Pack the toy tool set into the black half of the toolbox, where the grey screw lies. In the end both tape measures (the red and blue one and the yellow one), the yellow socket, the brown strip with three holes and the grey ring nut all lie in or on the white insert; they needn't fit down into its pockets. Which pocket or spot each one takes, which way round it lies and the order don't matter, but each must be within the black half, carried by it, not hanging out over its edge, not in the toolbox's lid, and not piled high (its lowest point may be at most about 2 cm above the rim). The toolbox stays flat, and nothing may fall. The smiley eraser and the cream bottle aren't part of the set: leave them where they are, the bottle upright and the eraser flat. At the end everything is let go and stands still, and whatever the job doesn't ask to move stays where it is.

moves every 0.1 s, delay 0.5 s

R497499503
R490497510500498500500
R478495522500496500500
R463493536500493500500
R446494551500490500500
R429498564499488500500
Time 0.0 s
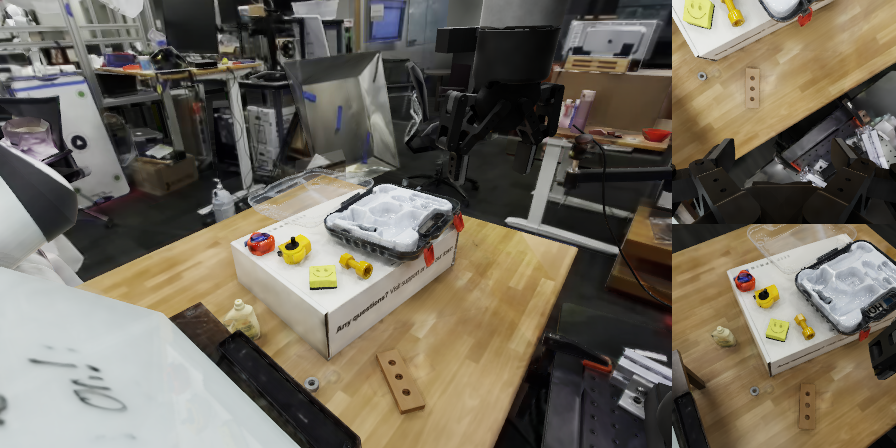C529 R546542351500600501595500530085

R413505575499486500500
R399516583499484499500
R419517565500487499500
R411529567500486499500
R404542567500485500500
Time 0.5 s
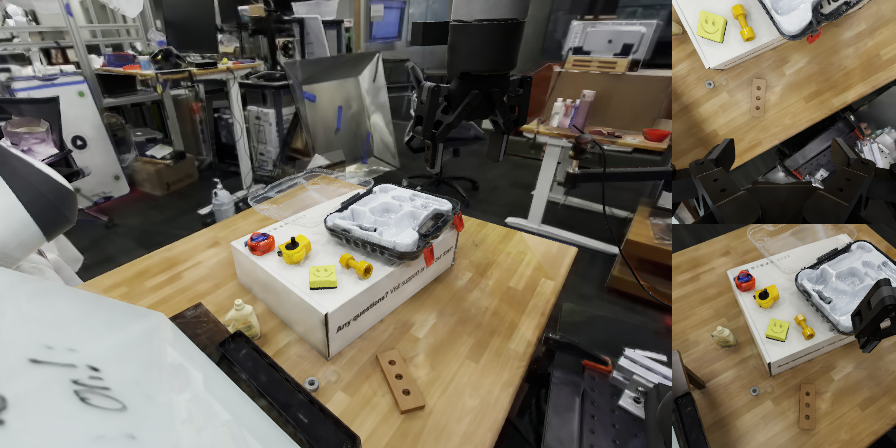C529 R538541359500600501594500535085

R422537553499488500500
R412550555499487500500
R407562554499486500500
R425553542499489500500
R420564541500488499500
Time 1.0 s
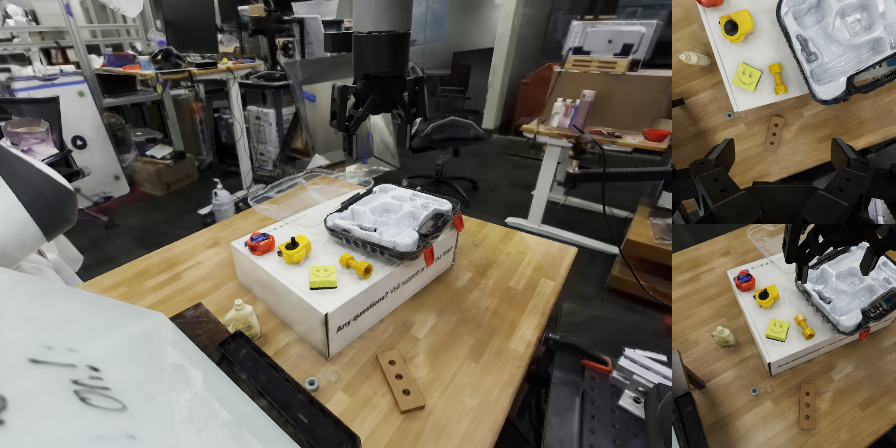C529 R512544381500600501588500548085

R419572538500488499500
R418580535500487499500
R423581530499488499500
R435574523499489500500
R452559515499492500500
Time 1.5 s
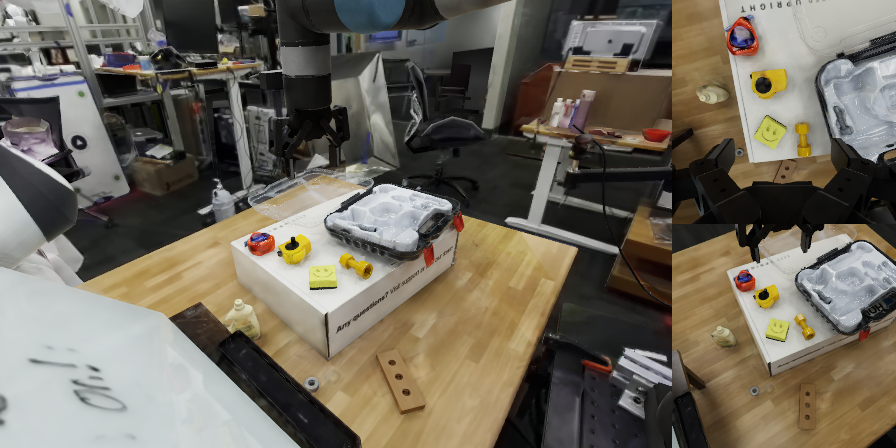C529 R484560400500600500580500560085

R469540509500495500500
R482525504500497500500
R491515501
R495509500
R498506499
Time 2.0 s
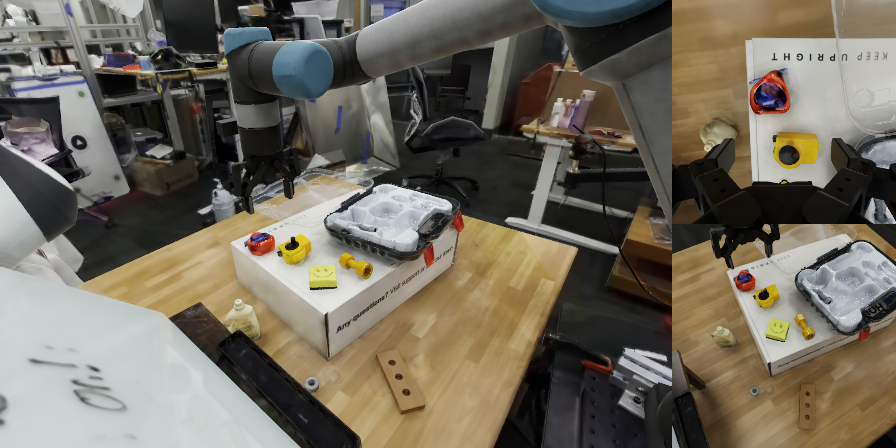C529 R464579409500600500573500568085

R499504499
R499503499
R500502499
hold
hold
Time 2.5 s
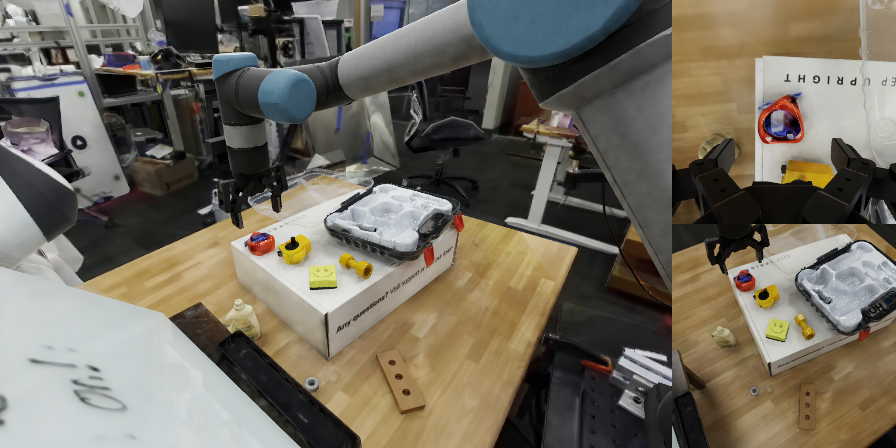C529 R458586411500600500571500571085

hold
hold
R500505500500499500495
R499511500500499500495
R498517500500498500495
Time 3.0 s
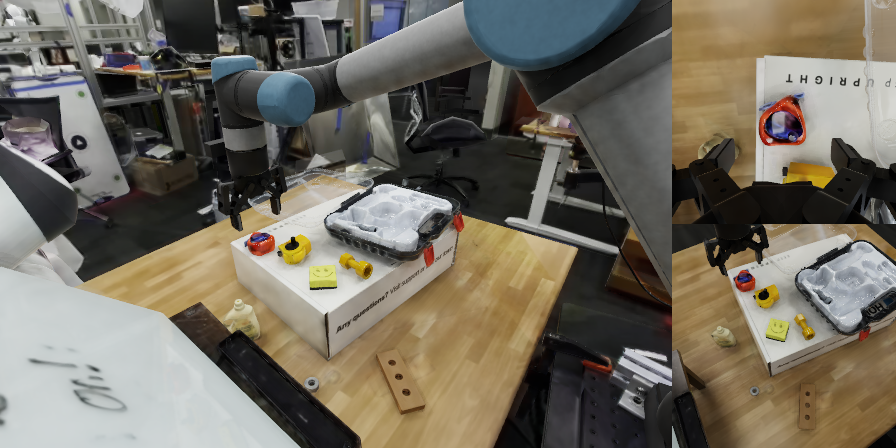C529 R458587411500600500570500571085

R498522500
R498520500
R499521500
R500522500
R500523500
R501524500
R501521500
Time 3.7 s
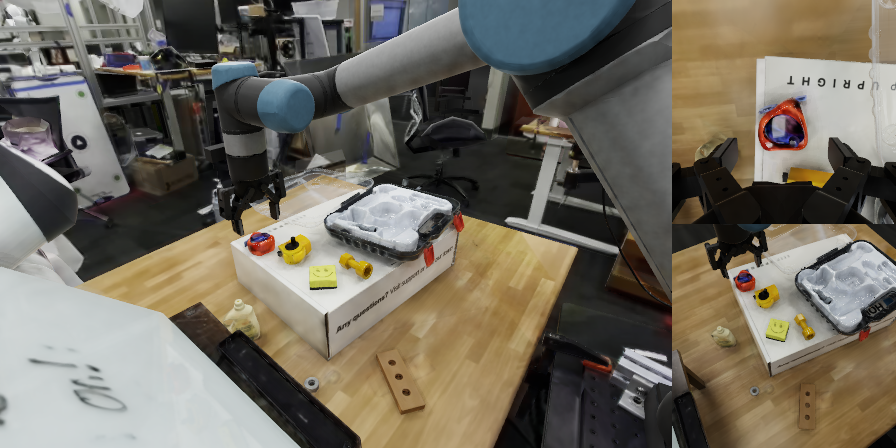C529 R457591411500600500569500572080

R501518499
R501513499499500499460
R501509499499500499460
R501506499499500500460
R501503500
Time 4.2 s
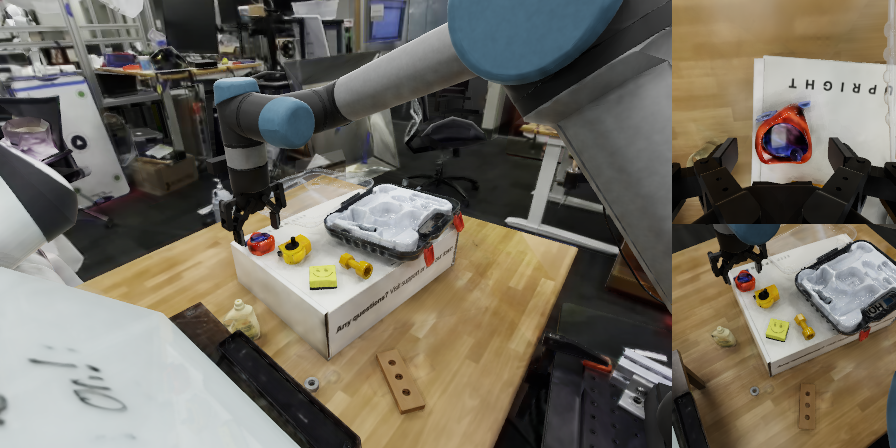C529 R457597411500600500569500572080

R500502500500500500460
R500501500500500500460
R501501500500500500460
R501501500500500500460
R501501500500500500460
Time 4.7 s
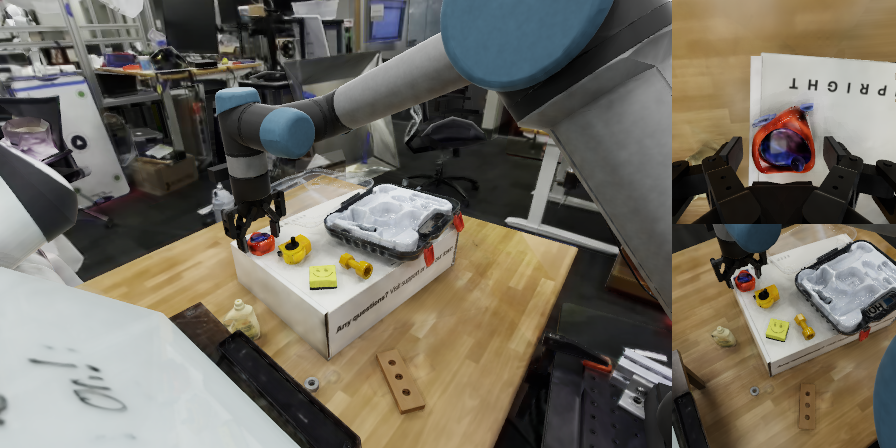C529 R457600411500600500569500572065

hold
hold
hold
hold
R501495500
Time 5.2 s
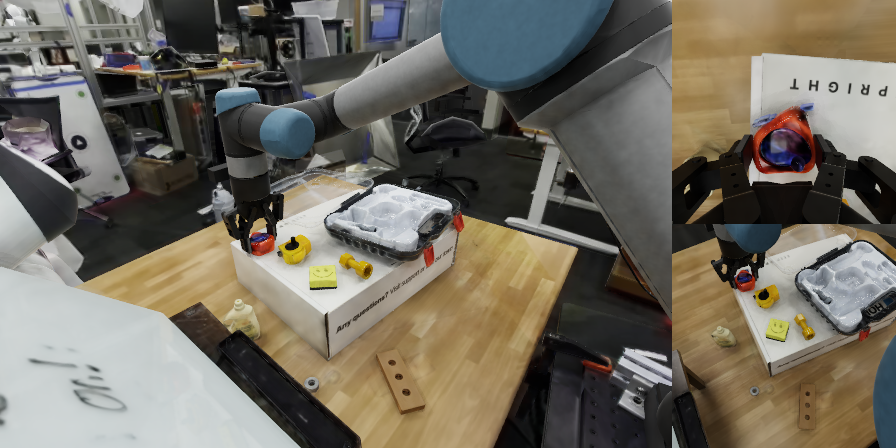C529 R457600411500600500569500573053

R501489500
R501483500
R501478500
R500473501
R500471501
R500470501
R500469501
R500468501
R500468501
R500467501
R500468501
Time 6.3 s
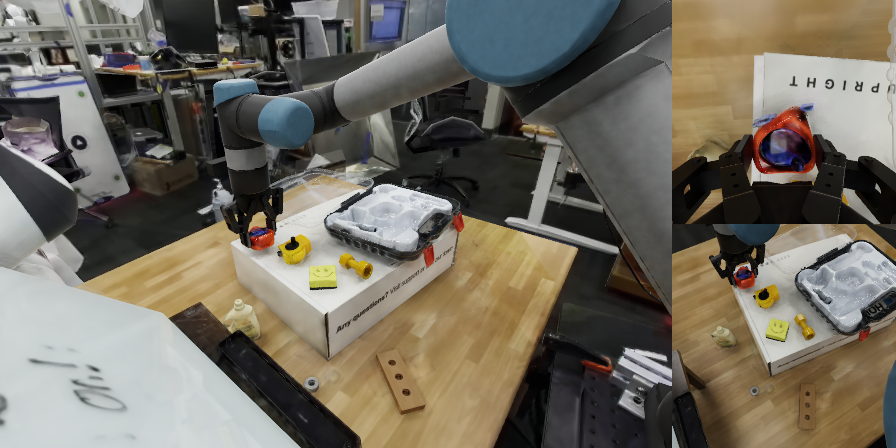C529 R457596411501600499569500573053

R500474501
R500480501
R500486501
R500489501
R500492501
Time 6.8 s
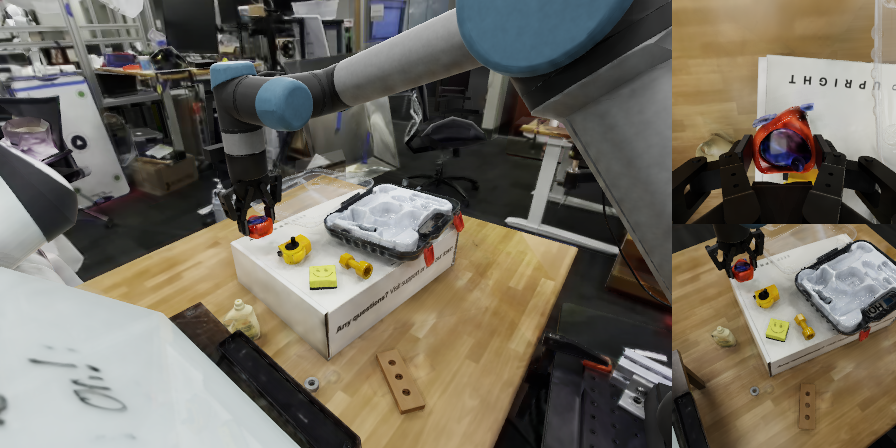C529 R457589410501600499569500573053

R500495501
R500497501
hold
hold
R500502501
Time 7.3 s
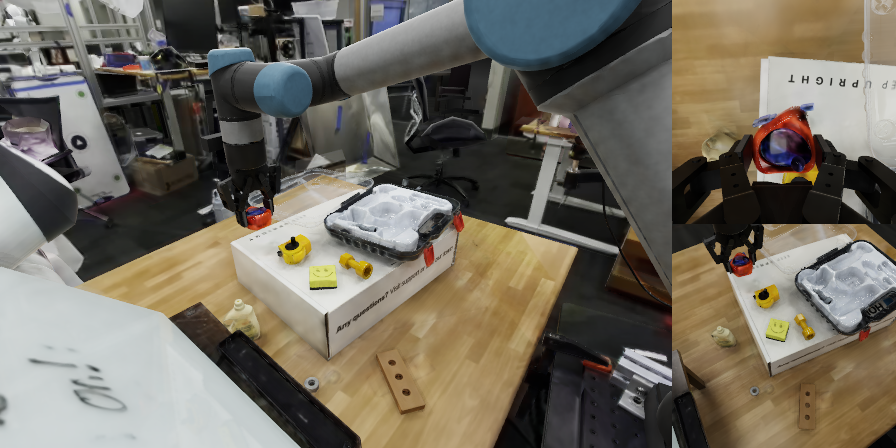C529 R457584411500600500569500573053

R500503501
R500503500
R500503500
R500503500
R500503500
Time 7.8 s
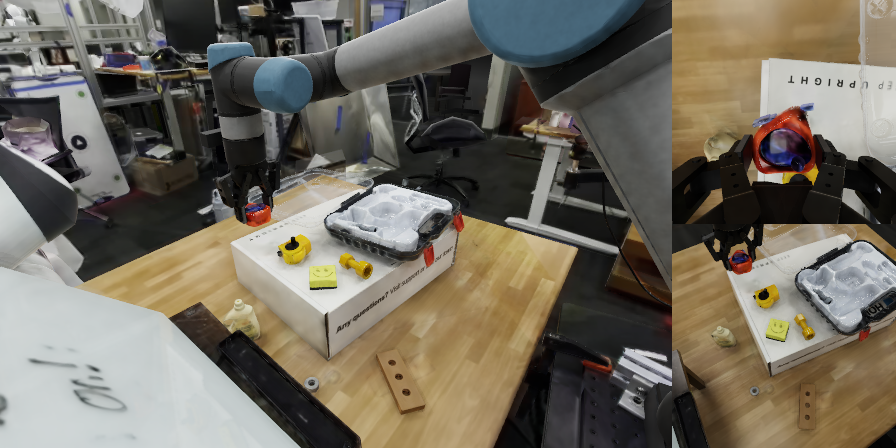C529 R457583411500600500569500573053

R500503500
R504502503500502499490
R515501511500508499490
R533499523500517499490
R555497537500528500490
R577494549500538500490
R598492557500548500490
R615491559500556500490
R593492545500545500490
R602492542501549501490
R610493537501553501490
R623494534501559501490
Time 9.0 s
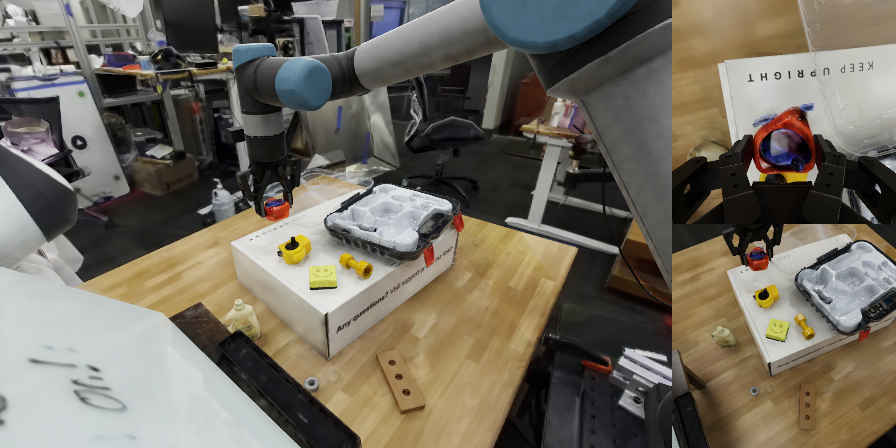C529 R469583419501600500582500557053

R599495524500547500490
R602496519500549500490
R600498512500549500490
R601499508500550500490
R596500503501548500490
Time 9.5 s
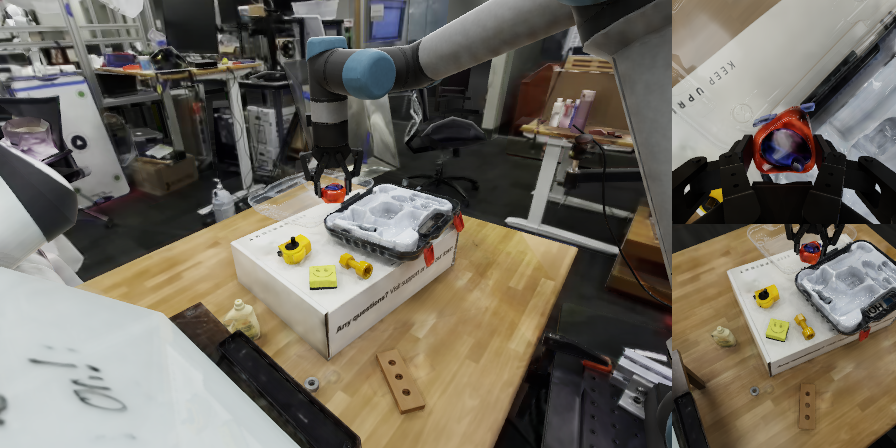C529 R500582434500600500600500507053

R582500499501541500490
R562499497501531500490
R540498497501520500490
R523498498501512500490
R512498499500506500490
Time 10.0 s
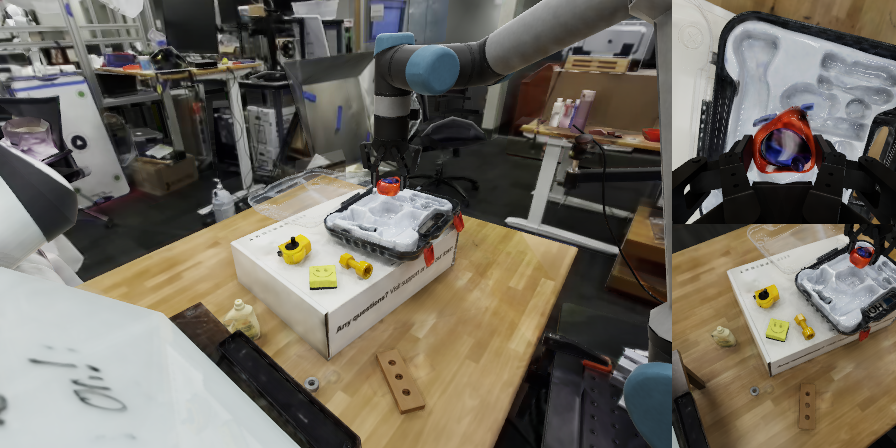C529 R532582440500600499590499456053

R506497499
R503497499
R502497499
R501497499
R500498499
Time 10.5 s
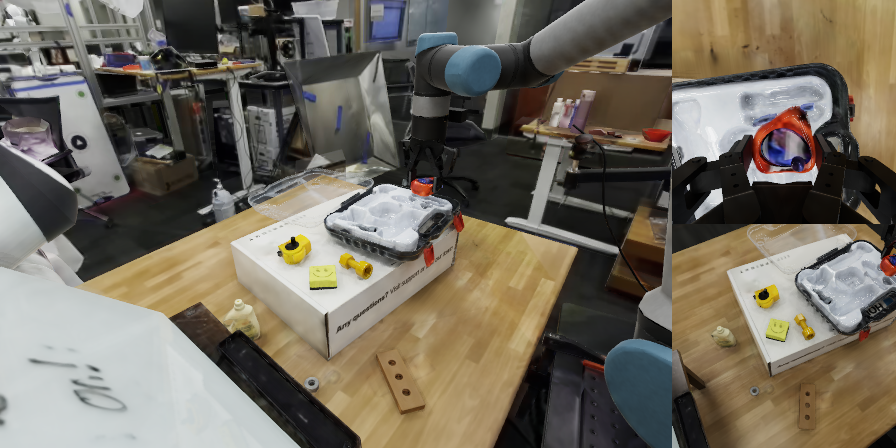C529 R549582439500600500572499431053

hold
hold
hold
hold
R500507499
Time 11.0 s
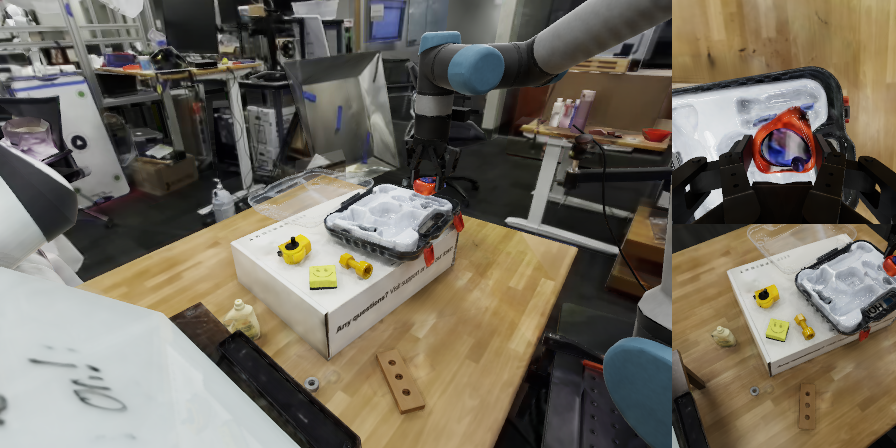C529 R551582439500600500571499429053

R501512499
R502517499500499500490
R502518499
R501517500
R501516500
R501513500
R501511501
R501508501500499500514
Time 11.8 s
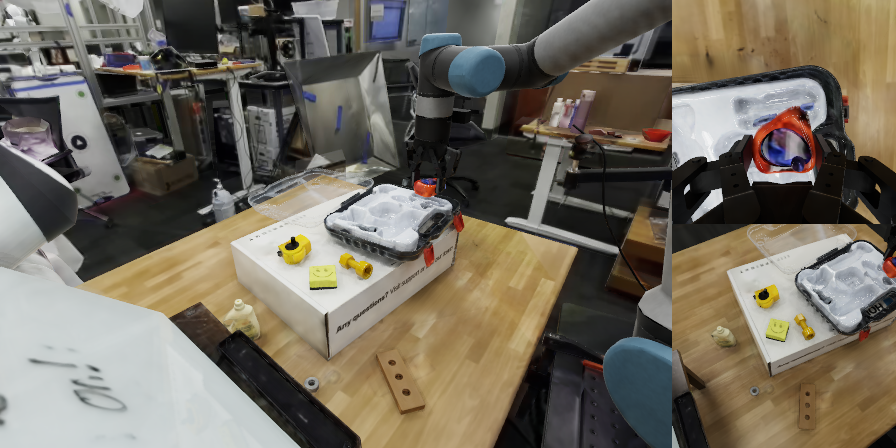C529 R551583439500600500571500429053

R500506501500499500514
R500505501500499500514
R500504501500500500514
R500497501500500500514
R500490500
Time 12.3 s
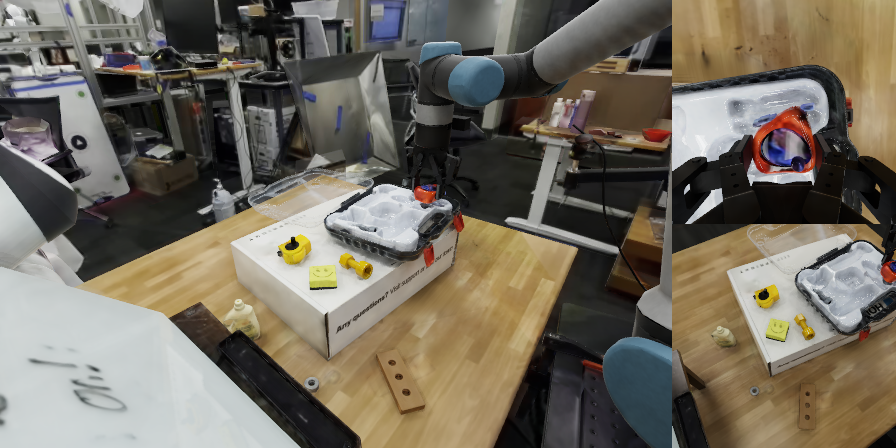C529 R551587439500600500571500430053

R500484500
R500481500
R500476501500500500508
R500474501501500500508
R500474501501500500508
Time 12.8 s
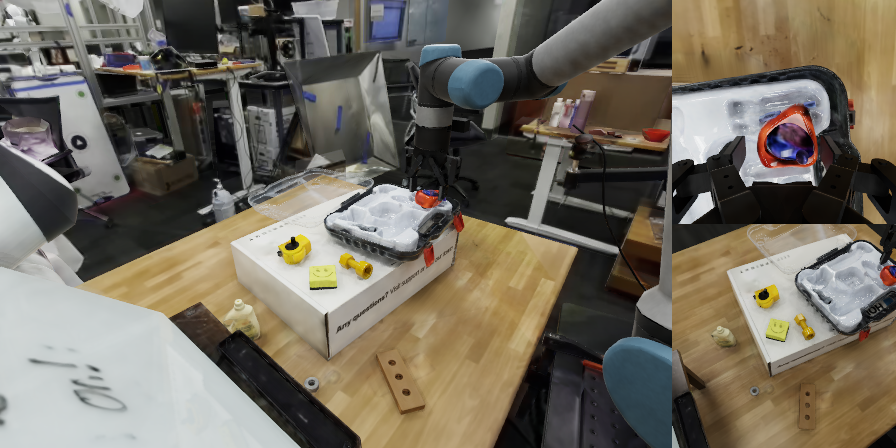C529 R551587439500600500572500430067

R500479501501500500508
R500484501
R500488501
R500491501
R500493501
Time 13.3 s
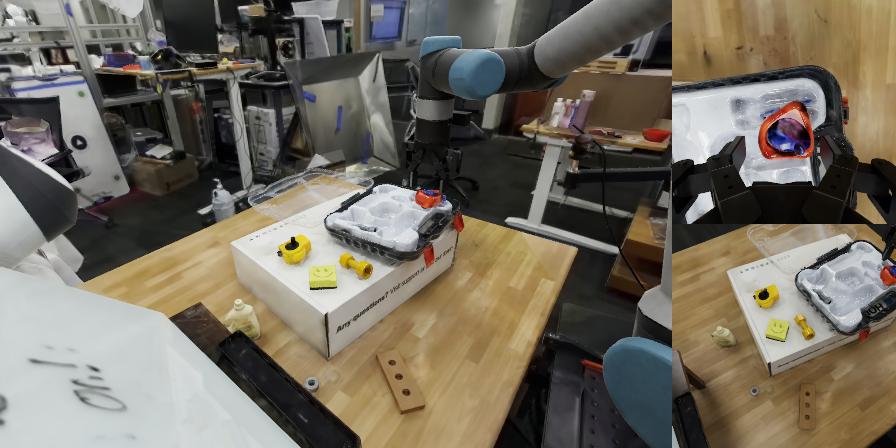C529 R551583439500600499572499430069

R500496501
hold
hold
hold
hold
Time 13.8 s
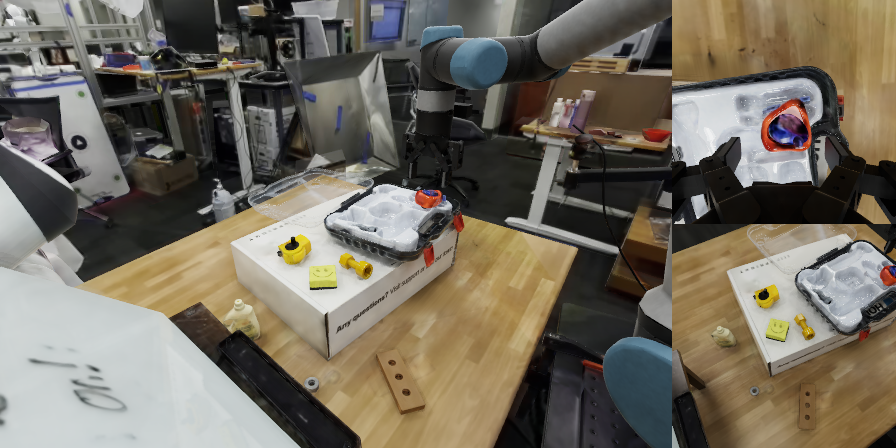C529 R551579439500600500572499430075

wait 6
R491502497
R468503492499501500500
R433504482499502500500
R395506469500504500500
R361508451500505500500
R383507456500504500500
R370508440500504500500
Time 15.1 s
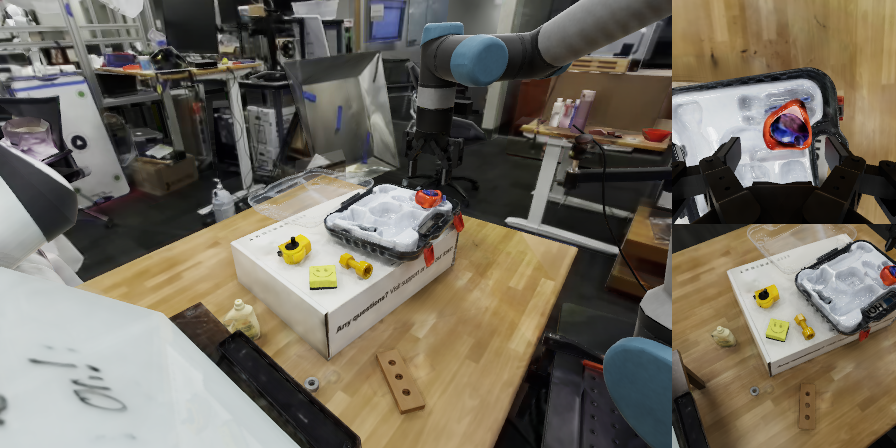C529 R551578439500600500572500430075

R405506452
R393508437500503500500
R390509426500504500500
R412507438
R416508435
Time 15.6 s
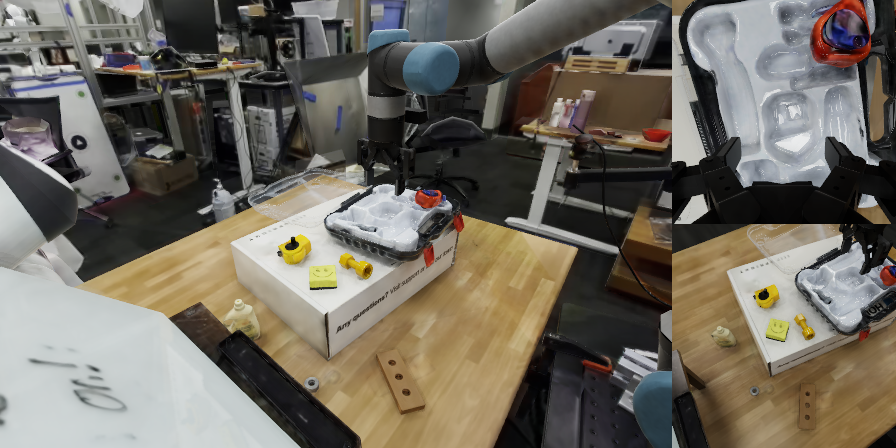C529 R521580430500600500569500428075

R435506446
R455504461
R472502475
R484501486
R492500493
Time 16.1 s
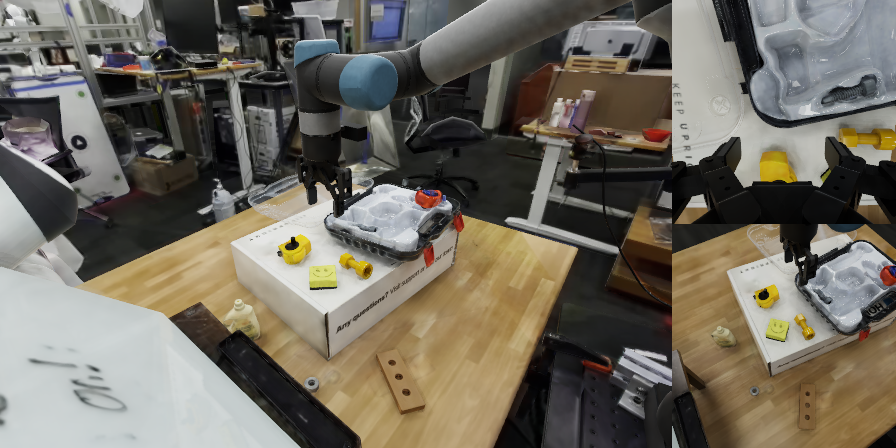C529 R490583412500600500566500425075

R496500497
hold
R501500502
R502500502
R503500502
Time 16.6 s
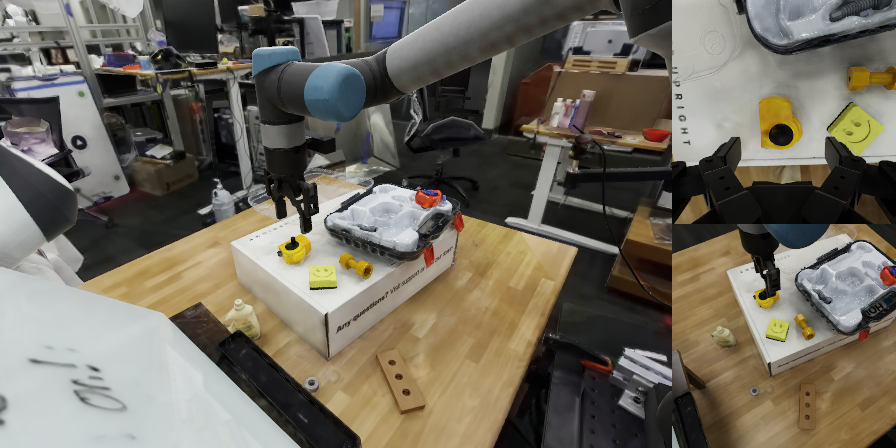C529 R477584401500600500566500424075

R503500502
R503500502
R502500502
hold
hold
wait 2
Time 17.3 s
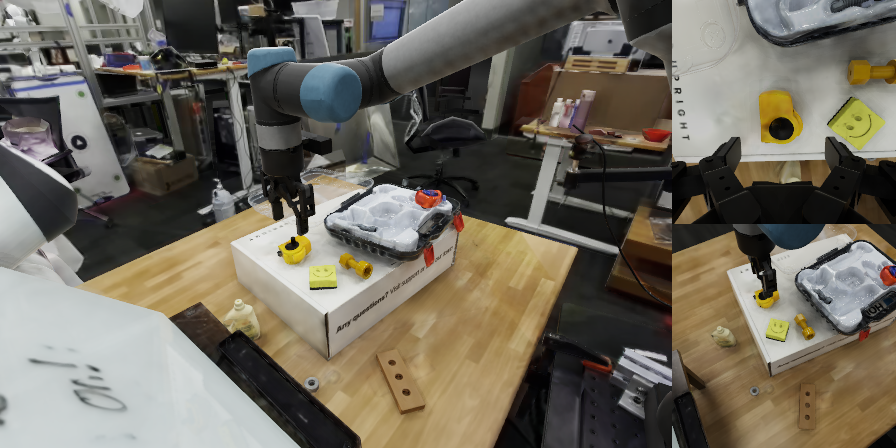C529 R476584400501600500566500425075

hold
R499505500
R499510500
R499516501
R499522501
R500525501
R500522501
R500523501
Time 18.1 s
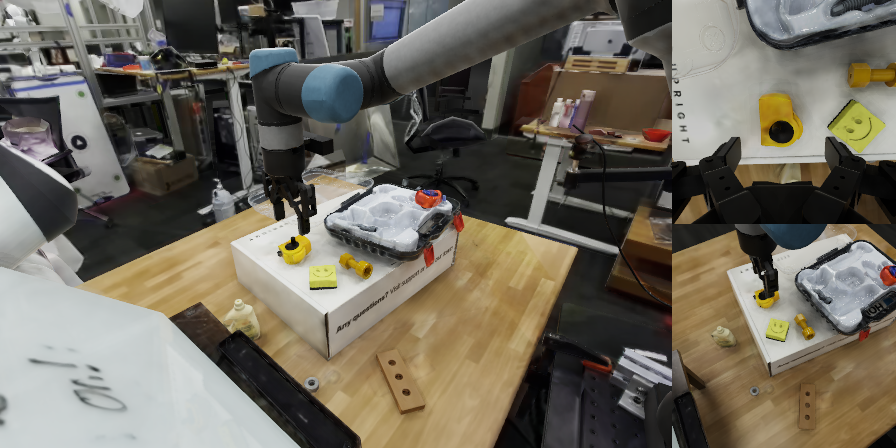C529 R476585401500600500566500425075

R500523500
R500525500
R500527500
R500525500
R501522500
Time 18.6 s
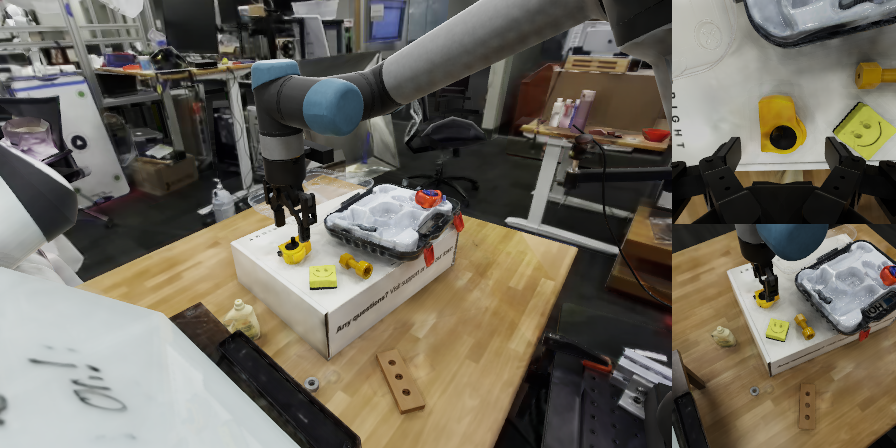C529 R476589401500600501566500424075

R501517500499499500460
R501512499499499500460
R501509499499500500460
R500507499
R500506499499500499460
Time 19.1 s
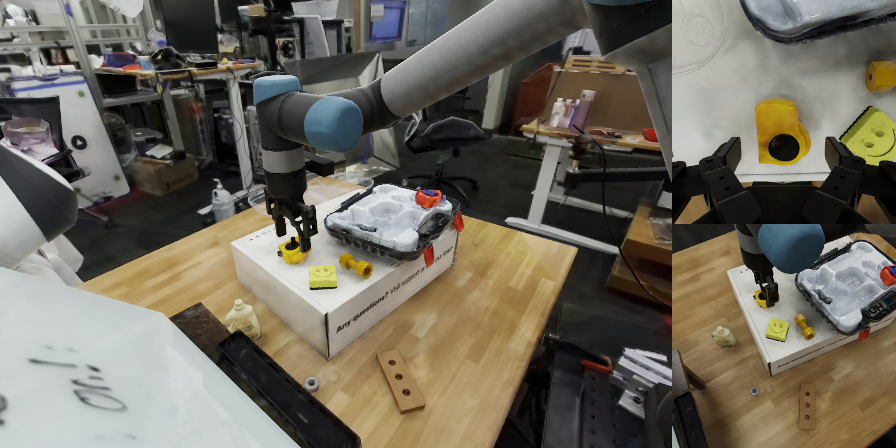C529 R476595401500600501566501424075

R500505500499500499460
R500505500499500499460
R500505500500500499460
R500505499500500499460
R501505499
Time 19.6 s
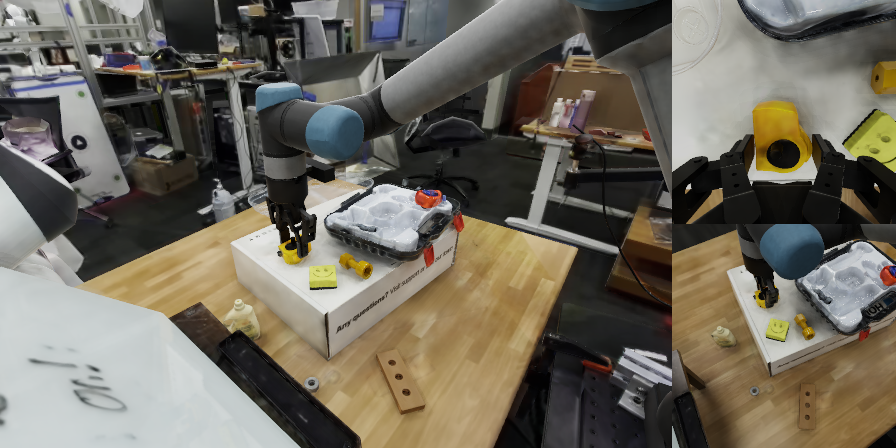C529 R476598401499600500566501425051

R501505499
R501505499
R501505499
R501499499
R501493499
R501487499
R501481499
R500476499
R499475500
R499473500
R499473500
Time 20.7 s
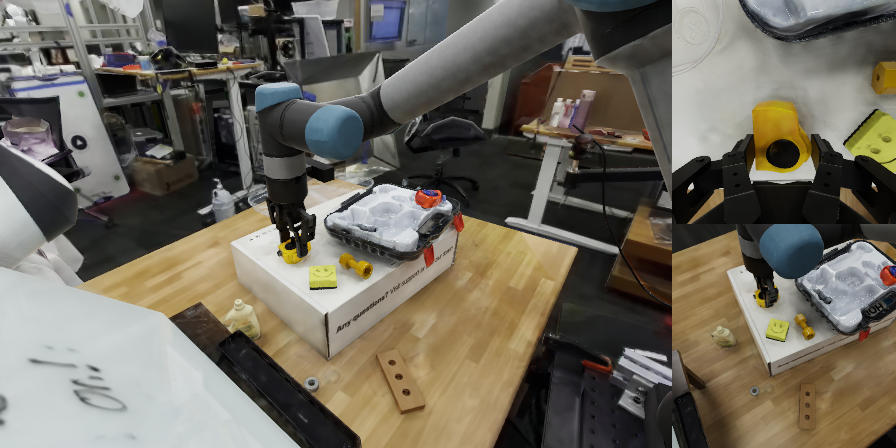C529 R476598402500600500566500425049

R499472500
R499471500
R499471500
R499472500
R499478500
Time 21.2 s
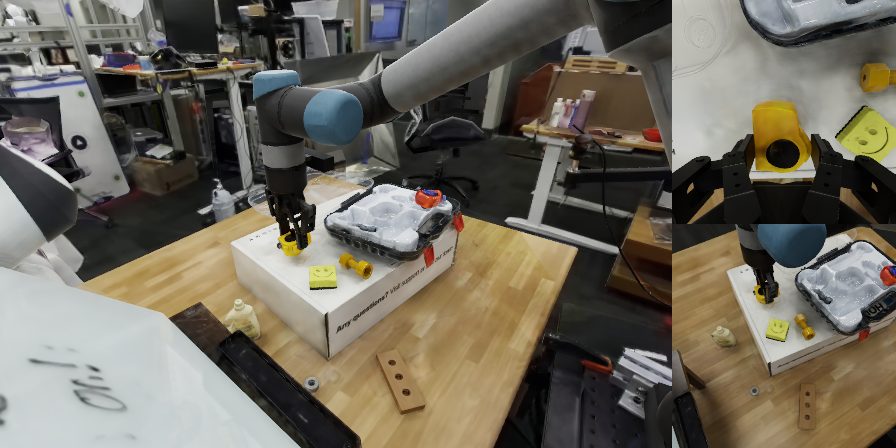C529 R476592401501600500566499425049

R499484500
R499489500
R499492500
R499494500
R499497500
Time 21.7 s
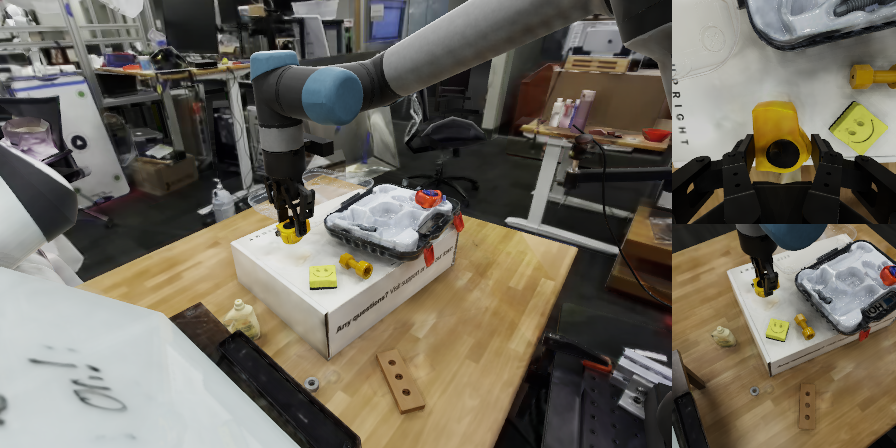C529 R476585401501600500566499425049

hold
hold
hold
hold
hold
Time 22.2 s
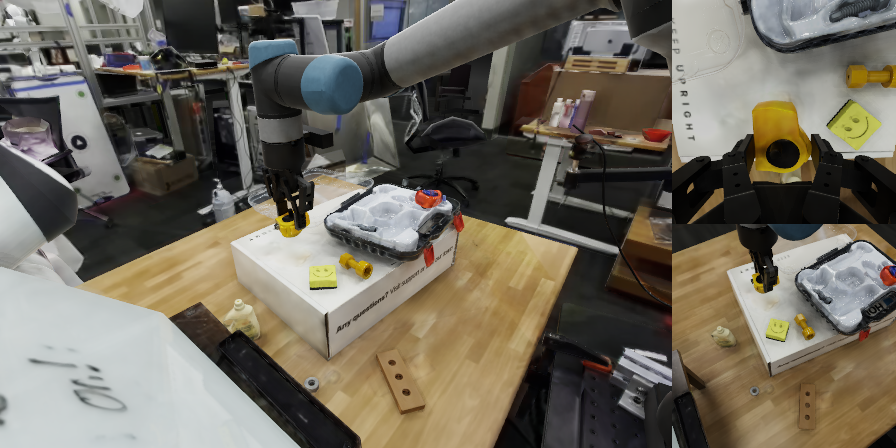C529 R476582401501600500566500425049

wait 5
R507501508499504500490
R525501532499514500490
R552500563499529500490
R585498595500545500490
R576498583500540500490
R599496596500550500490
R576496571500537500490
R597495580500545500490
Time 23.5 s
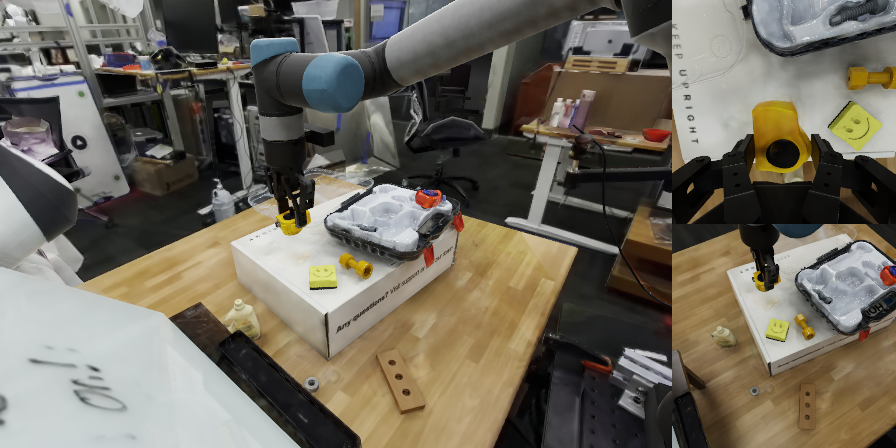C529 R478581404500600500563500422049

R610495582500549500490
R592495565500540500490
R593495559500540500490
R576495544500532500490
R554496530500523500490
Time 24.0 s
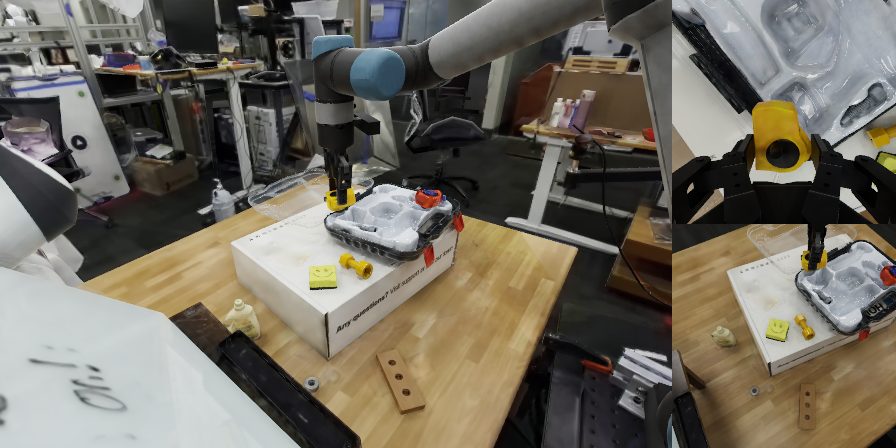C529 R502581429500600500524500403049

R535497519500514500490
R520497510500508500490
R511497505500504500490
R506497502
R504497501
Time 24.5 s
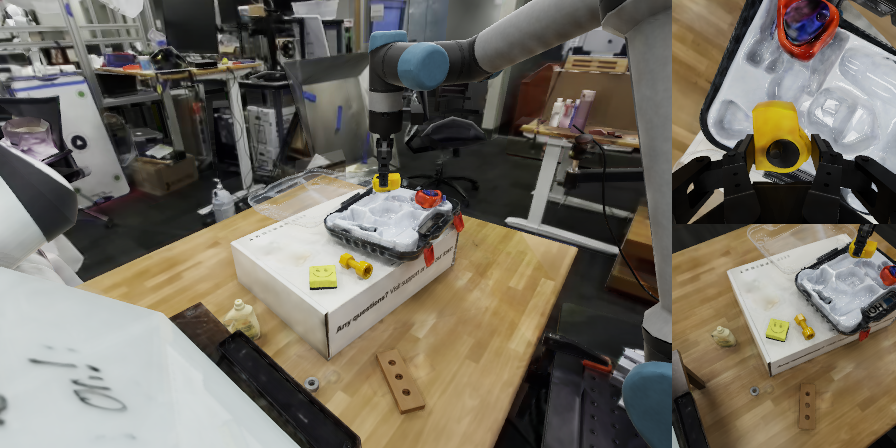C529 R531581450500600500480500402049

R502497500
R501498500
hold
hold
hold
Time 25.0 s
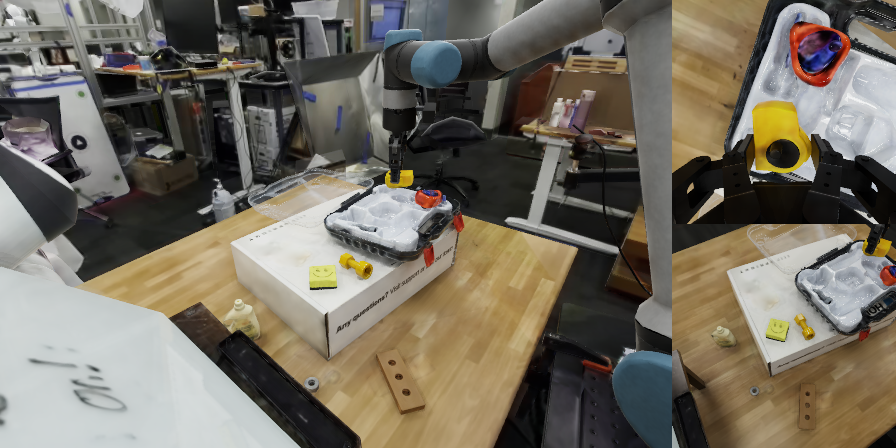C529 R535581452500600499473500404049

hold
R500506500
R500512500501499500490
R501515500
R500516500
R500516500
R500514500
R500512500
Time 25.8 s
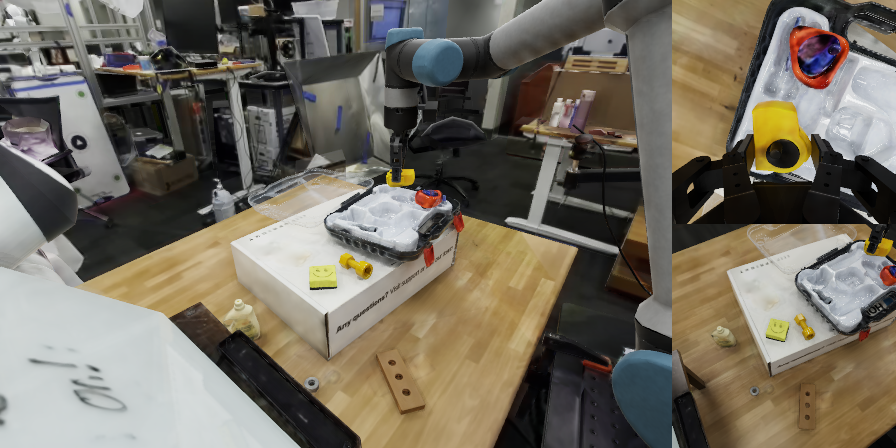C529 R536580452500600499473500404049

R500510500499499500514
R500508500499499500513
R500506500499499500513
R500506500499499500513
R500499500499499500513
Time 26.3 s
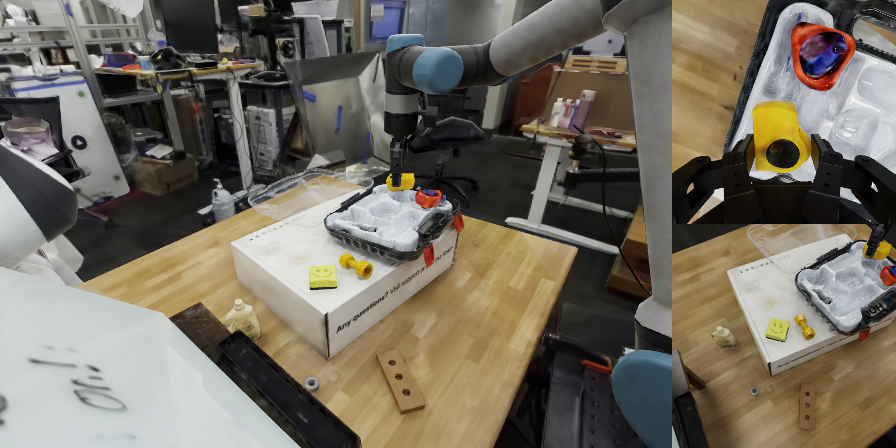C529 R536583452500600501473501404049

R500493500
R500486500
R500482500
R500477501500500500523
R500474501501500500523
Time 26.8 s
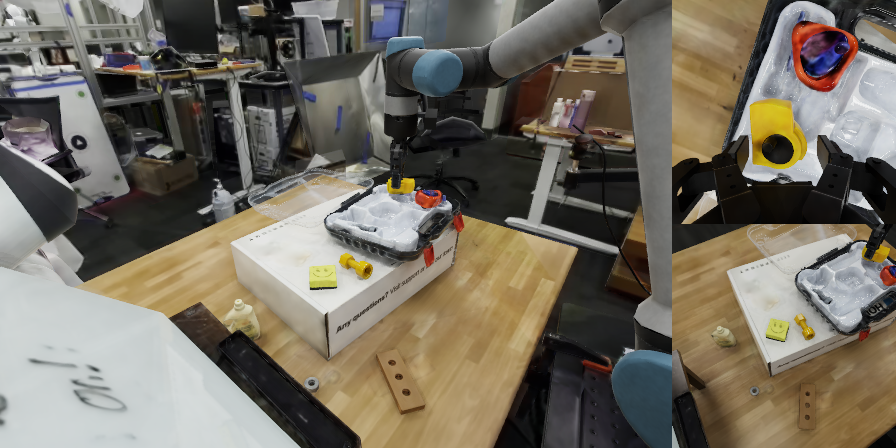C529 R536584452500600500474500403062

R500472501501500500523
R500471501501500500523
R500475501501500500515
R500481501
R500487501
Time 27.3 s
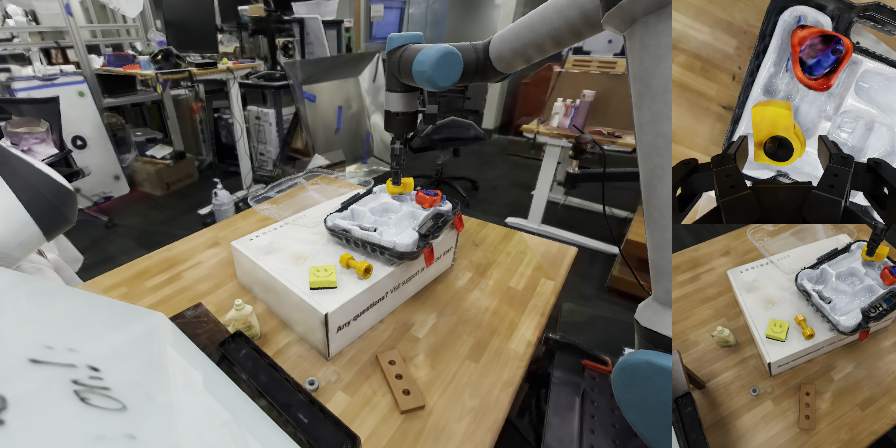C529 R536581452500600499475499403062

R500491501
R500493501
R500494501
R500496500
R500498500
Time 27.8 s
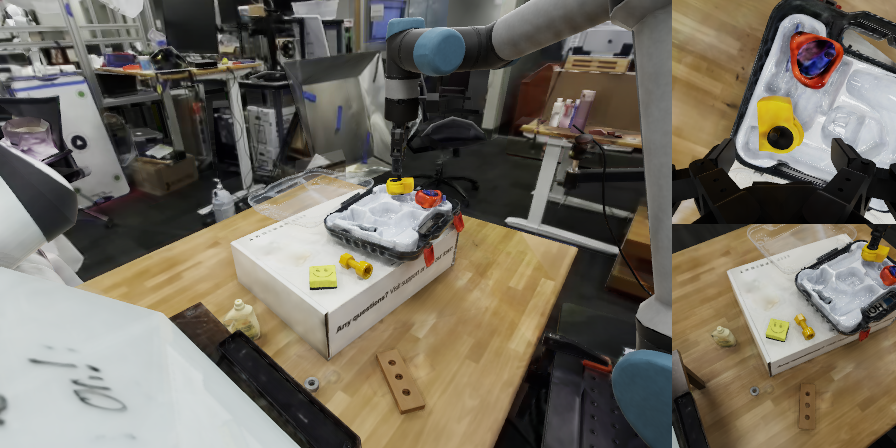C529 R536575452500600499475499403085

hold
hold
hold
hold
hold
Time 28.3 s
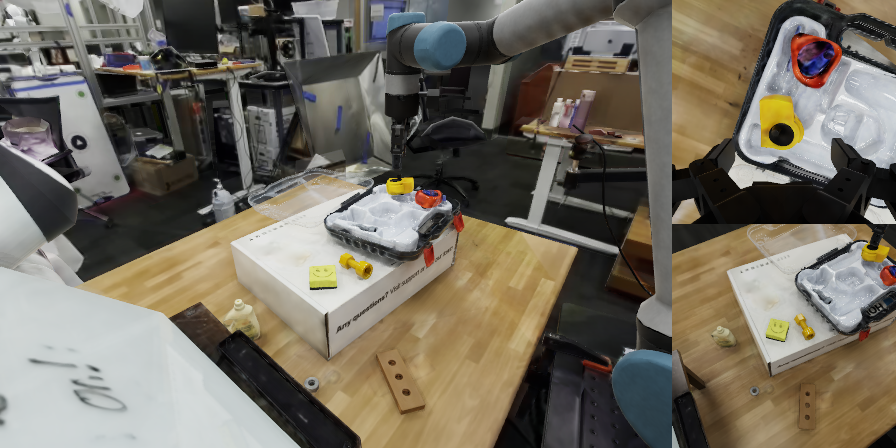C529 R536573452500600500475500403085

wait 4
R494503493500497500500
R481508476500489500500
R462515450500476500500
R445521420500462500500
R433527392500449500500
R446522408500457500500
R447525394500452500500
R452527386500450500500
R464521408500460500500
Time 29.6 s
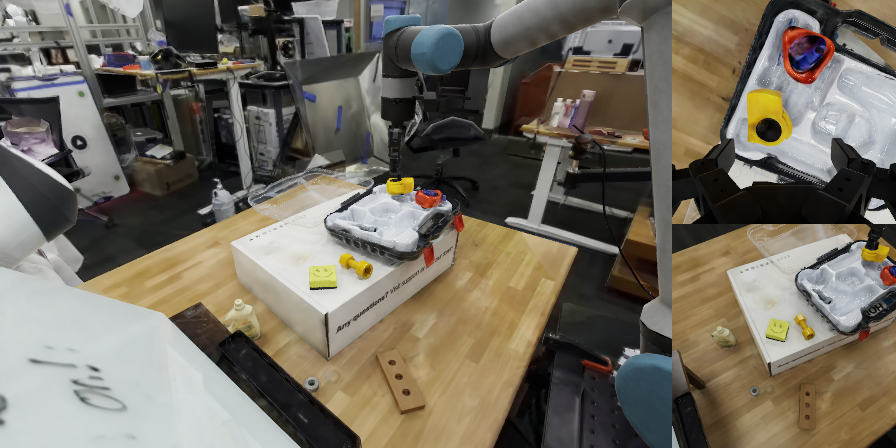C529 R532575447500600500483500401085

R468522403500458500500
R476520410500462500500
R482516424500468500500
R488511446500477500500
R493506467500486501500
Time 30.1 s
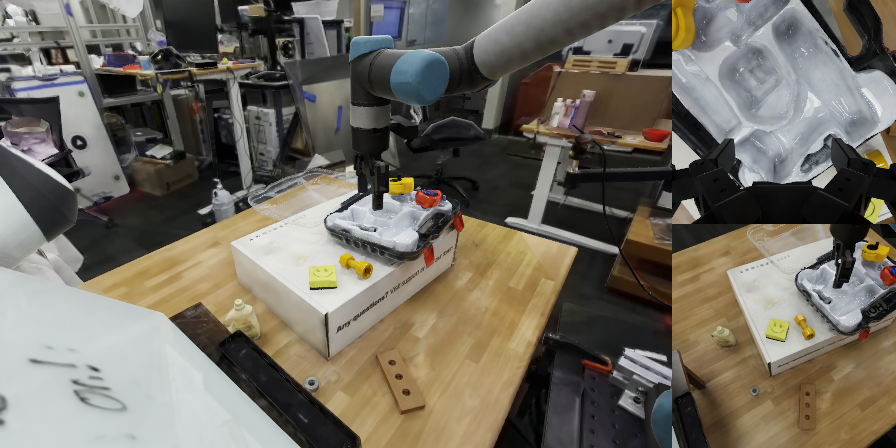C529 R515583417500600500531500405085

R497503482500492501500
R498501491500496501500
R499499496
R499499498
R499499499
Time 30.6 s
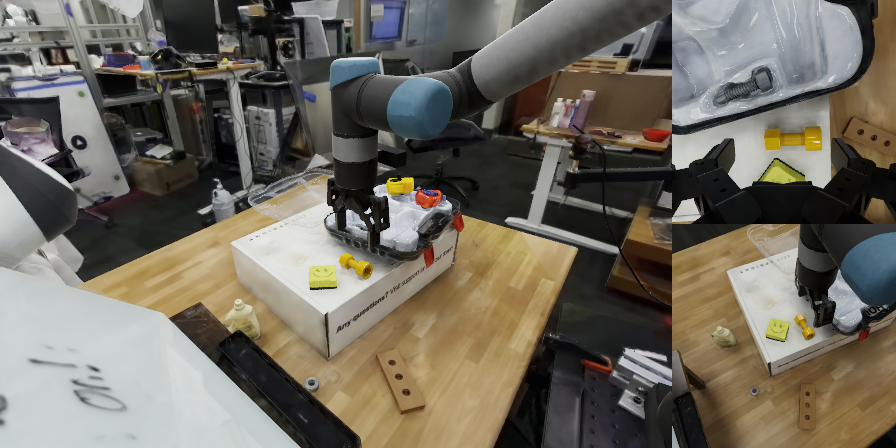C529 R507589393501600500563499422085

hold
hold
hold
hold
R501506501
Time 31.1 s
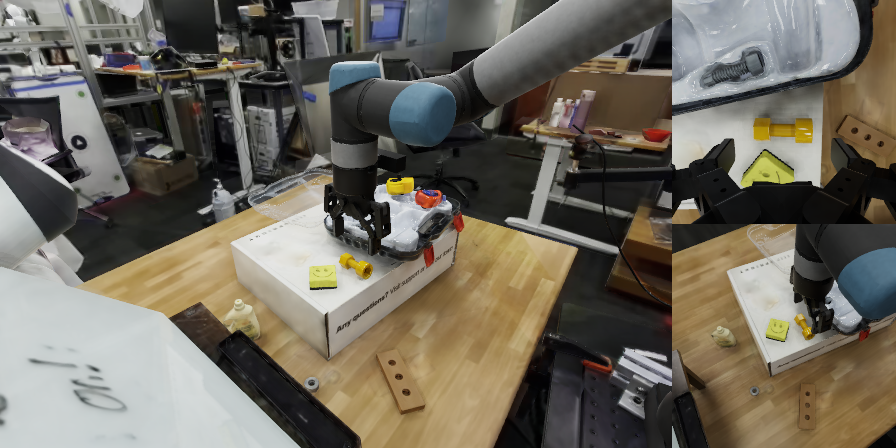C529 R507590389500600500566500425085

R501512501
R501517501
R501517501
R501520501
R501522500
R502525500
R502527500
R502524500
R501521500
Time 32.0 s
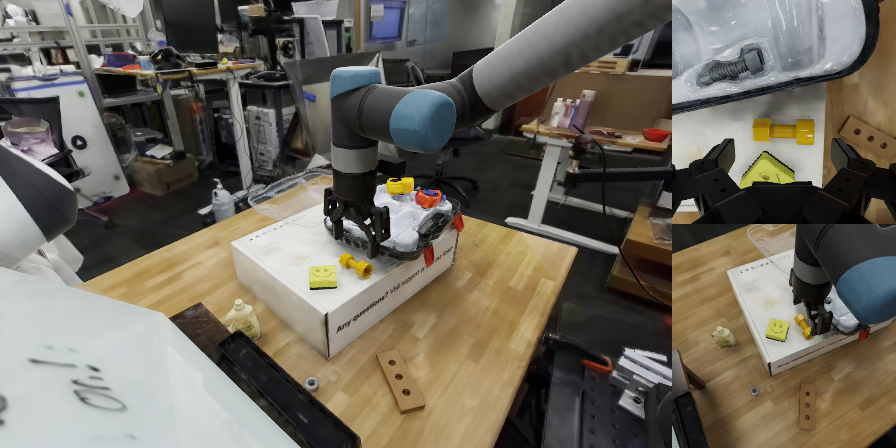C529 R506592389499600500567501426085

R501518501
R501513501500500499460
R501510501500500499460
R502507500500500499460
R502505500
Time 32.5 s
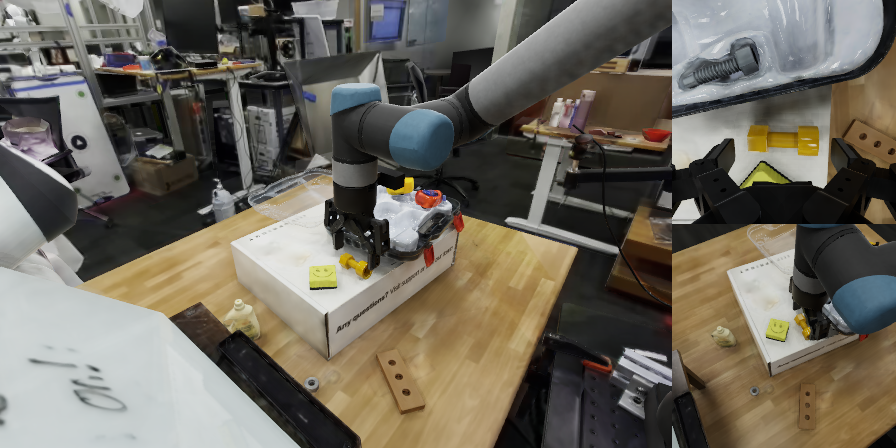C529 R507598389499600500567501426085

R502504500499500499460
R501504500499500499460
R501504500499500499460
R501503500499501499460
R501503500
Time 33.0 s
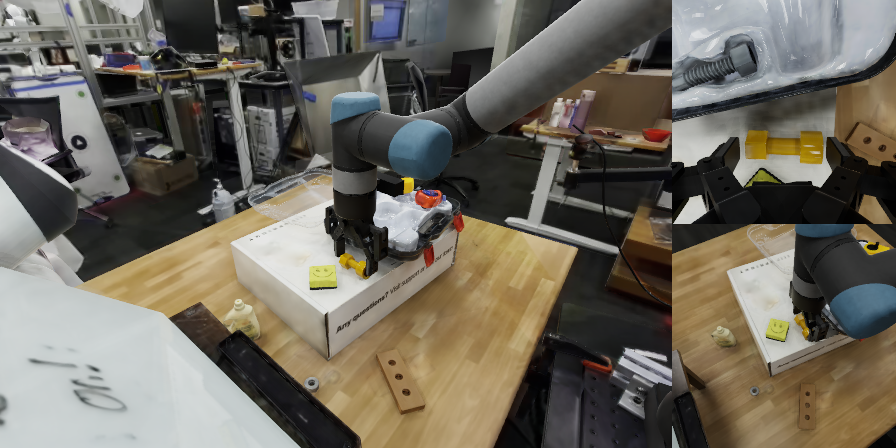C529 R506601390499600500567501426070

R501503499
R502503499
R502503499
R502497499
R502491499
R501485499
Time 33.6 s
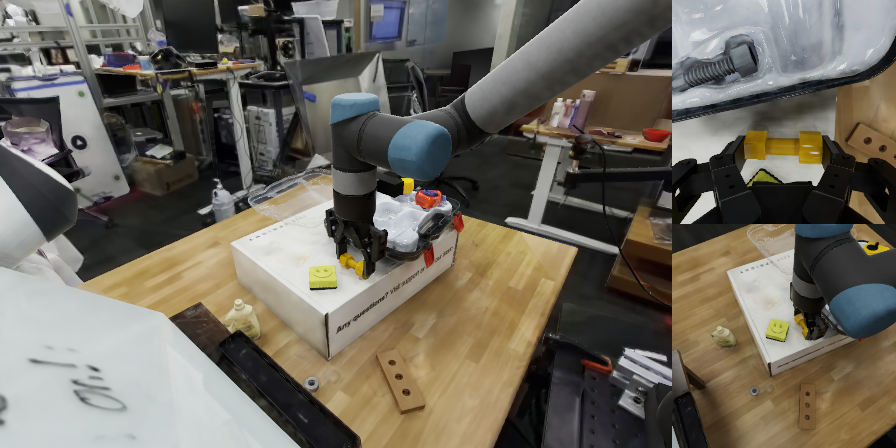C529 R506601390500600500567501425063

R501480499
R500476500
R500474501
R500473501
R500472501
R500472501
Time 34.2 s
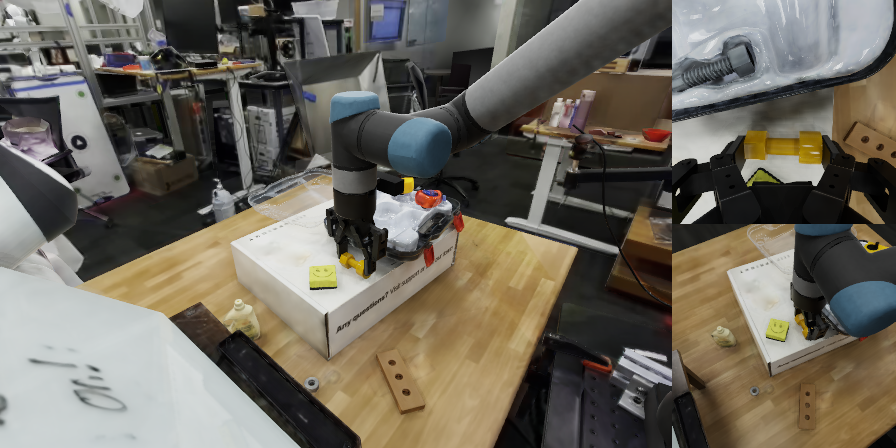C529 R507600389500600500566500425063

R499471502
R499471502
R499472502
R500478501
R500484501
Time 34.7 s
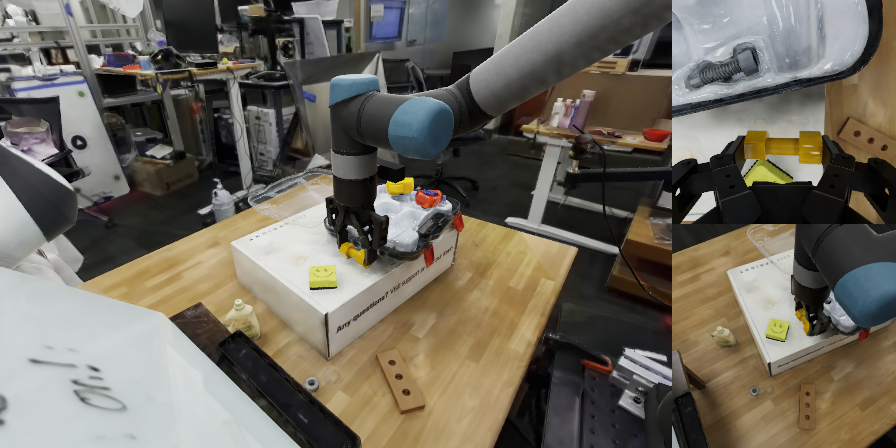C529 R507593389501600499566499425063

R500489501
R500492501
R500494502
R500495502
R500496501
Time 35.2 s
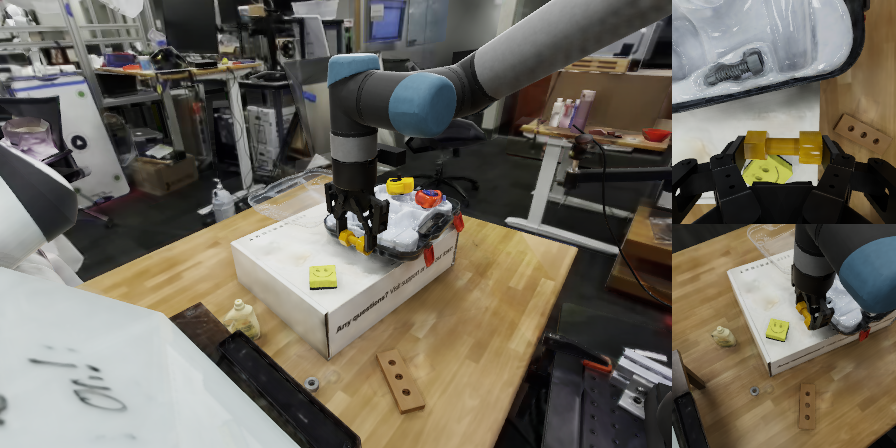C529 R507587389501600499566499425063

R500498501
hold
hold
R501501501500501500490
R504501505500506500490
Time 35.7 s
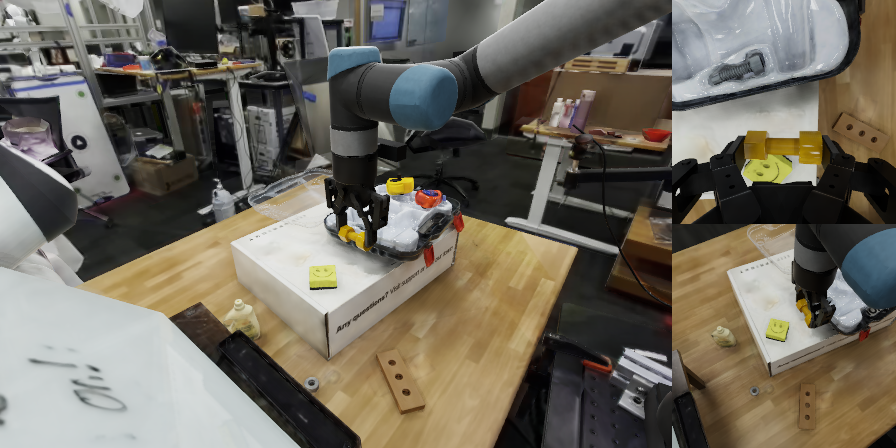C529 R507584389500600500566499425063

R508501509500514500490
R514501515500523500490
R519501521500532500490
R525502525500541500490
R530502529500547500490
R534502531500553500490
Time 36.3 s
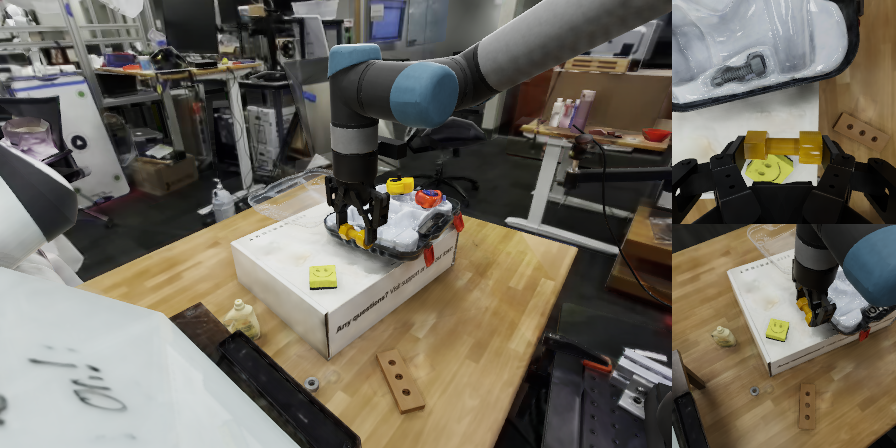C529 R507584390500600500565500424063

R536502533500556500490
R538501533500557500490
R538501531500557500490
R537501529500555500490
R535502526500551500490
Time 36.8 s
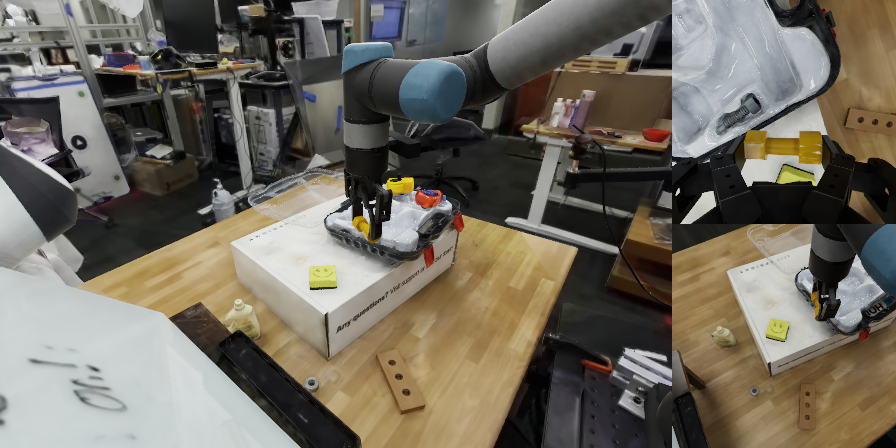C529 R513584396500600500535500406063

R531502522500545500490
R526502518500537500490
R520502513500527500490
R513502508500517500490
R508501504500510500490
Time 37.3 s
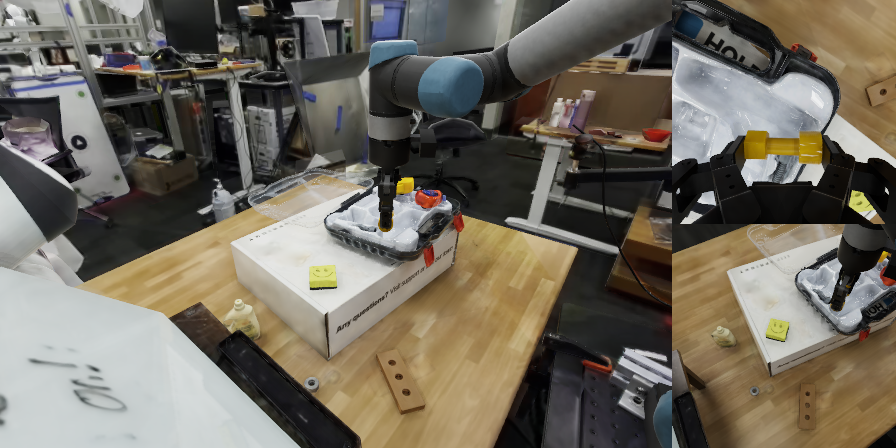C529 R524584406500600500477500403063

R504501501500505500490
R502501500
R501502499
R500502499
R500502499
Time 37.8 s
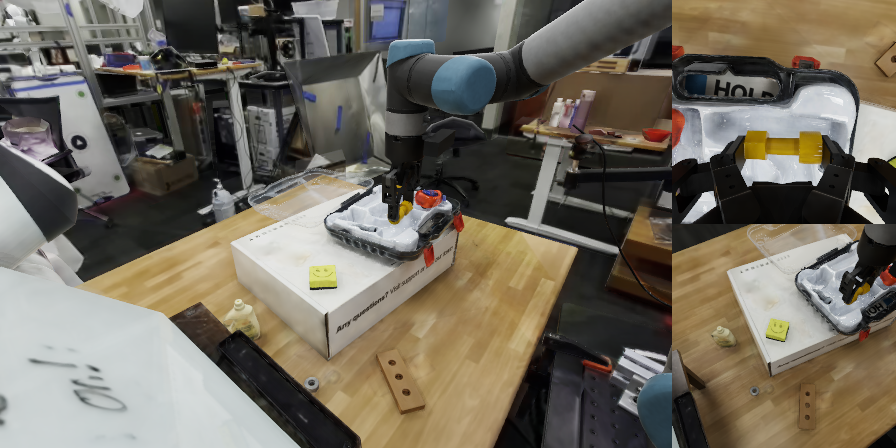C529 R532584412500600500444500417063

hold
hold
hold
hold
hold
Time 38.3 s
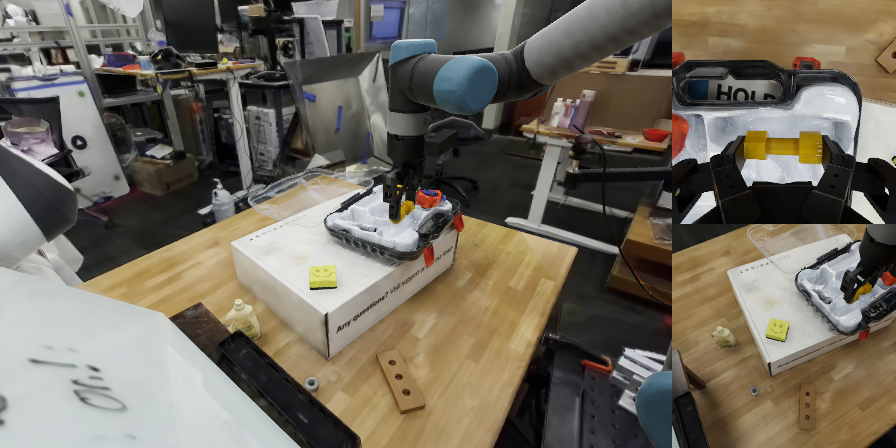C529 R532584412500600500441500419063

R500506500
R499512501
R499518501500499500490
R499520502
R499523501
R500524501
R500523500
R500520500
R500517500
R500513500
R500510499
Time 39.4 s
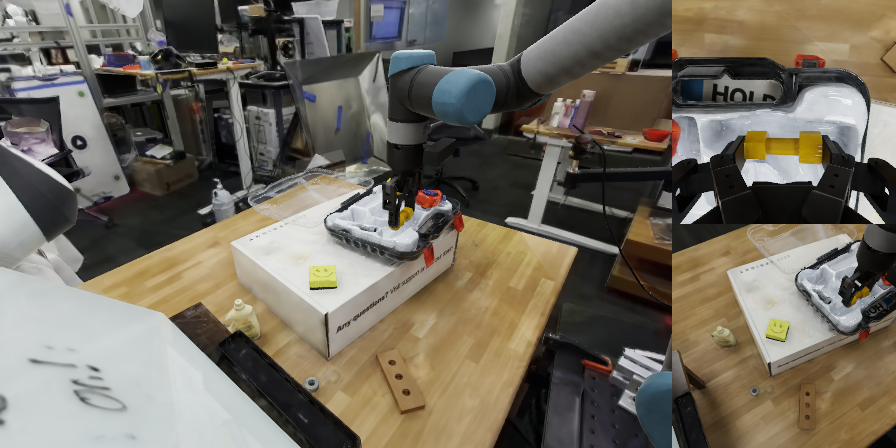C529 R532588412500600500442500419063

R500507499499499500514
R500504499499499500514
R500503500499499500514
R500502500500500500514
R500496500500500500514
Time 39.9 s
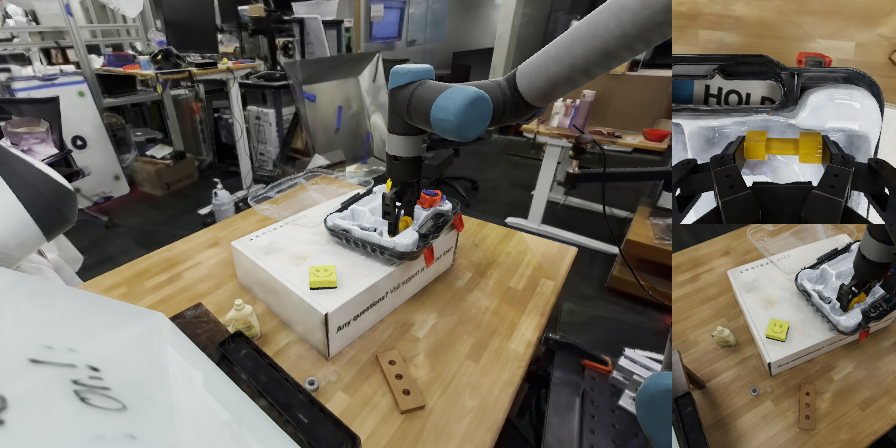C529 R532594412500600500442500419063

R500490500
R500484500
R500478500
R500474501
R500472501
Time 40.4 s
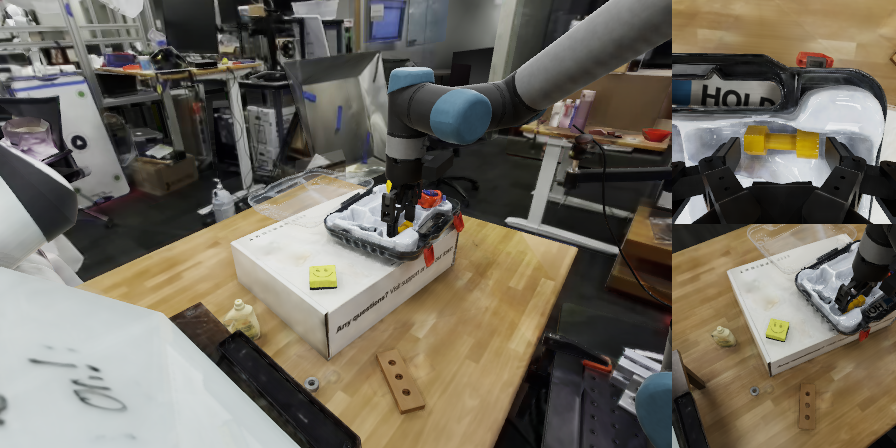C529 R532595412500600500442500418076

R500471501
R500477501
R500478501500500500472
R500480501500500500472
R499484501500500500472
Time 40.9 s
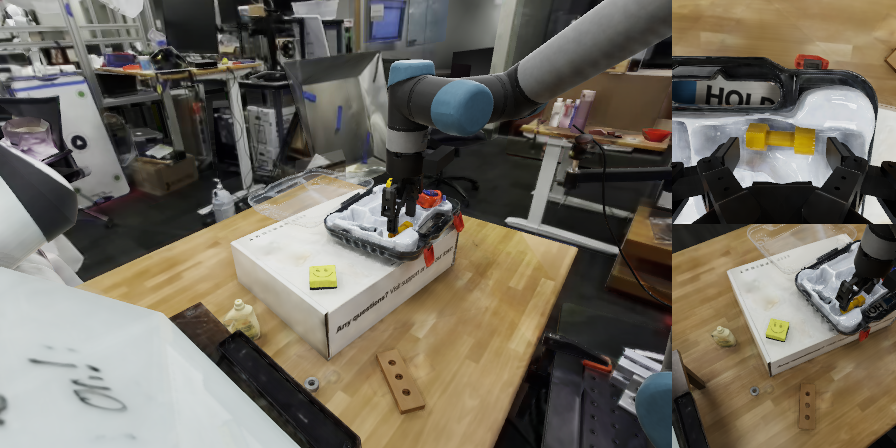C529 R532591412500600500442500418077

R499488501
R499491502501500500480
R499493501501500500495
R500494501
R500495501
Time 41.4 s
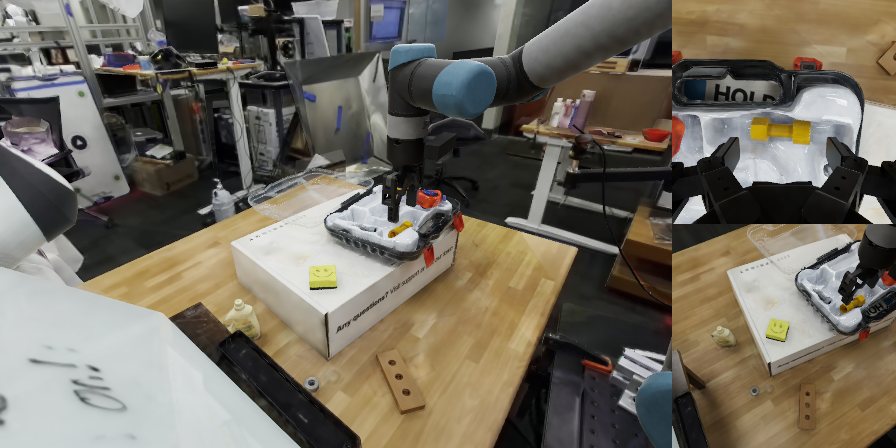C529 R532585412500600499442500418073

R500497501
hold
hold
hold
hold
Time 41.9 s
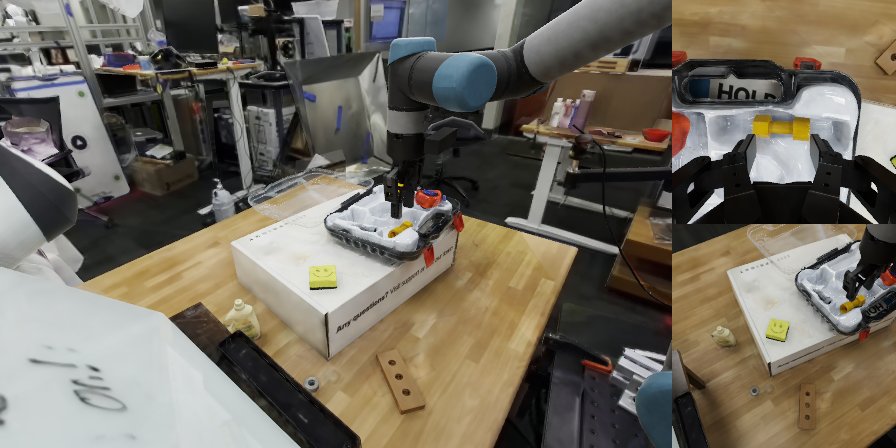C529 R532583412500600500442500418049

hold
R496502496
R487503485500503500500
R473505469500506500500
R458508449500509500500
R446511429500512500500
R439513410500514500500
R436515395500516500500
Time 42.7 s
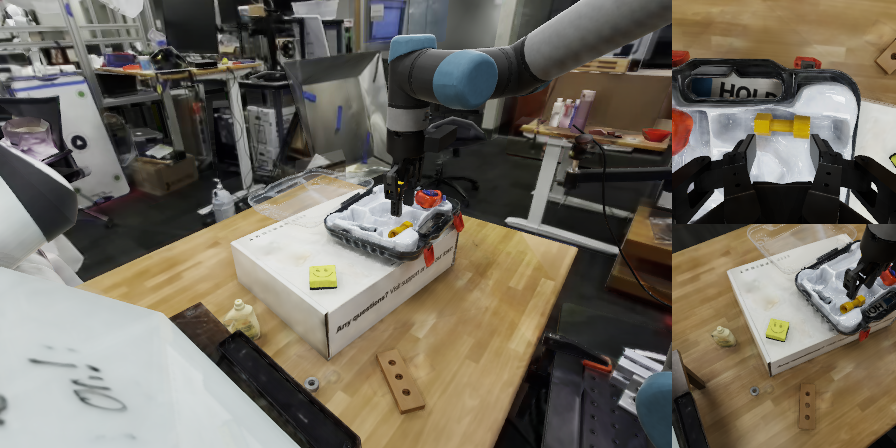C529 R532582412500600500442500418049

R439515385500517500500
R455512409500514500500
R461512408500514500500
R468511410500513500500
R472511410500513500500
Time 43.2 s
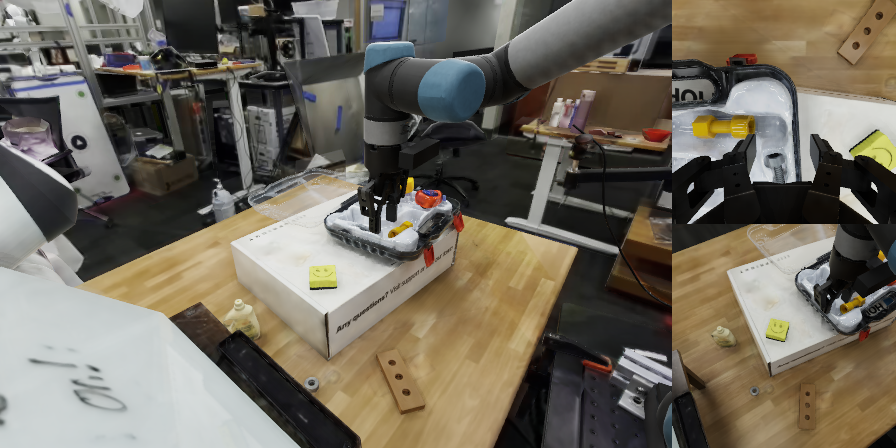C529 R519584396500600500435500424049

R478510417500511500500
R485508435500509500500
R492506456500506500500
R496504474500504500500
R499503487
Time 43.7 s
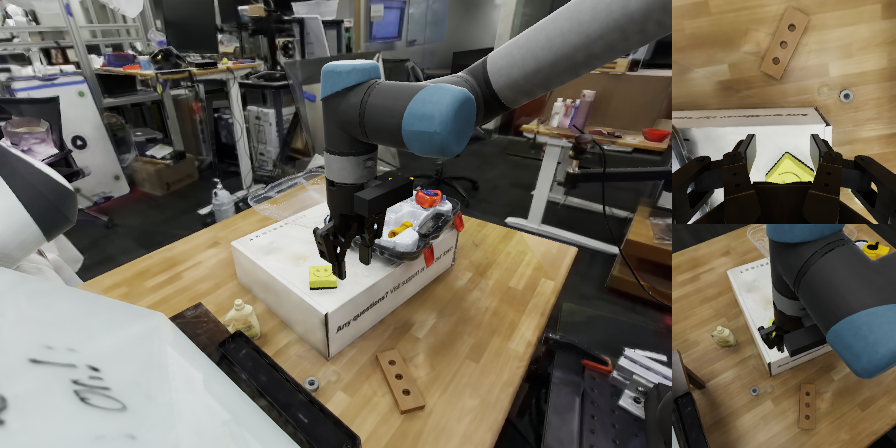C529 R504588367500600500424500435049

R500502494
R500502497
R501501498
hold
hold
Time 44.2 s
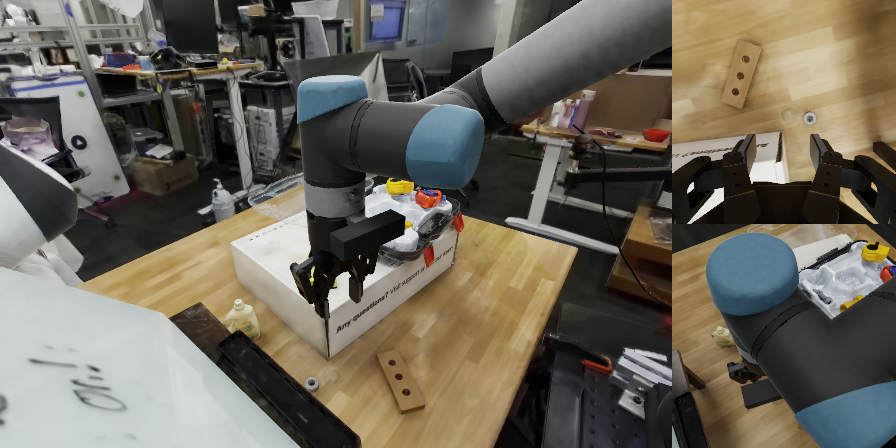C529 R499590349500600500418500442049

hold
hold
R494507501
R481526500
R465551498
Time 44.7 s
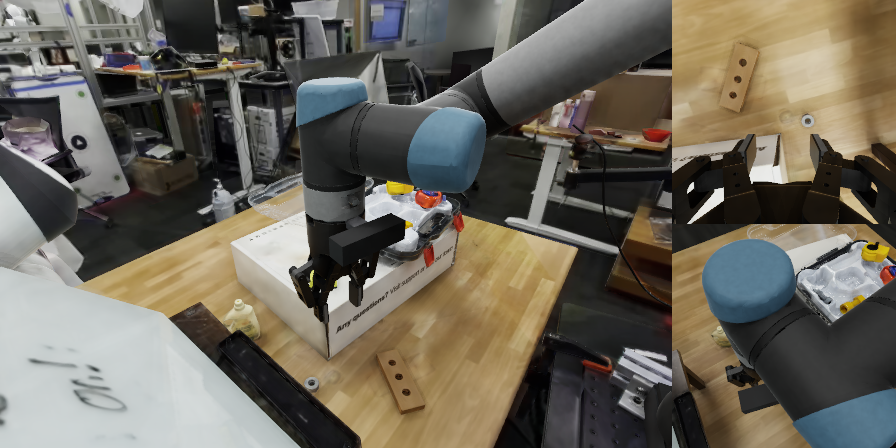C529 R499590348500600500418500443049

R453574495
R449586492
R457578491
R469558492
R481537495
R490521497
R495511499
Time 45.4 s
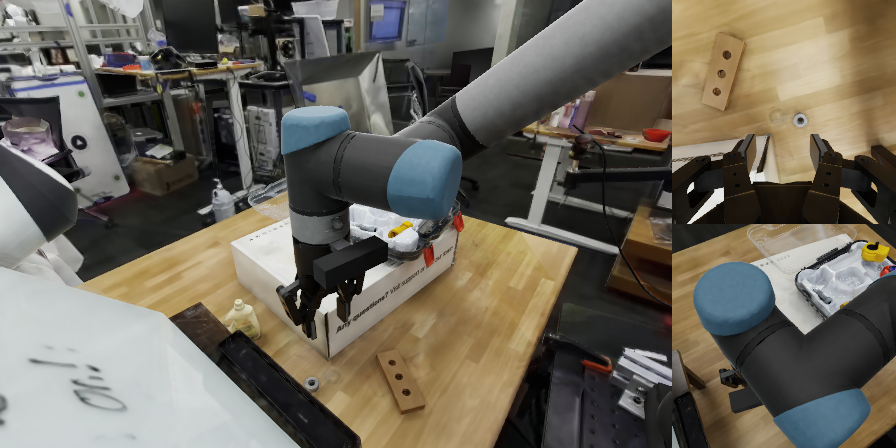C529 R492600347500600500418500443049

R497506500
R498503500
hold
hold
hold
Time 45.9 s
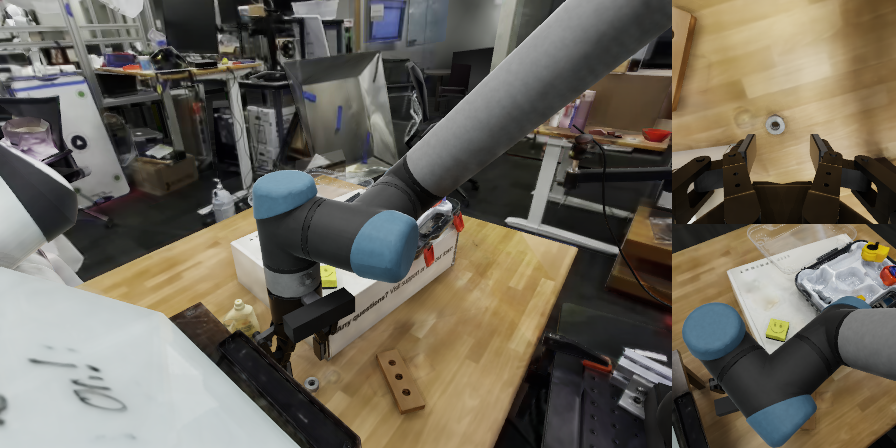C529 R484616345500600500418500443049

hold
hold
hold
hold
hold
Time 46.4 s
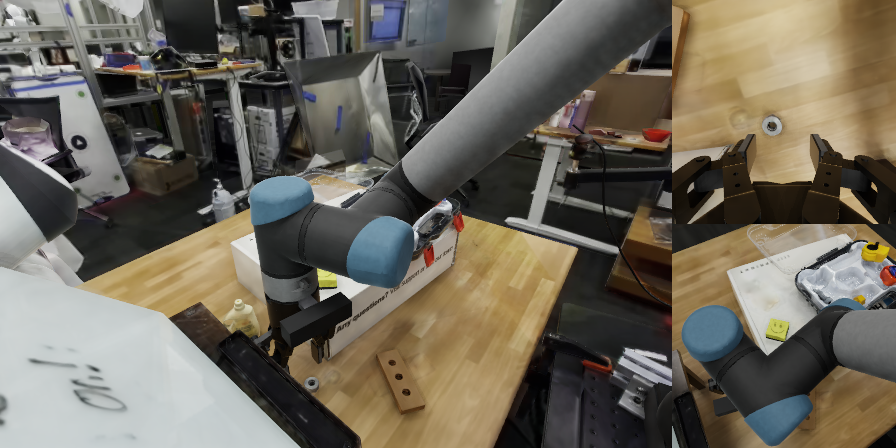C529 R483617345500600500418500443049

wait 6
R503506501500499500500
R504512502500498500500
R506517503500497500500
R507521504500496500500
R508524504500496500500
R508524504500496500500
R507523503499497500500
R505521502
R503519501
R502517501
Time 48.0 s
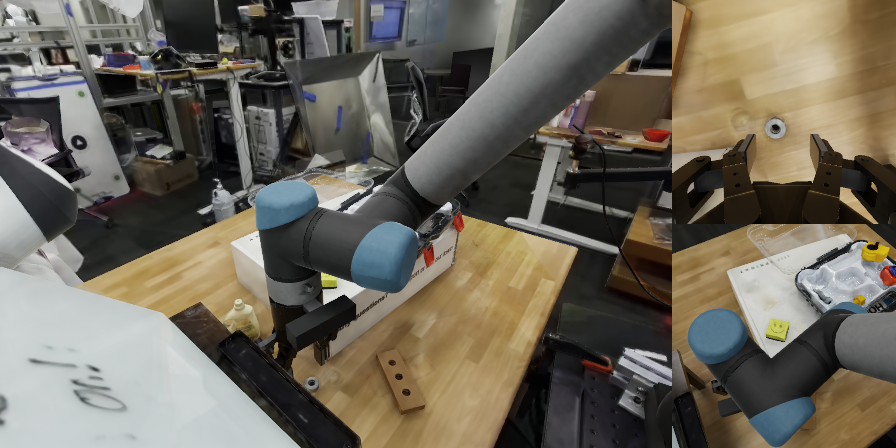C529 R484620346500600500419500441049

R501515501
R501513500
R500510500500500500460
R500508500500500500460
R500506500500500500460
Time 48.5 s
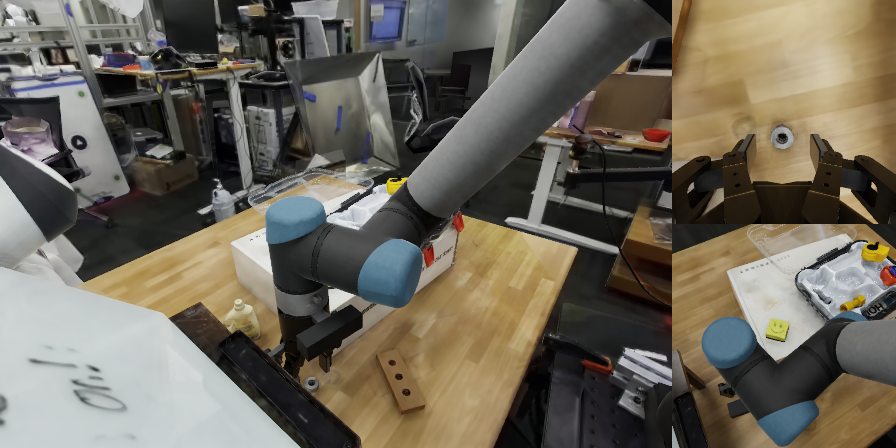C529 R486625347500600500421500439049

R501505500
R501504500500500499460
R501503500500500499474
R501503500500500499479
R501502500500500499479
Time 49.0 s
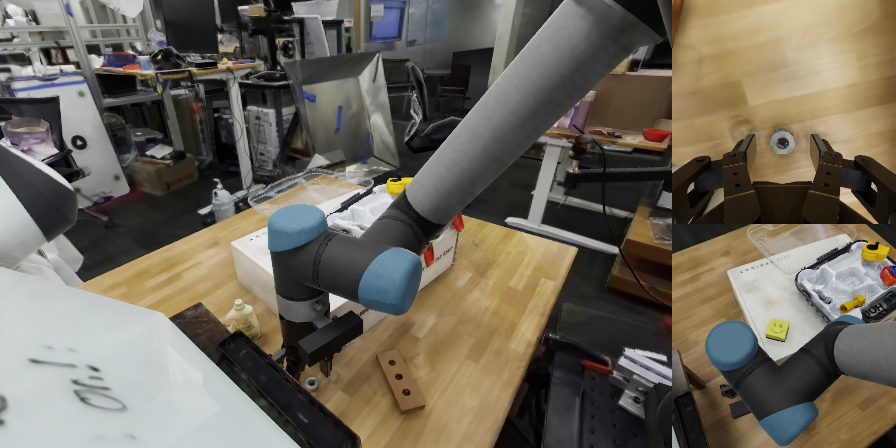C529 R486628347500600500421500439045

R501502500500500499479
R501502500
R501502500
R501502500
R501502500
R501496500
R501490500
R501484500
R500479500
R499475500
R499473501
R499477501
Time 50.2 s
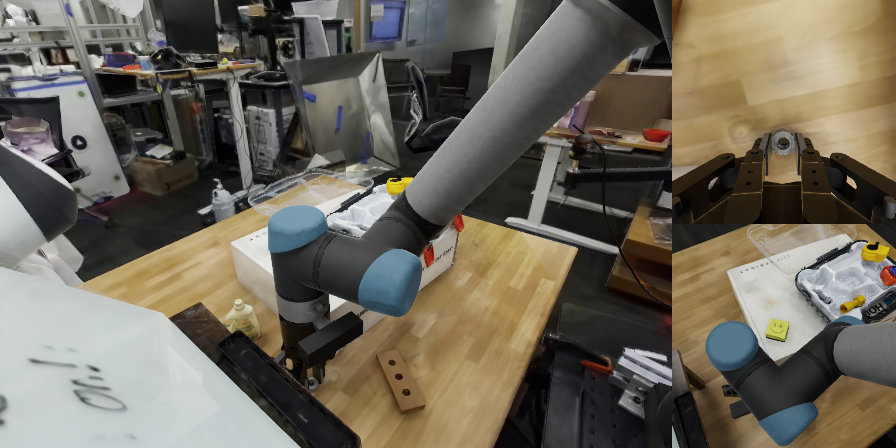C529 R486628347500600500421500439021

R498476501
R498475501
R498474501
R498472501
R498472501
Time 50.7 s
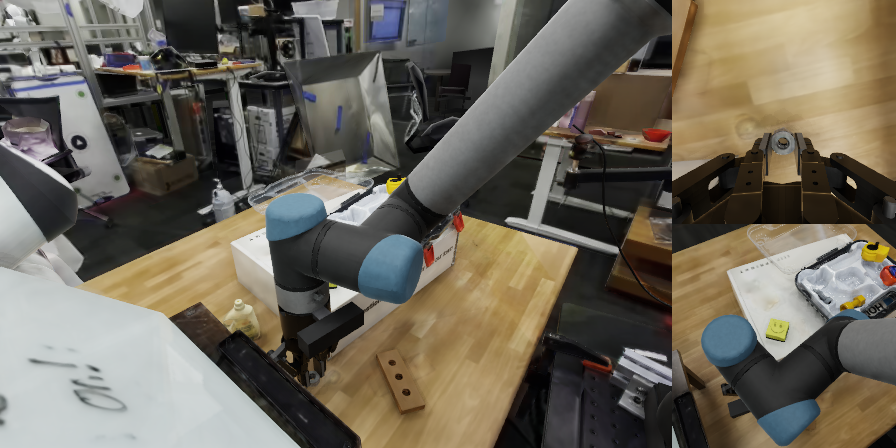C529 R487623346501600500421500439021

R498471501
R498476501
R498475501
R498475501
R498473501
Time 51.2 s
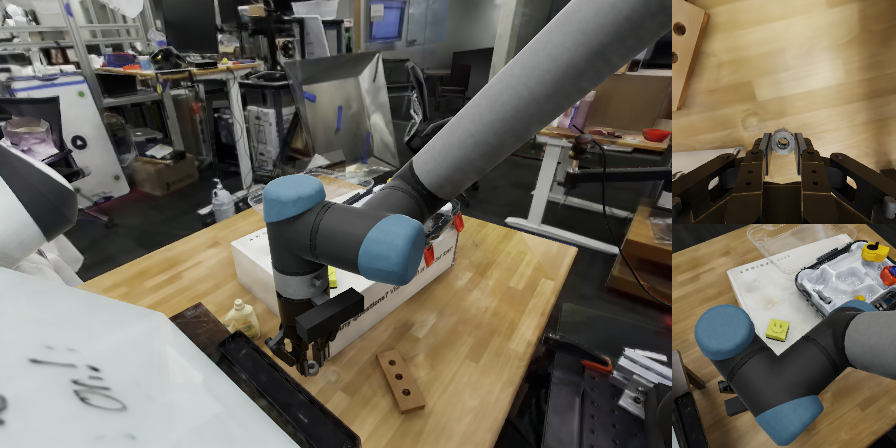C529 R487616346501600499421500439021

R498472501
R498471501
R499471501
R499476501
R499475500
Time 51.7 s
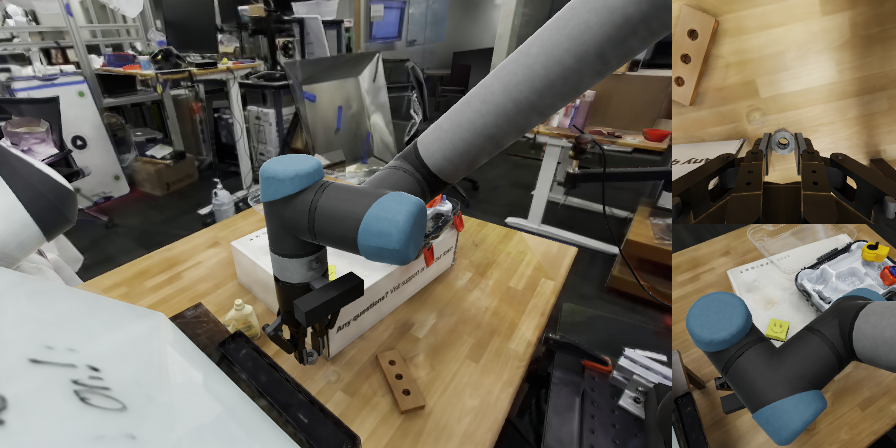C529 R486610346501600499421500439021

R499475500
R498473501
R498472501
R498471501
R499471501
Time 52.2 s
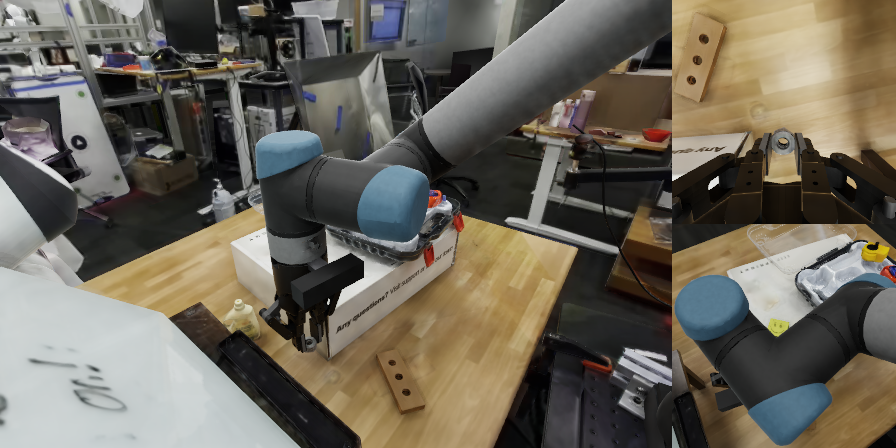C529 R486604346501600499421500439021

R499475500
R499481500
R499487500
R499491501
R499494501
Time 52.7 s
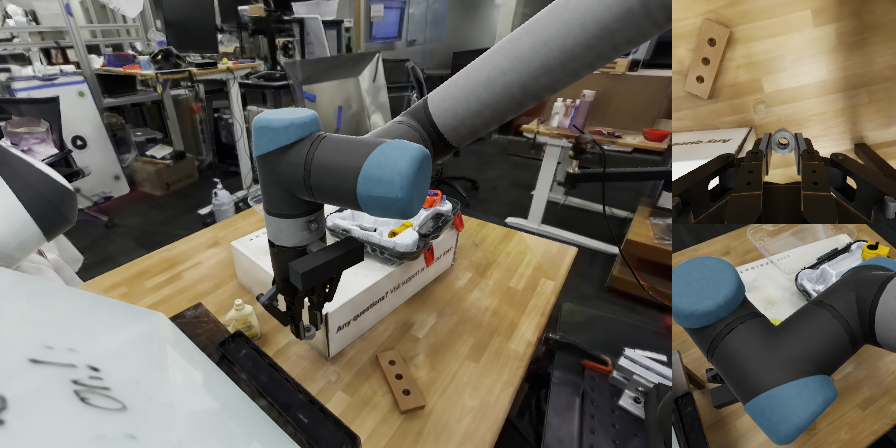C529 R486596347501600499421500439021

R499495501
R499497500
hold
hold
hold
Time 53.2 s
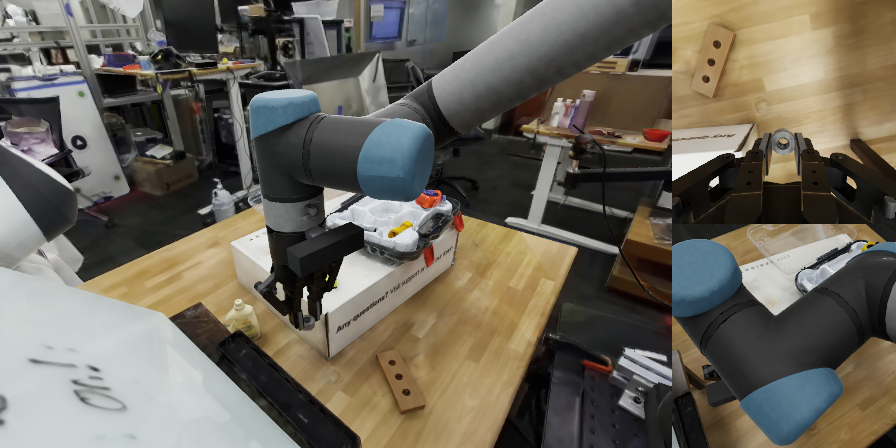C529 R486592347501600500421500439021

R499500506
R499498524500498500490
R499494551500495500490
R502490584500493500490
R509486616500490500490
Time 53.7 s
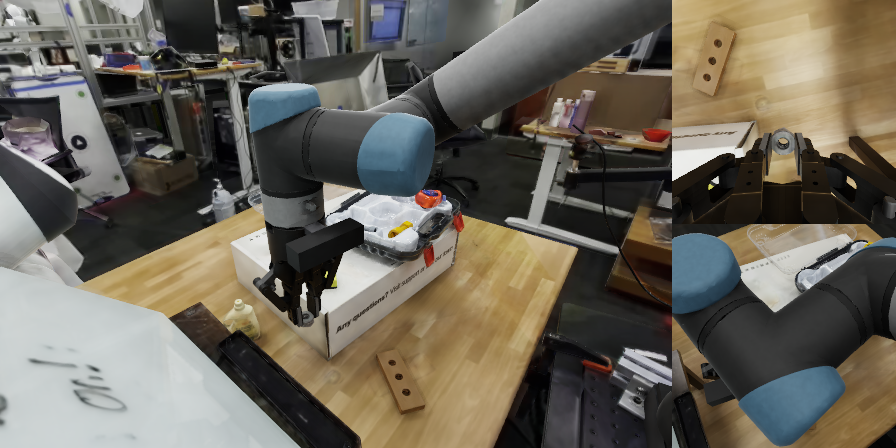C529 R486591347500600500421500439021

R519482642499488500490
R519486617499490499490
R531485629499489499490
R544484637499489499490
R538489609499491499490
R550487618500490500490
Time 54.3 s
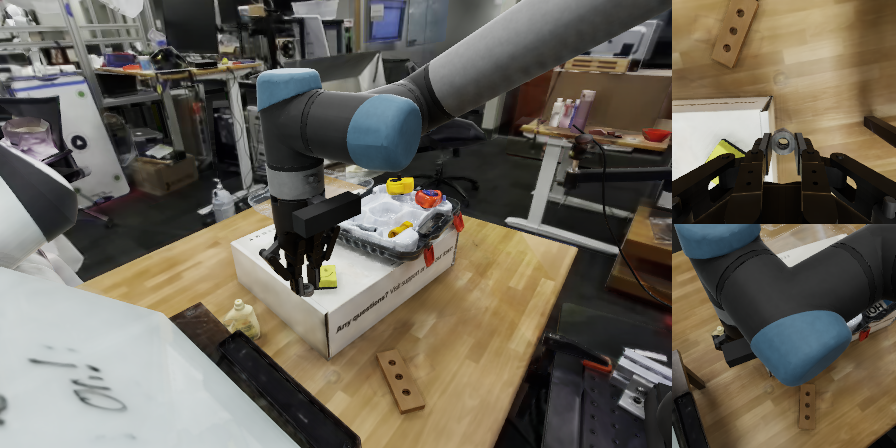C529 R486588364500600501425500434021

R559487618500490500490
R550491592500492500490
R555491590499492500490
R553493579499493499490
R545495564499494499490
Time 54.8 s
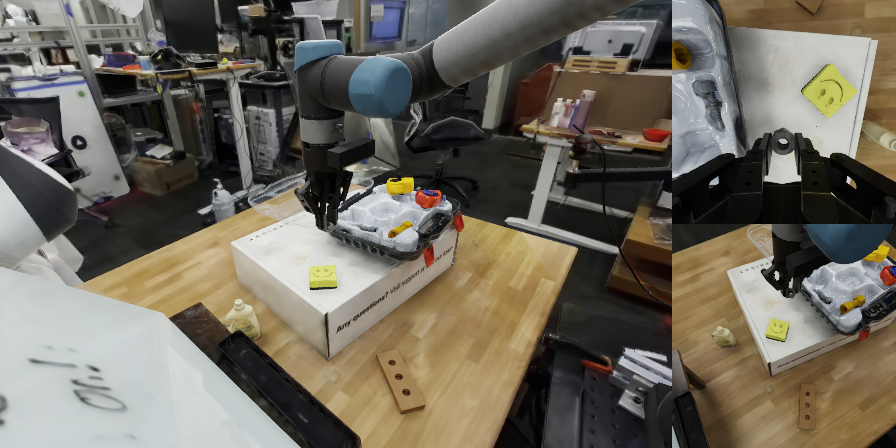C529 R495582403500600500433500426021

R533498545499496499490
R521501528
R512503515
R507504508
R504505504
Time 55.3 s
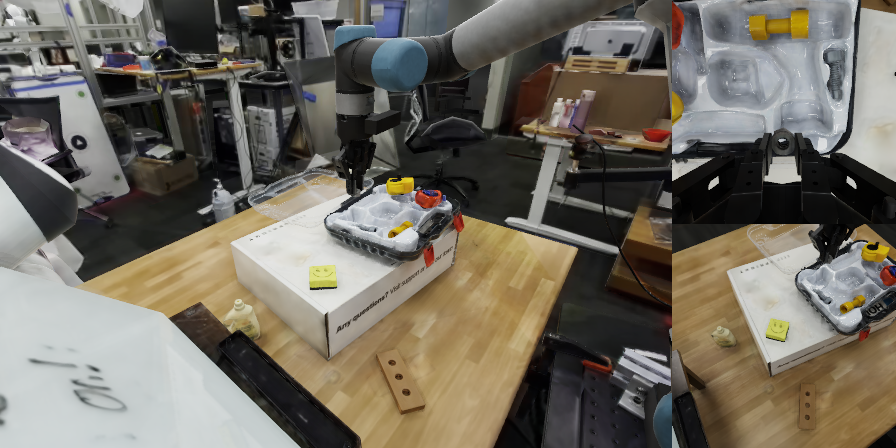C529 R510578431500600501439500420021

R503505502
R502505501
R502504501
R501502500
hold
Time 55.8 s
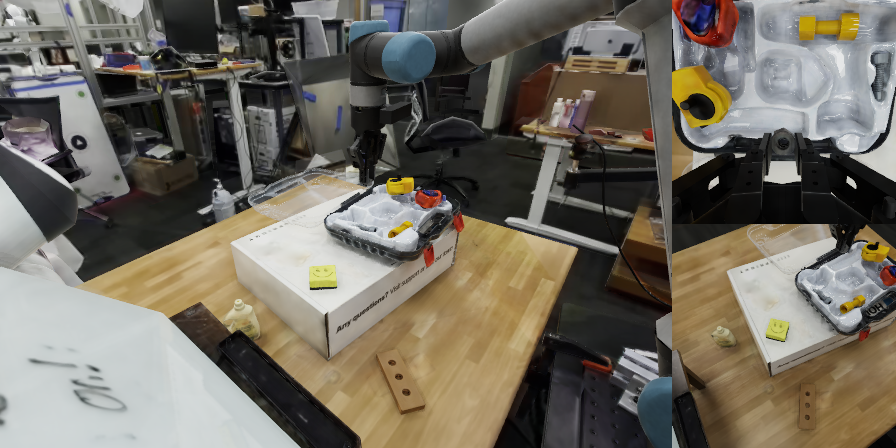C529 R517576440500600501442501419021

hold
hold
hold
R499506499
R499512499
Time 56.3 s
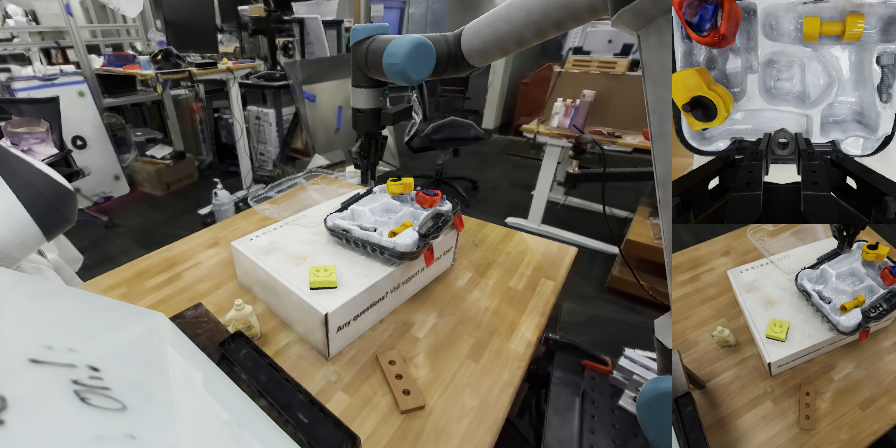C529 R517577441500600500442500419021

R499517500
R500521500
R500523500
R500524500
R499521500
R499521500
R499520500
R500519500
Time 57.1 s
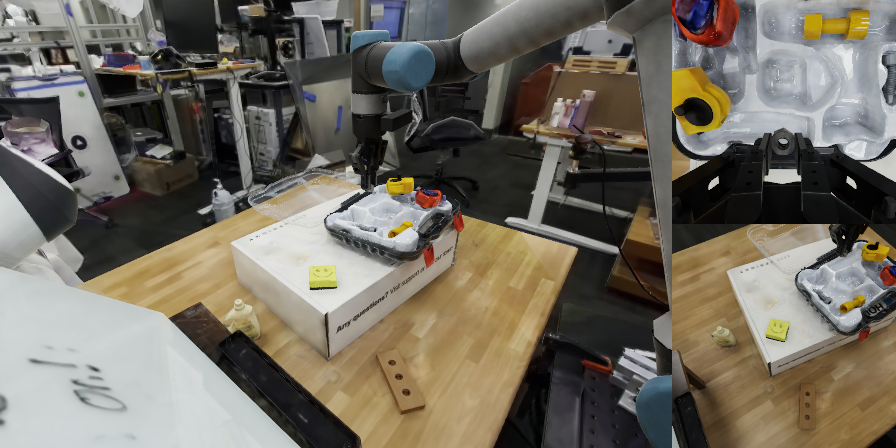C529 R517581441501600500442500419021

R500517500
R500515500
R500513500
R499510500
R499508500
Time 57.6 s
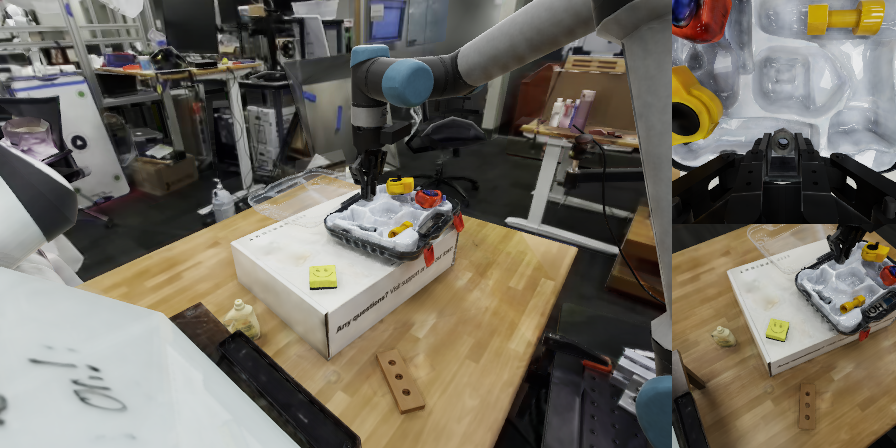C529 R517588441501600500442500419021

R499505500500500501515
R500503500500500501515
R500502500500500501515
R500501500500500500515
R500495500500500500515
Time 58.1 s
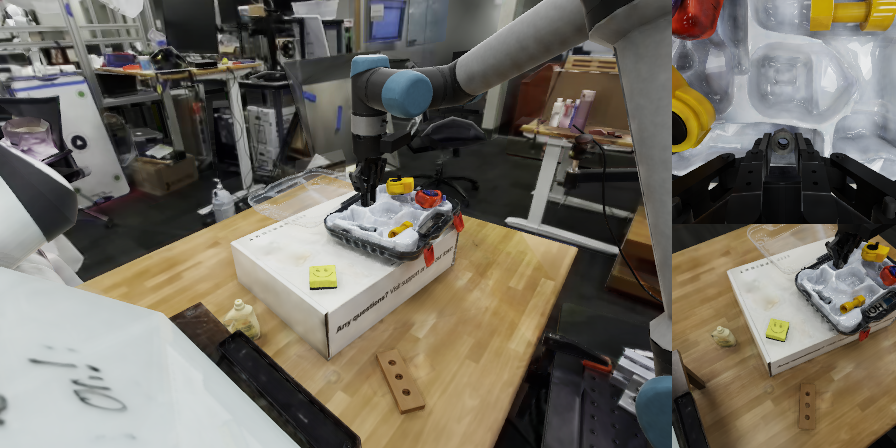C529 R517591441501600500442500419021

R500488500
R500483500
R499480500500500500530
R499478501501500500530
R499481501501500500530
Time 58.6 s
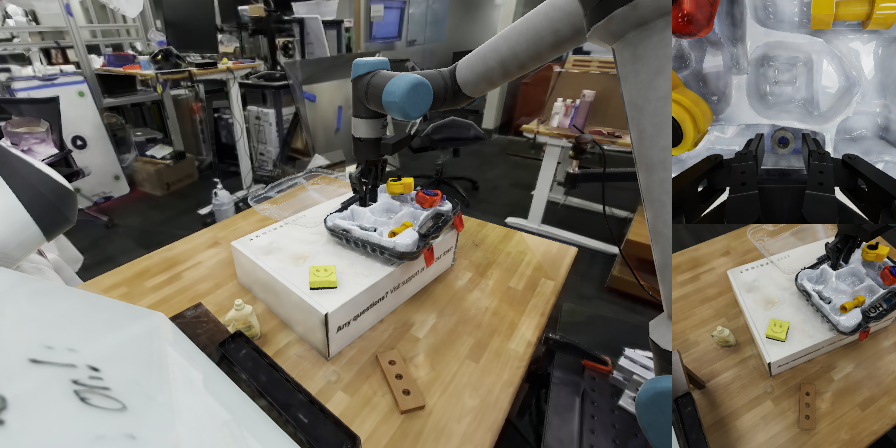C529 R517592441500600500442500419035

R499485501501500500530
R499489501501500500522
R499491501501500500508
R499492500
R499493500
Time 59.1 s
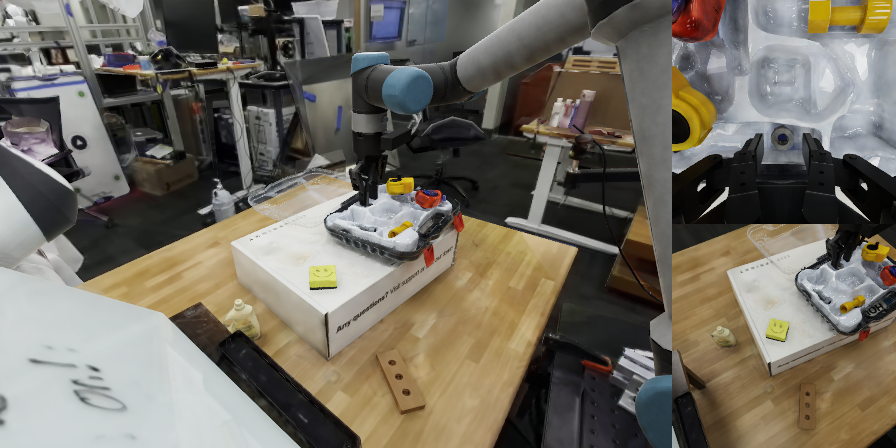C529 R517589440500600499442499419040

R499495500
R499497500
hold
hold
hold
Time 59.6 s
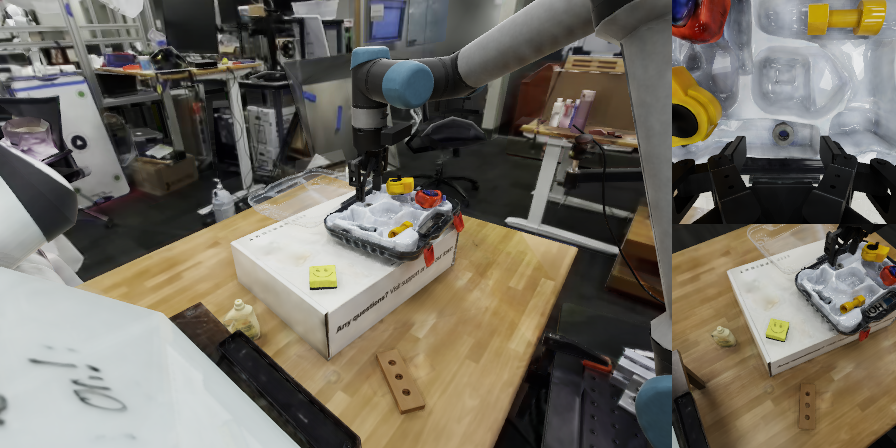C529 R517587441500600500442500419066

R500502500
R500502500
R501502500
R501502500
R500502500
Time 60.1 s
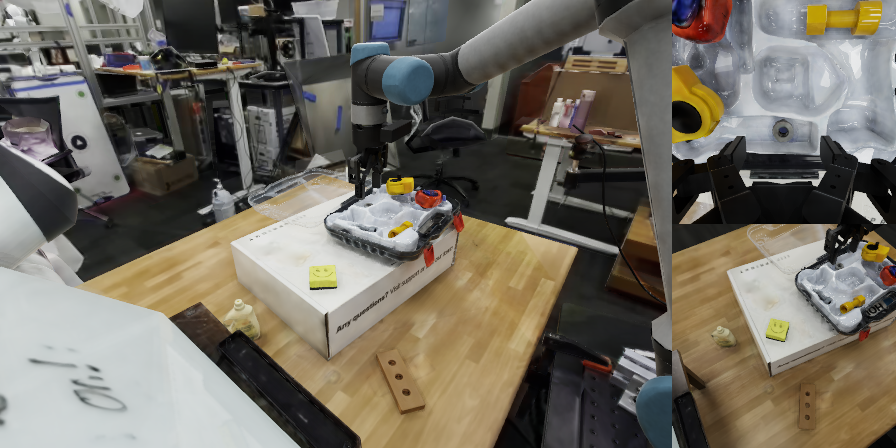C529 R517586441500600500442500419066

R500502500
R500501495500501500500
R499499483500505500500
R498497464500510500500
R497493443500515500500
R498491423500521500500
R500491406500525500500
R504492395500528500500
R508495389500529501500
R512498391500529501500
R515501399500526501500
R515502414500523500500
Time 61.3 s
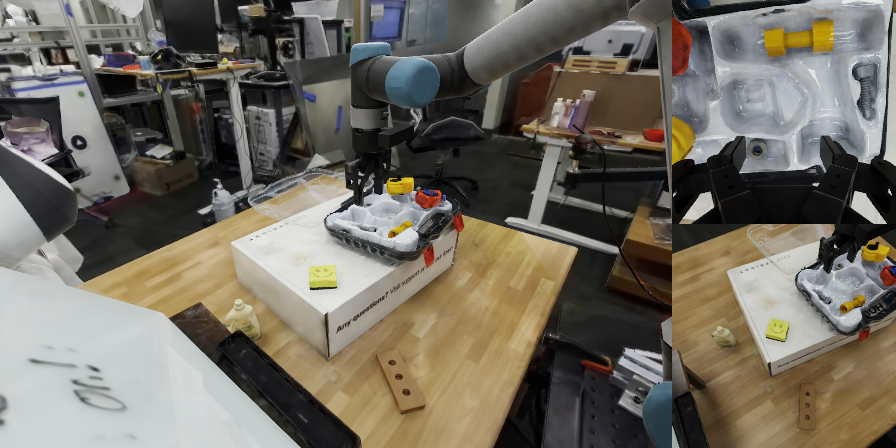C529 R517585429500600500433500426066

R513502435500517500500
R509502457500511500500
R505501475500506500500
R503500487501503500500
R501499493
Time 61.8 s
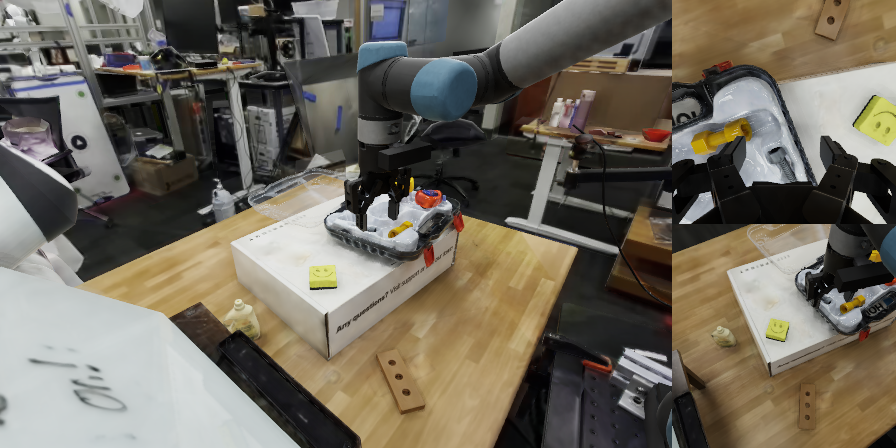C529 R519584397500600500414500449066

R500499497
R500499498
hold
hold
hold
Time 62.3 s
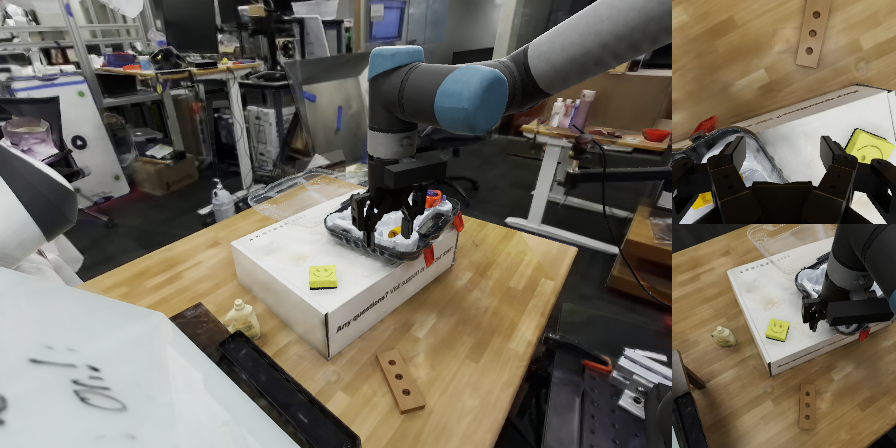C529 R521585384500600499409500459066

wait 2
R498508494499501500500
R495530476499504500500
R493557450499508500500
R496582422500511500500
R502595402500514500500
R505577419500511500500
R511569420499511500500
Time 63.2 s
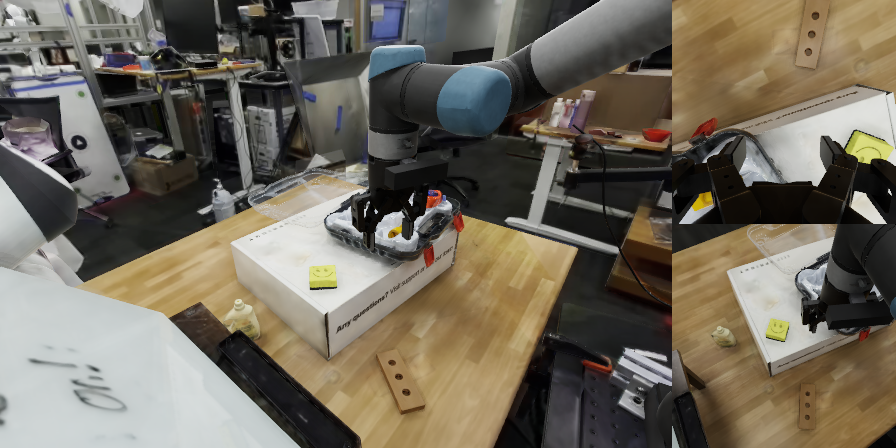C529 R521585383500600500409500460066

R513552436499508500500
R511536454499506500500
R508523470499504500500
R505513483
R503508492
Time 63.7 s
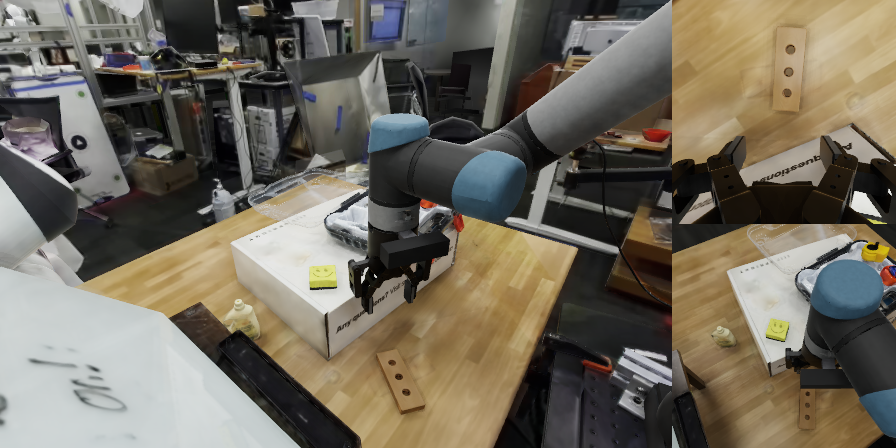C529 R520606362500600501405500470066

R501505496
R501504498
R500503499
R500501499
hold
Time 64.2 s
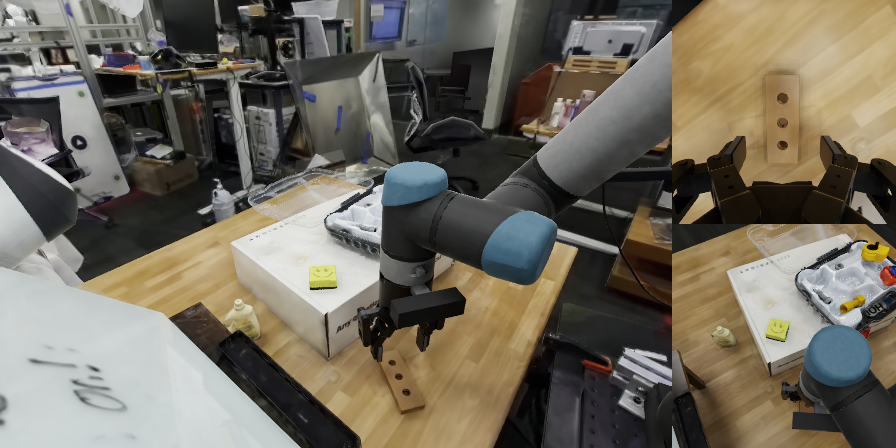C529 R522616349499600500403500475066

hold
hold
R500505500
R500511500
R500517501
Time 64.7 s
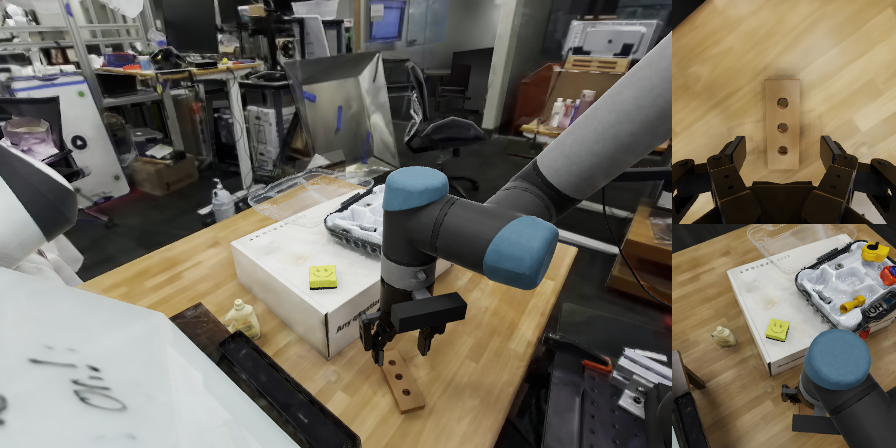C529 R523617349500600500403500476066

R500521500
R500523500
R501523500
R501520500
R501518500
R500515500
R500514501
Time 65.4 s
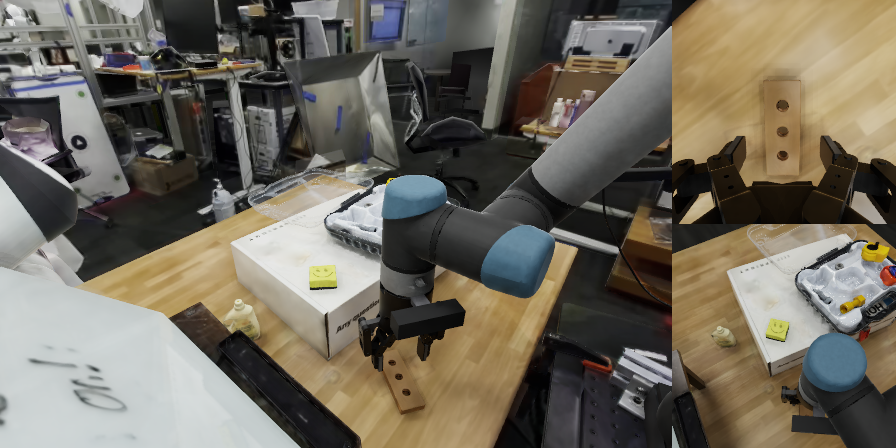C529 R523621348500600500403500476066

R500512501
R500510500
R500507500501500500460
R500504500501500500460
R500502500500500500460
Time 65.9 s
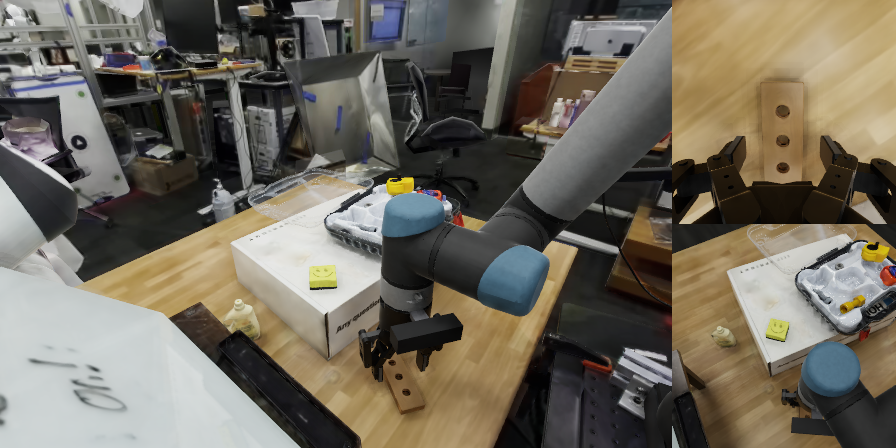C529 R523627348500600500403500476066

R501501501
R501501501500500500460
R501500501500500500460
R501498500500500500462
R501498500500500500462
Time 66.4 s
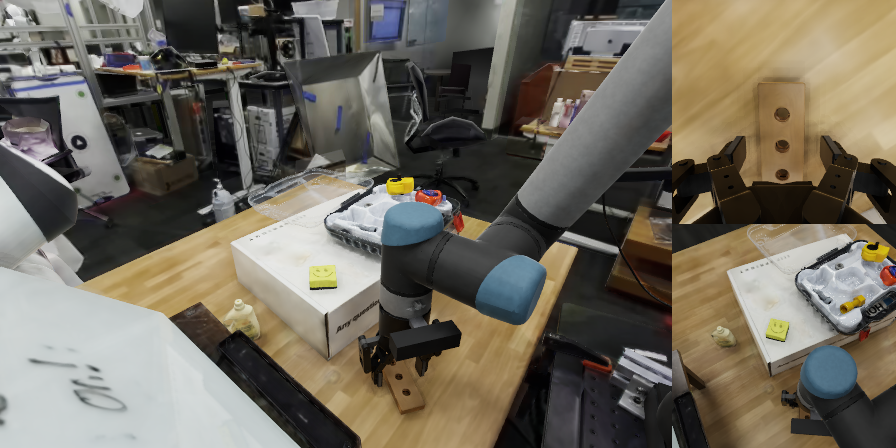C529 R523629348500600500403500476062

R501498500500500500462
hold
hold
hold
hold
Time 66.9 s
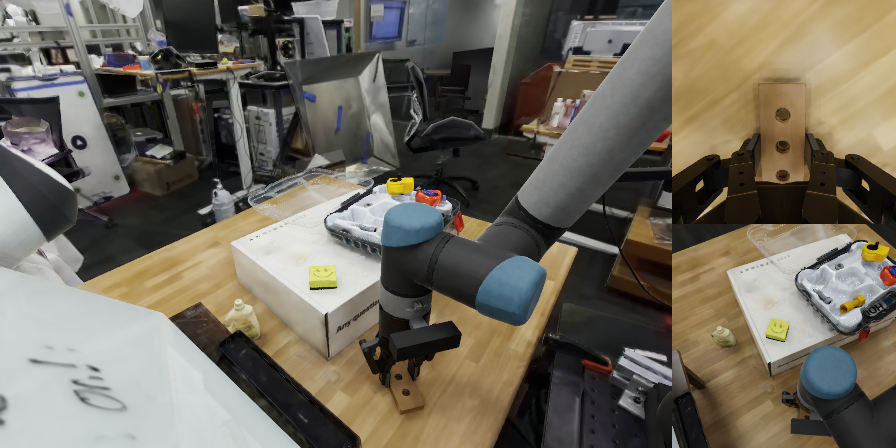C529 R523629348500600500403500476038

R500493501
R500488501
R500483501
R499479501
R499477501
R499482502
R498487502
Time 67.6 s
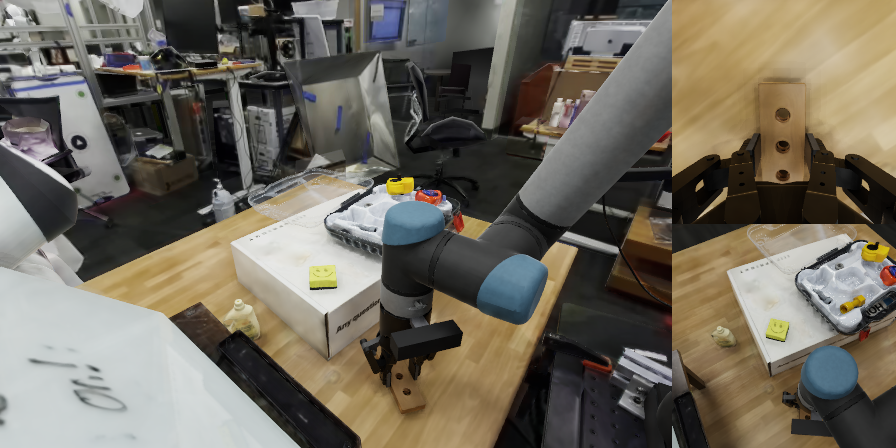C529 R523629348500600500403500476038

R498492502
R498496502
R498498501
R498499501
R498499501
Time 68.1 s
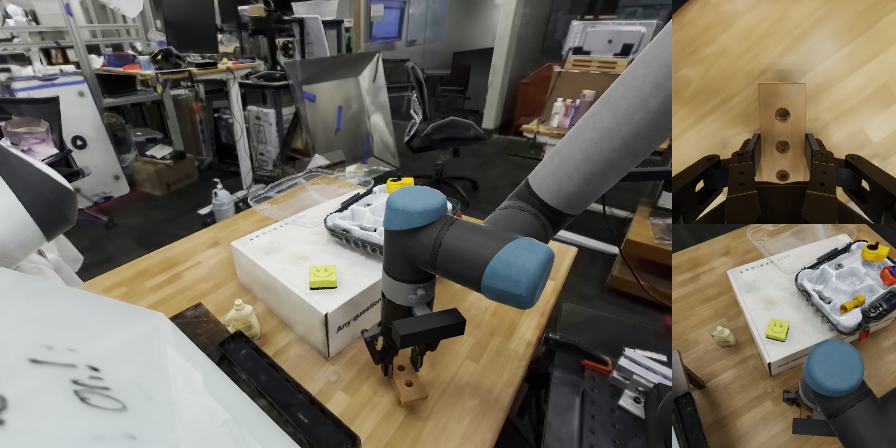C529 R523623348500600499403500476038

hold
hold
hold
R501497503500499500490
R503486512500495500490
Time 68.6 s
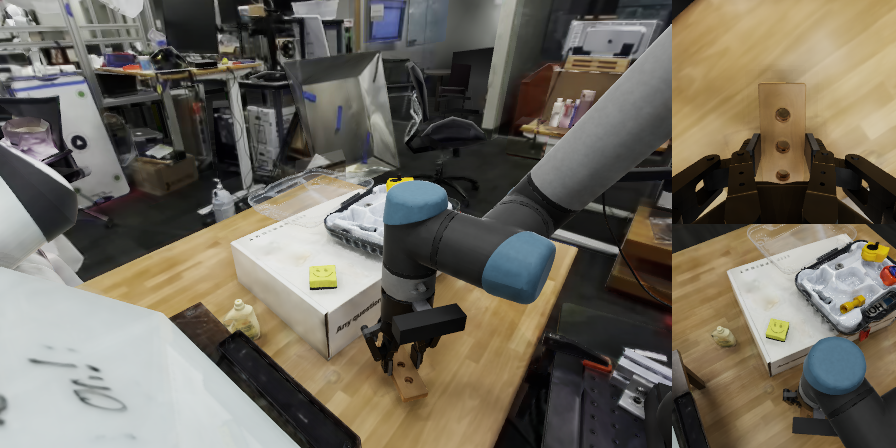C529 R523622348500600500403500476038

R506471525500490500490
R511453538500484500490
R518436549500479500490
R526424553500476500490
R533417552500474500490
R537417546500475500490
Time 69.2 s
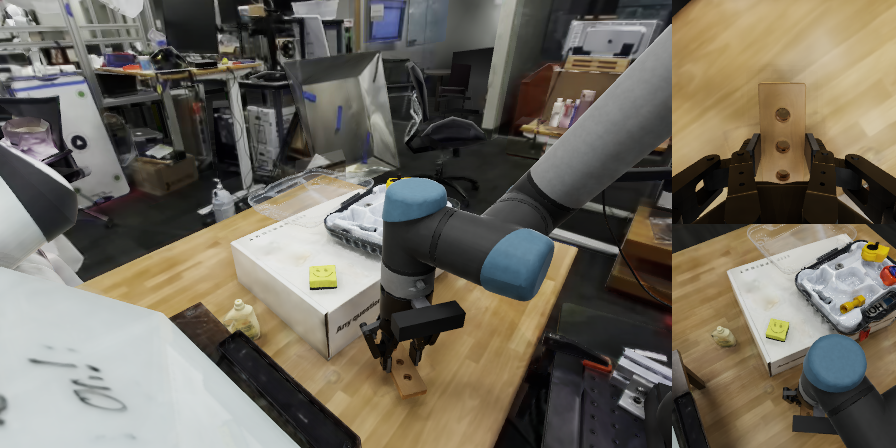C529 R523620349500600500403500474038

R536425537500478500490
R530441526500483500490
R521461516500488500490
R513477509500493500490
R508489504500496500490
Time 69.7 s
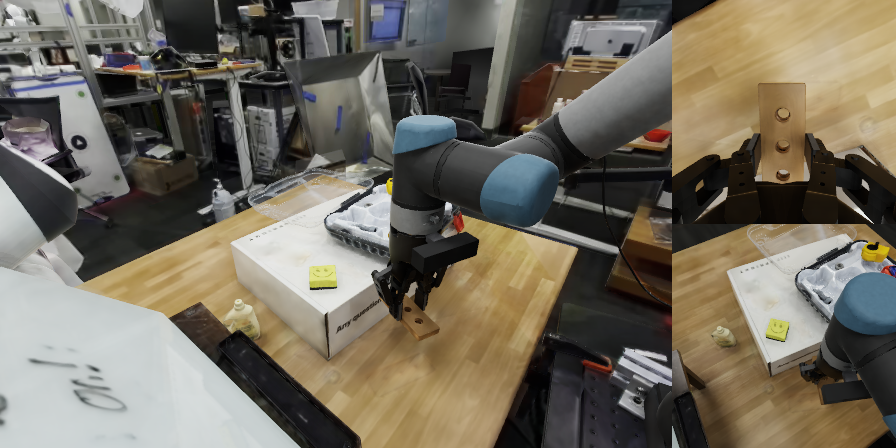C529 R528602363500600500411500455038

R504495502
R502498501
hold
hold
R500499504500499500490
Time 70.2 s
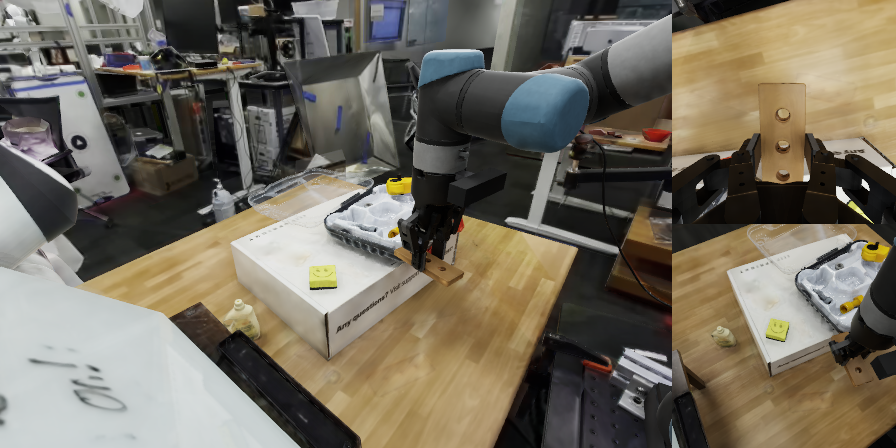C529 R536585371500600500420500440038

R496497515500495500490
R491494531500489500490
R486492551500482499490
R482490570500476499490
R479490586500470499490
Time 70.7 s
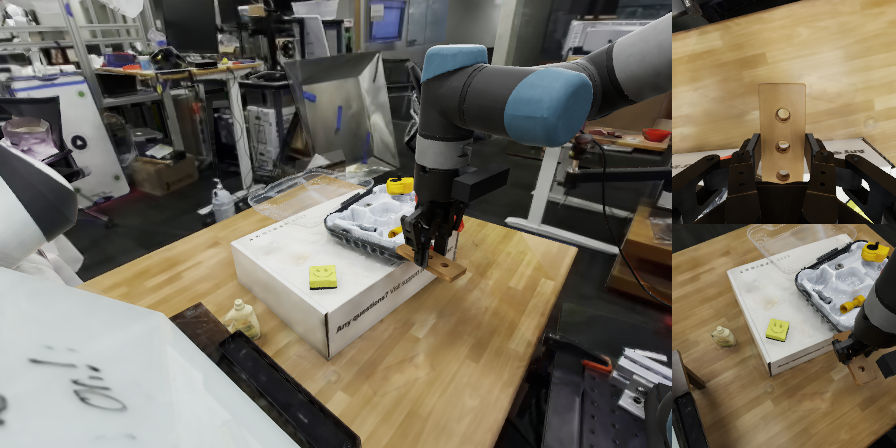C529 R537584371500600500421500439038

R479492598500466500490
R481496606500464500490
R484500608500463500490
R488504605499465500490
R492507595499468499490
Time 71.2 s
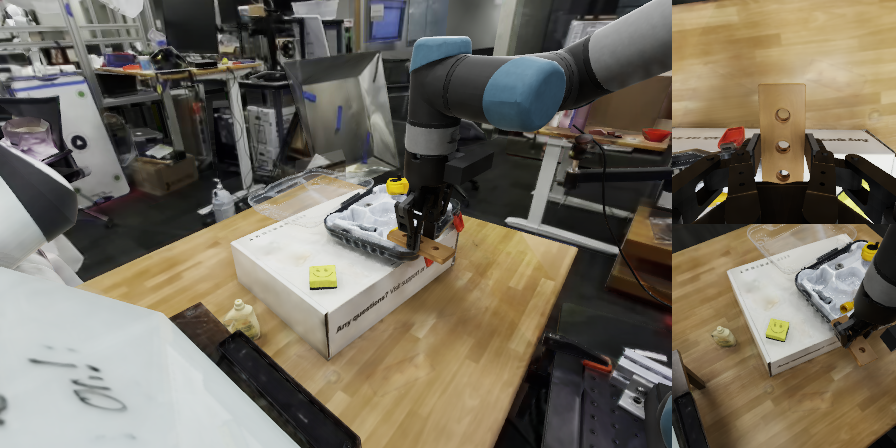C529 R534582382500600500429500429038

R495509580499473499490
R497509560499480500490
R499508539500487500490
R499506522500492500490
R499505511500496500490
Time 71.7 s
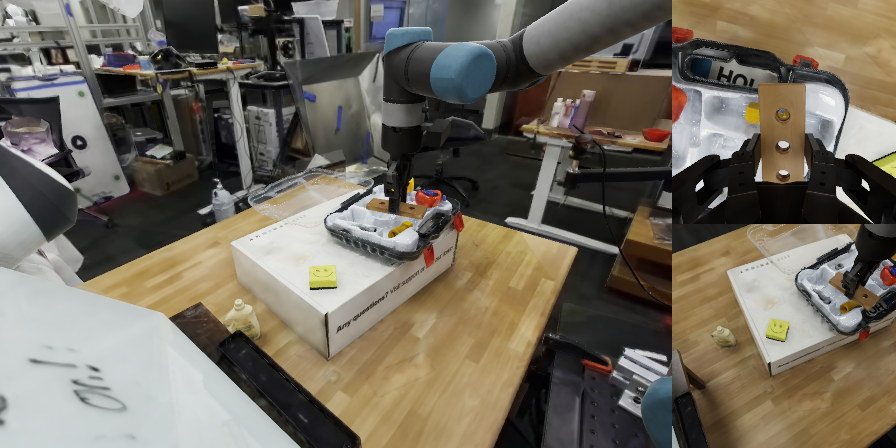C529 R529579413500600500460500408038

R499504505
R499504503
R499504501
R499504501
R500503500
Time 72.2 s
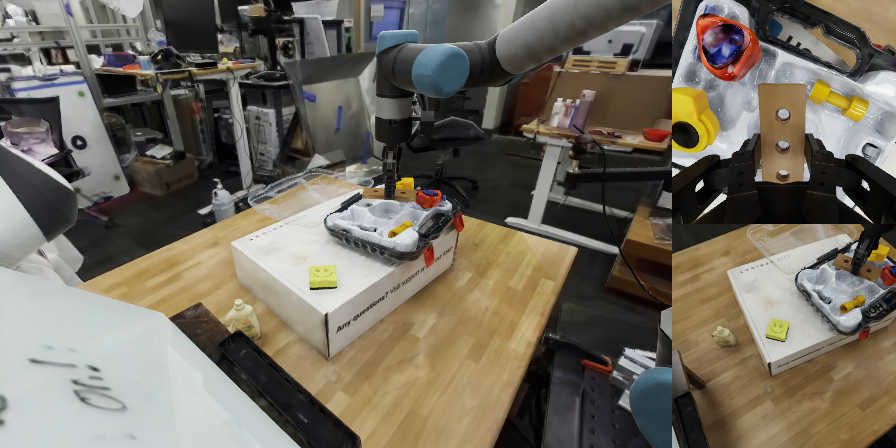C529 R528581431500600500480500402038

hold
hold
hold
hold
R500505499
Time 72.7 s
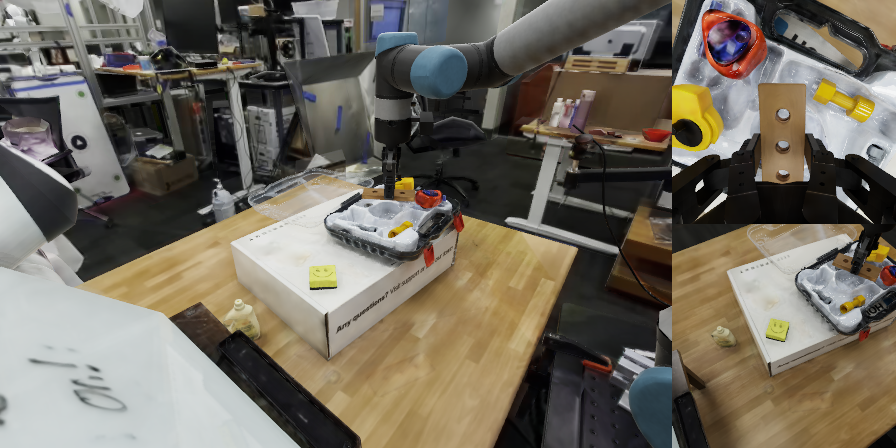C529 R528581431500600500480500402038

R500509499
R500513499
R500515499
R500514499
R500513499
R500511499
R500509499
R500507499
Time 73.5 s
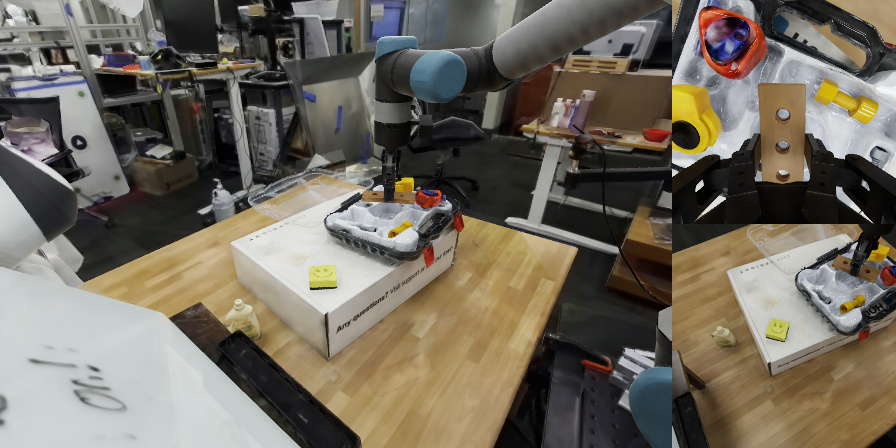C529 R528583431500600500480500402038

R500505499499500500515
R500503499499500500515
R500502499499500500515
R500501499500500500515
R500494500500500500515
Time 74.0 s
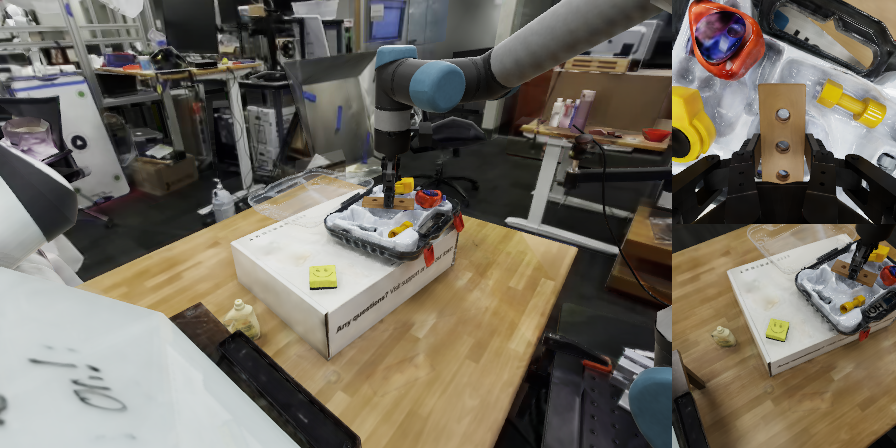C529 R528587431500600500480500402038

R500488500
R500482500500500500532
R500477500500500500532
R500478500500500500532
R500482501501500500532
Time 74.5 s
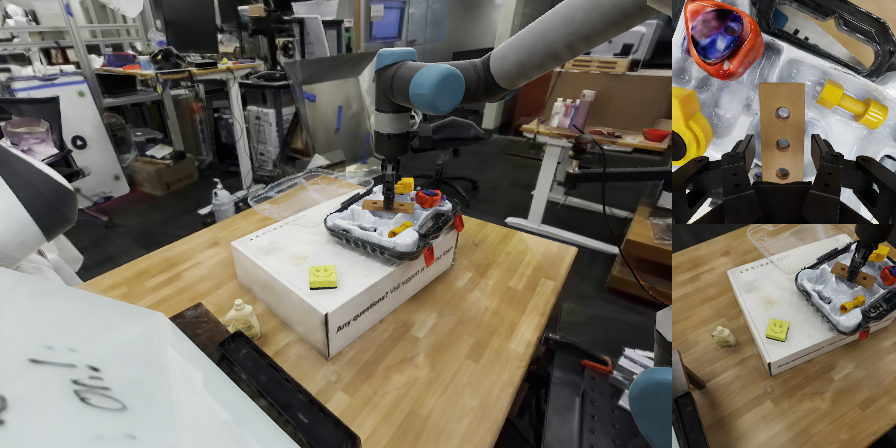C529 R528588431500600500480500402052

R500487501501500500524
R499491501501500500509
R499493501
R499494501
R499495501
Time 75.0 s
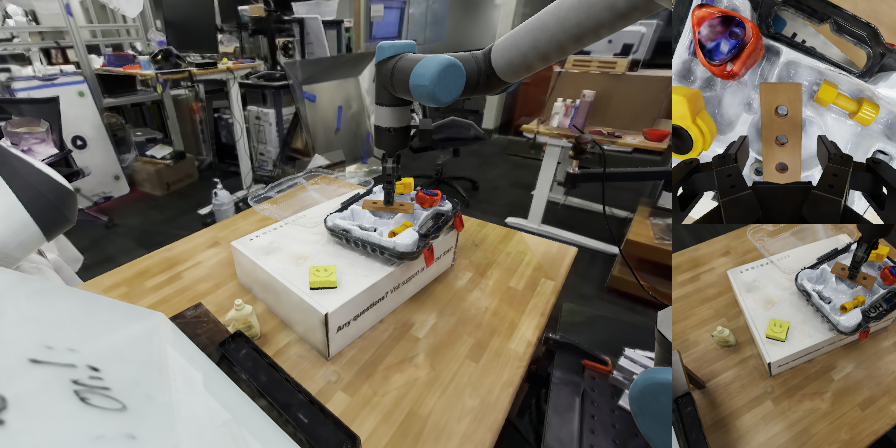C529 R528584431500600499480499402068

R499496500
R500498500
R500499499
hold
hold
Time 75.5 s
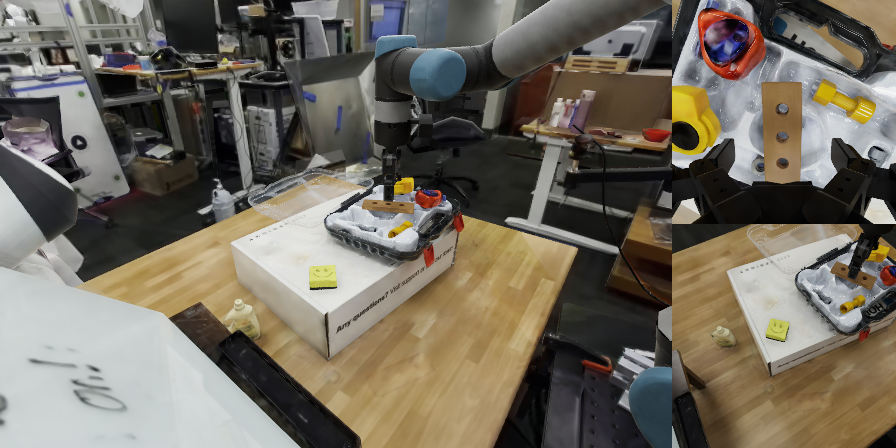C529 R528582431500600499480499402085

hold
hold
hold
hold
R501488499
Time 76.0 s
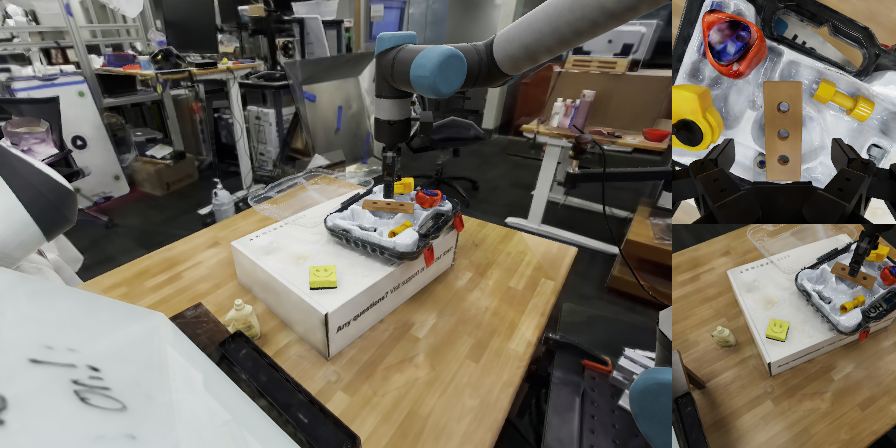C529 R528581431500600500480500402085

R503456496
R507426491
R508416489
R507431491
R506453494
R504473497
R503486500
R502492501
R501495502
R501497502
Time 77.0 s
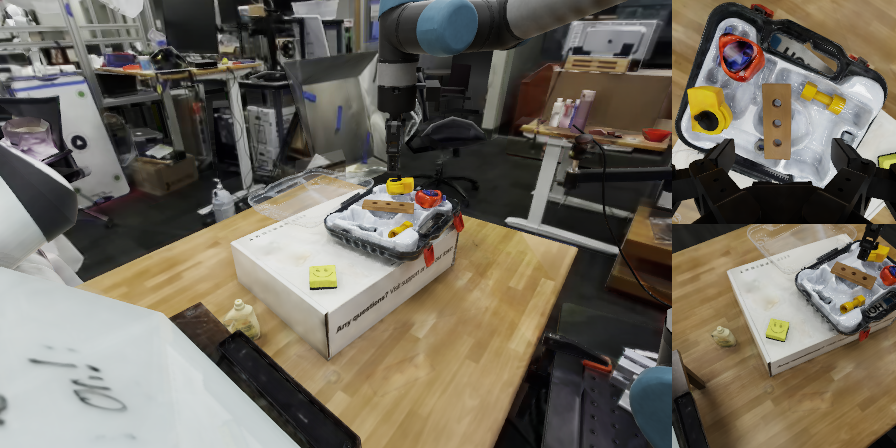C529 R529564428500600500480500402085

R500498502
hold
hold
hold
hold
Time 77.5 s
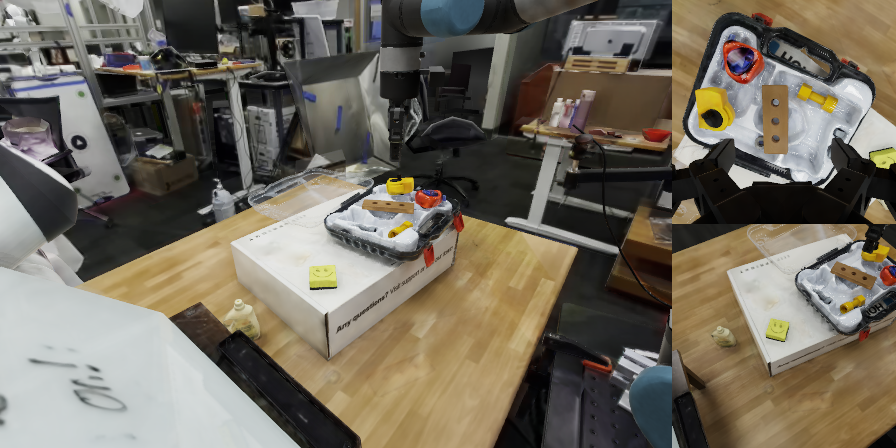C529 R530559428500600500480500402085

R500502499
R500502499
hold
hold
hold
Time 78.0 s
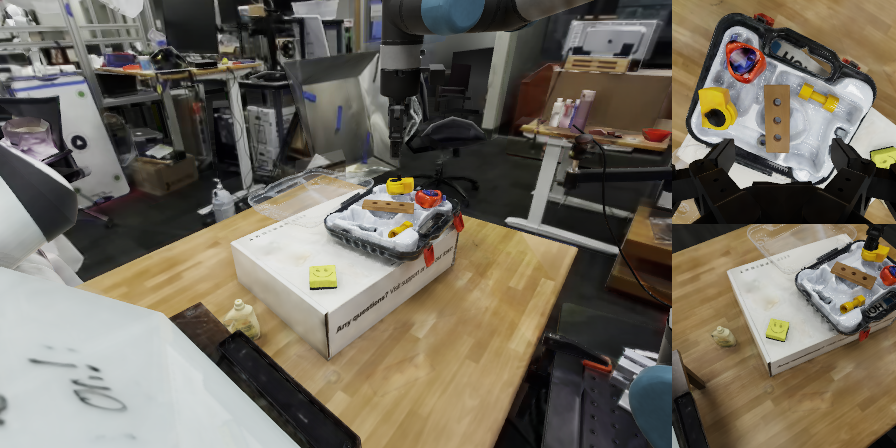C529 R530559428500600500480500402085

hold
hold
hold
hold
hold
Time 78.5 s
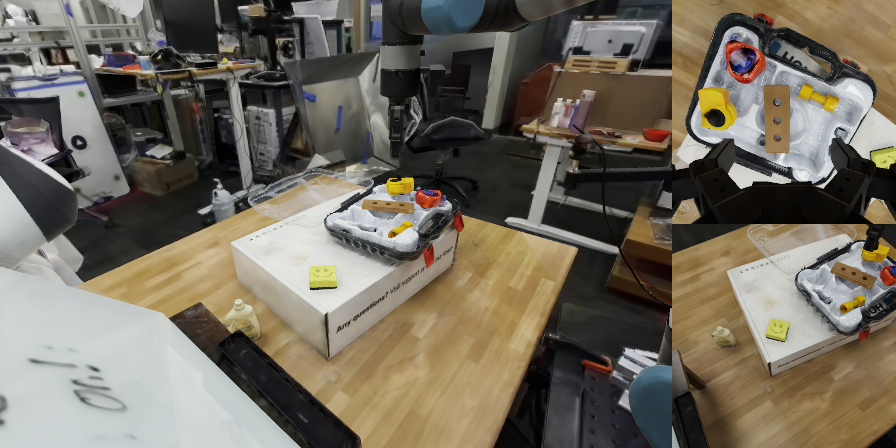C529 R530559428500600500480500402085

hold
hold
hold
hold
hold
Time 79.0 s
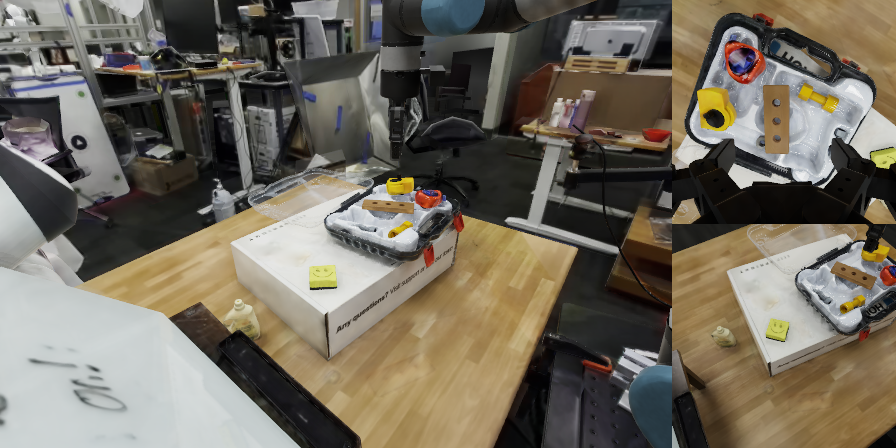C529 R530559428500600500480500402085

done
